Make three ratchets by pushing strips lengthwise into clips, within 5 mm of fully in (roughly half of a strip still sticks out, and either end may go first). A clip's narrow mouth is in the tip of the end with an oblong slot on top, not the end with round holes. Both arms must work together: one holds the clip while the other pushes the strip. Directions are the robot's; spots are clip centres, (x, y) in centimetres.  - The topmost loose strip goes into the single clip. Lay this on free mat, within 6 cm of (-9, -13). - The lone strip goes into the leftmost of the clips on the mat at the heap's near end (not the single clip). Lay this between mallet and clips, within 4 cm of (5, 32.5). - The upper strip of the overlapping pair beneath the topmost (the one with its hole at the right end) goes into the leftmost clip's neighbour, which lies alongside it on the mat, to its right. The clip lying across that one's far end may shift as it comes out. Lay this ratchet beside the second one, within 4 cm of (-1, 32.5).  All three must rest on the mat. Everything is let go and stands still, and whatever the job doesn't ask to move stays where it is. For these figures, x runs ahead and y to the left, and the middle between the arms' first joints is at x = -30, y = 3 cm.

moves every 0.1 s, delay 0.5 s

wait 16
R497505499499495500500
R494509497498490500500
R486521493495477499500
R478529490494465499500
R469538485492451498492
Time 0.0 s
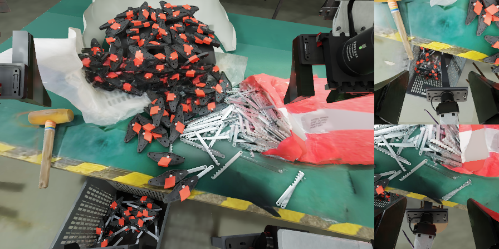C558 R564566308499589546600498506087 L426565300498588548600500505087

R464541483493442497492
R462542482494436496490
R463543482495434495495
R465543483496433493493
R466544483498433492500
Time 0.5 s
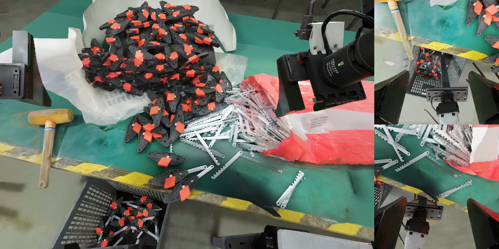C558 R561575306492593536597499526086 L426565300498588548600500505087

R468544484500434491493
R471545485501435490495
R474544487504436489493
R475544489506436488500
R478543493508444490495
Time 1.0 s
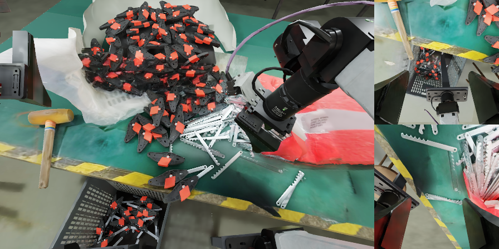C558 R547597299480598508551503586073 L426565300498588548600500505087

R482540496509451491500
R488533502508465494500
R492527505507476496500
R496518506505486498500
R499513504502492498500
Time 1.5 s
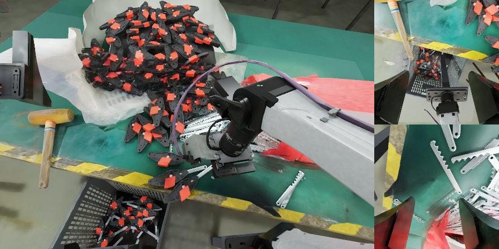C558 R534618290493599493471505596063 L426565300498588548600500505087

R501508501500495498500
R502504499499496498500
R504503496498497497500
R505502494498498497500
R506502493497498496500
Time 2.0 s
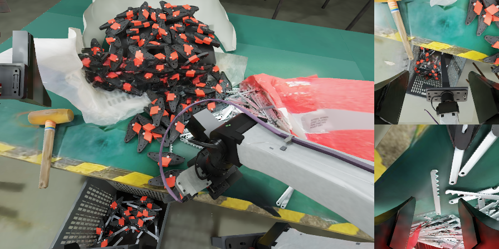C558 R529631290499600499439500579061 L426565300498588548600500505087

R506502493497498496500
R506501493497498496500
R506502493497498496500
R506502493497498496500
R506502493497498496500
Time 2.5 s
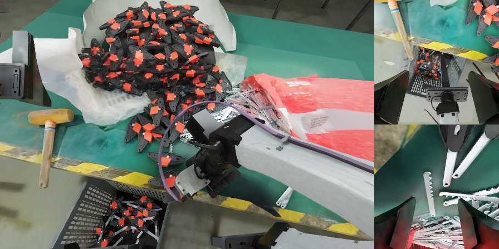C558 R528632291497600502438497578061 L426565300498588548600500505087

R506502493497498497500
R505502493497498497500
R505502493497498497500
R505501494497499497500
R505501494497499497500
R505501494497499497500
R505501494497499497500
R505501494497499497500
R505501494497499497500
R504500494497499497500
R503500495498499498500
R502499496
R502499497
R502499497
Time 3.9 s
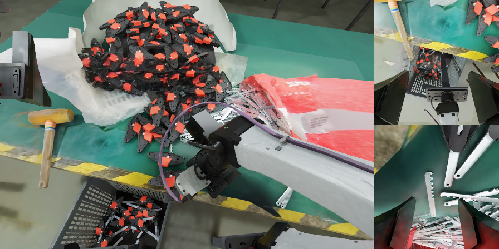C558 R528632291499600501437498578061 L426565300498588548600500505087

R502499497
R502499497
R502499497
R502499497
R501499498
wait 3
R501500500500500500490
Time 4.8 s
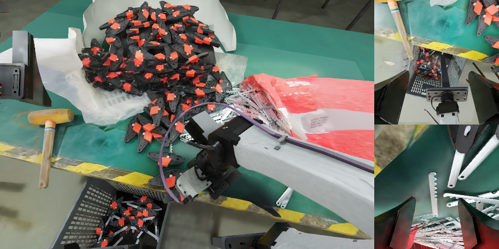C558 R529632290500600499437501577061 L426565300498588548600500505087

R502502500500499500490
R504505501500499500476
R507508501500499500482
R507512502501500500478
R506513505502500501488
R502513508503501502493
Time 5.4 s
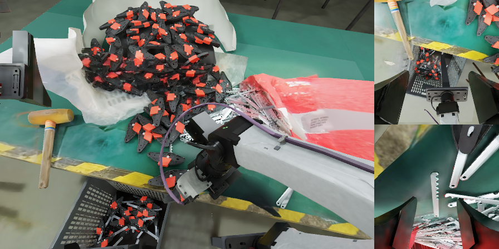C558 R529632290501600499436501577055 L426565300498588548600500505087

R500512509503501503500
R498511509503501502500
R498511508503501502500
R498509508503502502500
R498508508503502502500
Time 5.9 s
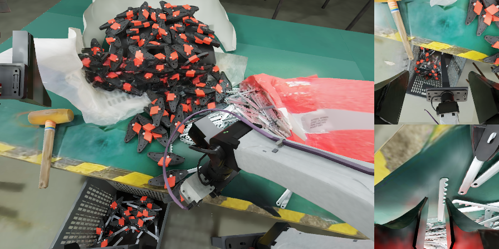C558 R532636288503600497434504575023 L426565300498588548600500505087

R498508507502502502500
R498508507502502502500
R498508507502502502500
R498508507502502502500
R498508507502502502500
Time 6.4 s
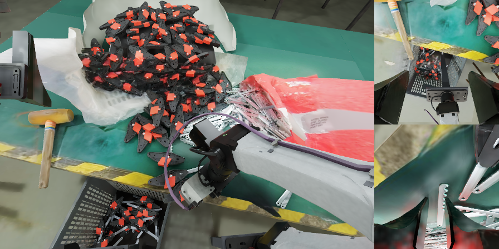C558 R532638288502600497434504575023 L426565300498588548600500505087

R498508507502502502500
R498508507502502502500
R498508507502502502500
R498508507502502502500
R498508507502502502500
R498508507502502502500
R498508507502502502500
R498508507502502502500
R498508507502502502500
R498508507502502502500
R498508507502502502500
R498508507502502502500
R498508507502502502500
R498508507502502502500
R498509507502502502500
R498509507502502502500
R499508506
R500508506
R500508506
R500508506
R499508506
R499508506
R500508506
R500508506
R499508506
R500508506
R500508506
R500508506
R500508506
R500508506
R499509506
R499509506
R500509506
R500509506
R500509506
R500509506
R500509506
R500509506
R500509506
R500509506
R499509506
R500509506
R500509506
R500509506
R499509506
R500509506
R500509506
R500509506
R500506506
R500503506
R500496506
R499490506502502502500
R498487507502502502500
R499484507502502502500
R499485508503502502500
R499488507502501502500
R500491507502501502500
R500493508502501502500
R500496508502502502505
R499499508502501502505
R498502508502501502500
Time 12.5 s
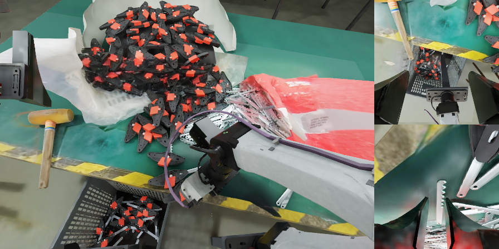C558 R532637289502600497435504576023 L426565300498588548600500505087

R498505507503501502500
R498506507503501502500
R498507505
R498506506
R498506506
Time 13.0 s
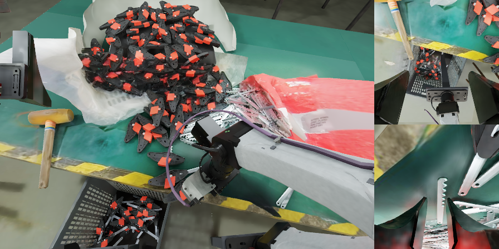C558 R533637289502600497435504576027 L426565300498588548600500505087

R498506505
R498506505
R498506505
R499506504
R499506504
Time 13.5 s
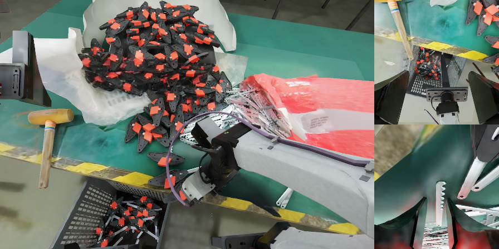C558 R532639290502600498435503576027 L426565300498588548600500505087

R499506504
R499506504
R499506504
R499506504
R499506504
R499506504
R499506504
R499506504
R499506504
R499506504
R499506502500501501472
R500506500500500500472
R502506497499500499487
R502506497499500499489
R502506497499500499489
R502506497499501500489
R502502497
R502497497
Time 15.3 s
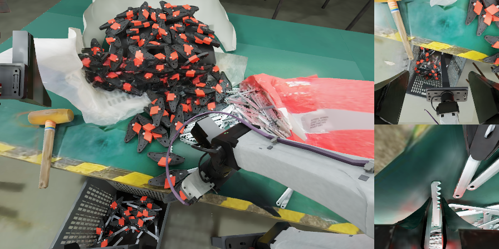C558 R532639291501600500435501576011 L426565300498588548600500505087

R502487498499503500490
R502477499499505500490
R500468503499516500490
R496462510501526500490
R495467515502541500490
R497477515500553500490
R499486514498562499490
R499488515498566499490
R496486516499569500490 L503506502502501500500
R495485516500570500490 L506513504503502500500
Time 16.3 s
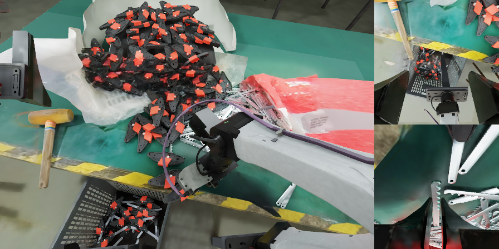C558 R530632293501600500444501583012 L426565300498588548600500505087

R494486516500570500490 L515529509508504500491
R494486515499570499490 L522535515516506501491
R493487515499570499490 L530545523523508501485
R493487515499571499490 L532547534529508500490
R492486515498571500490 L533549543532508499485
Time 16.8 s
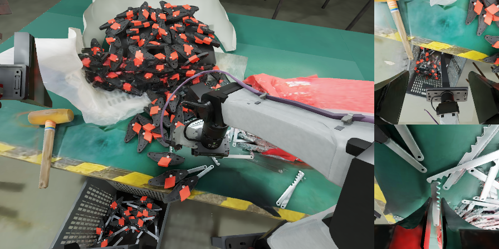C558 R529628302502600498511502599012 L426567300498589546600500505087

R491486516498571500490 L534548549534508497490
R491486517498571500490 L534544551535508496485
R490487517498571501490 L535539552536508495491
R489487518498571501490 L532530552535508494489
R489487518498571502490 L530523551533507494494
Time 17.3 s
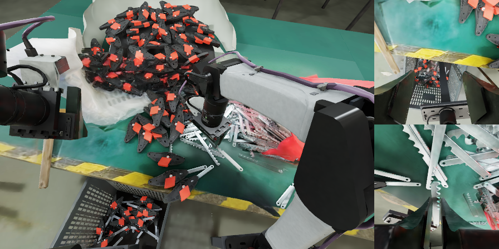C558 R527625310501600498580500560012 L437593299504585552600499493068

R487489518498567502490 L522513547527504494495
R487491516498563503490 L518505541523503494500
R486496512498551503490 L512491535520501495500
R486501509498541503490 L510488528516501496500
R487505504498527503490 L509486519512501496500
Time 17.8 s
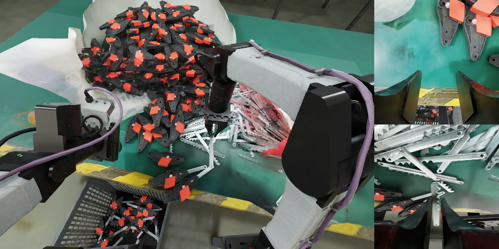C558 R525622317501600498598499482012 L448624307513571569598500481049

R488510501498517503490 L507488513508501497500
R490510499499511503490 L506491508506501497500
R490509501500507503490 L506493506504501497500
R490505503501505503490 L506494505504501497500
R490501504501504504490 L506495504503501497500
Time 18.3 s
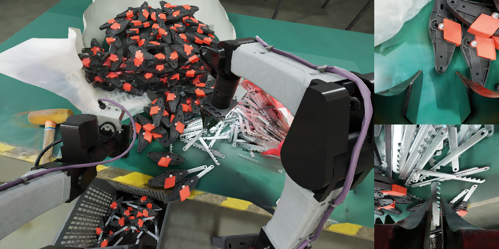C558 R522621321500600497570498429012 L452632316516559579598501479046

R491500503501503503490 L506495504503501497500
R492500502500503503490 L506495504503501497500
R493500502500502503490 L505495504503501497500
R493500502500502503490 L505495504503501497500
R493500502500502503490 L506495504503501497500
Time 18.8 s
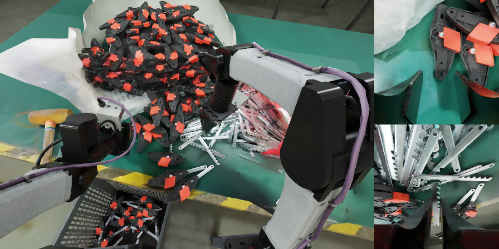C558 R521624321500600496562497422012 L452630318516557581598502479046

R493500502500502503490 L506495504503501497500
R493500502500502503490 L505495504503501497500
R493500502500502503490 L506495504503501497500
R493500502500502503490 L506495504503501497500
R495500502 L505495504503501497500
R496500502 L506495504503501497500
R497499502 L506495504503501497500
R498499501 L505495504503501497500
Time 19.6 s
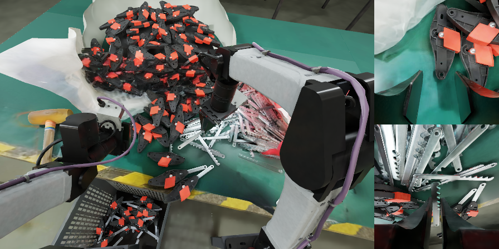C558 R520624321499600496562497421012 L452630318517557581598502479046

R498499501 L505495504503501497500
R498499501 L505495504503501497500
R498499501 L505495504503501497500
R498499501 L505495504503501497500
L505496503503501498500
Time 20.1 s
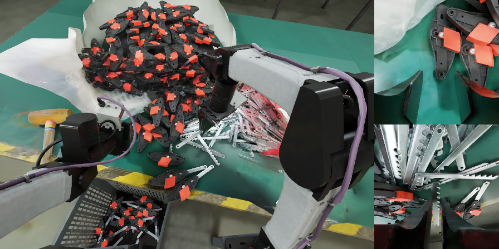C558 R519624321497600496561498420012 L452630318517557581598502479046

L504498502
L503499501
L502500500
L502501500
L502501499
L502501499
L502501499
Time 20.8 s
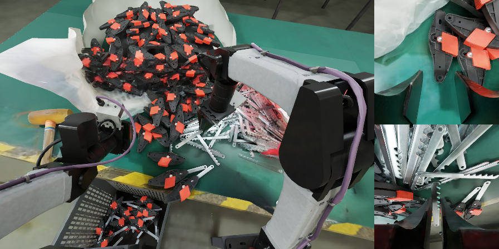C558 R519624321497600496560498420012 L453629319518554582598500478046

hold
hold
hold
L502500499
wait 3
L501500500
L501500501
L502500502500500500494
L502501503500500500494
L502502505500499500494
L501503507
L501504509
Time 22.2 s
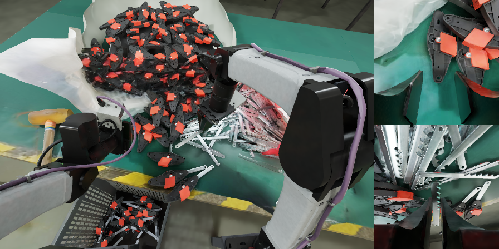C558 R519624321497600496560498420012 L454629319519554582598500478046

L500504510
L499503511
L498502512503499501500
L498500512503498501500
L498499513503498501500
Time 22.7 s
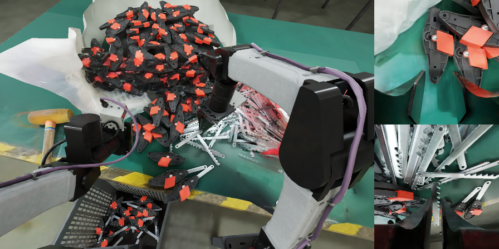C558 R519624321497600496560498420012 L455632319520555581597499477039

L498498512503498501500
L498499512
L498499510
L498499508
L498500506
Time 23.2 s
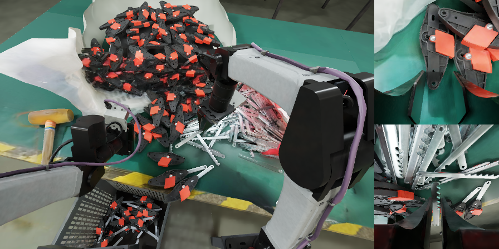C558 R519624321497600496560499420012 L456635320520555581597499477039

L498500506
L498500506
L498500505
L498500505
L498499505
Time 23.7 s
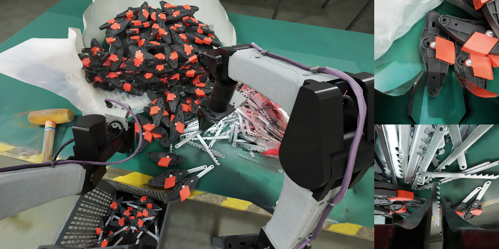C558 R519624321497600496560499420012 L456635322520553582597499477039

L498500504
L498500504
L498500505
L497500505
L498500505
L498500505
L498500504
L498500505
L497500505
L497500505
L497501505
L497501505499497501500
L497501505499497501500
L497501504499497501500
L497501504498497501500
L497501504498497501500
L497501504498498501500
L497501504498498501500
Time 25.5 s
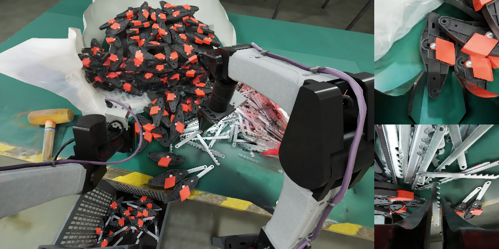C558 R519624321497600496560499420012 L456635323520553583597499477039

L497501504498498501500
L497501504499498501500
L497501504499498501500
L497501504498498501500
L497501504498498501500
L497501504498498502500
L497501504498498502500
L497501504498498501500
L497501504498498501500
L497501505498498501500
L497501506498498501500
L497501506498498502500
L499501503499499501461
L500500501500500500461
L500500500500500500468
L500500501500500500468
L500500501500500500468
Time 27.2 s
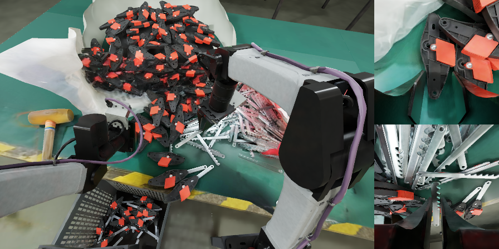C558 R519624321497600496560499420012 L456635323520552583597499477039

hold
L499500500499500501490
L498499500
L495498497497500501490
L491497494496500501490
L485497489495500502490
L479496485494500502490
L472497481496500502490
L469498478497501502490
L472500476498502503490
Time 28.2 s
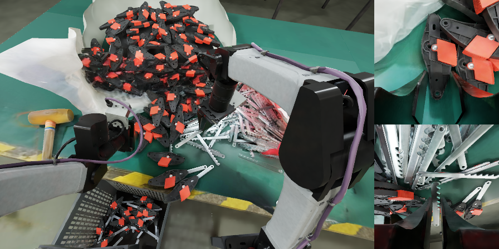C558 R519624321497600496560499420012 L456635323520553583597499477033

L476500479498503503490
L482498484499503503490
L487498488499503502490
L491498491500503502490
L494498494500502502490
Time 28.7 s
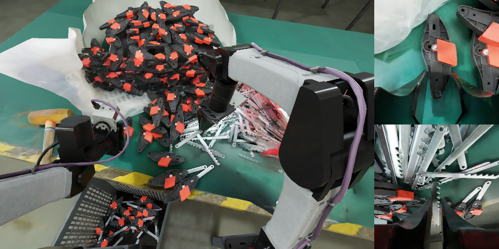C558 R519624321497600496560499420012 L448634318519556581598496480033

L496498495500502503490
L496497497500502503490
L496497497
L496497497
L496497497
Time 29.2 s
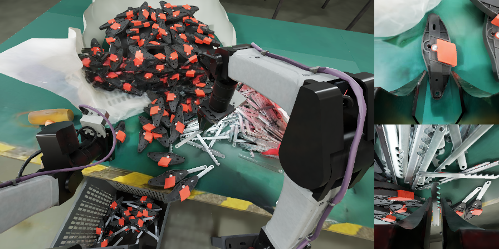C558 R519624321497600496560499420012 L443634314520556580598496479033

L496497497
L496497497
L496497497
L497498499
hold
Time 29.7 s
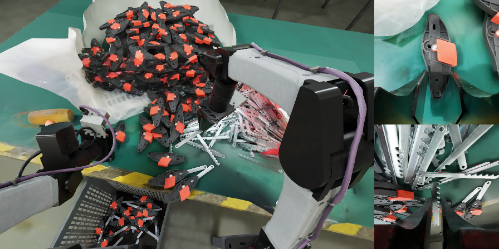C558 R519624321497600496560499420012 L443635314520556580597497478033

hold
hold
hold
hold
hold
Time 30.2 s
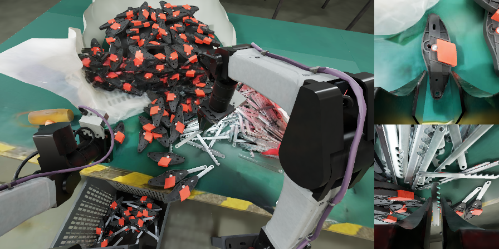C558 R519624321497600496560499420012 L442634313520557580597498477033

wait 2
L500494501
L500490501
L501479500
L502469500500501500490
L511463493501507501490
L520465484500513500490
L536479466499524500490
L548488454498532499490
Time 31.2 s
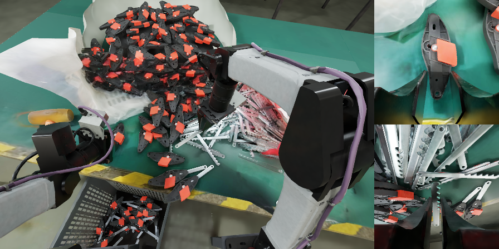C558 R519624321497600496560499420012 L442633312520558579597498477033

L559495445498539498490
L565500438498543498490
L561509440496540497490
L555513445495536497490
L543518461495527498490
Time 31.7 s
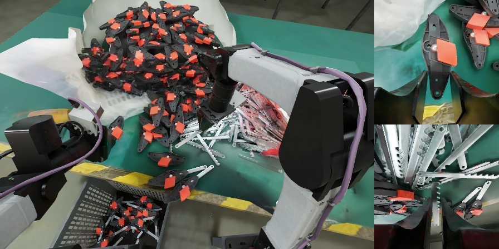C558 R519624321497600496560499420012 L446619308529553580594501466033

L534520473495519498490
L523521486496511499490
L516520495497506499490
L511514502499503499490
L508510504
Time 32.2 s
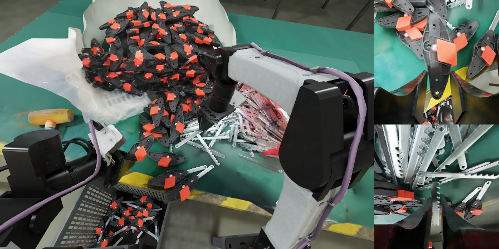C558 R519624321497600496560499420012 L465614292560549563571503430033

L506506504
L505504502
L504504501
L504506499
L503506499
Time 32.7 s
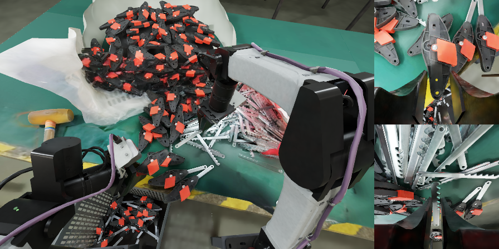C558 R519624321497600496560499420012 L474620286570551550559499419033

L503506499
L503506499
L503506499
L503506499
L502506499
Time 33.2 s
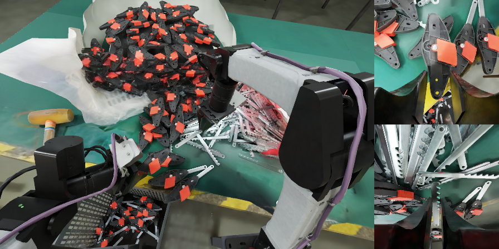C558 R519624321497600496560499420012 L474620287571550550558501418033

L500504500
hold
hold
hold
hold
R498501499500499500490
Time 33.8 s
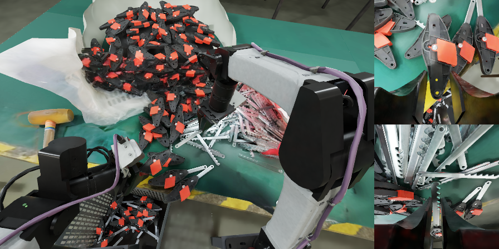C558 R519624321497600496560499420012 L475622287571550549558499418033

R496501498
R494502497500498500490
R492502496500497500490
R494502497
R496502498
R498503499
R499502499
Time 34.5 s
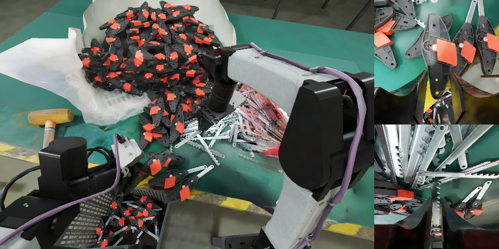C558 R518624321497600496561499421012 L475622287571550550558499419033

R499503499
R500502499
R500502499
R500502499
R500502499
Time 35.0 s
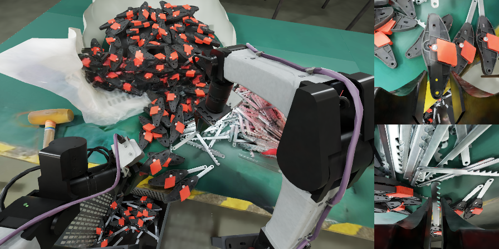C558 R516624320497600496563499422012 L475622287570551550558499419033

R500502499
R500502499
R500502499
R500502499
R500502498
R500502498
R499503498
R498503499500499500490
R498503499
R499503499
R500503498
R501503498
R501503498
R501503497
R501503497
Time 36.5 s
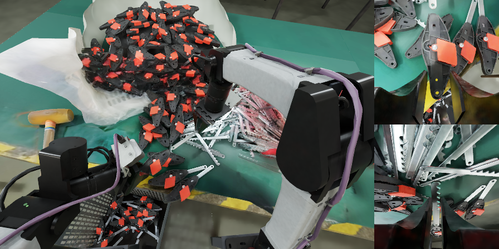C558 R515624321497600497563500423012 L475622287570551550558499419033

R501503497
R501502498
R501502498
R501502498
R501502498
R501502498
R501502498
R500502498
R500502499
R500501499
hold
hold
R500502500
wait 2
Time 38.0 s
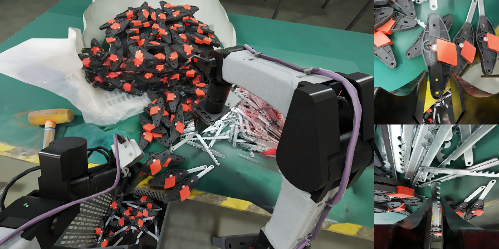C558 R515625320497600497563500423012 L475622287570551550558499419033

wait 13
R497500498
R495499497500498500490
R493498496
R492498496500497500490
R493497497
R496497498
R497497499
R497497499
R498497499
R497497499
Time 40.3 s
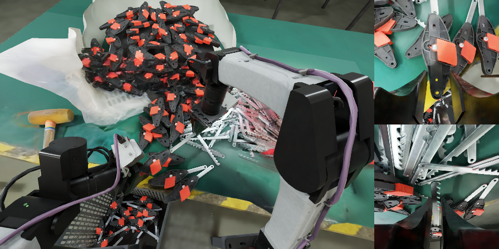C558 R513625319497600496565499424012 L475622287570551550558499419033

R497497499
R498497499
R497497499
R497497499
R498497499
R498497499
R498497499
R498497499
R498498499
R499500499
R498499499499500501490
R496499498498500502490
R494499497497500503490
R492498496496500504490
R490497494496500504490
R488496493497500505490 L501498501
R486495492497500505490 L501498501
R484495490497500505490 L501498501
R482495488497500505490 L501498501
R480495486497500505490 L501498501
R478494484497500505490 L502497501
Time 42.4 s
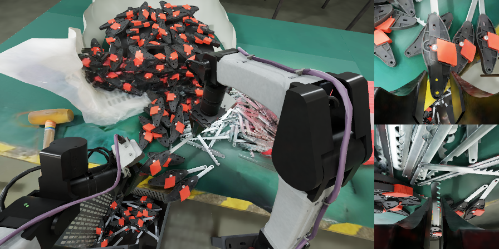C558 R513626319497600495566498425012 L475622287570551550559498419033

R477494482496500505490 L503497501
R475494480495500506490 L503496501
R474493478495500507490 L504495502503502498490
R471493476494500508490 L504493502503502498490
R469492474494501509490 L505492503503502498490
R466490472494501510490 L505490504504503497490
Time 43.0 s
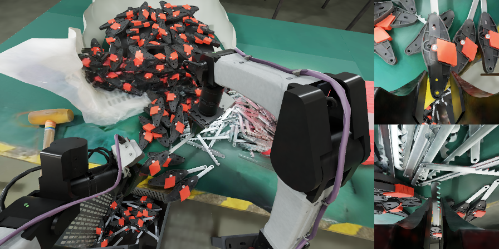C558 R512627319499600497566498425012 L474623286569553550560498420033

R463489470493500511490 L506489505505503497490
R461486469493500512490 L507487506506503496490
R459485468493500513490 L508485507507504496490
R467485472493500512490 L507485507507504496490
R466484470493501513490 L508484509508504496490
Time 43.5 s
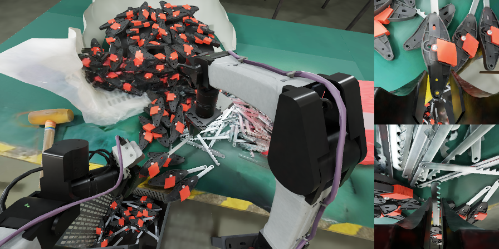C558 R511628318503600499566497425012 L473625286567555549561497421033

R463483469493501514490 L508483509508504496490
R462483468493501514490 L508483510508504496490
R460481468493501514490 L508481511509504496490
R458480468493501515490 L509480513510504495490
R458479469493501516490 L509479513511504495490
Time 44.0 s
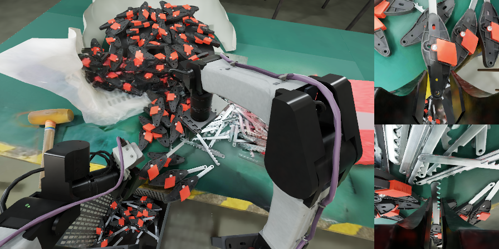C558 R508629316506600499566496425012 L473626284567557548561495421033

R458479468492501516490 L509478514512504495490
R458479468492501517490 L510477515512504495490
R458479468492501517490 L510476515512504495490
R459479468491502518490 L510475516512504495490
R459479469491502518490 L510475516512504494490
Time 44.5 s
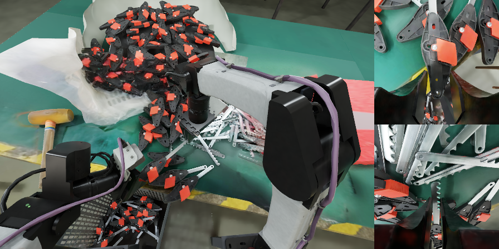C558 R507630315508600500566494425012 L473628283566559547562493422033

R459479469491501518490 L511475516513504494490
R459479469491501518490 L511475516513505494490
R460479469491501518490 L511475516513505494490
R460479469491501518490 L511475516513505494490
R459479469491501518490 L511475516513505494490
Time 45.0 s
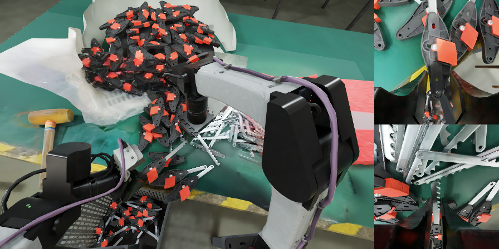C558 R507630315510600501566494425012 L472628283566560546562493422033

R459479469491501518490 L511475516513505494490
R459479469491501518490 L511475516513505494490
R460479469491501518490 L511475516513505494490
R460479469491501518490 L511475516513505494490
R459479469491501518490 L511475516513505494490
R500500500500500500490 L511475516513505494490
L511475516513505494490
R498499499 L511475516513505494490
R497499498 L511475516513504494490
R496499498 L510476515512504495490
R496499497 L510477515512504495490
R496499497 L509477514512504495490
R496499497 L509477514512504495490
R495499497 L507483511508503497490
R495499497 L502494504503501499490
R495499497 L500500500500500500490
R495499497
R495499497
R495499497
R496499497
R496499497
R496499497
R496499497
R496499497
R496499497
R496499497
R496499497
R496499497
R496499498
R496499498
R497499498
R499500499500500500490
R500500500
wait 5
R500499500
R501499501 L500499501
R502497501500501501490 L501497502501501500490
R504496502 L502496503502501499490
R505493503500502503490 L503493504503501499490
R507491504499502504490 L503491506504502499490
R509489505499503505490 L504489507505502499490
R510487506500503505490 L505487507505502498490
R510485506500502504490 L505486507505503498490
R513484508502502503490 L505487507505502499490
R519483512504503500490 L503491505503502500490
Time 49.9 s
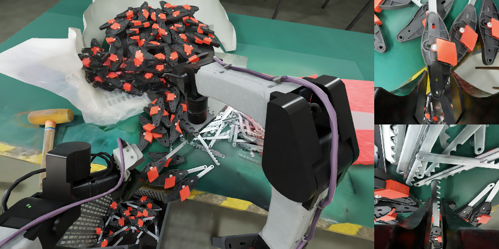C558 R508630315510599501566494425012 L473628283566558547562493422033

R520482513505503499490 L502492505503501500490
R519482513505503499490 L501493504
R519483513505503498490 L501494503
R518484513506502498490 L500495502
R517484512506502497490 L499497502
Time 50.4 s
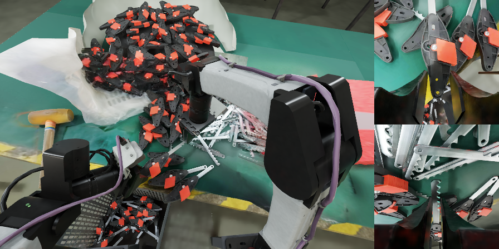C558 R506629314502600495565495424012 L474624285569554549560496420033

R517484513506502497490 L499497501
R516485513506502497490 L498498501
R516485513506502497490 L498498501
R516485513506502497490 L498498501
R516485513506502497490 L498498501
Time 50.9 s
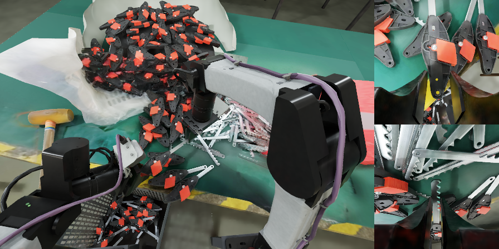C558 R508628314500600494564496423012 L475623286570552549558498419032

R516485513506502497490 L498498501
R514486511506501497490
R513491509505501497490 L498503498
R511496507503501496490 L497507496497499502490
R510499506502501496490 L496509495496499502490
R510499506503500496490 L496510495496499502490
R510500506503500496490 L496510495496499502490
R510500506503500496490 L496510495496499502490
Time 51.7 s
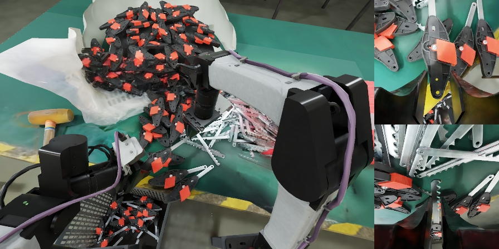C558 R508625316499600497563498423012 L476620288571550550558500418032

R510500506503500496490 L496510495496499502490
R510500506503500496490 L496510495496499502490
R510500506503500496490 L496510495496499502490
R509500505502500496490 L496510495496499502490
R508500505502500497490 L496510495496499502490
R508500505502500497490 L497510495496499502490
R508500505502500497490 L497510494496499502490
R508500505502500497490 L497509494496499502490
R508500505502500497490 L496509495496498502490
R508500505502500497490 L497509495496498502490
R507500505502500497490 L496510495496498502490
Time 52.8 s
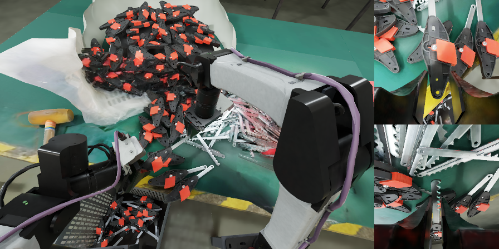C558 R509624316499600497563499422012 L476620288571549550557500418032

R507500505502500497490 L496510495496498502490
R507500505502500497490 L496510495496498502490
R506500505503500497490 L496510495496498502490
R506500505503500497490 L496510495496498502490
R506500505503500497490 L495510495496498502490
R506501505502500497490 L495510495496498502490
R506501505502501497490 L496510495496498502490
R505501505502501497490 L496510495496498502490
R505502505502501497490 L496510495496498502490
R505502505502501497490 L495511495496498502490
R505502505502501498490 L496511495496498502490
R502501502501501499490 L496511495496498502490
R499500499499500501490 L496511495495498502490
R498500497498501502490 L496511495495498502490
R497499496498502503490 L495511495495497502490
R495499494497502504490 L495511495495497503490
R493499493496503505490 L495511495495497503490
R491499490496503505490 L495511495495497503490
R488499488495503506490 L494511495495497503490
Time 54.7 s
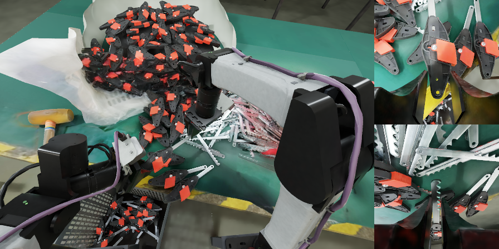C558 R509624316499600497564498423012 L477619288572548549556501417032

R485499485495503506490 L494511495495497503490
R482498483495503506490 L494511495495497503490
R479498480495503506490 L494511495495497503490
R475498478495503506490 L494511495495497503490
R472498476495503506490 L495510495496497502490
R469499475495502506490 L495509495496497502490
R470499476494502507490 L495509496496497502490
R468499475493501509490 L496508496497497502490
R467499473493501510490 L497506497498498501490
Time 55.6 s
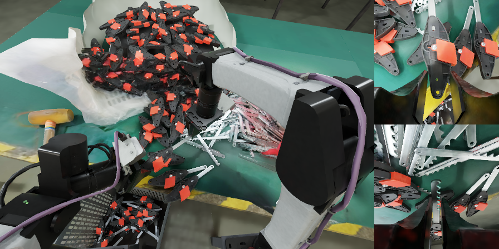C558 R510623315500600498562498422012 L477619288572548549556501417032

R465498472493501510490 L497506498498498501490
R463498471492501510490 L497505499
R461498471492501511490 L498504499
R463499472491501511490 L498503499
R467499474491501511490 L499503499
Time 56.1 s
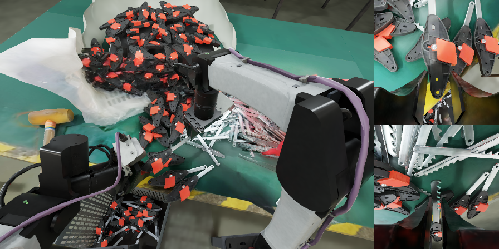C558 R509623314504600500561498421012 L476621287571551549557499418032

R467499473491501512490 L499502500
R467499473491501512490 L500502500
R467499473491501511490 L499502500
R467499474491501512490
R467499474491501512490
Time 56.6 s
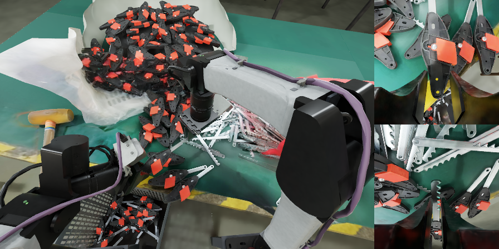C558 R507623313505600501562498421012 L476621287570552548557499418032

R467499474491501512490
R467499474491501512490
R467499474491501512490
R467499474491501512490
R469498476491500512490
R470497479491500513490 L501497502
R471495481491500514490 L502494504
R471495481491500514490 L502494505503500499490
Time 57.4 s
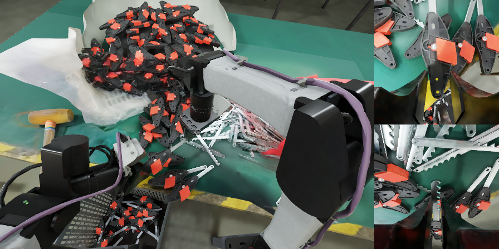C558 R507623312505600501561498421012 L475622287570552548558498418032

R472495481491500514490 L502493505503500499490
R472495481491500514490 L502493505503500499490
R472495481491500515490 L502493505504500499490
R472495482491500515490 L502493505504500499490
R472495482491500515490 L502493506504500499490
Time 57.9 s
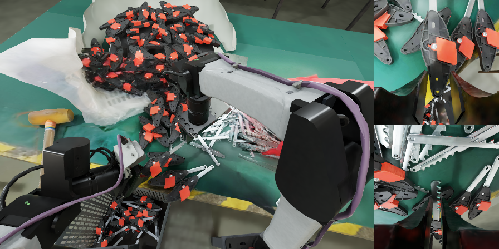C558 R506624311508600502560497420012 L475624285569554548558497419032

R472494482491500514490 L502492506504500499490
R472494482491500515490 L502492506504500499490
R472494482491500515490 L502492506504500499490
R472494482491500514490 L502492506504500499490
R500500500500500500490 L502492506504500499490
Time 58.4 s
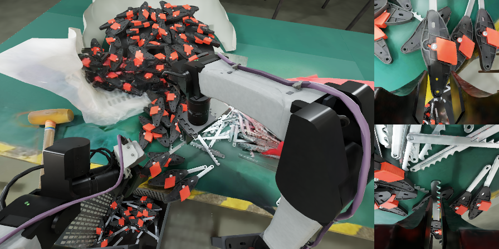C558 R506624311508600502560497420012 L475624285569555547558497419032

L502492506504500499490
L502492506504500499490
R498501499 L502492506504500499490
R498502499 L502493505504500499490
R498502498 L502493505503500499490
R495502497496500504490 L502493505503500499490
R491502495495499507490 L502493505504501498490
R486501493493498510490 L503491506505501498490
R482501492491498514490 L504489508506501498490
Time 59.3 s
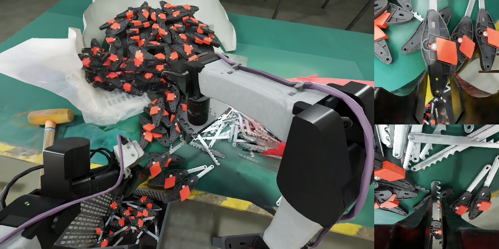C558 R506623311509600503560497420012 L475624285569555548558497419032

R478501490489497516490 L504488508506501497490
R474500488488496519490 L505487509507502497490
R470500485487496520490 L505487509507502497490
R467500482486496521490 L505486509507502497490
R463500479485496522490 L505487508507502497490
R460500476484495523490 L506486508507502497490
R457499473483495523490 L506486508507502496490
R455499470482495524490 L507486508507503496490
R453499467481495524490 L507486508507503496490
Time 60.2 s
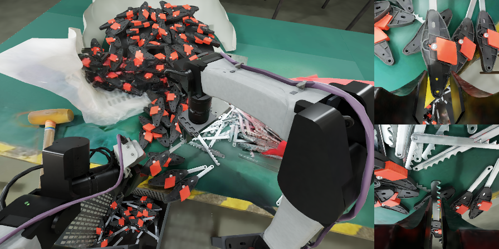C558 R506623312506600503561499421012 L475623286569554548559498419032

R450498465480495525490 L507485508507503496490
R448498462480495525490 L508485508507503495490
R446497459479495525490 L508485508507504495490
R444497457479495525490 L508485507507504495490
R443497455479495524490 L509484507507504495490
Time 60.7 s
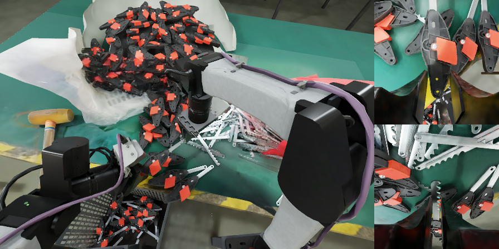C558 R505623312504600503562500421012 L474623286568554549559499419032

R443497453479495524490 L509484507507504495490
R443496452478496524490 L510484507508505495490
R444496453478496524490 L510483508508505495490
R444494454478496524490 L510482509509505495490
R444494454478497524490 L510481509509505495490
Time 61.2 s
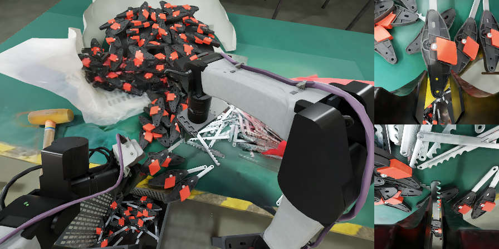C558 R505623313503600504562501421012 L474623287568554550560499420032

R449496457479497522490 L510482509508504495490
R453498460481497520490 L510484508507504496490
R453498460481497520490 L510484508508504495490
R456499462482497518490 L509484507507504496490
R458500464483497517490 L509485507506504496490
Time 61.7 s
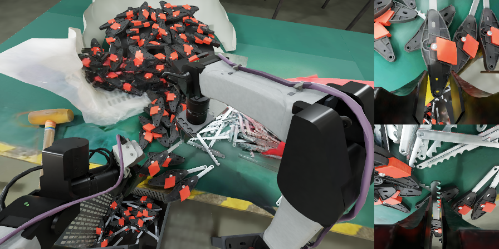C558 R504624312504600504563501422012 L474624286567555549560498420032

R461501466484497516490 L509486506506504496490
R463501468484497515490 L509486506506504496490
R465502469485497514490 L509486506506504496490
R468503471486497513490 L508487505505504496490
R468503472486497512490 L508487505505504496490
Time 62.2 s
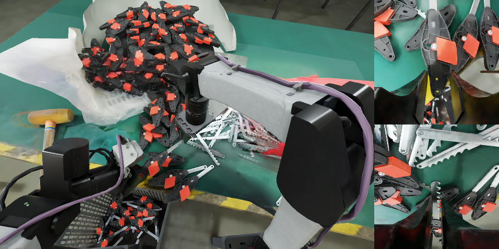C558 R504624312504600505562501422012 L473624286567555549561498420032

R468503472486497513490 L509487505505504496490
R468503472486498513490 L509487506505504496490
R468503472486498513490 L509487506505504496490
R468503472486498513490 L509487506505504496490
R469503472486498513490 L509487506505504496490
R469503472486497513490 L509487506505504496490
R469503472486497513490 L509487506505504496490
R469503472486497513490 L509487506505504496490
R469503472486498513490 L509487506505504496490
R469503472486498513490 L509487506505504496490
R469503472486497513490 L509486506506504496490
R469503472486497513490 L509486506505504496490
R469503472486497513490 L509486506505504496490
R500500500500500500490 L500500500500500500490
hold
R498500499
R498501498
R498501498
R498501498
R498501499
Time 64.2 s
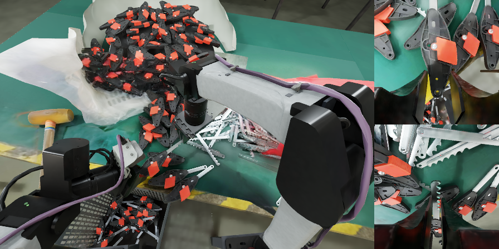C558 R503624312505600506563501422012 L473625286567556549561498421032

R499502499
R500503500497500502490 L501499500
R501503501496499503490
R502504502495499503490 L501498501501501500490
R503505503494499504490 L501498501
R503506503493498505490 L501497501
R504507504492498505490 L501497501502501499490
R505507504492498505490 L501497501
R504508504492498504490 L500498500
R504509503492497504490
R504510503493497503490 L500500498
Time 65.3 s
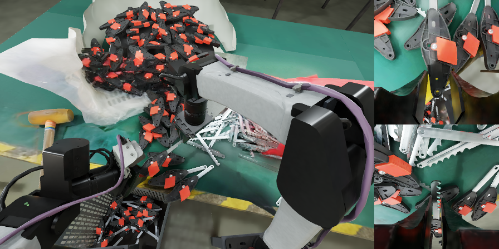C558 R503624312505600506563501422012 L473625286567556549561498420032

R504510502493498502490 L500501497
R504510502493498501490 L500501497
R504510502494498501490 L500501497
R504510502494498501490 L500501497
R504510502494498501490 L499501497
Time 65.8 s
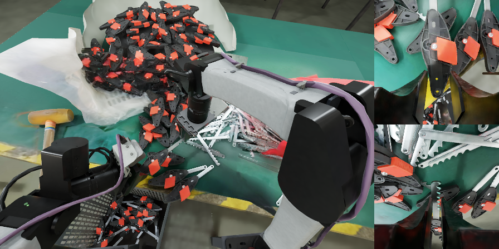C558 R504623313501600504563502422012 L474623287567554550560500420032

R504510502494498501490 L499501497
R504510502494498501490 L500501497
R504510502494498501490 L500501497
R504510502494498501490 L500502497
R504509502495498501490 L499501497
R504506501497498500490 L499502497
R504503501 L500501497
R504502501 L500502497
R504502501 L499502497
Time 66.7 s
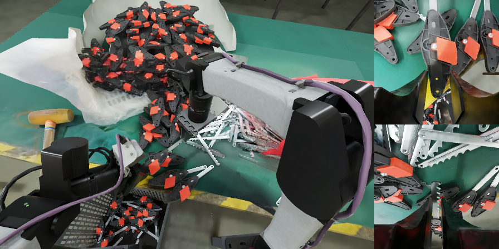C558 R504624313499600501563501422012 L474623287568554551560500420032

R504502501 L499502497
R504502501 L499502497
R504502501 L499502497
R504502501 L499502497
R504502501 L500502497
R504502500 L500502497
R504502500 L500502497
R504502500 L500501497
R504502500 L500501497
R503502499499499499490 L500501497
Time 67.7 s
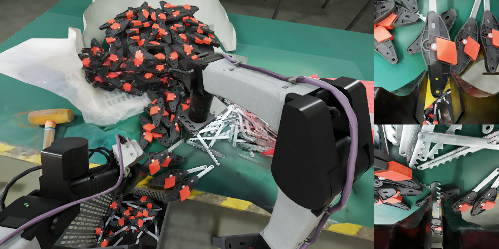C558 R504625313497600498564500423012 L474623287568554551560500420032

R502502499498498500490 L500501497499501500490
R501502498 L500500497
R500502496498498501490 L500500498499502499490
R498501495 L501499497
R496501493 L501499497
R495501492497499501490 L501499498
R493501491 L501499498
R493501491
R493501492
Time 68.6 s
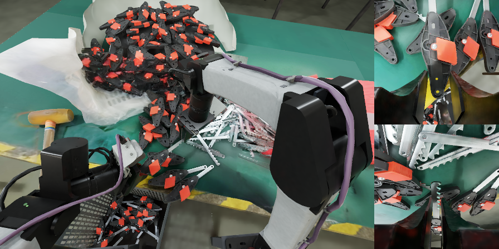C558 R504626313496600497565500424012 L474623287568554550560500420032

R493501492
R493501492
R493501493
R493501493
R493501493
R493501494
R493501494
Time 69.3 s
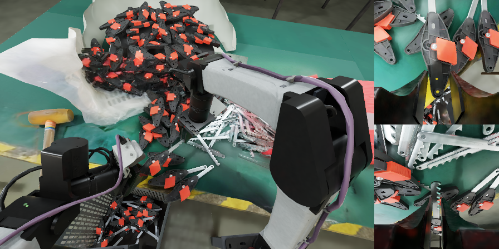C558 R504626313497600496566499425012 L474623286569553550559499419032

R493501494
R493501495
R493501495
R493501495
R493501495
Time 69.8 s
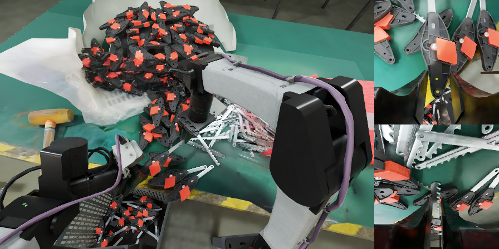C558 R504626312497600495566499425012 L474623286569553549559498419032

R493501495
R488499490497500504490 L502495504503501499490
R483498484494500506490 L504490507506501498490
R478497479492499508490 L505485510508502497490
R474495474490498510490 L507481512511503496490
R470494470489498511490 L508477514512503496490
R467493466487498513490 L510474516514504495490
R464493463486498513490 L510473516515504495490
R462492461486498513490 L510472517515504495490
R467493465488499511490 L509473516514503496490
R470494467489499510490 L508473516514502496490
R471494468490500509490 L507473517514502496490
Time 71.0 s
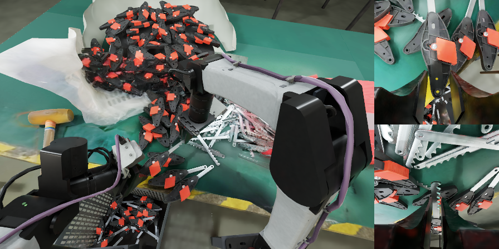C558 R504626312496600495566498425012 L474623286570553548558498419032

R468493465489499510490 L507472518515502496490
R464492461489499511490 L508470518516502496490
R460491458488499512490 L510468519517503495490
R457490455488498513490 L510466520518503495490
R453488453487498514490 L511463522520504495490
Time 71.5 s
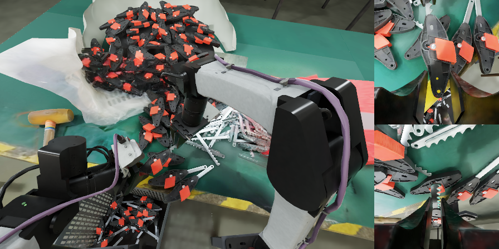C558 R498625307491599490567499426012 L475621287572550548556499417032

R451486453487498515490 L511462523521504495490
R450485453487498516490 L511461524521504495490
R456487460489499514490 L509467521518502495490
R462489467491500513490 L507473519516501496490
R463489467491500513490 L508473519516501496490
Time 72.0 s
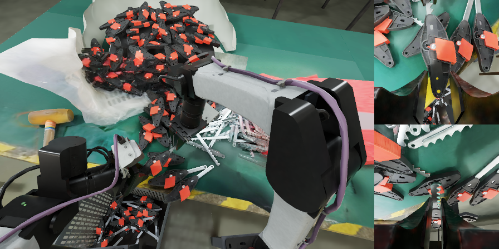C558 R497626306493599490567497426012 L475622286571552547557497418032

R467491472492500512490 L506477517514501497490
R470492476494501510490 L505481516512500498490
R473493478495501509490 L504483514511500498490
R475493480496501509490 L503485513510499498490
R477494482497502508490 L502487512509499499490
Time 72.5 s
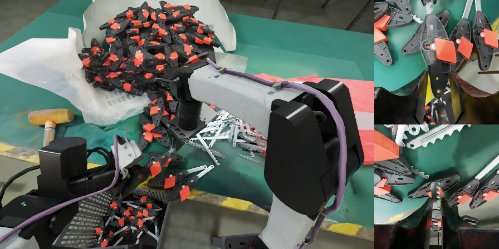C558 R497626306497600492567496426012 L475623285571553547557496418032

R479495484497502507490 L502489511508499499490
R481495487498502506490 L501490511508499499490
R483495489499502505490 L500492510507498500490
R484495491500502505490 L500493509506498500490
R484495491500502505490 L500493509506498500490
R484495491500502505490 L500493509506498500490
R484495491500502505490 L500493509506498500490
R484495491500502505490 L500493509506498500490
R484495491500502505490 L500492509507498500490
R486494493500502505490 L501491511508499499490
R486493494500502506490 L502490512508499499490
R486492494500502506490 L502489512509499499490
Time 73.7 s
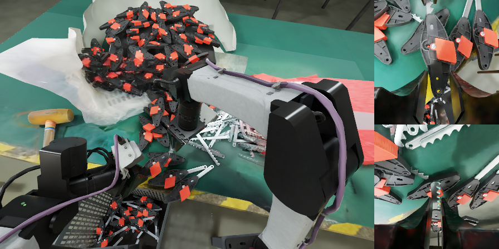C558 R497627305497600492566496425012 L474623285571553547557496418032

R486492494500502506490 L502489512509499499490
R487492494500502506490 L502489512509499499490
R487492494500502506490 L502489512509499499490
R487492494499502506490 L502488512509499498490
R487492494499502506490 L502488512509499498490
R487491494499502506490 L503488512509499498490
R487491494499502506490 L503488512509500498490
R492496496499501503523 L503491509507500499490
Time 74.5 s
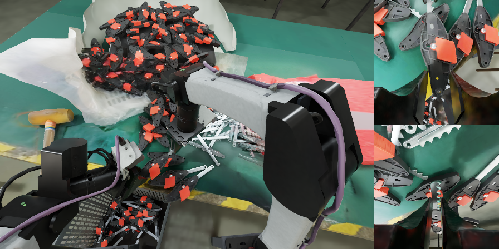C558 R496628304498600492566495425012 L474624284570555546558495419032

R498500498499500501523 L502494506505500499490
R498500498499500501519 L502494506504500499490
R507501505 L501495505503499499490
R511502508502501497500 L501495505503499499490
R512502509502501497500 L501495505503499499490
R513498510502501497500 L501495505504499500490
R513494511502501497500 L501495505504499500490
R517486511503498496500 L497494502504499500490
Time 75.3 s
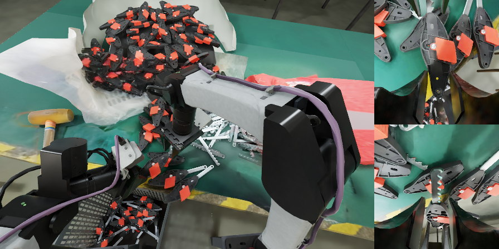C558 R493627301495599489567496426033 L474624284570554546558495418032

R520478511503495496500 L493492499504499500490
R530476510504484496505 L482490498503500499490
R540478509504474496505 L472489496
R553487506506460496509 L460490503501503500490
R559492504507449497507 L455492506500507500490
R564497502509441498510 L450496516499510499490
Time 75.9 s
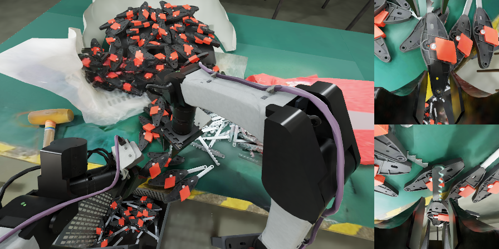C558 R492626301494599489568496426033 L474623284570554547558496418032

R567504501509437497507 L450501520498513498490
R566508505510436498510 L452499522501514497490
R564509510511435499506 L453496523502514497490
R556512513512443499507 L454495523501513496490
R550514514512450499500 L455496522498512495490
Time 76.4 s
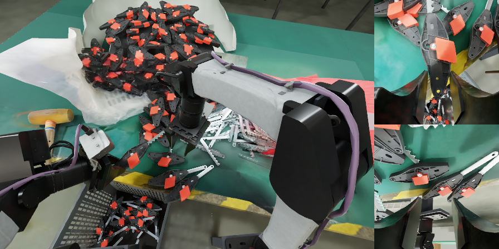C558 R499622302494599488586499449043 L459618289567552553562499422032

R538516516511464498500 L461499516496510494490
R530517518510474497500 L468501511495509493490
R523514519509485497500 L482507500493507493490
R520510518508491496500 L492512494491506493490
R518505517508495496500 L504516487490504493490
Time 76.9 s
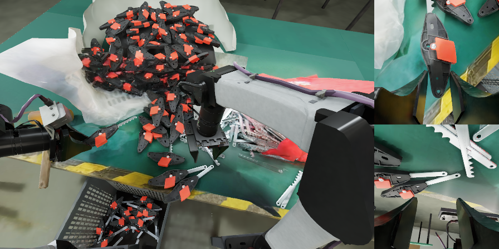C558 R519626297496599489597507524057 L429618308571553546554500416032

R518503515507497495500 L507518485491503494490
R518502513506498495500 L508518486492502495490
R518501512505499494500 L507517486492501496490
R518500512505500494500 L507516486492501496490
R518500512505500494500 L507515486492501496490
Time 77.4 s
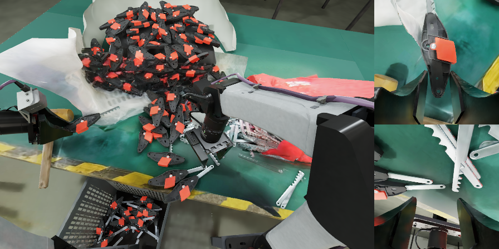C558 R524631298495600492587509548058 L414619318575551542547502412032

R518500511505500494500 L507515486492501496490
R519500511505500494500 L507515486491501496490
R518500512505500494500 L507515486491500496490
R518500511505500494500 L507515486491500496490
R518500511505500494500 L507515486491500496490
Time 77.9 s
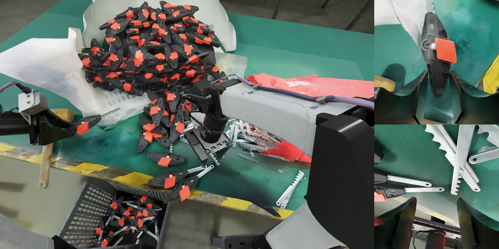C558 R524632298494600493586509550058 L414621318577550540546502411032

R518500512505500494500 L507515486491500496490
R518500511505500494500 L507515486491500496490
R518500511505500494500 L506512488492500496490
R518500512505500494500 L504506491494500498490
R519500512505500494500 L503501495496500498490
R518500511505500494500 L503499495497500498490
R518500511505500494500 L503499496497500498490
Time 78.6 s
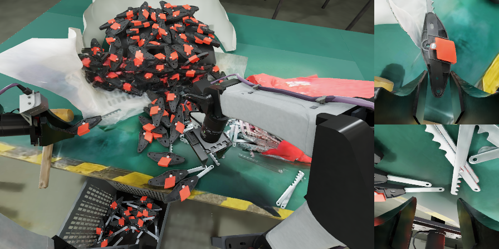C558 R524632298494600493586509550058 L414622317577550539545500411032

R518500511505500494500 L503498496497500498490
R518500511505500494500 L503498496497500498490
R518500511505500494500 L503498496497500498490
R517500510504500495500 L503498496497500498490
R512500507504499496500 L503498496
R507499504503499497500 L503498496
R504499503 L503497496
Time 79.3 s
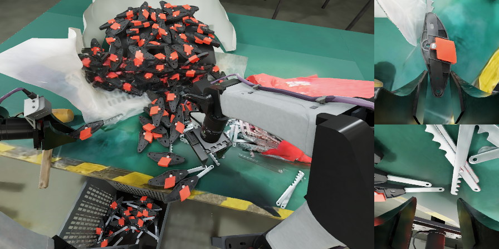C558 R524632298494600493586508549058 L415625315578550537545496411032

R502498503 L502497497
R502498502 L502497497
R502498502 L501498498
R502498502 L501498498
R501498502 L501498498
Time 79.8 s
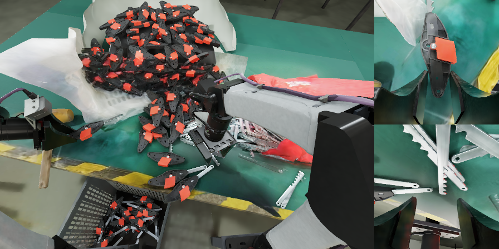C558 R528633300498600496587504549058 L415625315578550537545495411032

R502498502 L501498498
R501498502 L501498498
R501498501 L501498498
R501498501 L501498499
R501498501
R501498501
R501498501
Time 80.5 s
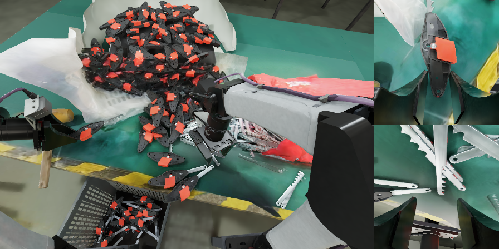C558 R528633301499600496587503550058 L415625315579550537545495411032

R501498501
hold
hold
hold
hold
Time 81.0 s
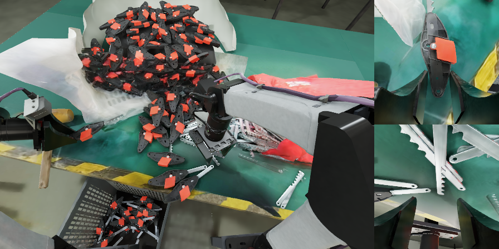C558 R528633301499600496587502550058 L416625314579550536545493411032

R500502501
R500504503500498500500
R500506504501497499500
R501505503
R501505502
R500504501
R500504500
R500504500
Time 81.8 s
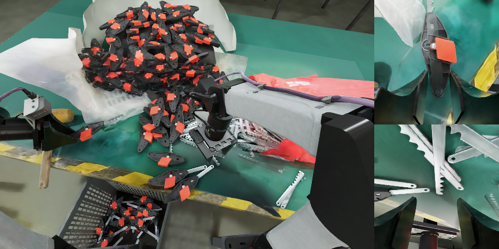C558 R528632301499600498586502550058 L416625314579550536545493411032

R500504499
R500504499
R500504499
R499503500
R499503500
R499503499
R500503500
R500503500
R500503500
R499504499498500500492 L500501499501500501490
R499504500499500500492 L500503499
R499506499499500500477 L500508497502500502490
R499508500499500500481 L499513496502499503490
R500511499498500499477 L499518495503499504490
R500512499498500499487 L497520496505499505490
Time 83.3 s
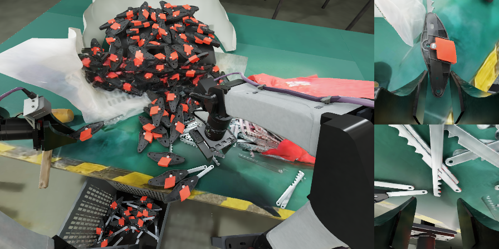C558 R529633302500600499585500552057 L416625314579550536545493411032

R500515499498500499492 L495517498506499506490
R500517498 L494515500506499506490
R500517498 L495511502506500505490
R500516499 L495509503505500505490
R500514499 L496507503504500504490
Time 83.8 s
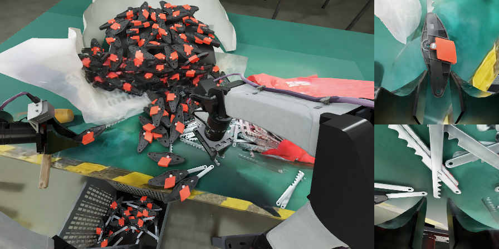C558 R528633303500600500585500552025 L417628312579550536545492411032

R500513499 L497507501504500503490
R500512499 L498505501503500502490
R500511498 L499505500503500502490
R500510498 L499505500503500502490
R501509497497500499500 L499505500503500502490
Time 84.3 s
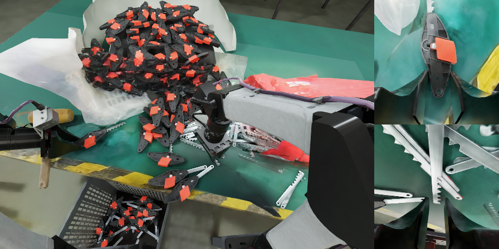C558 R529636302500600500585500552021 L416633312578551537546494411032

R501508497497500499500 L499504500502500502490
R501508497497500499500 L499504500
R501508497497500499500 L499504500
R501508497497500499500 L499504500502500502490
R500508497497500499500 L499504500
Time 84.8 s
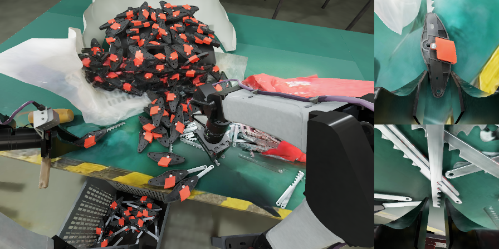C558 R528638303499600501585500552021 L416633312577552537546496411032

R500508497497500499500 L499504500
R500508497497500499500 L499503500
R501508497497500499500
R501508497497500499500
R501507497 L499498501
R500505498 L500498500
R500505498 L500498500
R500504498 L500498500
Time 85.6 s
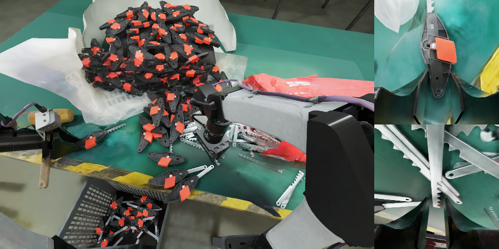C558 R528638303499600501585500552021 L416635312577552538546497411032

R500503499 L500498500
R500503499 L500498500
R500503499 L500498500
R500503499 L500498500
R500503499 L500498500
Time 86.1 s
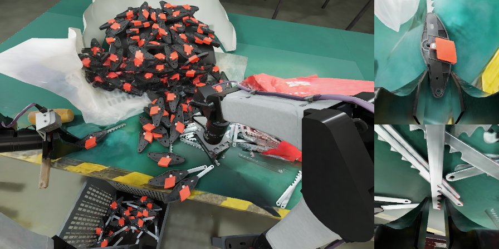C558 R529639302500600500585500552021 L416635312576552538546497411032

R500503499 L500498500
R500503499 L500498500
R500503499 L500498500
R499503499 L500498500
R500503499 L499498500
R500503499
R500503499
R500503499
R500503499
R500503499 L500499500500500500514
R500503499 L500499501500500500510
R500503499 L500499500500500500509
R500503499
R500503499
R500503499
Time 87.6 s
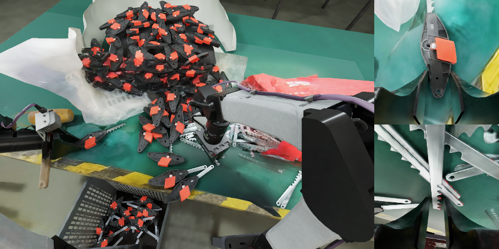C558 R529639302500600500585500552021 L415635312576552538546498411032

R499503499
R499503499
R500503499 L499498500
R500503499 L498496499
R500503499 L495489498500498499500
R500503499 L493482496500496499500
R500503499 L492472496501494500500
R500503499 L494464496501492500500
R500503499 L510465495500495499500
R500503499 L525469493498499497500
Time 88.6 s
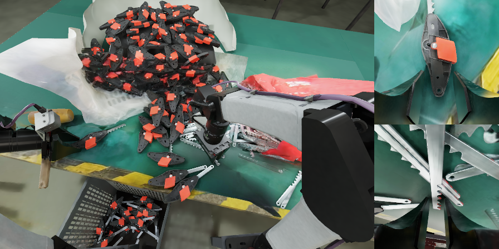C558 R529639302500600500585500552021 L415634312576552539547498412042

R500503499 L551482491497509495500
R500503499 L569492490496517494500
R500503499 L584499490496525495500
R500503499 L586500490497528496500
R499503499 L584499490499528497500
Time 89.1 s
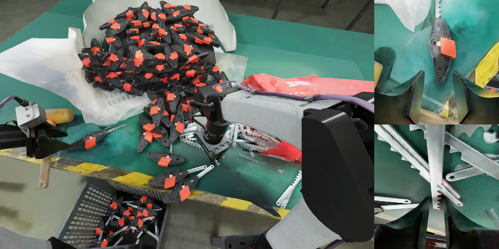C558 R529639302500600500585500552021 L412623310571554546553504415042

R500503499 L583499489500529498500
R500503499 L580501489500528498500
R500503499 L577502490500527498500
R500503499 L570508497502525499504
R500503499 L557514502502518499500
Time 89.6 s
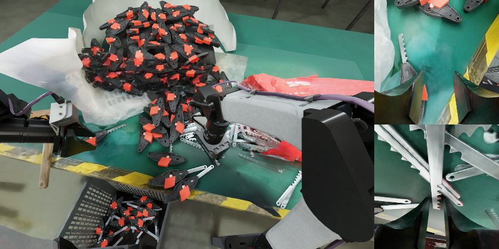C558 R529639302500600500585500552021 L438619307581554524529499404042

R500503499 L536520507501509498500
R500503499 L523525509500504498500
R500503499 L515524509
R500503499 L512523505
R500503499 L511518502498501498500
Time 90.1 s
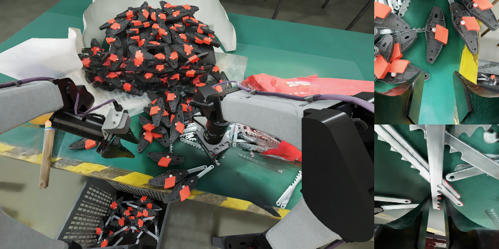C558 R529639302500600500585500552021 L469619301584553490490498401043

R500503499 L509515501498501497500
R500503499 L509513501498501497500
R499503499 L508513500497501497500
R499503499 L508513500497501497500
R500503499 L508512499497501497500
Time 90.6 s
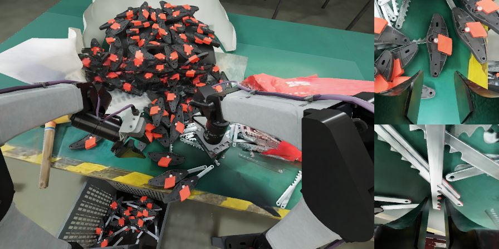C558 R529639302500600500585500552021 L475623302583554488485500401045

R500503499 L508512499497501497500
R500503499 L508511499497501497500
R500503499 L508511499497501497500
R500503499 L508511499497501497500
R500503499 L508511499497501497500
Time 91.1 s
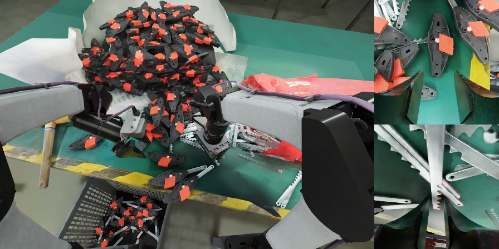C558 R529639302500600500585500552021 L475624303583554488485501401045

R500503499 L508512499497501498500
R500503499 L507510499498501498500
R500503499 L505506500
R500503499 L504503501
R500503499 L503503501
R500503499 L503503500
R500503499 L503503500
R499503499 L503503500
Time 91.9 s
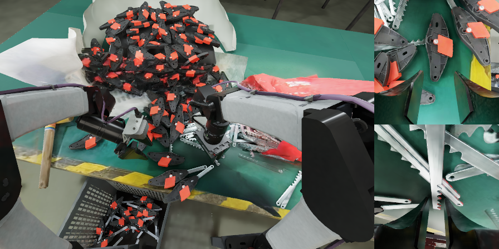C558 R529639302500600500585500552021 L476626302584553486484499401045

R499503499 L503503500
R500503499 L503503500
R500503499 L503503499
R500503499 L502503499
R500503499 L501502499
R500503499
R500503499
R500503499 L501504500
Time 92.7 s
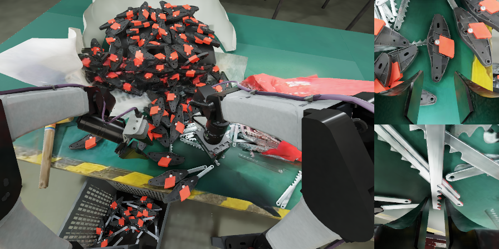C558 R529639302500600500585500552021 L476626303584553487484500401045

R500503499 L501508501499502500500
R500503499 L501509501499503500500
R500503499 L501506501500503500500
R500503499 L501500503502503500500
R500503499 L501496504503503500500
R499503499 L501496504503502500500
R499503499 L500496503503502500500
R500503499 L500496503503502500500
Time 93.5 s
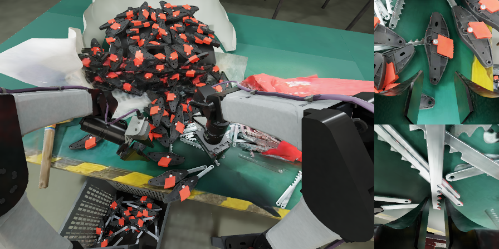C558 R529639302500600500585500552021 L477629302584552484484496401045

R500503499 L500496503503502500500
R500503499 L500496503503502500500
R500503499 L500496503503502500500
R500503499 L500496503503502500500
R500503499 L500496503
R500503499 L500497502
R500503499
R500503499 L500499498
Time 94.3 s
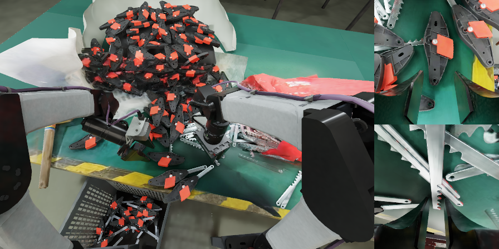C558 R529639302500600500585500552021 L477630302584552484483496402045

R500503499 L500499498
R500503499 L499499498
R499503499 L499499498
R499503499 L499499498
R500503499 L499499498
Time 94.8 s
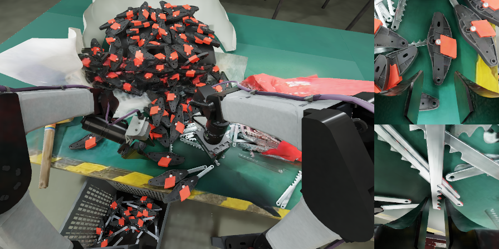C558 R529639302500600500585500552021 L477629303584552484482500402045

R500503499 L499499498
R500503499 L499499498
R500503499
R500503499
R500503499
R500503499 L500501500
R500503499 L500502500
R500503499 L501503500
R499503499 L502506500
R500503499 L503508500
R500503499 L504512500
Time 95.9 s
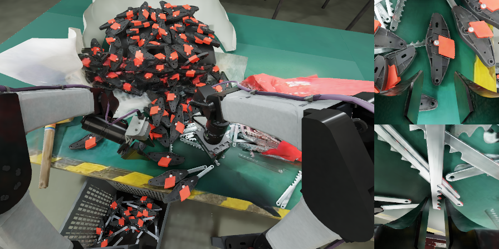C558 R529639302500600500585500552021 L477629303584552483481499402045

R500503499 L505515500
R500503499 L505517499
R500503499 L505518498
R500503499 L505517498
R499503499 L506515499
R499503499 L506513499
R500503499 L506511499
R500503499 L505510499
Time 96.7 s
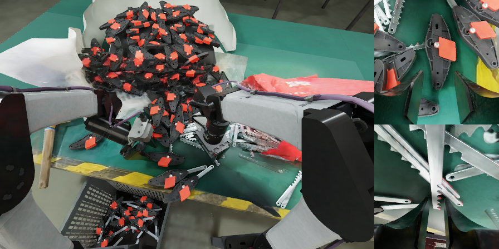C558 R529639302500600500585500552021 L479630303584552483480500402045

R500503499 L503509498
R500503499 L502508499
R500503499 L502508498
R500503499 L502507498
R500503499 L501507498
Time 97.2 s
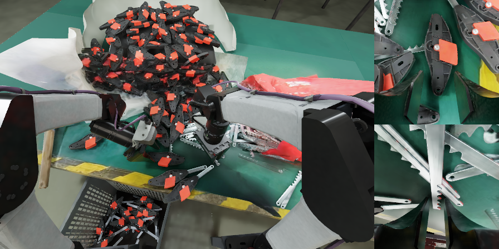C558 R529639302500600500585500552021 L481633302583552483480500402045

R500503499 L501507498
R500503499 L501507498
R500503499 L501507498
R500503499 L501507498
R499503499 L501507498
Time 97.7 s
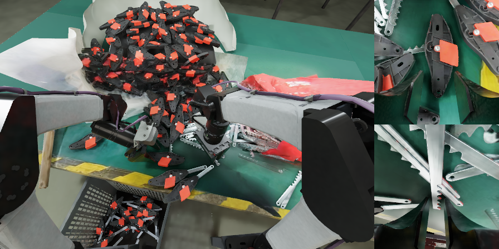C558 R529639302500600500585500552021 L481634302583553483480500402045

R499503499 L501505499
R500503499 L501503500
R500503499 L501501501
R500503499
R500503499
R500503499
R500503499
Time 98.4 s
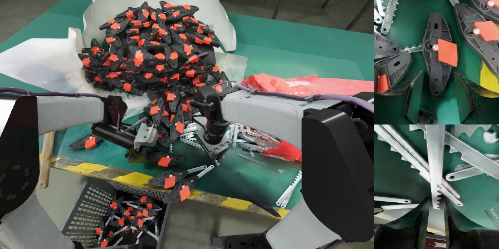C558 R529639302500600500585500552021 L481635302583553483481499402045

R500503499
R500503499
R500503499
R499503499
R500503499499500500479 L500501500500500500460
R500503500500500500479 L500500500500500500460
R499503499500500501489 L500500500500500500468
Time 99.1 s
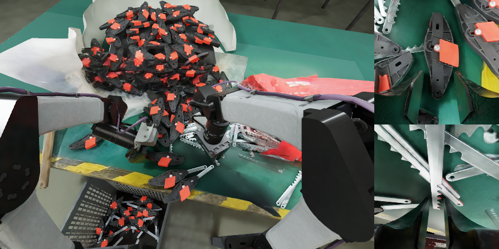C558 R529639302500600500585500552021 L481635302584552484481499402045

R498502499499500501489 L499500500500500500467
R498502499499501501489 L499500500500500500467
R499503499
R498498499 L499496500
R498494499 L498493500
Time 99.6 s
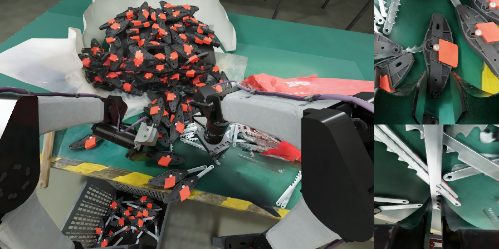C558 R529639303501600500585499553012 L482635302584552484482499402033

R501484498499498501490 L497482499
R503474498499496501490 L495472499
R514466494499486501490 L493461496500495500490
R523460493500477502490 L492452496502491500490
R539462488501463502490 L489451489504482500490
R550466484501451502490 L487458481501473499490
R558475477499442501490 L486469478501464498490
R561481475498436500490 L488474485503458498490
R554488479499439501490 L488475491505455498490
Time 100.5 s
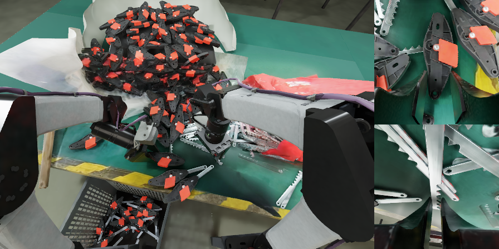C558 R531636302502600498581499559012 L481632301584552483482497402033

R546494483499443501490 L486475498506453499490
R530505489500455502490 L488478505506457499490
R519513492500465502490 L490483507505461499490
R507518498502477502490 L494491514504469499490
R501517505505487502490 L495497518504476499490
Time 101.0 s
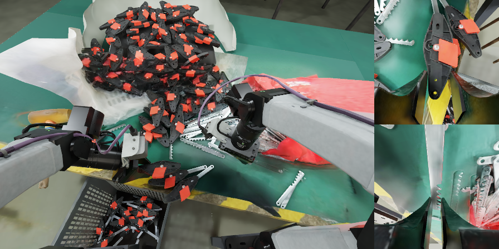C558 R552629297502600499537500593012 L478622286585552511516494402033

R498513509506493502490 L497497524506482499490
R498510510506497502490 L498496526508487500490
R498506508505498502490 L499491526510491500490
R498503506504499502490 L499488525512493500490
R498500504503500502519 L498485523512494500490
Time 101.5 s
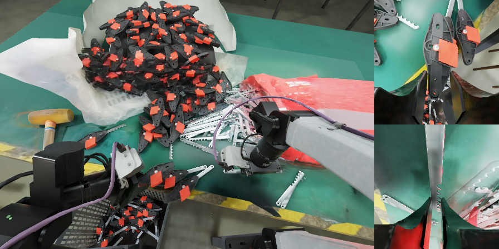C558 R563635291502600494493507600012 L477620279573553543554494416033

R498500504503500502519 L498483521512495500490
R498500504503500502516 L498483520512495500490
R497500508505500502500 L498482519512496500490
R497500508505500502500 L498483518512496500490
R497500508505500502500 L498484517511496500490
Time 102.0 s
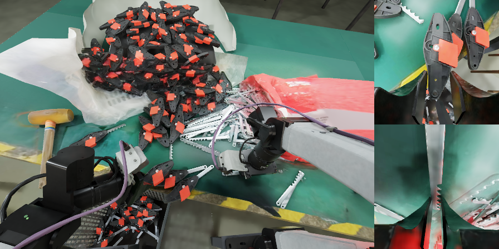C558 R563639292502600496489504599012 L477625281569555547561491421033

R497500508505500502500 L497484517511496500490
R497500508505500502500 L497484517511496500490
R497500508505500502500 L497484517511496500490
R497497508505500502500 L497484517511496500490
R497493508505500502500 L497484517511496500490
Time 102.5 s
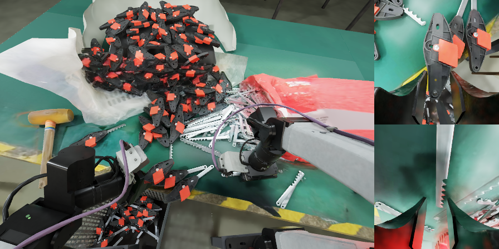C558 R564639290502600494489507599028 L477625281568555548562492422033

R497487508505507502500 L497484517511496500490
R497482508505513502500 L498486515509497500490
R496478510506529501500 L498488512508498500490
R496475507505543501500 L499490508506498500490
R495479501503559501505 L499492506504499500490
R495485494499569502505 L499493505504499500490
R495490490498577503506 L500493504503499500490
R495490490498581503500 L500493504503499500490
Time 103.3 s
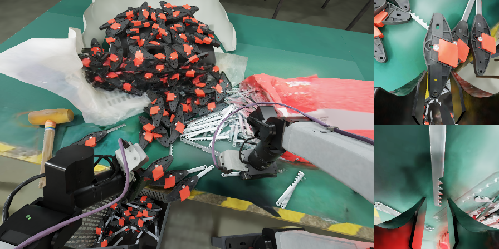C558 R564638292502600496494504600029 L477623284567553552563496423033

R493489491499582502500 L500493504503500500490
R492488493499583502500 L501493503503500499490
R491488494499583502505 L501493503503500499490
R491488495499583502505 L501493503503500499490
R491488496499583502505 L501493503503500499490
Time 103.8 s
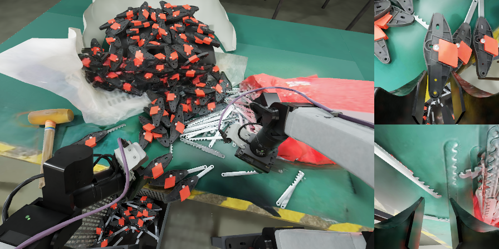C558 R564634295502600500559499581035 L477623285566552554564497423033

R490488497500583502500 L501493503503500499490
R490488498500583502500 L501494503
R501488493497587499500 L500496502
R509491483492586498506 L500497502
R520492479489588494505 L500498501
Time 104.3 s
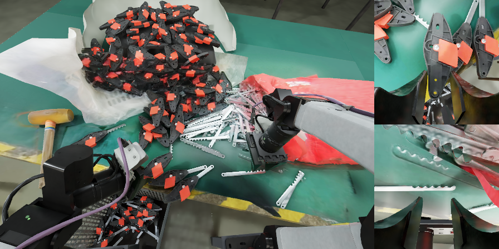C558 R563633293501600500600499497041 L477623285566552554565497424033

R530495473485582490505 L500498501
R537499465481574487500 L500498501
R500500500500500500500 L500500500
R500500500500500500500
R504496491496497498500
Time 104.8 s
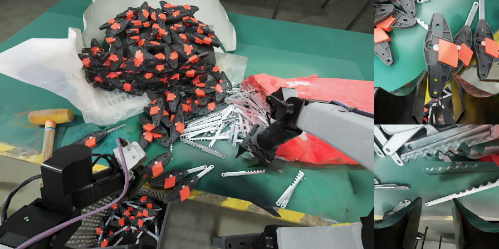C558 R550633300484598509573519435044 L477622285566551555565498424033

R504495494497500498500
R504493495
R504493496
R503493496
R503493497
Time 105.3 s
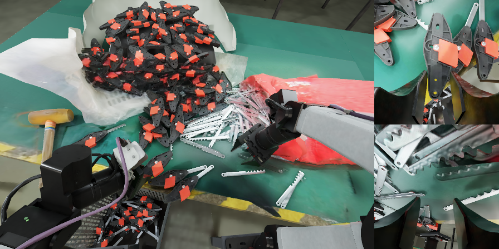C558 R548634303480597513559522423047 L477621285566550555565499424033

R503493497
R502493497
R500493497
R495493498497499498500
R491493499496498497500
R485492500495497496500
R481490502495498495500
R478487500494501492500
R478485498492505489500
R482483492491512488500
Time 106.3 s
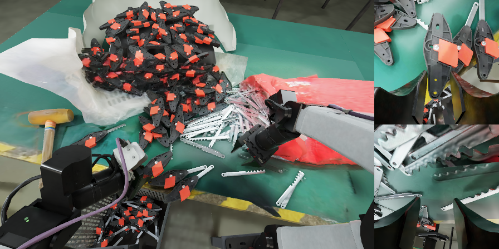C558 R548635302481598511561520423047 L477622285566550555565499424033

R487483487490519487500
R498485477491530489500
R505485472493537491500
R516485469495541493500
R523485466497541495500
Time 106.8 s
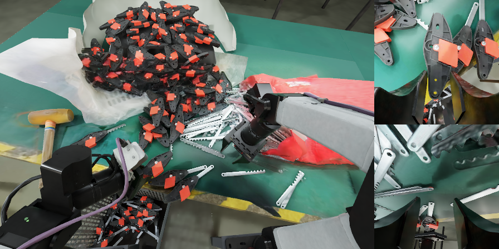C558 R539633303488599505567512427047 L477622285566550555565499424033

R533487471498535497500
R542490477498530497500
R546493484498520497500
R546496487498512497500
R538498488498506498500
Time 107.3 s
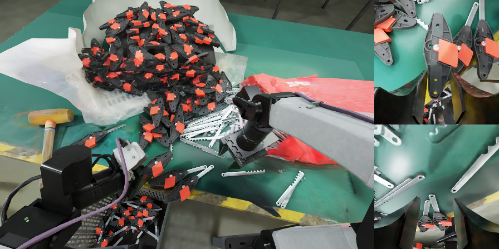C558 R537631296498600499541500409047 L477622285566550555565499424033

R531499488
R519499490
R512500493500497498500
R506499495
R504498496
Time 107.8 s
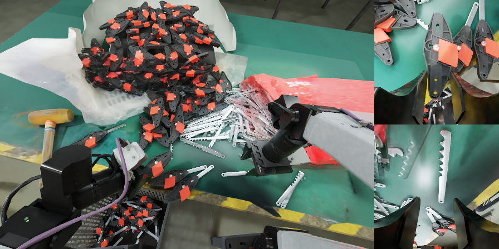C558 R554630292499600498508499400047 L477622285566550555565499424033

R504497496
R504496496
R504496496
R503496496
R503496496
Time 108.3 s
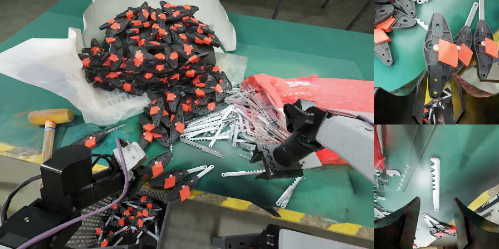C558 R560631290499600498509498400047 L477622285567550555564498424033

R503496496
R503496496
R503496496
R503496496
R502496497
R501497497
R500497497
R500497497
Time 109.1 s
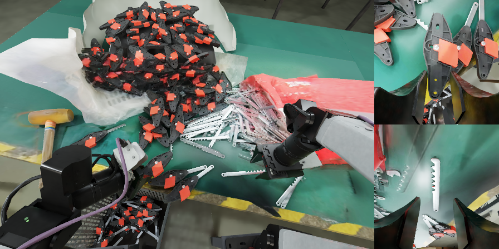C558 R560631290499600498510498400047 L477622285567550555564498424033

R500497497
R500497497
R499497497
R499498496
R499499497
R499499497
R499500497
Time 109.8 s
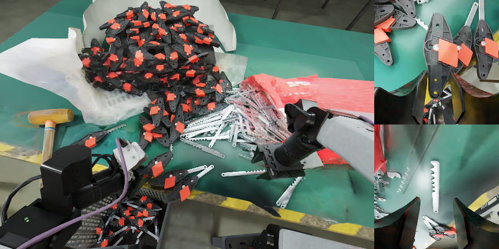C558 R561631290500600498509498400047 L477622285567550555564498424033

R499500497
R499500498
R499500498
R499500498
R499499498
R499499498
R499500498
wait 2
R500503500
R500509504500500502500
R500512505
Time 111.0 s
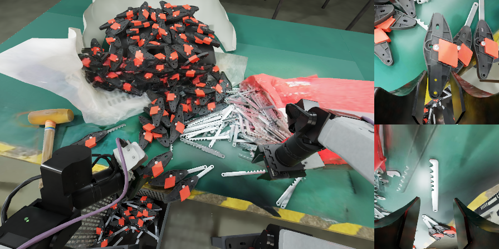C558 R561631290501600499509498400047 L477622285567550555564498424033

R500511507
R499508507
R499506508
R499505507
R499505506
R499505506
R499505506
R499505506
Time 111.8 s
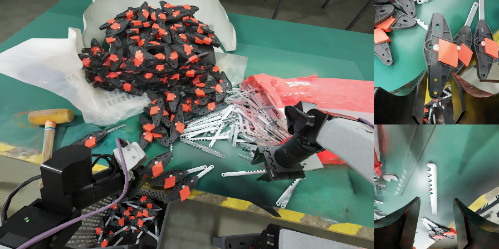C558 R561632289500600498509498400047 L477622285567550555564498424033

R498505506
R499505506
R498504505
R498503504
R498503504
R498502504
R498502504
R498503503
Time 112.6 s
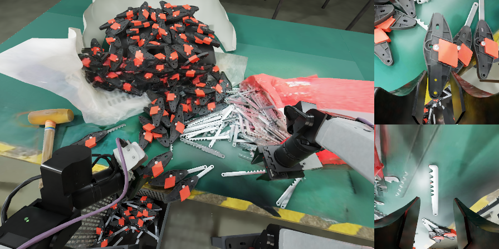C558 R561633290500600498509498400047 L477622285567550555564498424033

R498503503
R498502504
R498502504
R498502504
R498502504
R498503504502500502495
R498503504502500501495
R498504504501500501486
R497505504501500501489
R497508504501500501487
R497510504501500501493
R497511503500500501495
R497511503
R497510503
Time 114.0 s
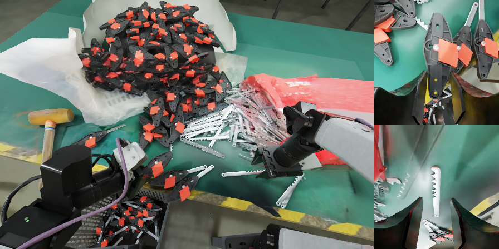C558 R561634290500600499509499400036 L477622285567550555564498424033

R498509503
R498507503
R498506503
R497504503
R497504502
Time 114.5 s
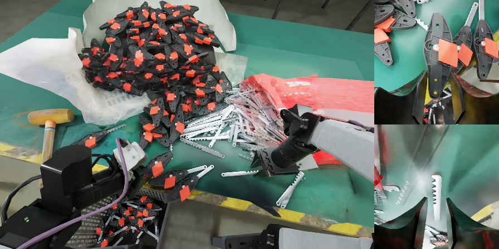C558 R561637291500600498509498400026 L477622285567550555564498424033

R497504502
R497504502
R497504502
R497504502
R497504502
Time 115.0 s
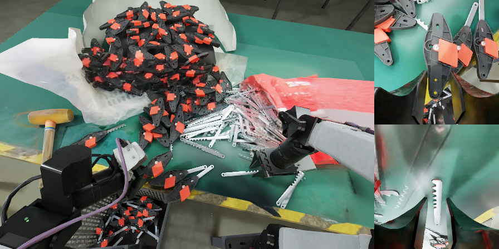C558 R561639291500600498509498400026 L477622285567550555564498424033

R498504501
R498504501
R497504501
R498504501
R498504500
R497504500
R497504500
R498504500
R499504500500500501474
R500504500500500500474
R501504500500500500488
R501503500500500499489
R500504500500500499489
R500503500
R500499499
R500495499
R498485500
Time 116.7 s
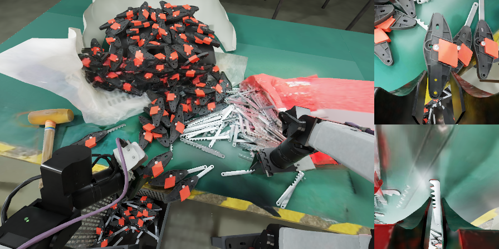C558 R561639291500600499508499400012 L477622285567550555564498424033

R496474501
R485463502500498500490
R474453505
R459454507500497500490
R449458505499497501490
R445466513498493501490
R447471521497490501490
R451478536496484501490
R454483545496479501490
R459487544496477502490
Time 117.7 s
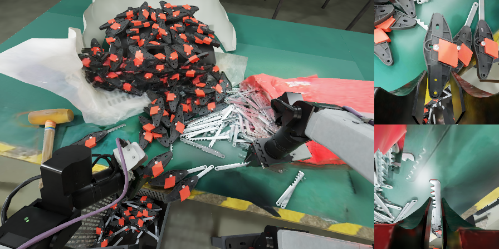C558 R552629295500600501516501401012 L477622285567550555564498424033

R462489539497475502490
R471494523496478501490
R476498511496482501490
R485502497496488501490
R489504491496493500490
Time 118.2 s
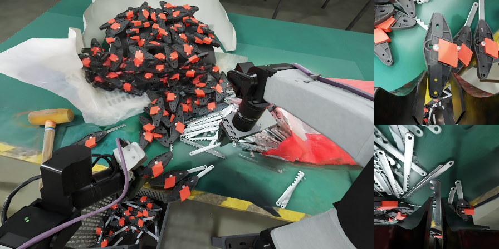C558 R531622311499600501537501407012 L477622285567550555564498424033

R492502491497496500490
R493503491497497500490
R496503492497498500490
R497502494
R497500496
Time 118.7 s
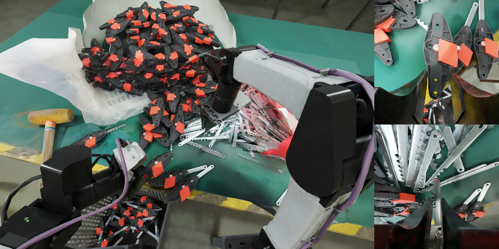C558 R521623322498600499556501417012 L477622285567550555564498424033

R497500497
R497500497
R497500497
R497499497
R497499497
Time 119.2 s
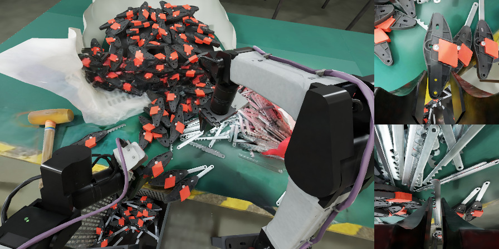C558 R520624320498600498558499418012 L477622285567550555564498424033

R497499497
R497499497
R497499497
R498499497
R498499498
R499498498
R499498498
R499498498
R499498498
R499498498
R499498498
R499498498
R499498498
R499498498
R497499498 L500501500499500500490
R496500498500499500490
R494500498500498500490 L500502500
R493499497501498500490 L500503500498500501490
R494499498 L500503499
R495500498500498500490 L500503500
R498499500 L499502500
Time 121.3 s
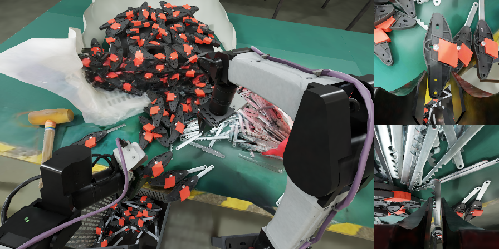C558 R519625319498600497559499419012 L477622285567550555564498424033

L499502500
L499502500
L499502500
L499503500
R501499501 L500503500
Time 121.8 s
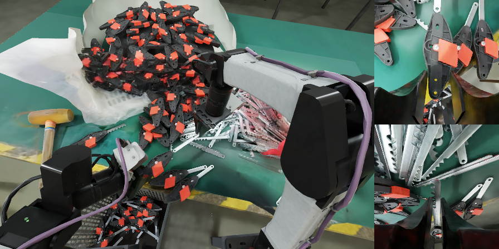C558 R516625318498600497561499421012 L477622285567550555564498424033

R501499501 L500502500
L499502500
hold
L499502500
L500502500
L500502500
hold
hold
L499503500498499501490
L499505500497499501490
L499505500
L499503500
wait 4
R500502500
R500504499501498500490
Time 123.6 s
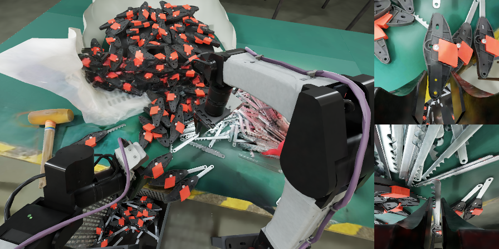C558 R516625318498600497562499421012 L477623285566552554564497424033

R500504499
R501504500
R501504500
R501504500
R500504500
R500504500
R500504500
R501504500
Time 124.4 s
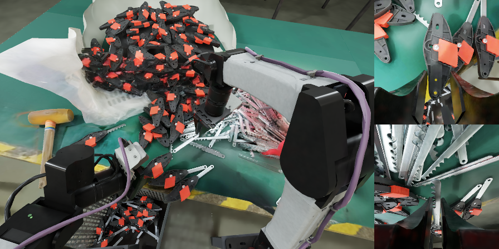C558 R516625318498600497563499422012 L476624285566553554565497424033

R501504500
R501504500
R500504500
R500504500
R500503501
R500502501
R500502501
R500502501
R500502501
R500502501
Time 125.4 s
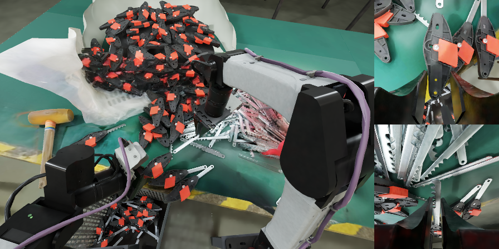C558 R516625318498600496563498422012 L476624285566553554565497424033

R500502501
R500502501
R500502501
R500502500
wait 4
R501500500
R501501500
hold
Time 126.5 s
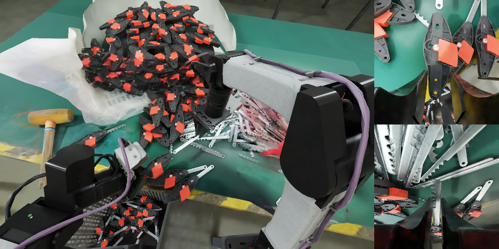C558 R516626318498600497563499422012 L476624285566553554565496424033

hold
hold
hold
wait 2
R498499499
R495498498500499500490
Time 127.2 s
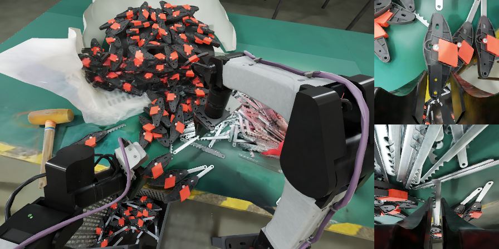C558 R516627318498600497563499422012 L476624285566553554565497424033

R492498496500498500490
R490498495
R490498495500497500490
R493498496
R496498497
R496498498
R496498498
R496498497
R496498497
R496498497
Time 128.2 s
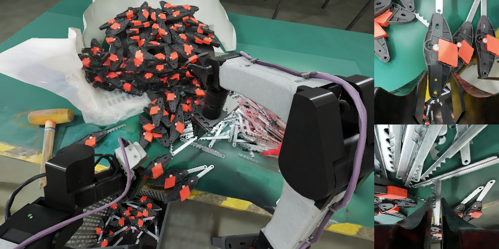C558 R514627317498600497565499424012 L476624285566553554565496424033

R496498497
R496498497
R496498498
R496498498
R497498498
R497498498
R497498498
R498498498
R499498499499501501490
R503498501499502501490
R506497503499503501490
R509497504499504501490
R511496505499505501490
R511496505499504501490
R511496505500504501490
R508496504500503501490
R506497503
R506498502
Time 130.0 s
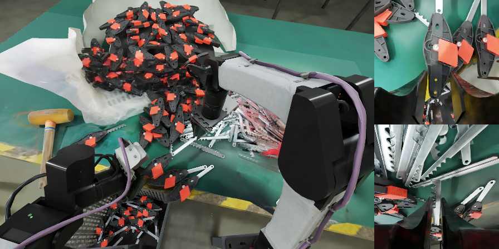C558 R514627317499600497565499424012 L476624285565553554565496424033

R506498502
R506498502
R506498502
R506498503
R505498502
R503498501
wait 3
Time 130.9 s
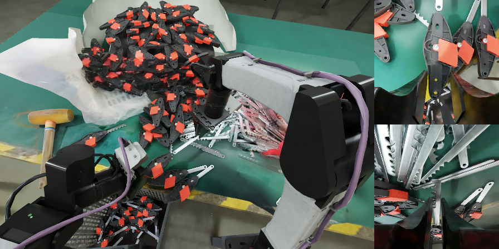C558 R516627318498600497563499422012 L476624285566553554565496424033

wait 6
R498499498
R495500498
R495500497
R496501498
R497501498
R497501498
R497501498
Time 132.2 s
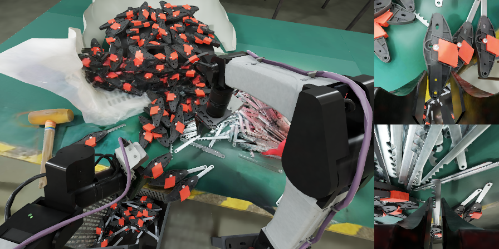C558 R517626319498600498562500422012 L476624285566553554565496424033

R497501498
R497501498
R497501498
R498501498
R498501499
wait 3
R498501499
R496501499
R496501499
R498501499
hold
hold
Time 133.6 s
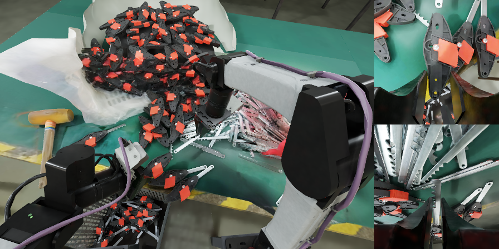C558 R517627318498600497562499422012 L476624285566553554565496424033

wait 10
R497500499500499500490
R495499498
R493499496500497500490
R491498495500497500490
R493498496
R496498497
R498498499
R499498499
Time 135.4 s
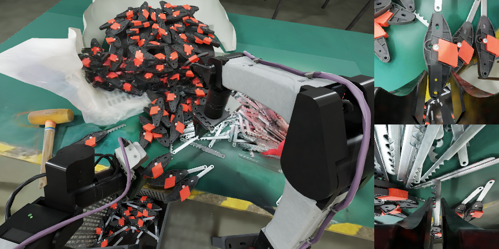C558 R515627317498600497562499422012 L476624285566553554565496424033

R499498499
R499498499
R499498499
R499498499
R499498499
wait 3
R498498496498499501490 L501497501501501499490
R495498494497499502490 L502495503502501499490
R492498490496498503490 L503492504503502498490
R489497488495498504490 L504490506505502498490
R488497487495499504490 L504489507505502498490
R486497485494499505490 L505487508506502498490
R483497481494499505490 L505485509507502497490
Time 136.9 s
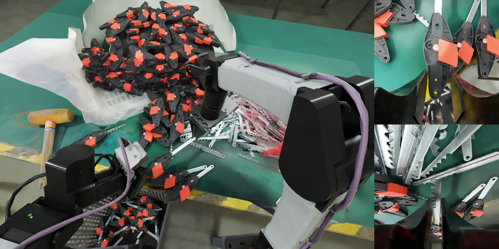C558 R513627316498600497564499423012 L476624285566553554565496424033

R479496477493499506490 L506483510508502497490
R476496475493499506490 L506483510508502497490
R477498475493499506490 L506484510508502497490
R479500476493499505490 L505485509507502497490
R481500478493500504490 L505486508507502498490
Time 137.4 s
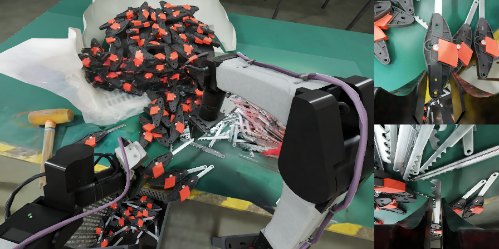C558 R512626314496600495565499424012 L477623285567552554564496424033

R482501479494500504490 L504486508507501498490
R483501480494500503490 L504487508506501498490
R484501480495500503490 L504487508506501498490
R484501481495500502490 L503487508506501499490
R481501480495500503490 L503486509507501498490
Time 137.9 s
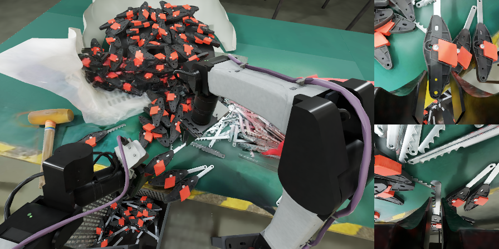C558 R505625310493600493566500425012 L478621286568549554563498423033

R476501477495499504490 L504485509507501498490
R473501475494499505490 L504484509508501498490
R470500473493499506490 L504483510508501498490
R469499474493499508490 L504482511509501498490
R467498473492499510490 L505481512510501497490
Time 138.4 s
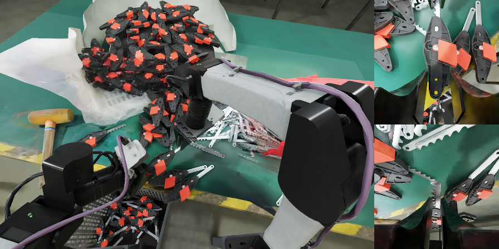C558 R501624305492599492566499425012 L478621286569548554563498422033

R472498478493499509490 L504484511509501498490
R475498483494499508490 L502487510507500498490
R478499486495499508490 L502489509507500499490
R478499486495499508490 L502489509507500499490
R480500488496500507490 L501491508506499499490
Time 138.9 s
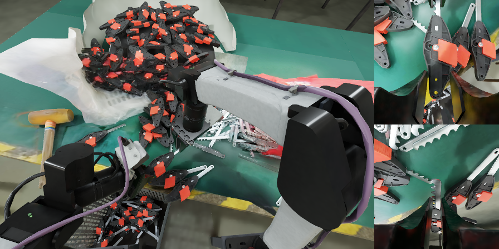C558 R500625304498600495565497424012 L478622285568550553563496422033

R482500490497500506490 L500493507505499500490
R484501492497500505490 L499495506504499500490
R486501494498501504490 L498497505502499501490
R487502495499501504490 L498499504
R487501495499501504490 L498499504
R487501495499501504490 L498498504
R487501495498500504490 L498498504
R487502495498500504490 L498498504
R487502495498500504490 L498498504
R487501495498500504490 L498498504
R487502495498500504490 L498498504
R487502495498500504490 L499498503
R487502495498500504490 L499498503
R487502495498500504490 L499498503
R487502495498500504490 L499498503
R487502495498500504490 L500498503
R488501495498500504490 L500498503
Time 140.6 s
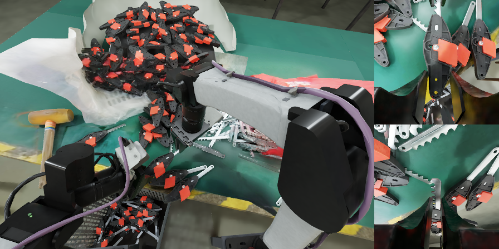C558 R500625304500600496565497424012 L478622285568551553563496423033

R489501495498500504490 L500498503
R490501495497500505490 L500497503
R490501495497500505490 L501497503
R490501495497500505490 L501497503
R490501495497500505490 L501497503
R490501495497500505490 L501497503
R490501495497500504490 L501497503
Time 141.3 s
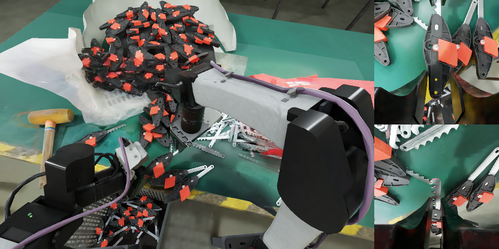C558 R500626304500600497565498424012 L477623285567552553564497423033

R491500495497500504490 L502496502
R492500495497500504490 L502496502
R492500495497500504490 L502496502
R492500495497500504490 L502496502
R492499495497500504490 L503496502
R492499495497500504490 L503496502
R492499495497500504490 L503496502
R492499495497500504490 L503496502
R492499495497500504490 L503496502
R492499495497500504490 L502495502
R496499498499500502523 L502497502501500499490
R500500500500500500523 L501498501
R501500501500500500519 L501498501
R514502510504501494500 L501499500
R521504516505501492500
R524504517506501491500
R525500518507501491500
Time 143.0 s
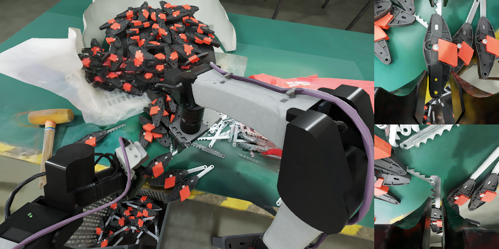C558 R499626304498600497564498423014 L477623285566553554564497423033

R525496519507501491500
R528488520507498491500 L497499496
R532479520507495491500 L493497493
R539476520508483491500 L488495488
R547477518508473490500 L482496482
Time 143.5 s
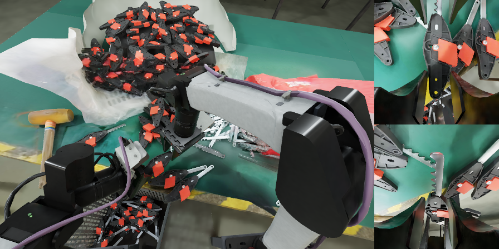C558 R493625299491599491565499424033 L477623286566552554564498423033

R557488515508459490508 L483499479496502501490
R563496513508448490508 L487501478495503501490
R567502512509440490509 L495503481494505501490
R569505511509436490505 L499505485495504501490
R571507510509433490507 L501504489495504501490
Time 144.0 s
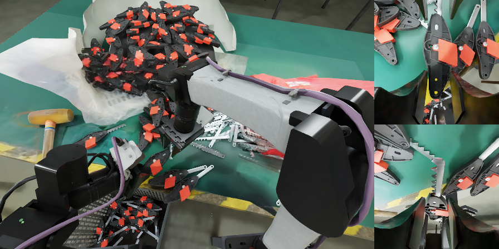C558 R493620301489599492571502429033 L475620286566549557566500425033

R571508512510432490500 L500503491496503500490
R570509516511431491507 L500503492497503500490
R569508518512431492505 L500502493
R568508520513432492507 L500502494
R567508522513433492500 L500503494497501500490
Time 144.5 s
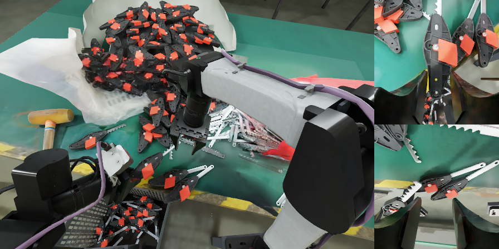C558 R505620301490599491598508482045 L470619282566550557566499425033

R562511523512441491505 L500503494497501500490
R556514524512449491500 L500502494
R548516523511463490500 L500503494497501500490
R541517523510474489500 L500503494497501500490
R535512524510484489500 L500503494497501500490
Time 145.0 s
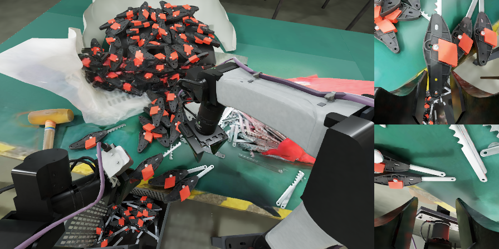C558 R518623298491599490585513551054 L470619282566550556565499424033

R532509523509490488500 L500503494497501500490
R532505521508495488500 L500503494497501500490
R532503518507497487500 L500503494497501500490
R533502516506498487500 L500502496
R533501515506499487500 L500500498
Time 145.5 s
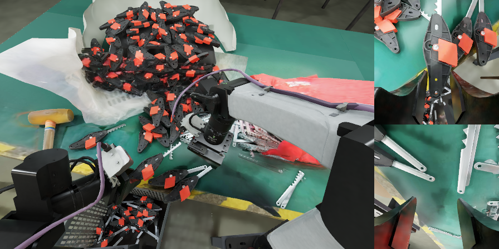C558 R528630299490599491544512589059 L470619282566550556565499424033

R533501514506499486500
R534501514505499486500
R534500514505499486500
R533500514505499487500
R533500514505499487500
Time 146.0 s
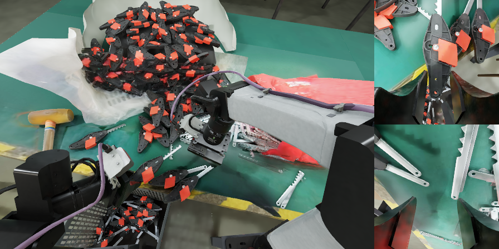C558 R527632301489599494538510592059 L471620280567552554564497424033

R533500514505499487500
R533500514505500486500
R533500514505500486500
R533500514505500487500
R500500500500500500500
hold
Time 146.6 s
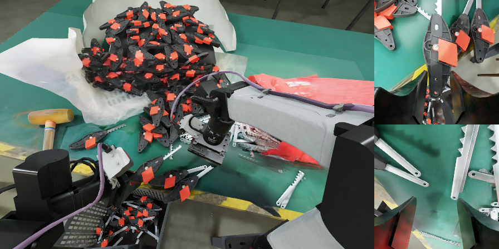C558 R527632301489599494538510592059 L471619280567552554564497423033

R504500502
R514500507503501495500
R520501510504501492500
R520501510504501492500
R520501510504501492500
R528501514506501489500
R544500521508501482500
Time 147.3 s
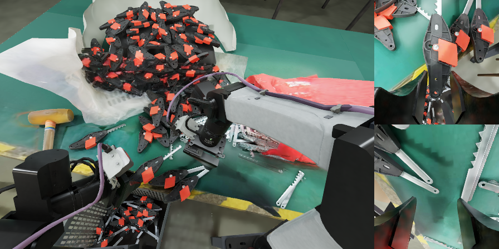C558 R523632298483598490536516592059 L471619280567552554564497423033

R552500524510500479500
R549500522509500480500
R540499517507499483500
R532499513506498485500
R529499512505498487500
R528499511505498487500
R527499511504498488500
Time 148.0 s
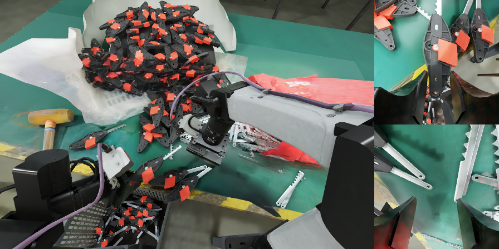C558 R527632301487599493539512591059 L471619280567552554564497423033

R527499511504498488500
R527499511504498488500
R527499511504499488500
R527499511504499488500
R527499511504499488500
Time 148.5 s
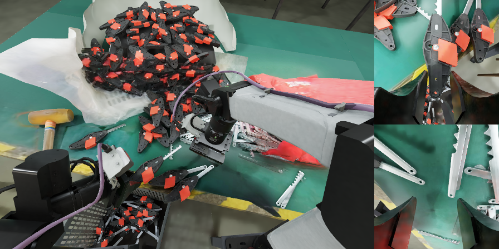C558 R529632302490599495539509592059 L471619280567552554564497423033

R527499511504499488500
R527499511504499488500
R527499511504499488500
R524499509504499489500
R519499507503499490500
R514499505502499492500
R512499504502499493500
R511500503502499494500
R510500503501500494500
R510500503501500494500
R510500503501500494500
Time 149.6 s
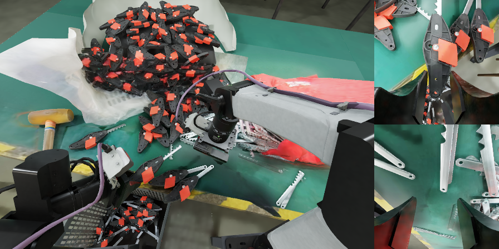C558 R533632303495600497539505592059 L471619280567552554564497423033

R510500503501500494500
R510499503501500494500
R510500503501500494500
R509500502501500495500
R508500502501500496500
R507500501501500496500
R507500501501500496500
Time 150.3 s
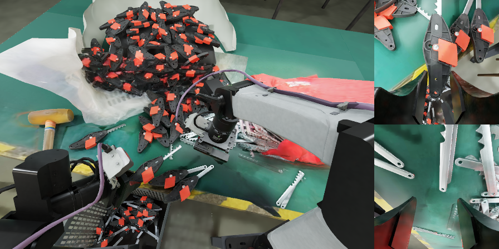C558 R533632304496600497538504592059 L471619280567552554564497423033

R507500501501500496500
R507500501501500496500
R507500501500500496500
R505500501500500497500
R504500500
R503500500
R503500500
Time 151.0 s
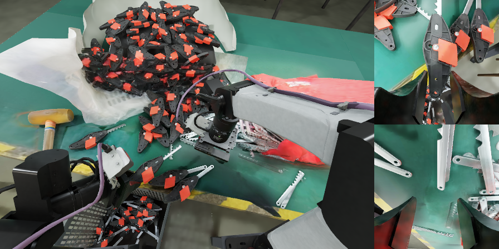C558 R534632304497600498538503592059 L471619280567552554564497423033

R503500500
R503500500
R502500499
R502500499
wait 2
R501502499499500499492
R501503499499500499492
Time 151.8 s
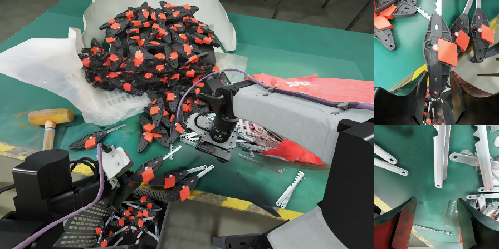C558 R535631305499600499538501593059 L471619280567552554564497423033

R501507500499500499479
R501510500499500499484
R500514500499499499481
R500518501500499500490
R500518501500499500493
R499517503
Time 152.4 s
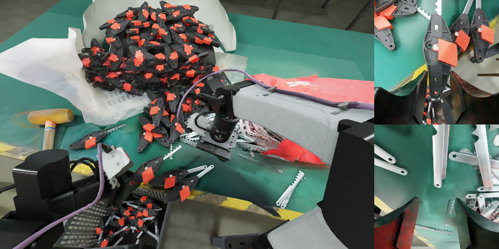C558 R535631305500600499538501593048 L471619280567552554564497423033

R498515504
R498515504
R499513502
R499512502
R499510502
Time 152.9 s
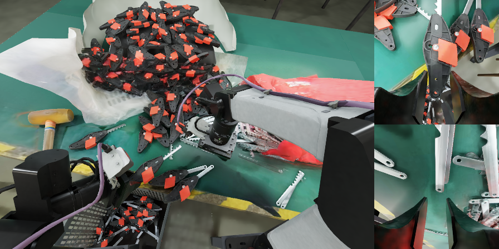C558 R536635304501600497537502593026 L471619280567552554564497423033

R499509502
R499508502
R499507501
R499507501
R499507501
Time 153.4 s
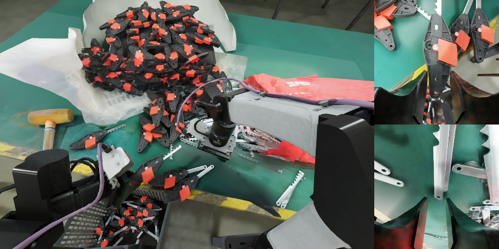C558 R536638304500600498537502593026 L471619280567552554564497423033

R499507501
R500507501
R500506501
R500505500
R500504500
R500504500
R500504500
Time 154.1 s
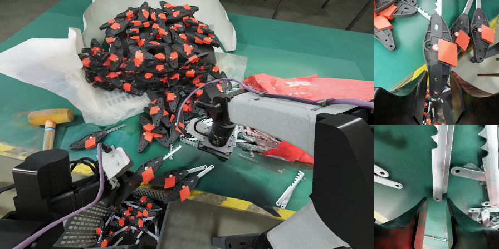C558 R536638304500600498537501593026 L471619280567552554564497423033

R500503501
R500503500
R500503500
R500503500
R500503500
R500503500
R500503500
R500503500500500500474
R500503500500500500474
R499503497498500500488
R499503496498500501489
R500503496498500501489
R500503496498500500489
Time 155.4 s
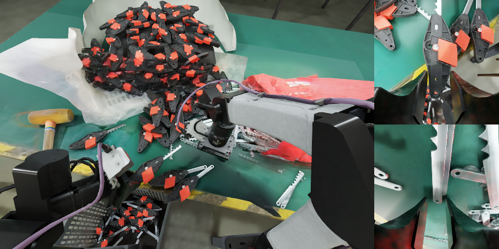C558 R536639305501600499537501593019 L471619280567552554564497423033

R499498496
R499494496
R499483495498503501490
R500472494498505501490
R500463488498516501490
R498455487500527501490
R497455481502542502490
R497458475502554502490
R498464471502563501490
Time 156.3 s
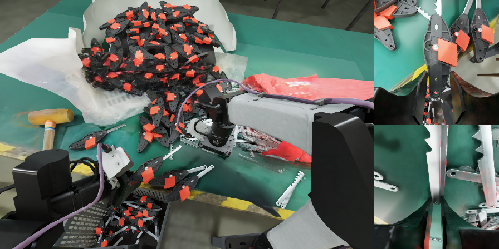C558 R536639305502600499537500593012 L471619280567552554564497423033

R498469469501568501490
R497475472500571501490
R498480474499574501490
R498485480499576501490
R497488485500577501490
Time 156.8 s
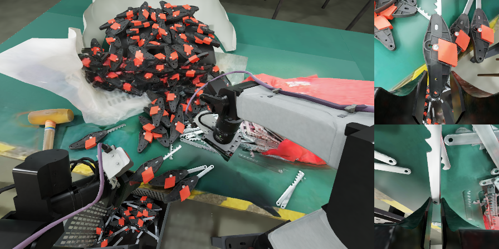C558 R537630300502600498569500573012 L471619280567552554564497423033

R495489489500577501490
R494489491501577501490
R495489493501577501490
R495489494502577501490
R496494496502571501490
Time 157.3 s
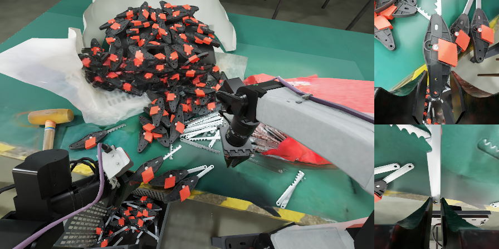C558 R538626292501600498600499497012 L471619280567552554564497423033

R496500497501564501490
R497510499501549501490
R497517503503537502490
R496519508505523502490
R496519511506515502490
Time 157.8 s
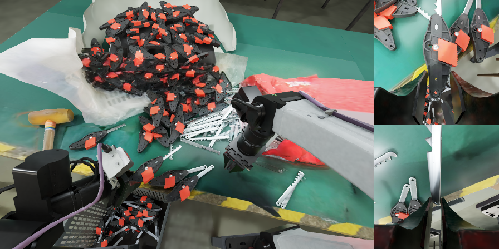C558 R537626289501600498560498420012 L471619280567552554564497423033

R495513514506509502490
R495510512505506502490
R496504510504504502490
R496500508503503502490
R496500506503503502519
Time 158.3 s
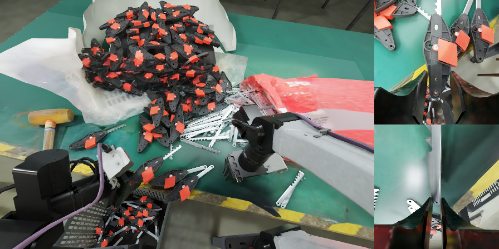C558 R537634285502600494517494402012 L471619280567552554564497423033

R496500506502503502519
R496500505502503502516
R497500508503503501500
R497497508503503501500
R498493508503503501500
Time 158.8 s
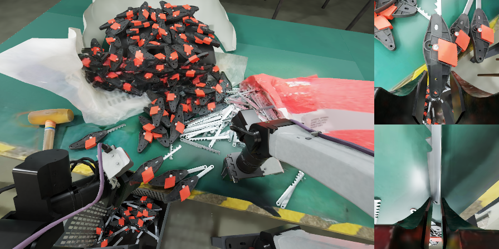C558 R537639286501600496512496401012 L471619280567552554564497423033

R504487508503503501500
R509480510504503501500
R523476511504502501509
R534472511504500501509
R544474509503498501512
R547479505502496500507
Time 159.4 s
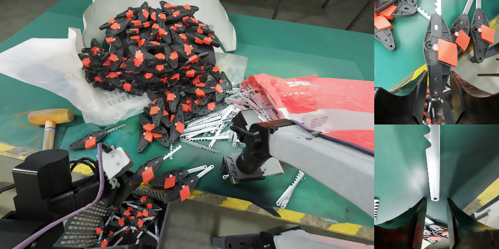C558 R537639286500600496512496401028 L471619280567552554564497423033

R540485502501494500507
R531488501501493500500
R518491501500493500500
R509493502500494500500
R503492503501495500500
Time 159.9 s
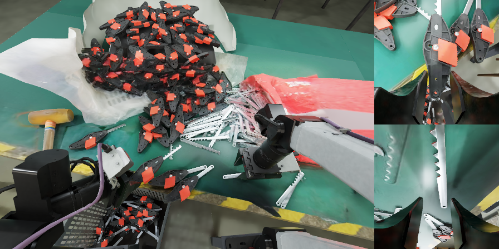C558 R549636290499600498504498400041 L471619280567551554564497423033

R502491505502497500500
R502490506
R502490506
R501490506
R501490506
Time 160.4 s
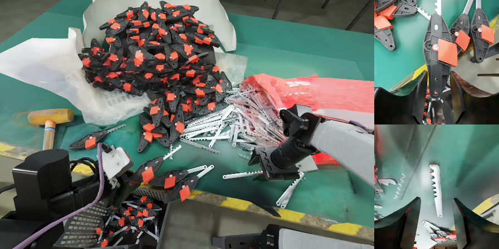C558 R559635290499600498508498400046 L471619280567551554564497423033

R501490506
R501490506
R501490506
R501490506
R500491505
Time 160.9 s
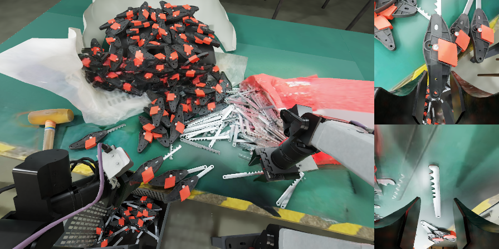C558 R560635289499600498509498400046 L471619280567551554564497423033

R500493504
R500494504
R500495504
R500495504
R500496504
R500496504
R500496504
R500496504
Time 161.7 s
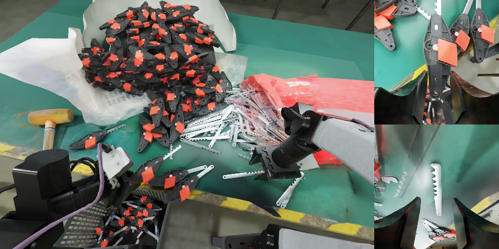C558 R560634290499600498509498400046 L471619280567551554564497423033

R500496504
R500496504
R500497503
R500497503
R500498503
R500498503
R500498503
R500498503
R500498503
R500498503
R500498502
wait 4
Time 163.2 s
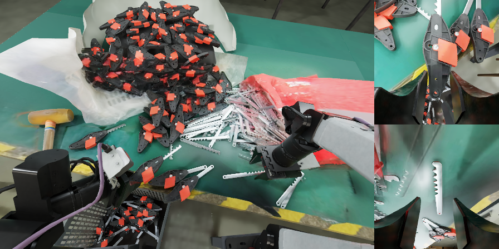C558 R560634290499600498509498400046 L471619280567551554564497423033

R501502499500500500496
R501502499500499500500
R502504498499498500487
R504507496499497500489
R504510496499497500487
R504513495498497500493
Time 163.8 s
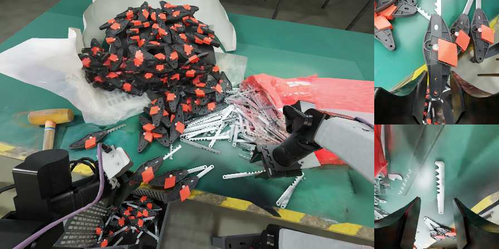C558 R560633291499600499509499400046 L471619280567551554564497423033

R501516493497498501500
R500519491496498501500
R499520490495499501500
R499520490495499501500
R499518490495500501500
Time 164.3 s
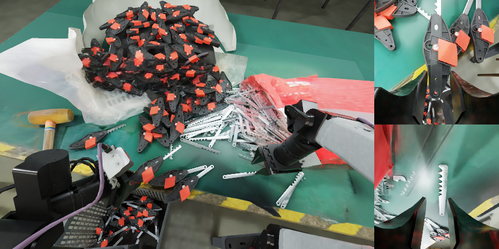C558 R561633292500600502512502401028 L471619280567551554564497423033

R499518491496500501500
R499517492496500501500
R499515493496500501500
R499513493496500501500
R499512493496500501500
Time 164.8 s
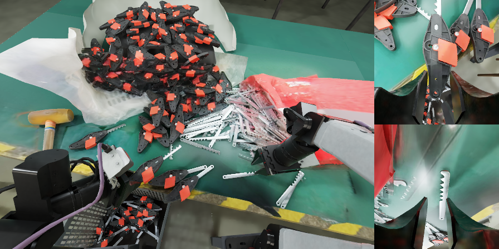C558 R562635292500600503513503401026 L471619280567551554564497423033

R499512493496500501500
R499512493496500501500
R499512494496500501500
R499512493496500501500
R499510495497500501500
R499508495
R499507495
R499507495
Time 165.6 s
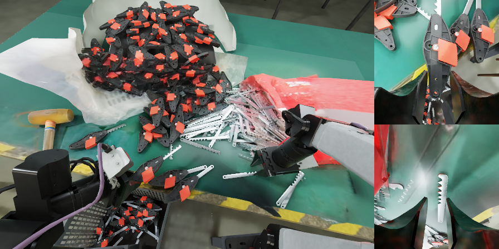C558 R562637292500600502513502401026 L471619280567551554564497423033

R499507495
R500506495
R500506495
R499506495
R499506495
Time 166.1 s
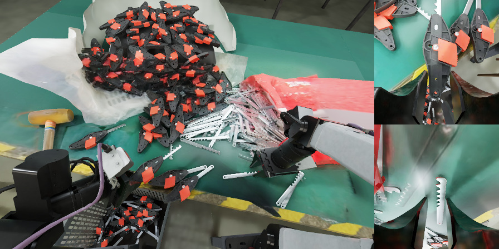C558 R562638291500600501513501401026 L471619280567551554564497423033

R500506495
R499506495
R499507495
R499507495
R499507495
R499507495
R499507495
R499506496
R499505496
R499505496
R500505496
R499505496
R499505496
R499505496
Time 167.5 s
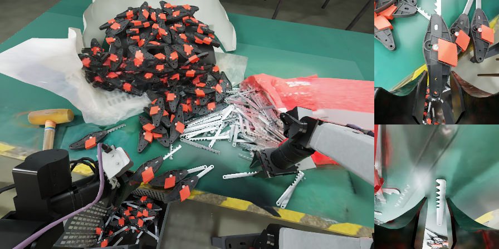C558 R562639291500600501513501401026 L471619280567551554564497423033

R499505496
R499505496
R499505496
R499505496
R499505496
R499505496
R499505496
R500505498499500500474
R500505500500500500474
R500504501500500500487
R500504502501501500490
R500504502501501500490
R500504502501501500490
R500500502
R500496502
R497484502
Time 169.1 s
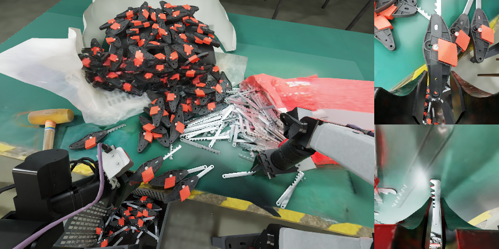C558 R561639290499600500514500401010 L471619280567551554564497423033

R495473502
R483461506501500500490
R471451506
R454451506498499500490
R445455503496500501490
R445460511494498501490
R450464519493496500490
R459468533493491499490 L507500500500503500490
R465470541494486499490 L513500500500506500490
R469469546495481499490 L531499501501514501490
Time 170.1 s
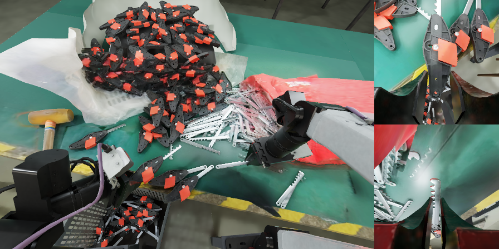C558 R552628296500600504520504402010 L471619280567551554564497423033

R471469547495477498490 L545498502501520501490
R473472539494475498490 L561495505502525501490
R477475530493476497490 L568490510504526500490
R485481511491480497490 L573488515506524499490
R491484499491485497490 L574488518507520498490
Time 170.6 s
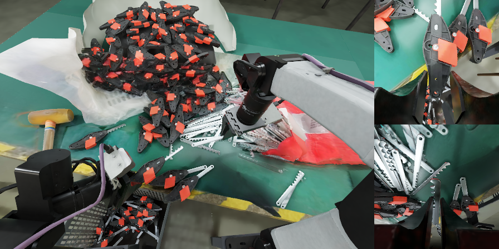C558 R533616314499600504533504406010 L473620279569552551561497421033

R497489485490490497490 L572490519507512498490
R499491481491493498490 L572492520507506497490
R500494481492495498490 L569495520505500497490
R499495484494497498490 L567498521504497498490
R498495487495498498490 L558501520503495498490
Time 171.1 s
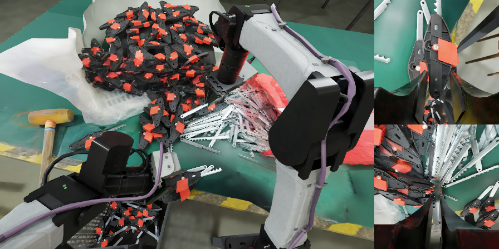C558 R523609338498600507554507416010 L494622277580556521530493405033

R498495488496498499490 L550504519503495497490
R497495488496498499490 L533509514502494498490
R497495488496498499490 L522512511502495498490
R498495488496498499490 L513509507502496498490
R498495488496498499490 L510506506502497498490
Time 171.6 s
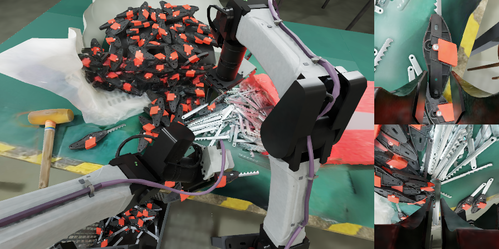C558 R522607337499600502560503420010 L521622281582556509513497401033

R498495488496498499490 L508503504501497498490
R498495488496498499490 L507504502
R498495488496498499490 L505504501
R498495490496498499490 L505505501
R499495493 L504505500
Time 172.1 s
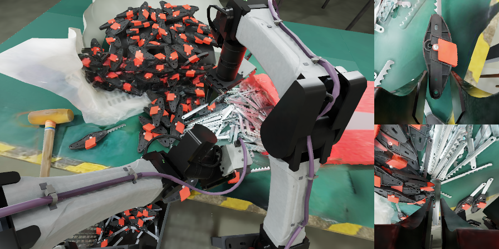C558 R522607337499600502560502420010 L533626285583555512516498401033

R499497496 L504506500
R500500497 L504505500
R500501498 L504506500
L504506500
L504506500
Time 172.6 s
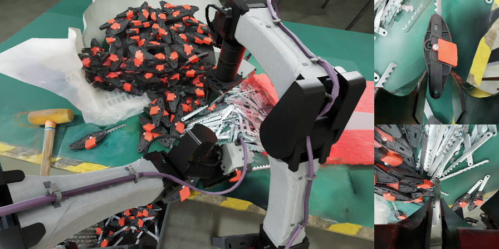C558 R522606335499600500561500421010 L534626286583554513517499401033

L504506500
L504506500
L504506500
L503505500
L502502501
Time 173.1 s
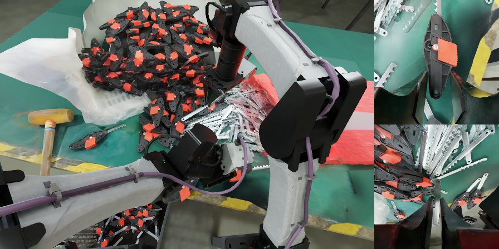C558 R522606334500600499562499421010 L534626286583554513517499401033

hold
hold
hold
hold
hold
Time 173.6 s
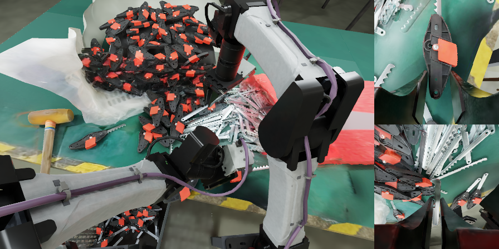C558 R522606334500600498562499421010 L535627286583554514518498402033

L500503499
L500505499
L500510499
L499515499
L498519498
L496521497500501500490
L496518497
L497514498
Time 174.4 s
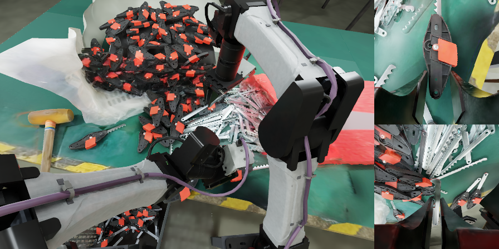C558 R522606334500600498562499421010 L535627287583554515518499402033

L498508499
L498506498
L497505498
L496505497
L495506496
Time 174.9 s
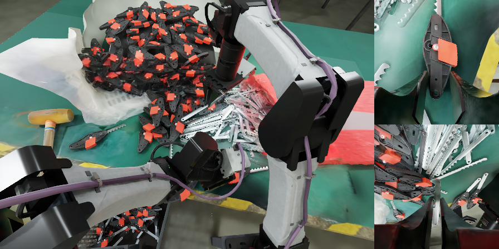C558 R522606334500600498562499421010 L535634287583554515518498402033

L495506496
L495506496
L495506496
L495506496
L495506496
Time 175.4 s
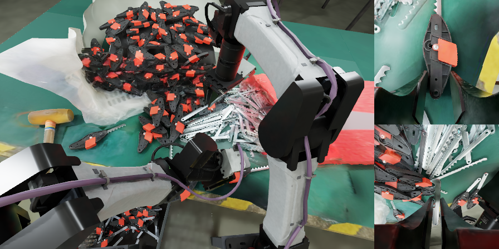C558 R522606334500600498562499421010 L536634287584552515518499402033

L496505497
L497503498
L497503498
L497503498
L497503498
L497503498
L497503497
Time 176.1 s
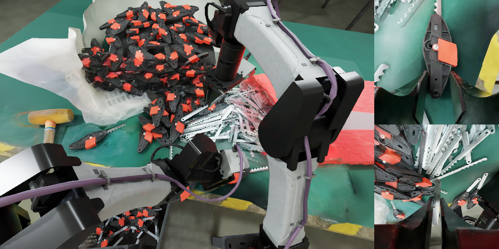C558 R522606334500600498562499421010 L535635287584553515518499402033

L497503497
L498503497
L498503497
L498503497
L498503497499501502514
L498503497499501502507
L498503497499501501506
L497503498
L497503497
L498502497
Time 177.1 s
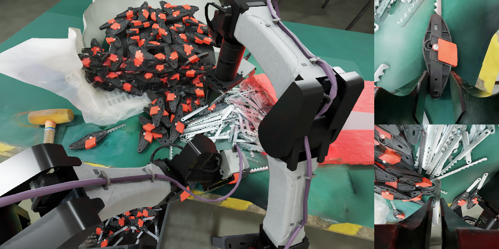C558 R522606334500600498562499421010 L535635287584552515518500402033

L499502497
L499502498
L499502498
L497500498
L496498498
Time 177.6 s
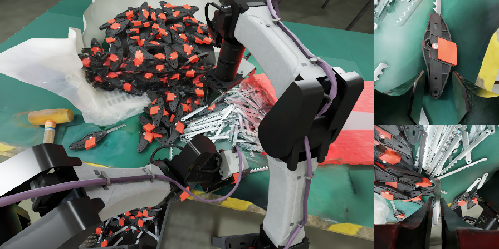C558 R522606334500600498562499421010 L535635286584552515518499402040

L493491497499499501500
L490484496499497501500
L483473496499492501500
L479463499500487501500
L468461506500477501500
L456467512499470502500
L439482519497462503500
L427492525496457503500
L417499532496453503500
L413500535497451502500
L413499535498451501504
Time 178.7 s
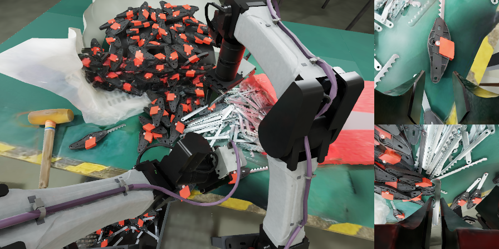C558 R522606334500600498562499421010 L529624286583550525528501404040

L412498533499452501500
L414499531499453501500
L416500528499455501500
L428505523499461501500
L440510519499467501500
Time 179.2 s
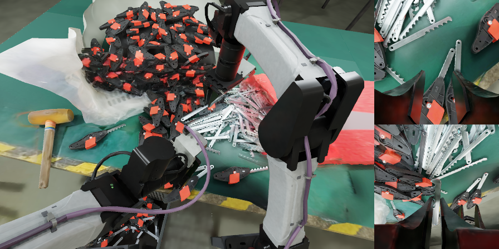C558 R522606334500600498562499421010 L504621294561553559569500428040

L459513514500477501500
L473516513501484500500
L485511511502489499500
L490503511504492499500
L493494511505493498500
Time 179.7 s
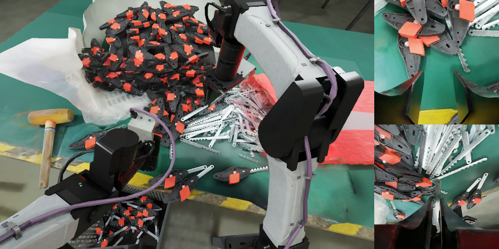C558 R522606334500600498562499421010 L476622305524554581596500471043

L493492509505494499500
L492493507504494499500
L491494506503494500500
L491495505503494500500
L491496505502494500500
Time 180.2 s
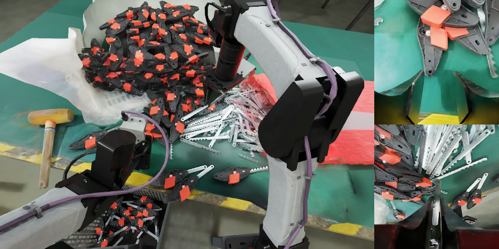C558 R522606334500600498562499421010 L469630307513558581599501483043

L491496504502494500500
L491496504502494500500
L491496504502494500500
L491496504502494500500
L491496504502494500500
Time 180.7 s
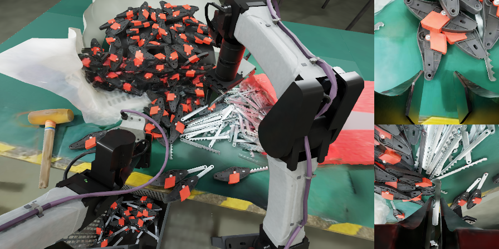C558 R522606334500600498562499421010 L469629308514555582599500483043

L491496504502494500500
L492496504502495500500
L495497503502496500500
L498497502
L499497501
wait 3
R500505495 L500499501
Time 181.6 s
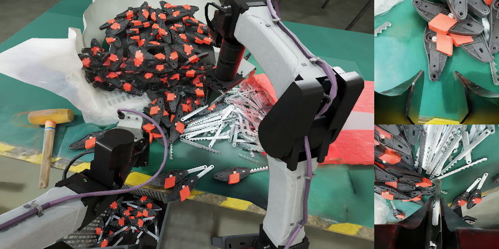C558 R522606334500600498562499421010 L467629309510555583599501487043

R499511490 L500500501
R497523480499501501491 L500502503
R494525480504502504491 L499505504500501500500
R489521489512502506491 L499509505
R484520500516504508491 L499511506
R481516513518504508491 L502511506500503500500
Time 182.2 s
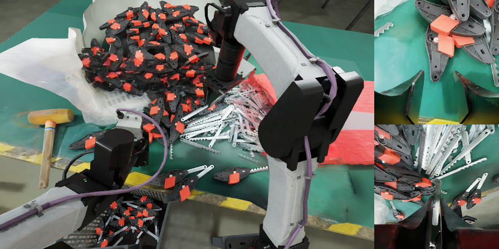C558 R522606334500600498562499421010 L467628309509554584599501489043

R480514519517504507491 L503510507501504500500
R483508523516503507491 L505509506501504500500
R485503522515503506491 L505508507501504500500
R489498521514503506491 L506506507501504500500
R490495520513503506491 L505505507501504500500
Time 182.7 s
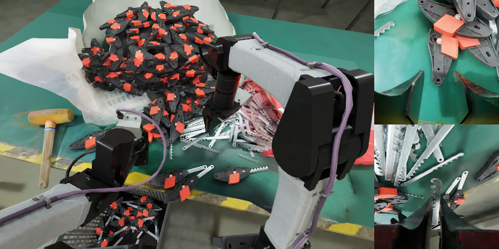C558 R523621316504598482562484424010 L466631311507554584600501491043

R491494519512503505491 L505503507501505500500
R492493518512503505490 L505502507501505500500
R492493518512503505491 L505502505500505501500
R492493518512503505491 L505502504499505501500
R492493517512503505491 L505502503499504501500
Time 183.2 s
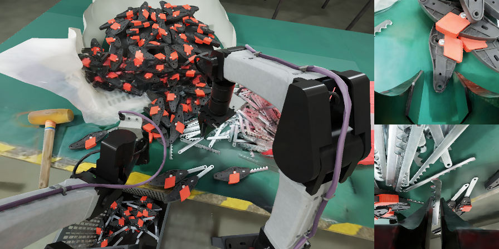C558 R520626316502599486562487423010 L466635313506554584600501492043

R492493517512503505491 L504503502499504501500
R492493517512503505491 L504502502499504501500
R492493517512502505491 L504503501498504501500
R492492517512502505491 L504503501498504501500
R492492517512502505490 L504503501498504501500
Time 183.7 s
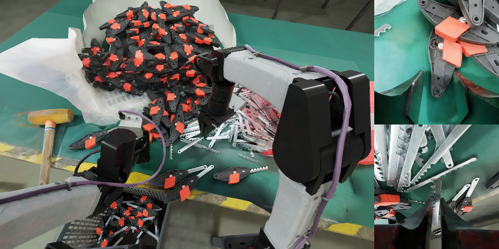C558 R520626316502599486562488423010 L466635314507553585600500492043

R492492517512502505490 L504503501498504501500
R492492517512502505491 L504503501498504501500
R492493517512502505490 L504503501498504501500
R493493516511502505491 L504503501498504501500
R494496515508502504490 L503502500498503501500
R495500513506502503490 L502502499498502501500
R495501512506501503490 L502502499
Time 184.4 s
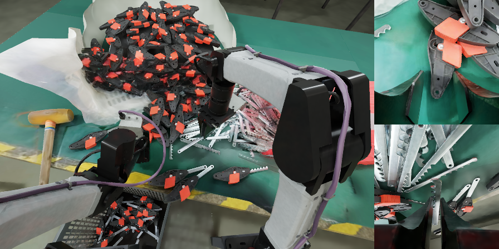C558 R520626317502599487562488422010 L466635315507552585600500492043

R495501512506501502490 L501503498
R495501512506501502490 L501502499
R496501512506501502490 L501503498
R496501512506501502490 L501502498
R496501512506501502490 L501502498
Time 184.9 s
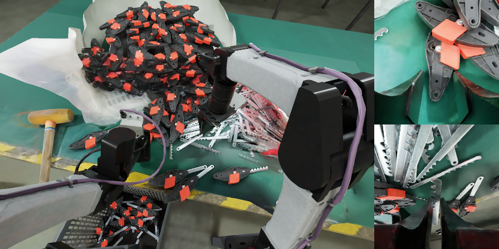C558 R519624318499600491561494421010 L467635315509552585599500489043

R496501512505501502490 L501502498
R496501512505501502490 L501503498
R497501511505501502491 L501502498
R497501510505501502490 L501502498
R497501509504501502491 L501502498
R497501509504501502491 L501503498
R497500508504501502490 L501502498
R497500508504501502491 L501502498
R497500508504501502491 L501502498
R497500508504501502490 L501502498
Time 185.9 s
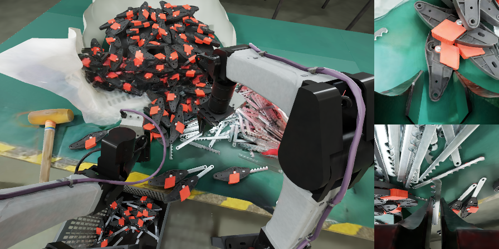C558 R519624319499600493561495421010 L467635315509552585599500489043

R497500508504501502490 L500502498
R498499507503501501491 L500503498
R499499506 L500502498
R500498504 L500502498
R500498503 L500502498
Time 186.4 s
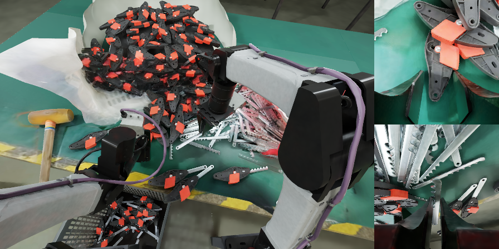C558 R519624319499600493561495421010 L467635315509553584599500489043

R500498503 L500502498
R500498503 L500502498
R500498503 L500502498
R500498503 L500502498
R500498503 L500502498
R500498503 L500502498
R500498503 L500502498
R500498503 L500501499500500500460
R500498503 L500500500500500500460
R500498503 L499500500500499500466
R500499502 L498500500500499500466
L498500500500499500466
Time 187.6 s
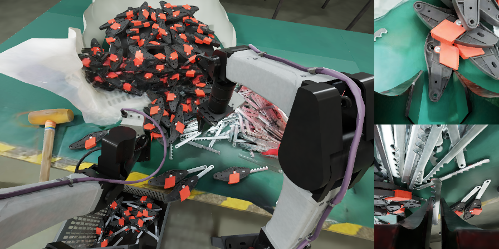C558 R518625320498600495560497420010 L467635316510553584599500489043

hold
L498498500498499501490
L498497499495499501490
L497493498489499502490
L496489496484499502490
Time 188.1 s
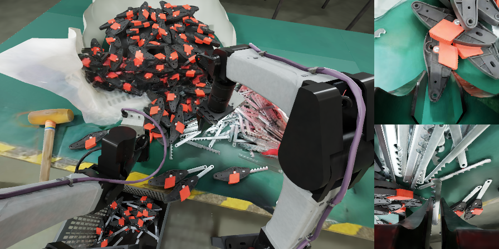C558 R518624321497600496560498420010 L467635315510553584599500488034

L495485494478499502490
L494482492474499502490
L493481487473498502490
L491483483472498502490
L488491476475498502490
L486497471478498502490
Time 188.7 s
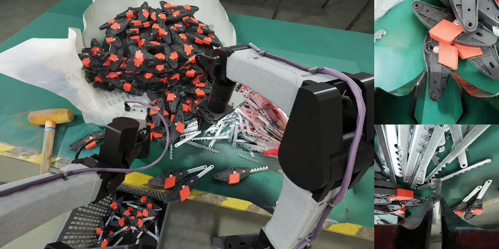C558 R518624321497600496560498420010 L467633316509563577599502487034

L483502465484498501490
L483501465491498500490
L484496470497498499490
L484496471
L488496479
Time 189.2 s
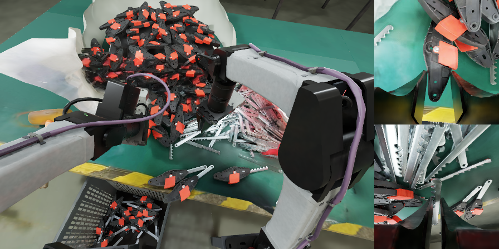C558 R518624321497600496560498420010 L466624314507583556599501487034

L490498486
L493498493
L495498497
L497498499503498500490
L497498500503498500490
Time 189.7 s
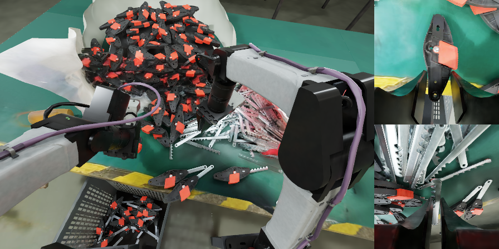C558 R518624321497600496560498420010 L460625302506589545599500488034

L497498500503498500490
L497497501503498500490
L497497501503498500490
L497497501503498500490
L497497501504498500490
L497497501504498500490
L498497502503498500490
L498497503503499499490
L499497503503499499490
L498497503503499499490
L498496503507498499490
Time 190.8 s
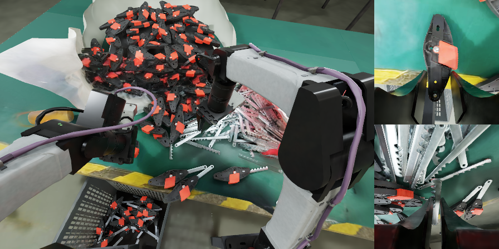C558 R518624321497600496560498420010 L459625299506590544599500487034

L498495504511498499490
L499492505521499498490
L500488509531499496490
L504483511537503495490
L509476515541507494490
L517471513537518493490
L523469507531527493490
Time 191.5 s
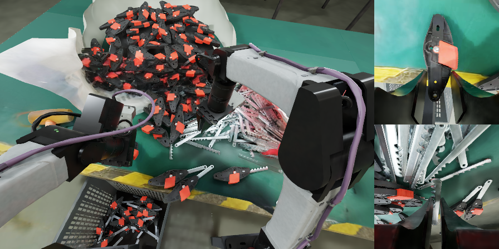C558 R518624321497600496560498420010 L458626297506589546599499487034

L531468499523537493490
L535471491518543493490
L535479486513544494490
L536486482510543495490
L532495485507535496490
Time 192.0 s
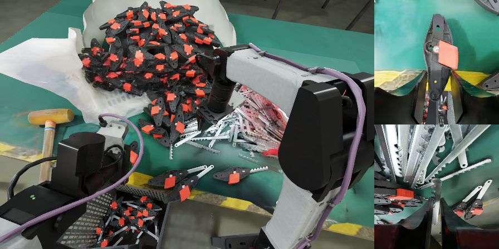C558 R518624321497600496560498420010 L458626293514571569598499481034

L529499491506527496490
L522502500506517496490
L517506506506510497490
L513502509507505497490
L512497510508504497490
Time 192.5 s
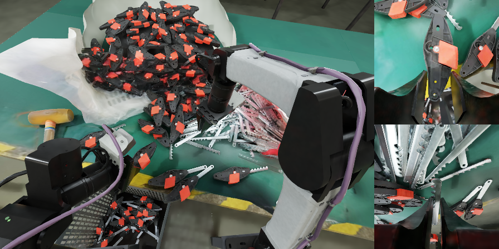C558 R518624321497600496560498420010 L469619289554556564577498437034

L510492510509503497490
L507491510508502497490
L506493508506501497490
L506494506505501498490
L506494506505501498490
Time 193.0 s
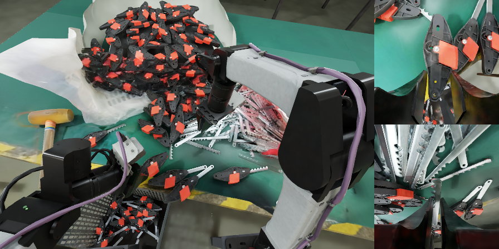C558 R518624321497600496560498420010 L474623286564556552566495425034

L505494506505501498490
L504494506505501498490
L504494507505501498490
L504494507505500498490
L504494507505500498490
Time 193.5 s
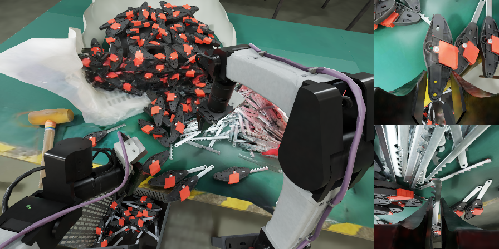C558 R518624321497600496560498420010 L475623287565554553565497424034

L504493507505500498490
L504493507506501498490
L504493507506501498490
L504493507506501498490
L504494506505500498490
L504494507505500498490
L504494506505500498490
L503494505504500498490
L503495504504500498490
L503495504504500498490
L503495504504500498490
L503495505504500498490
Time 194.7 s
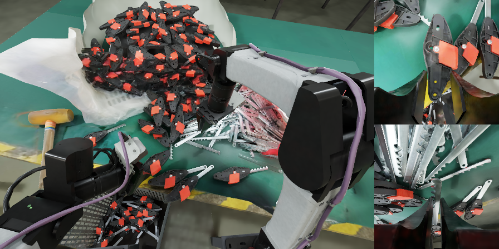C558 R518624321497600496560498420010 L475623287565554553565497424034

L503494505504500498490
L503494505504500498490
L503494505504500498490
L503494505504500498490
L503494505504500498490
L503495505504500498490
L503495504504500498490
L503495504503500498490
L503496503
L503495503
L503496503
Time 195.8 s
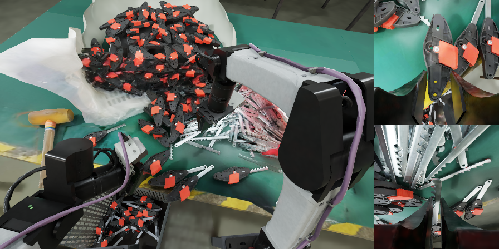C558 R518624321497600496560498420010 L475623288565553554565498424034

L503496502
L503496502
L503496502
L503496502
L502496502
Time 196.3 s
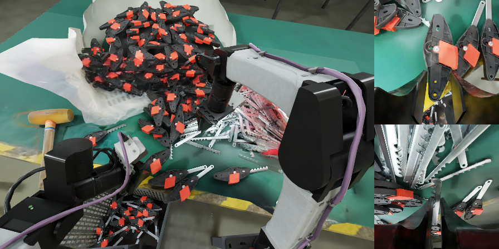C558 R518624321497600496560498420010 L476622288566552554565499424034

L502496502
L502496502
R498501499 L503496502
R495501498500499500491 L503496502
R493502497 L502497502
R491502497501498501491 L502497502
R491502497 L502497501
R492501499 L502497501
R494499500 L502497501
R495498501 L502497501
R496498500 L502497501
R496498500 L502498501
R496498500 L502498501
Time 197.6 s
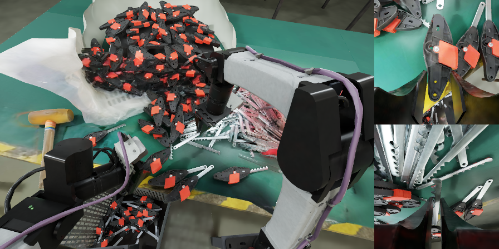C558 R517625319498600495561497421010 L476622288566552555564499424034

R496498500
R496498500
R496498500
R497498500
R498499500
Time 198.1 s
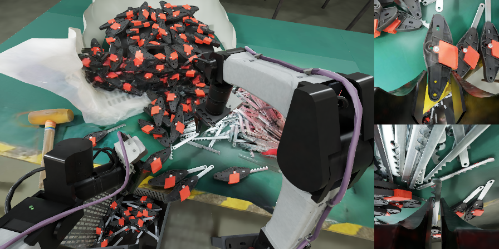C558 R516626319498600496561498421010 L476622288566551555565499424034

hold
hold
hold
L500501500
L500502499499500501490
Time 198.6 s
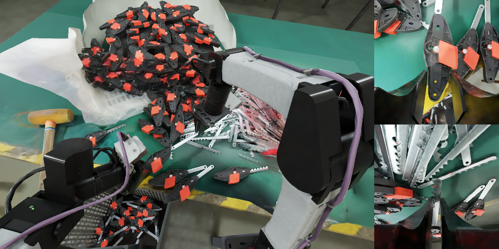C558 R516625319497600496562499421010 L476622289566551555565499424034

L499504499
L499505499498500501490
L498505499
L498506499
L498506499
L498505499
L499505500
L499504500
L499504500
L498504500
L498504500
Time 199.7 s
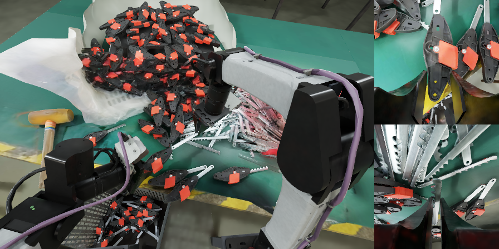C558 R515625319497600496562499421010 L476622288566551555564499423034

L499505500
L499504500
L499504500
L498504500
L498504500
L499504500
R502500500500498500491 L498507499496500501490
R503499501 L498509499495500501490
R503500501 L498508499496500501490
R503499501 L499505499
R503499501 L499502500
R502500501 L499502500
R502500501 L499502500
R502499501 L499502500
R503499501 L498502500
R503500501 L499502500
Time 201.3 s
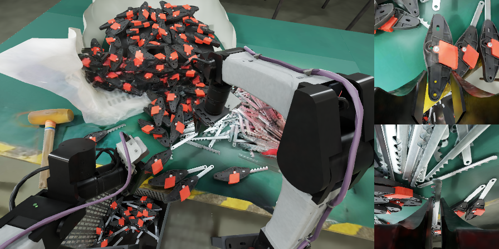C558 R515625319497600496562499421010 L476623288566553554564497423034

R503500501 L499502500
R502499501 L499502500
R502499501 L499502500
R502499501 L498502500
R503499501 L499502500
R503499501 L499502500
R502499501
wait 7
R501502500500499500491
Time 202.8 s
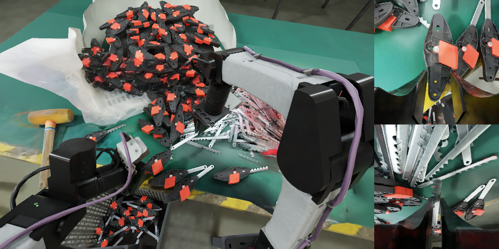C558 R515625319497600496562499422010 L476624288566553553564496423034

R501506500500498500491
R501506499
R501506500
R501506499
R501506499
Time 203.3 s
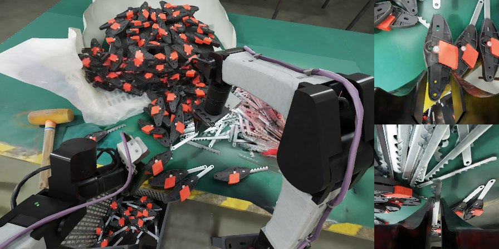C558 R515625319497600496563499423010 L477624288566553553564496423034

R501506499
R501506499
R501506499
R501506499
R501506498
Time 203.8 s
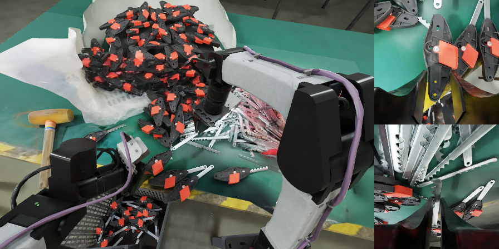C558 R515625320497600497565500424010 L477624288566553553564496423034

R501506498
R501505497
R501504498
R501504498
R501503498
R501503498
R501503498
R501503498
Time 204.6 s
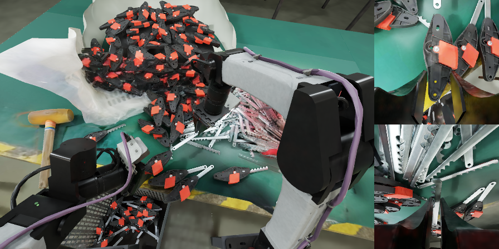C558 R515626320497600497565500424010 L476624288566553552564496423034

R501503498
R501503498
R501503498
R501503498
R501502499
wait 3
R500502500
R501503500
R501503500
R500503500
R500502500
R500502500
R500502500
R500502500
hold
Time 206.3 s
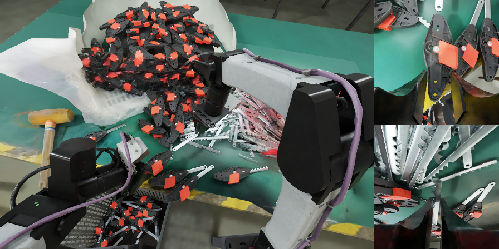C558 R516626319497600497565500424010 L476624288566553553564496423034

R500502500
R500502500
hold
hold
hold
hold
hold
R500502500
R500502500
R500502500
R500502500
R501502500
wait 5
R500502500
R500502499
R500502499
hold
hold
hold
hold
R497500499499499500491
R494500497499498500491
R492499496500497500490
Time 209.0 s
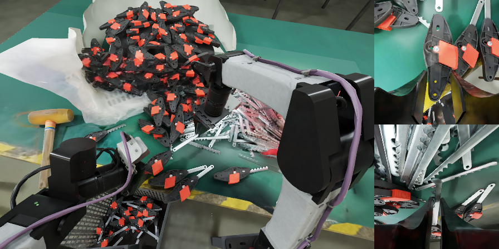C558 R516627319497600497565500424010 L476624288566553553564496423034

R491497495500497500490
R491497495500497500491
R492497496
R494497497
R496496497
R496496498
R496497498
R496497498
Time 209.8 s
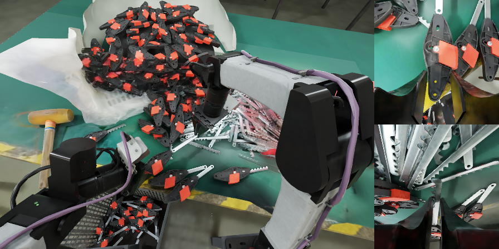C558 R515628319497600496566499425010 L476624288566553553564496423034

R496497498
R496496498
R496497498
R496497498
R496497498
R496497498
R496497498
R498497499
R500497500
R503496502500501501491
R506496503500503501491
R509495505500504501491
R511495506500504501490
R511494506500504500490
R511495505501504500491
R508495504
R507497504
R507497503
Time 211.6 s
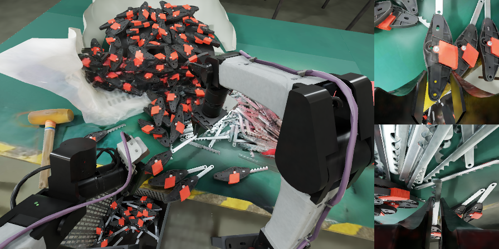C558 R515628319497600496566499425010 L476624288566553552564496423034

R507497503
R507497503
R507497503
R507497503
R506497503
R503498502
R501498500
R500498500
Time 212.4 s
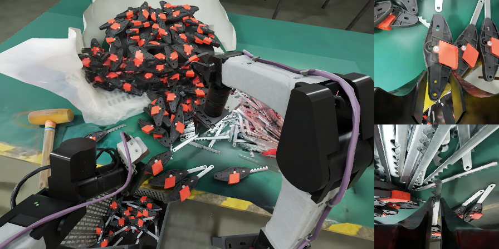C558 R516627319497600496565499424010 L476624288566553552564496423034

R500498500
R500498500
R500497500
R500497500
R500498500
R500498500
R500498500
R500498500
R498499499500499500491
R495500498
R495500497
R496500498
R496500498
R496500498
R496500498
R496500498
R496500498
R497500498
R498500499
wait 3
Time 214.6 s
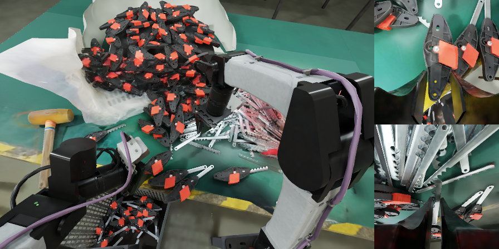C558 R517627320497600496563499423010 L476624288566553552564496423034

L500501499
L500502499499500501490
L500502499
L500502499
L500502499
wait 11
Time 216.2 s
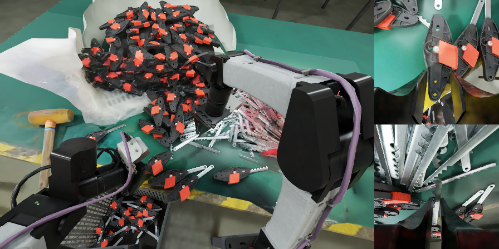C558 R516627320497600496563499423010 L476624288566554552564496423034

R499500500
R497500499
R497500499
R498500500
hold
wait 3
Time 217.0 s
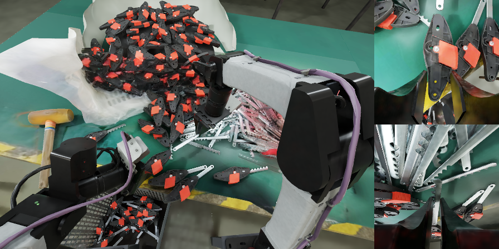C558 R516628319497600496564499423010 L476624288565554553565496424034

R500501501
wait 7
R500502500
R500502500
hold
hold
hold
hold
hold
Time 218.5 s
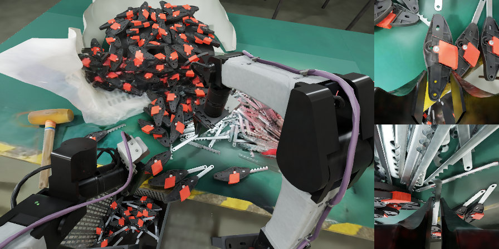C558 R516628319497600496563499423010 L476625288565554553565496424034

hold
R498500499
R495500497500499500491
R493499496500497500491
R491499495500496500491
R492498495500496500491
R495498497
R497498498
R499498499
R499498499
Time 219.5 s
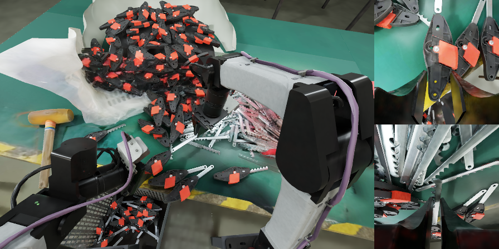C558 R514628319497600496564499423010 L476625288565554553565496424034

R499498499
R499498499
R499498499
R499498499
R499498499
R499498499
R499498499
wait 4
R498498497499500501491 L501497502501501499490
R495497494497500502491 L502495503502501498490
R492497491496499503491 L503492505503501498490
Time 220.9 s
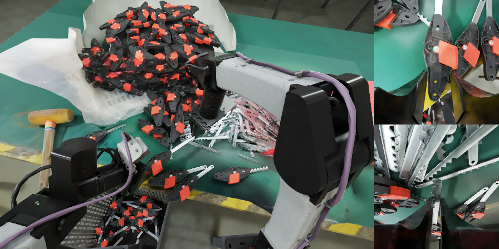C558 R513628318497600496566499425010 L476625288565554553565496424034

R489497488495499504491 L504490506505502497490
R487496485495499505491 L505487507506502497490
R485496483494499505491 L506486508507502497490
R484496482494500505491 L506485509507502497490
R483496480494500505491 L506484509508502496490
R481496477494500505491 L506484510508502496490
R481496476494501505491 L507484510508503496490
R481496476494501505490 L507483509508503496490
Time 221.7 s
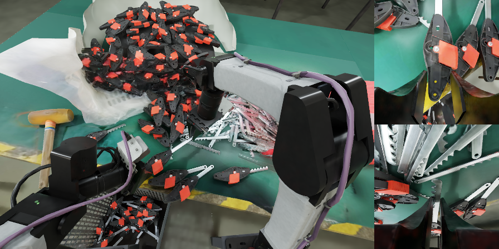C558 R510628316495600494567499426010 L476624288566554552564496423034

R479496476494501505491 L507482510509503496490
R477495476494501505491 L507481510509503496490
R476495475494501505491 L507481510509503496490
R476495474495501506490 L508480511510503496490
R476495474495501506490 L508479511510503496490
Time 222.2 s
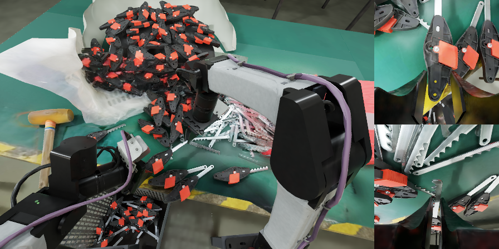C558 R506628313493599492568499427010 L477623289567553553564496423034

R476495474495501506490 L508478511510503496490
R477495477495501506490 L507478512510503496490
R476495476495501506490 L507478512510503496490
R473495475495501507490 L508478513511503496490
R473495476495500507490 L507479512510502496490
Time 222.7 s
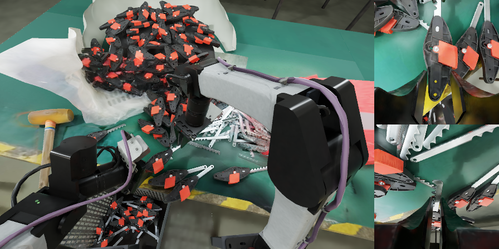C558 R500627308493599491568498427010 L477623289567552553563497423034

R473495477495500508490 L506480512510502496490
R478496482496500507490 L504485510508501497490
R482496486497501506490 L503488508507501498490
R485497489498501505490 L502491507505500498490
R486497489498501505491 L502491507505500498490
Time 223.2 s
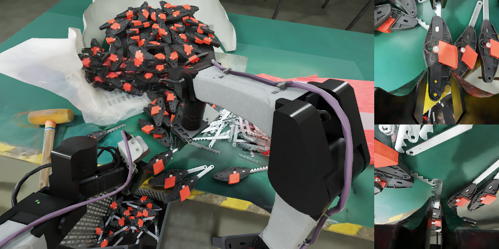C558 R499627306496600493567497426010 L477624288567553552563496423034

R488497491499501505491 L501493506504500498490
R490498493500501504491 L500495504503500499490
R492498495500501503491 L499497503
R494498497501502502491 L498499502501499500490
R496499499502502501491 L498501501
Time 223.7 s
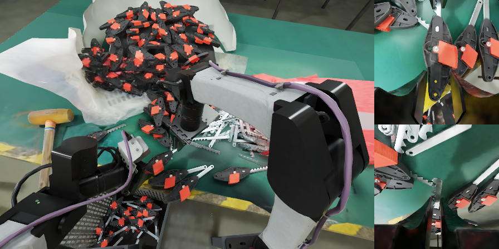C558 R499628306498600494567497426010 L477624288567554552563495423034

R496499499 L498501501
R496499499 L498501501
R496499499 L498501501
R496499499 L498501501
R496499499 L498501501
R496499500 L498500501
R496499500 L498500501
R496499500 L498500502
R496499500 L498500501
R496499500 L498500501
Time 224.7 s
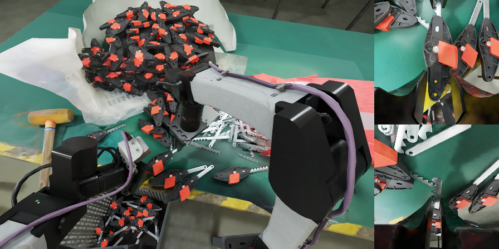C558 R499628306498600495566498425010 L477624288567554551563496423034

R497499500 L498500501
R497499500 L498500501
R497499500 L498500501
R497499500
R498500500500500501525
R500500500500500500525
R501500500500499500520
R506501502
R509502504
R509502504
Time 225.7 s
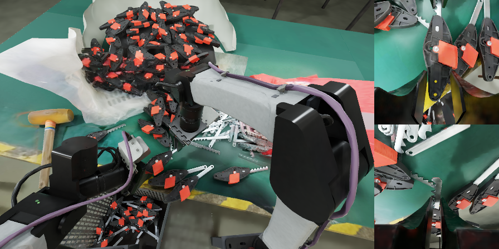C558 R498628306498600496566498425012 L477624288566554552563496423034

R510497504501500497500
R511493505501500497500
R514481506501500497500 L497498497
R517471507500499497500 L493496494
R525457510500499496500 L482494491
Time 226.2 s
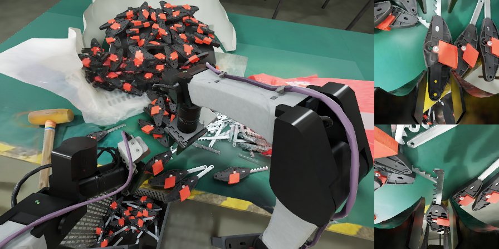C558 R496627305496600496566499425033 L477624288566554552564496423034

R532448510499499496500 L472496485497502500490
R540450508498499495500 L458498487495505500490
R544456504497498494500 L451495489494508500490
R540469498495496494500 L447490498496512498490
R534479496495496494500 L448493501497516496490
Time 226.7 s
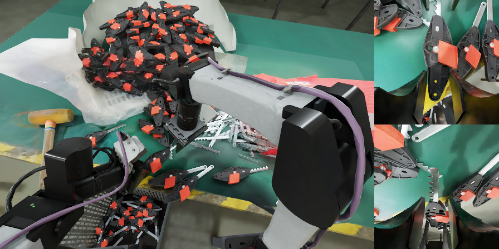C558 R495622306495600497565501424033 L475622289566551555565498424034

R526489495495496494500 L450495501498518494490
R521494496496496494500 L452492502500518493490
R517497498497496495500 L460489501501517493490
R516498500498497495500 L467490500500515492490
R516499501498497496500 L483497494498512491490
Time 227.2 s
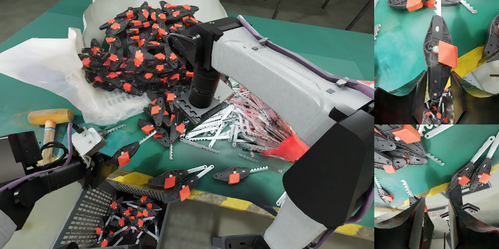C558 R503605311493600500563504423033 L450620292560554559570499429034

R516499501499497496500 L494502491496509489490
R515499502499497496500 L508507488494507489490
R515499502499498496500 L513509488493504489490
R515499502499498496500 L515507489493503490490
R515499502499498496500 L515506489493502490490
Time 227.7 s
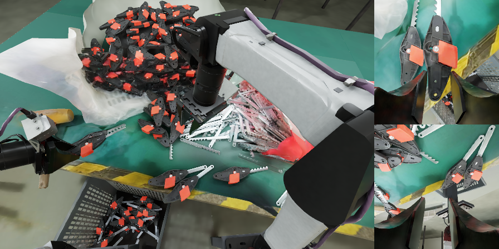C558 R505603310494600497564502424033 L424620299565555552561502421034

R515499502499498496500 L515505489492501490490
R515499502499498496500 L515504489492501490490
R514499502499498496500 L515503488492501490490
R510500501499498497500 L515503488492501490490
R507502500499499497500 L515503488492501490490
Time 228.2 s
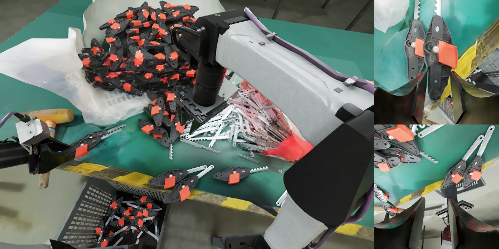C558 R505603310495600497565501424033 L419623300569553549556504417034

R505503500499499497500 L515503488492500489490
R504503501500499497500 L515503488492500489490
R504503502 L515502488492500490490
R504503502 L514500489493500490490
R504503502 L514499490493500491490
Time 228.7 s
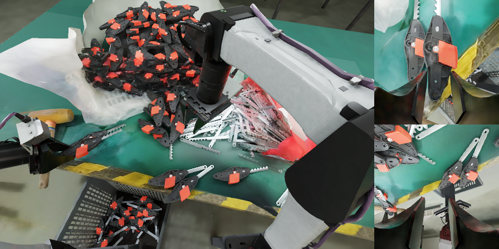C558 R507602310495600496566500425033 L419624300569553549555505417034

R504503502 L513499490493500491490
R504503502 L513499490493500491490
R504503502 L513499490493500491490
R503503502 L513499490493500491490
R502503502 L513499490493500491490
R501503501 L513498490493500491490
R501503501 L512497491494500492490
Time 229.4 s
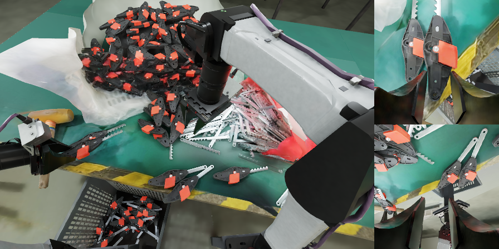C558 R507602310495600496566500425033 L419625300570553548555504416034

R501503501 L510496493496500494490
R501503500 L508496495497500495490
R500503500 L508496495497500495490
R501503500 L508496495497500495490
R500503500 L507496495497500495490
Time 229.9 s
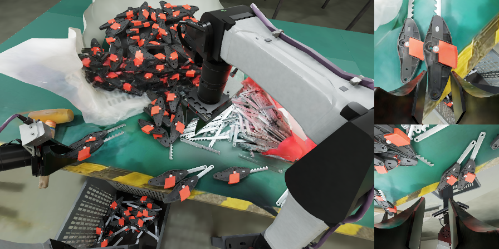C558 R508602310497600497566500425033 L420626299571552547555500416034

R501503500 L507496495497500495490
R500503500 L507496496497499495490
R501503500 L507496496497499495490
R500503500 L506496496497499496490
R500503500 L506496496497499496490
R500503500 L506496496497499496490
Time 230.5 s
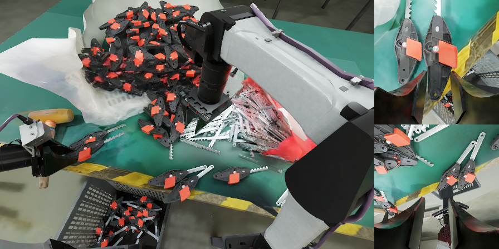C558 R508602310497600497567500425033 L421625298572552546554498416034

R500503501 L506496496497500496490
R501503500 L506496496497500496490
R500503500 L506496496497499496490
R500503500 L506496496497499496490
R501503500 L506498496497499496490
R501503500 L505500496498499497490
R500503500 L504505496498499498490
R500503500 L503509497
R500503500 L500513499500498500490
R500503500 L498517500501498501490
R501503500 L498517500
R501503500 L496516501
R500503500 L497512501
R500503500 L498509501
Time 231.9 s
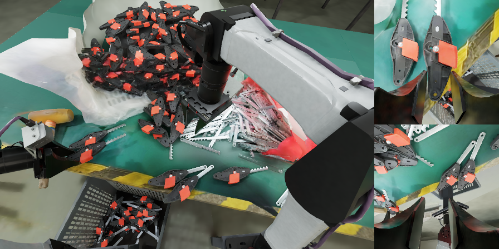C558 R508602310497600497567500425033 L422627297573551546554497416034

R500503500 L499506500
R500503500 L500504499
R500503500 L501503498
R500502500 L501502498
R500502500 L501501498
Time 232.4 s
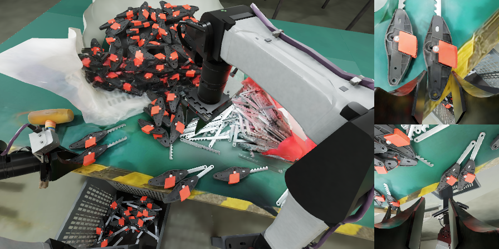C558 R508602310497600497567500425033 L421633297572552547555499416034

R500502500 L501501498
R500502500 L501501498
R500502500 L501501498
R500502500 L501501498
R500502500 L501501498
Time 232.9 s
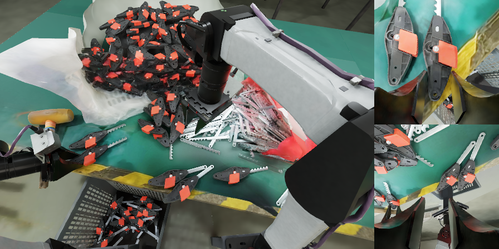C558 R508602310497600497567500425033 L421634298571552547555500416034

R500502500 L501500499
R500502500
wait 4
L501500500500499500514
L501499500500499500508
L501499500500500501507
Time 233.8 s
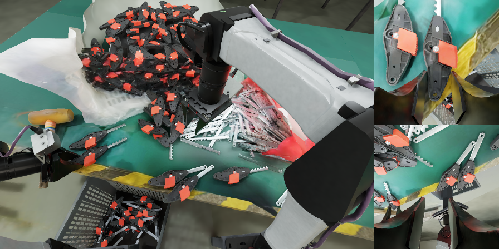C558 R508602310498600496567499425033 L421634297572552547555499417034

hold
hold
hold
hold
hold
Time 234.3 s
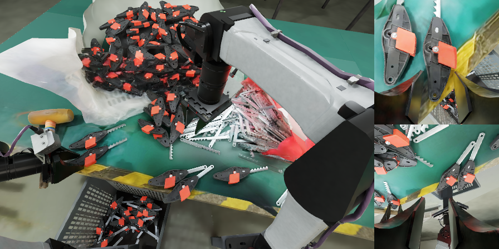C558 R508602310498600496567499425033 L421635297572551547556497417043

hold
L498497500
L497495499501500501500
L495490497501499501500
L493484496501498501500
L490474494501494501500
L488465492500491501500
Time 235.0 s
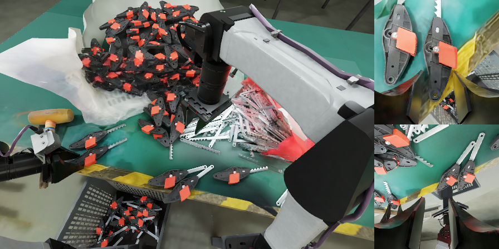C558 R508602310498600496567499425033 L421635297572551548557497418042

L489457493500486500500
L491453493498483499500
L495457494498482497500
L499462495497482495500
L502474496497485493500
L502483498497488494500
L499491500499492496500
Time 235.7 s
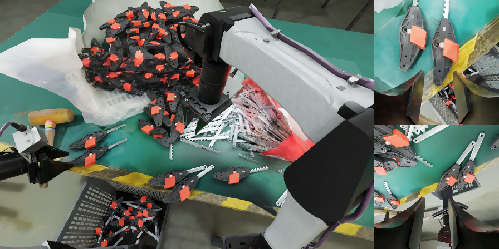C558 R508602310498600496567499425033 L417627296565552554563502422042

L497495501500495497500
L497497502501497499500
L497497502
L497497502
L497497502
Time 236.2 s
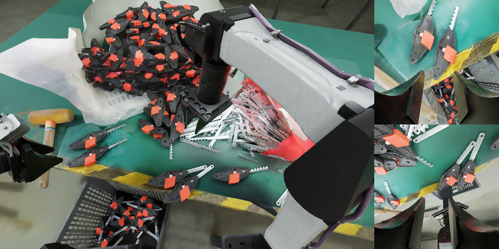C558 R508602310498600496567499425033 L416613294554553565577499436042

L496497502
L496497502503499501500
L497497502
L497497502
L498497502
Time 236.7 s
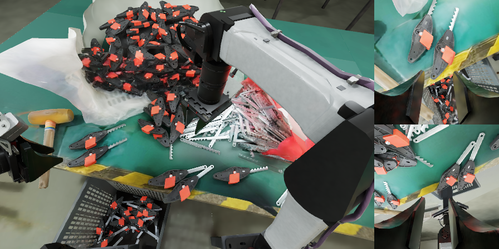C558 R508602310498600496567499425033 L416613294554553566579496439042

L498497501
L498497501
L498497501
L498497502
L498497502
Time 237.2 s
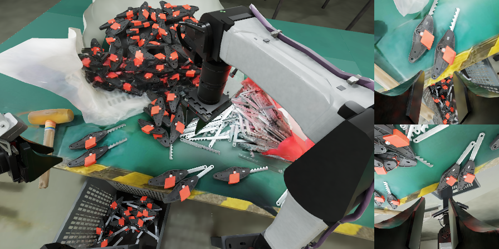C558 R508602310498600496567499425033 L416613294553553566579497439042

L498497501
L498498501
L498498501
L499498501
L498498501
L498498501
L499498501
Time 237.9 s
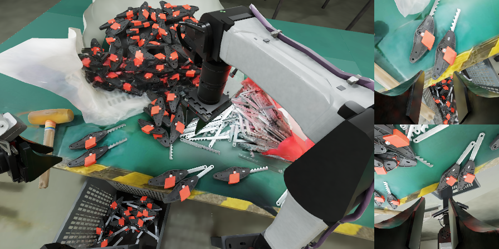C558 R508602310498600496567499425033 L416613294553553567579497439042

done
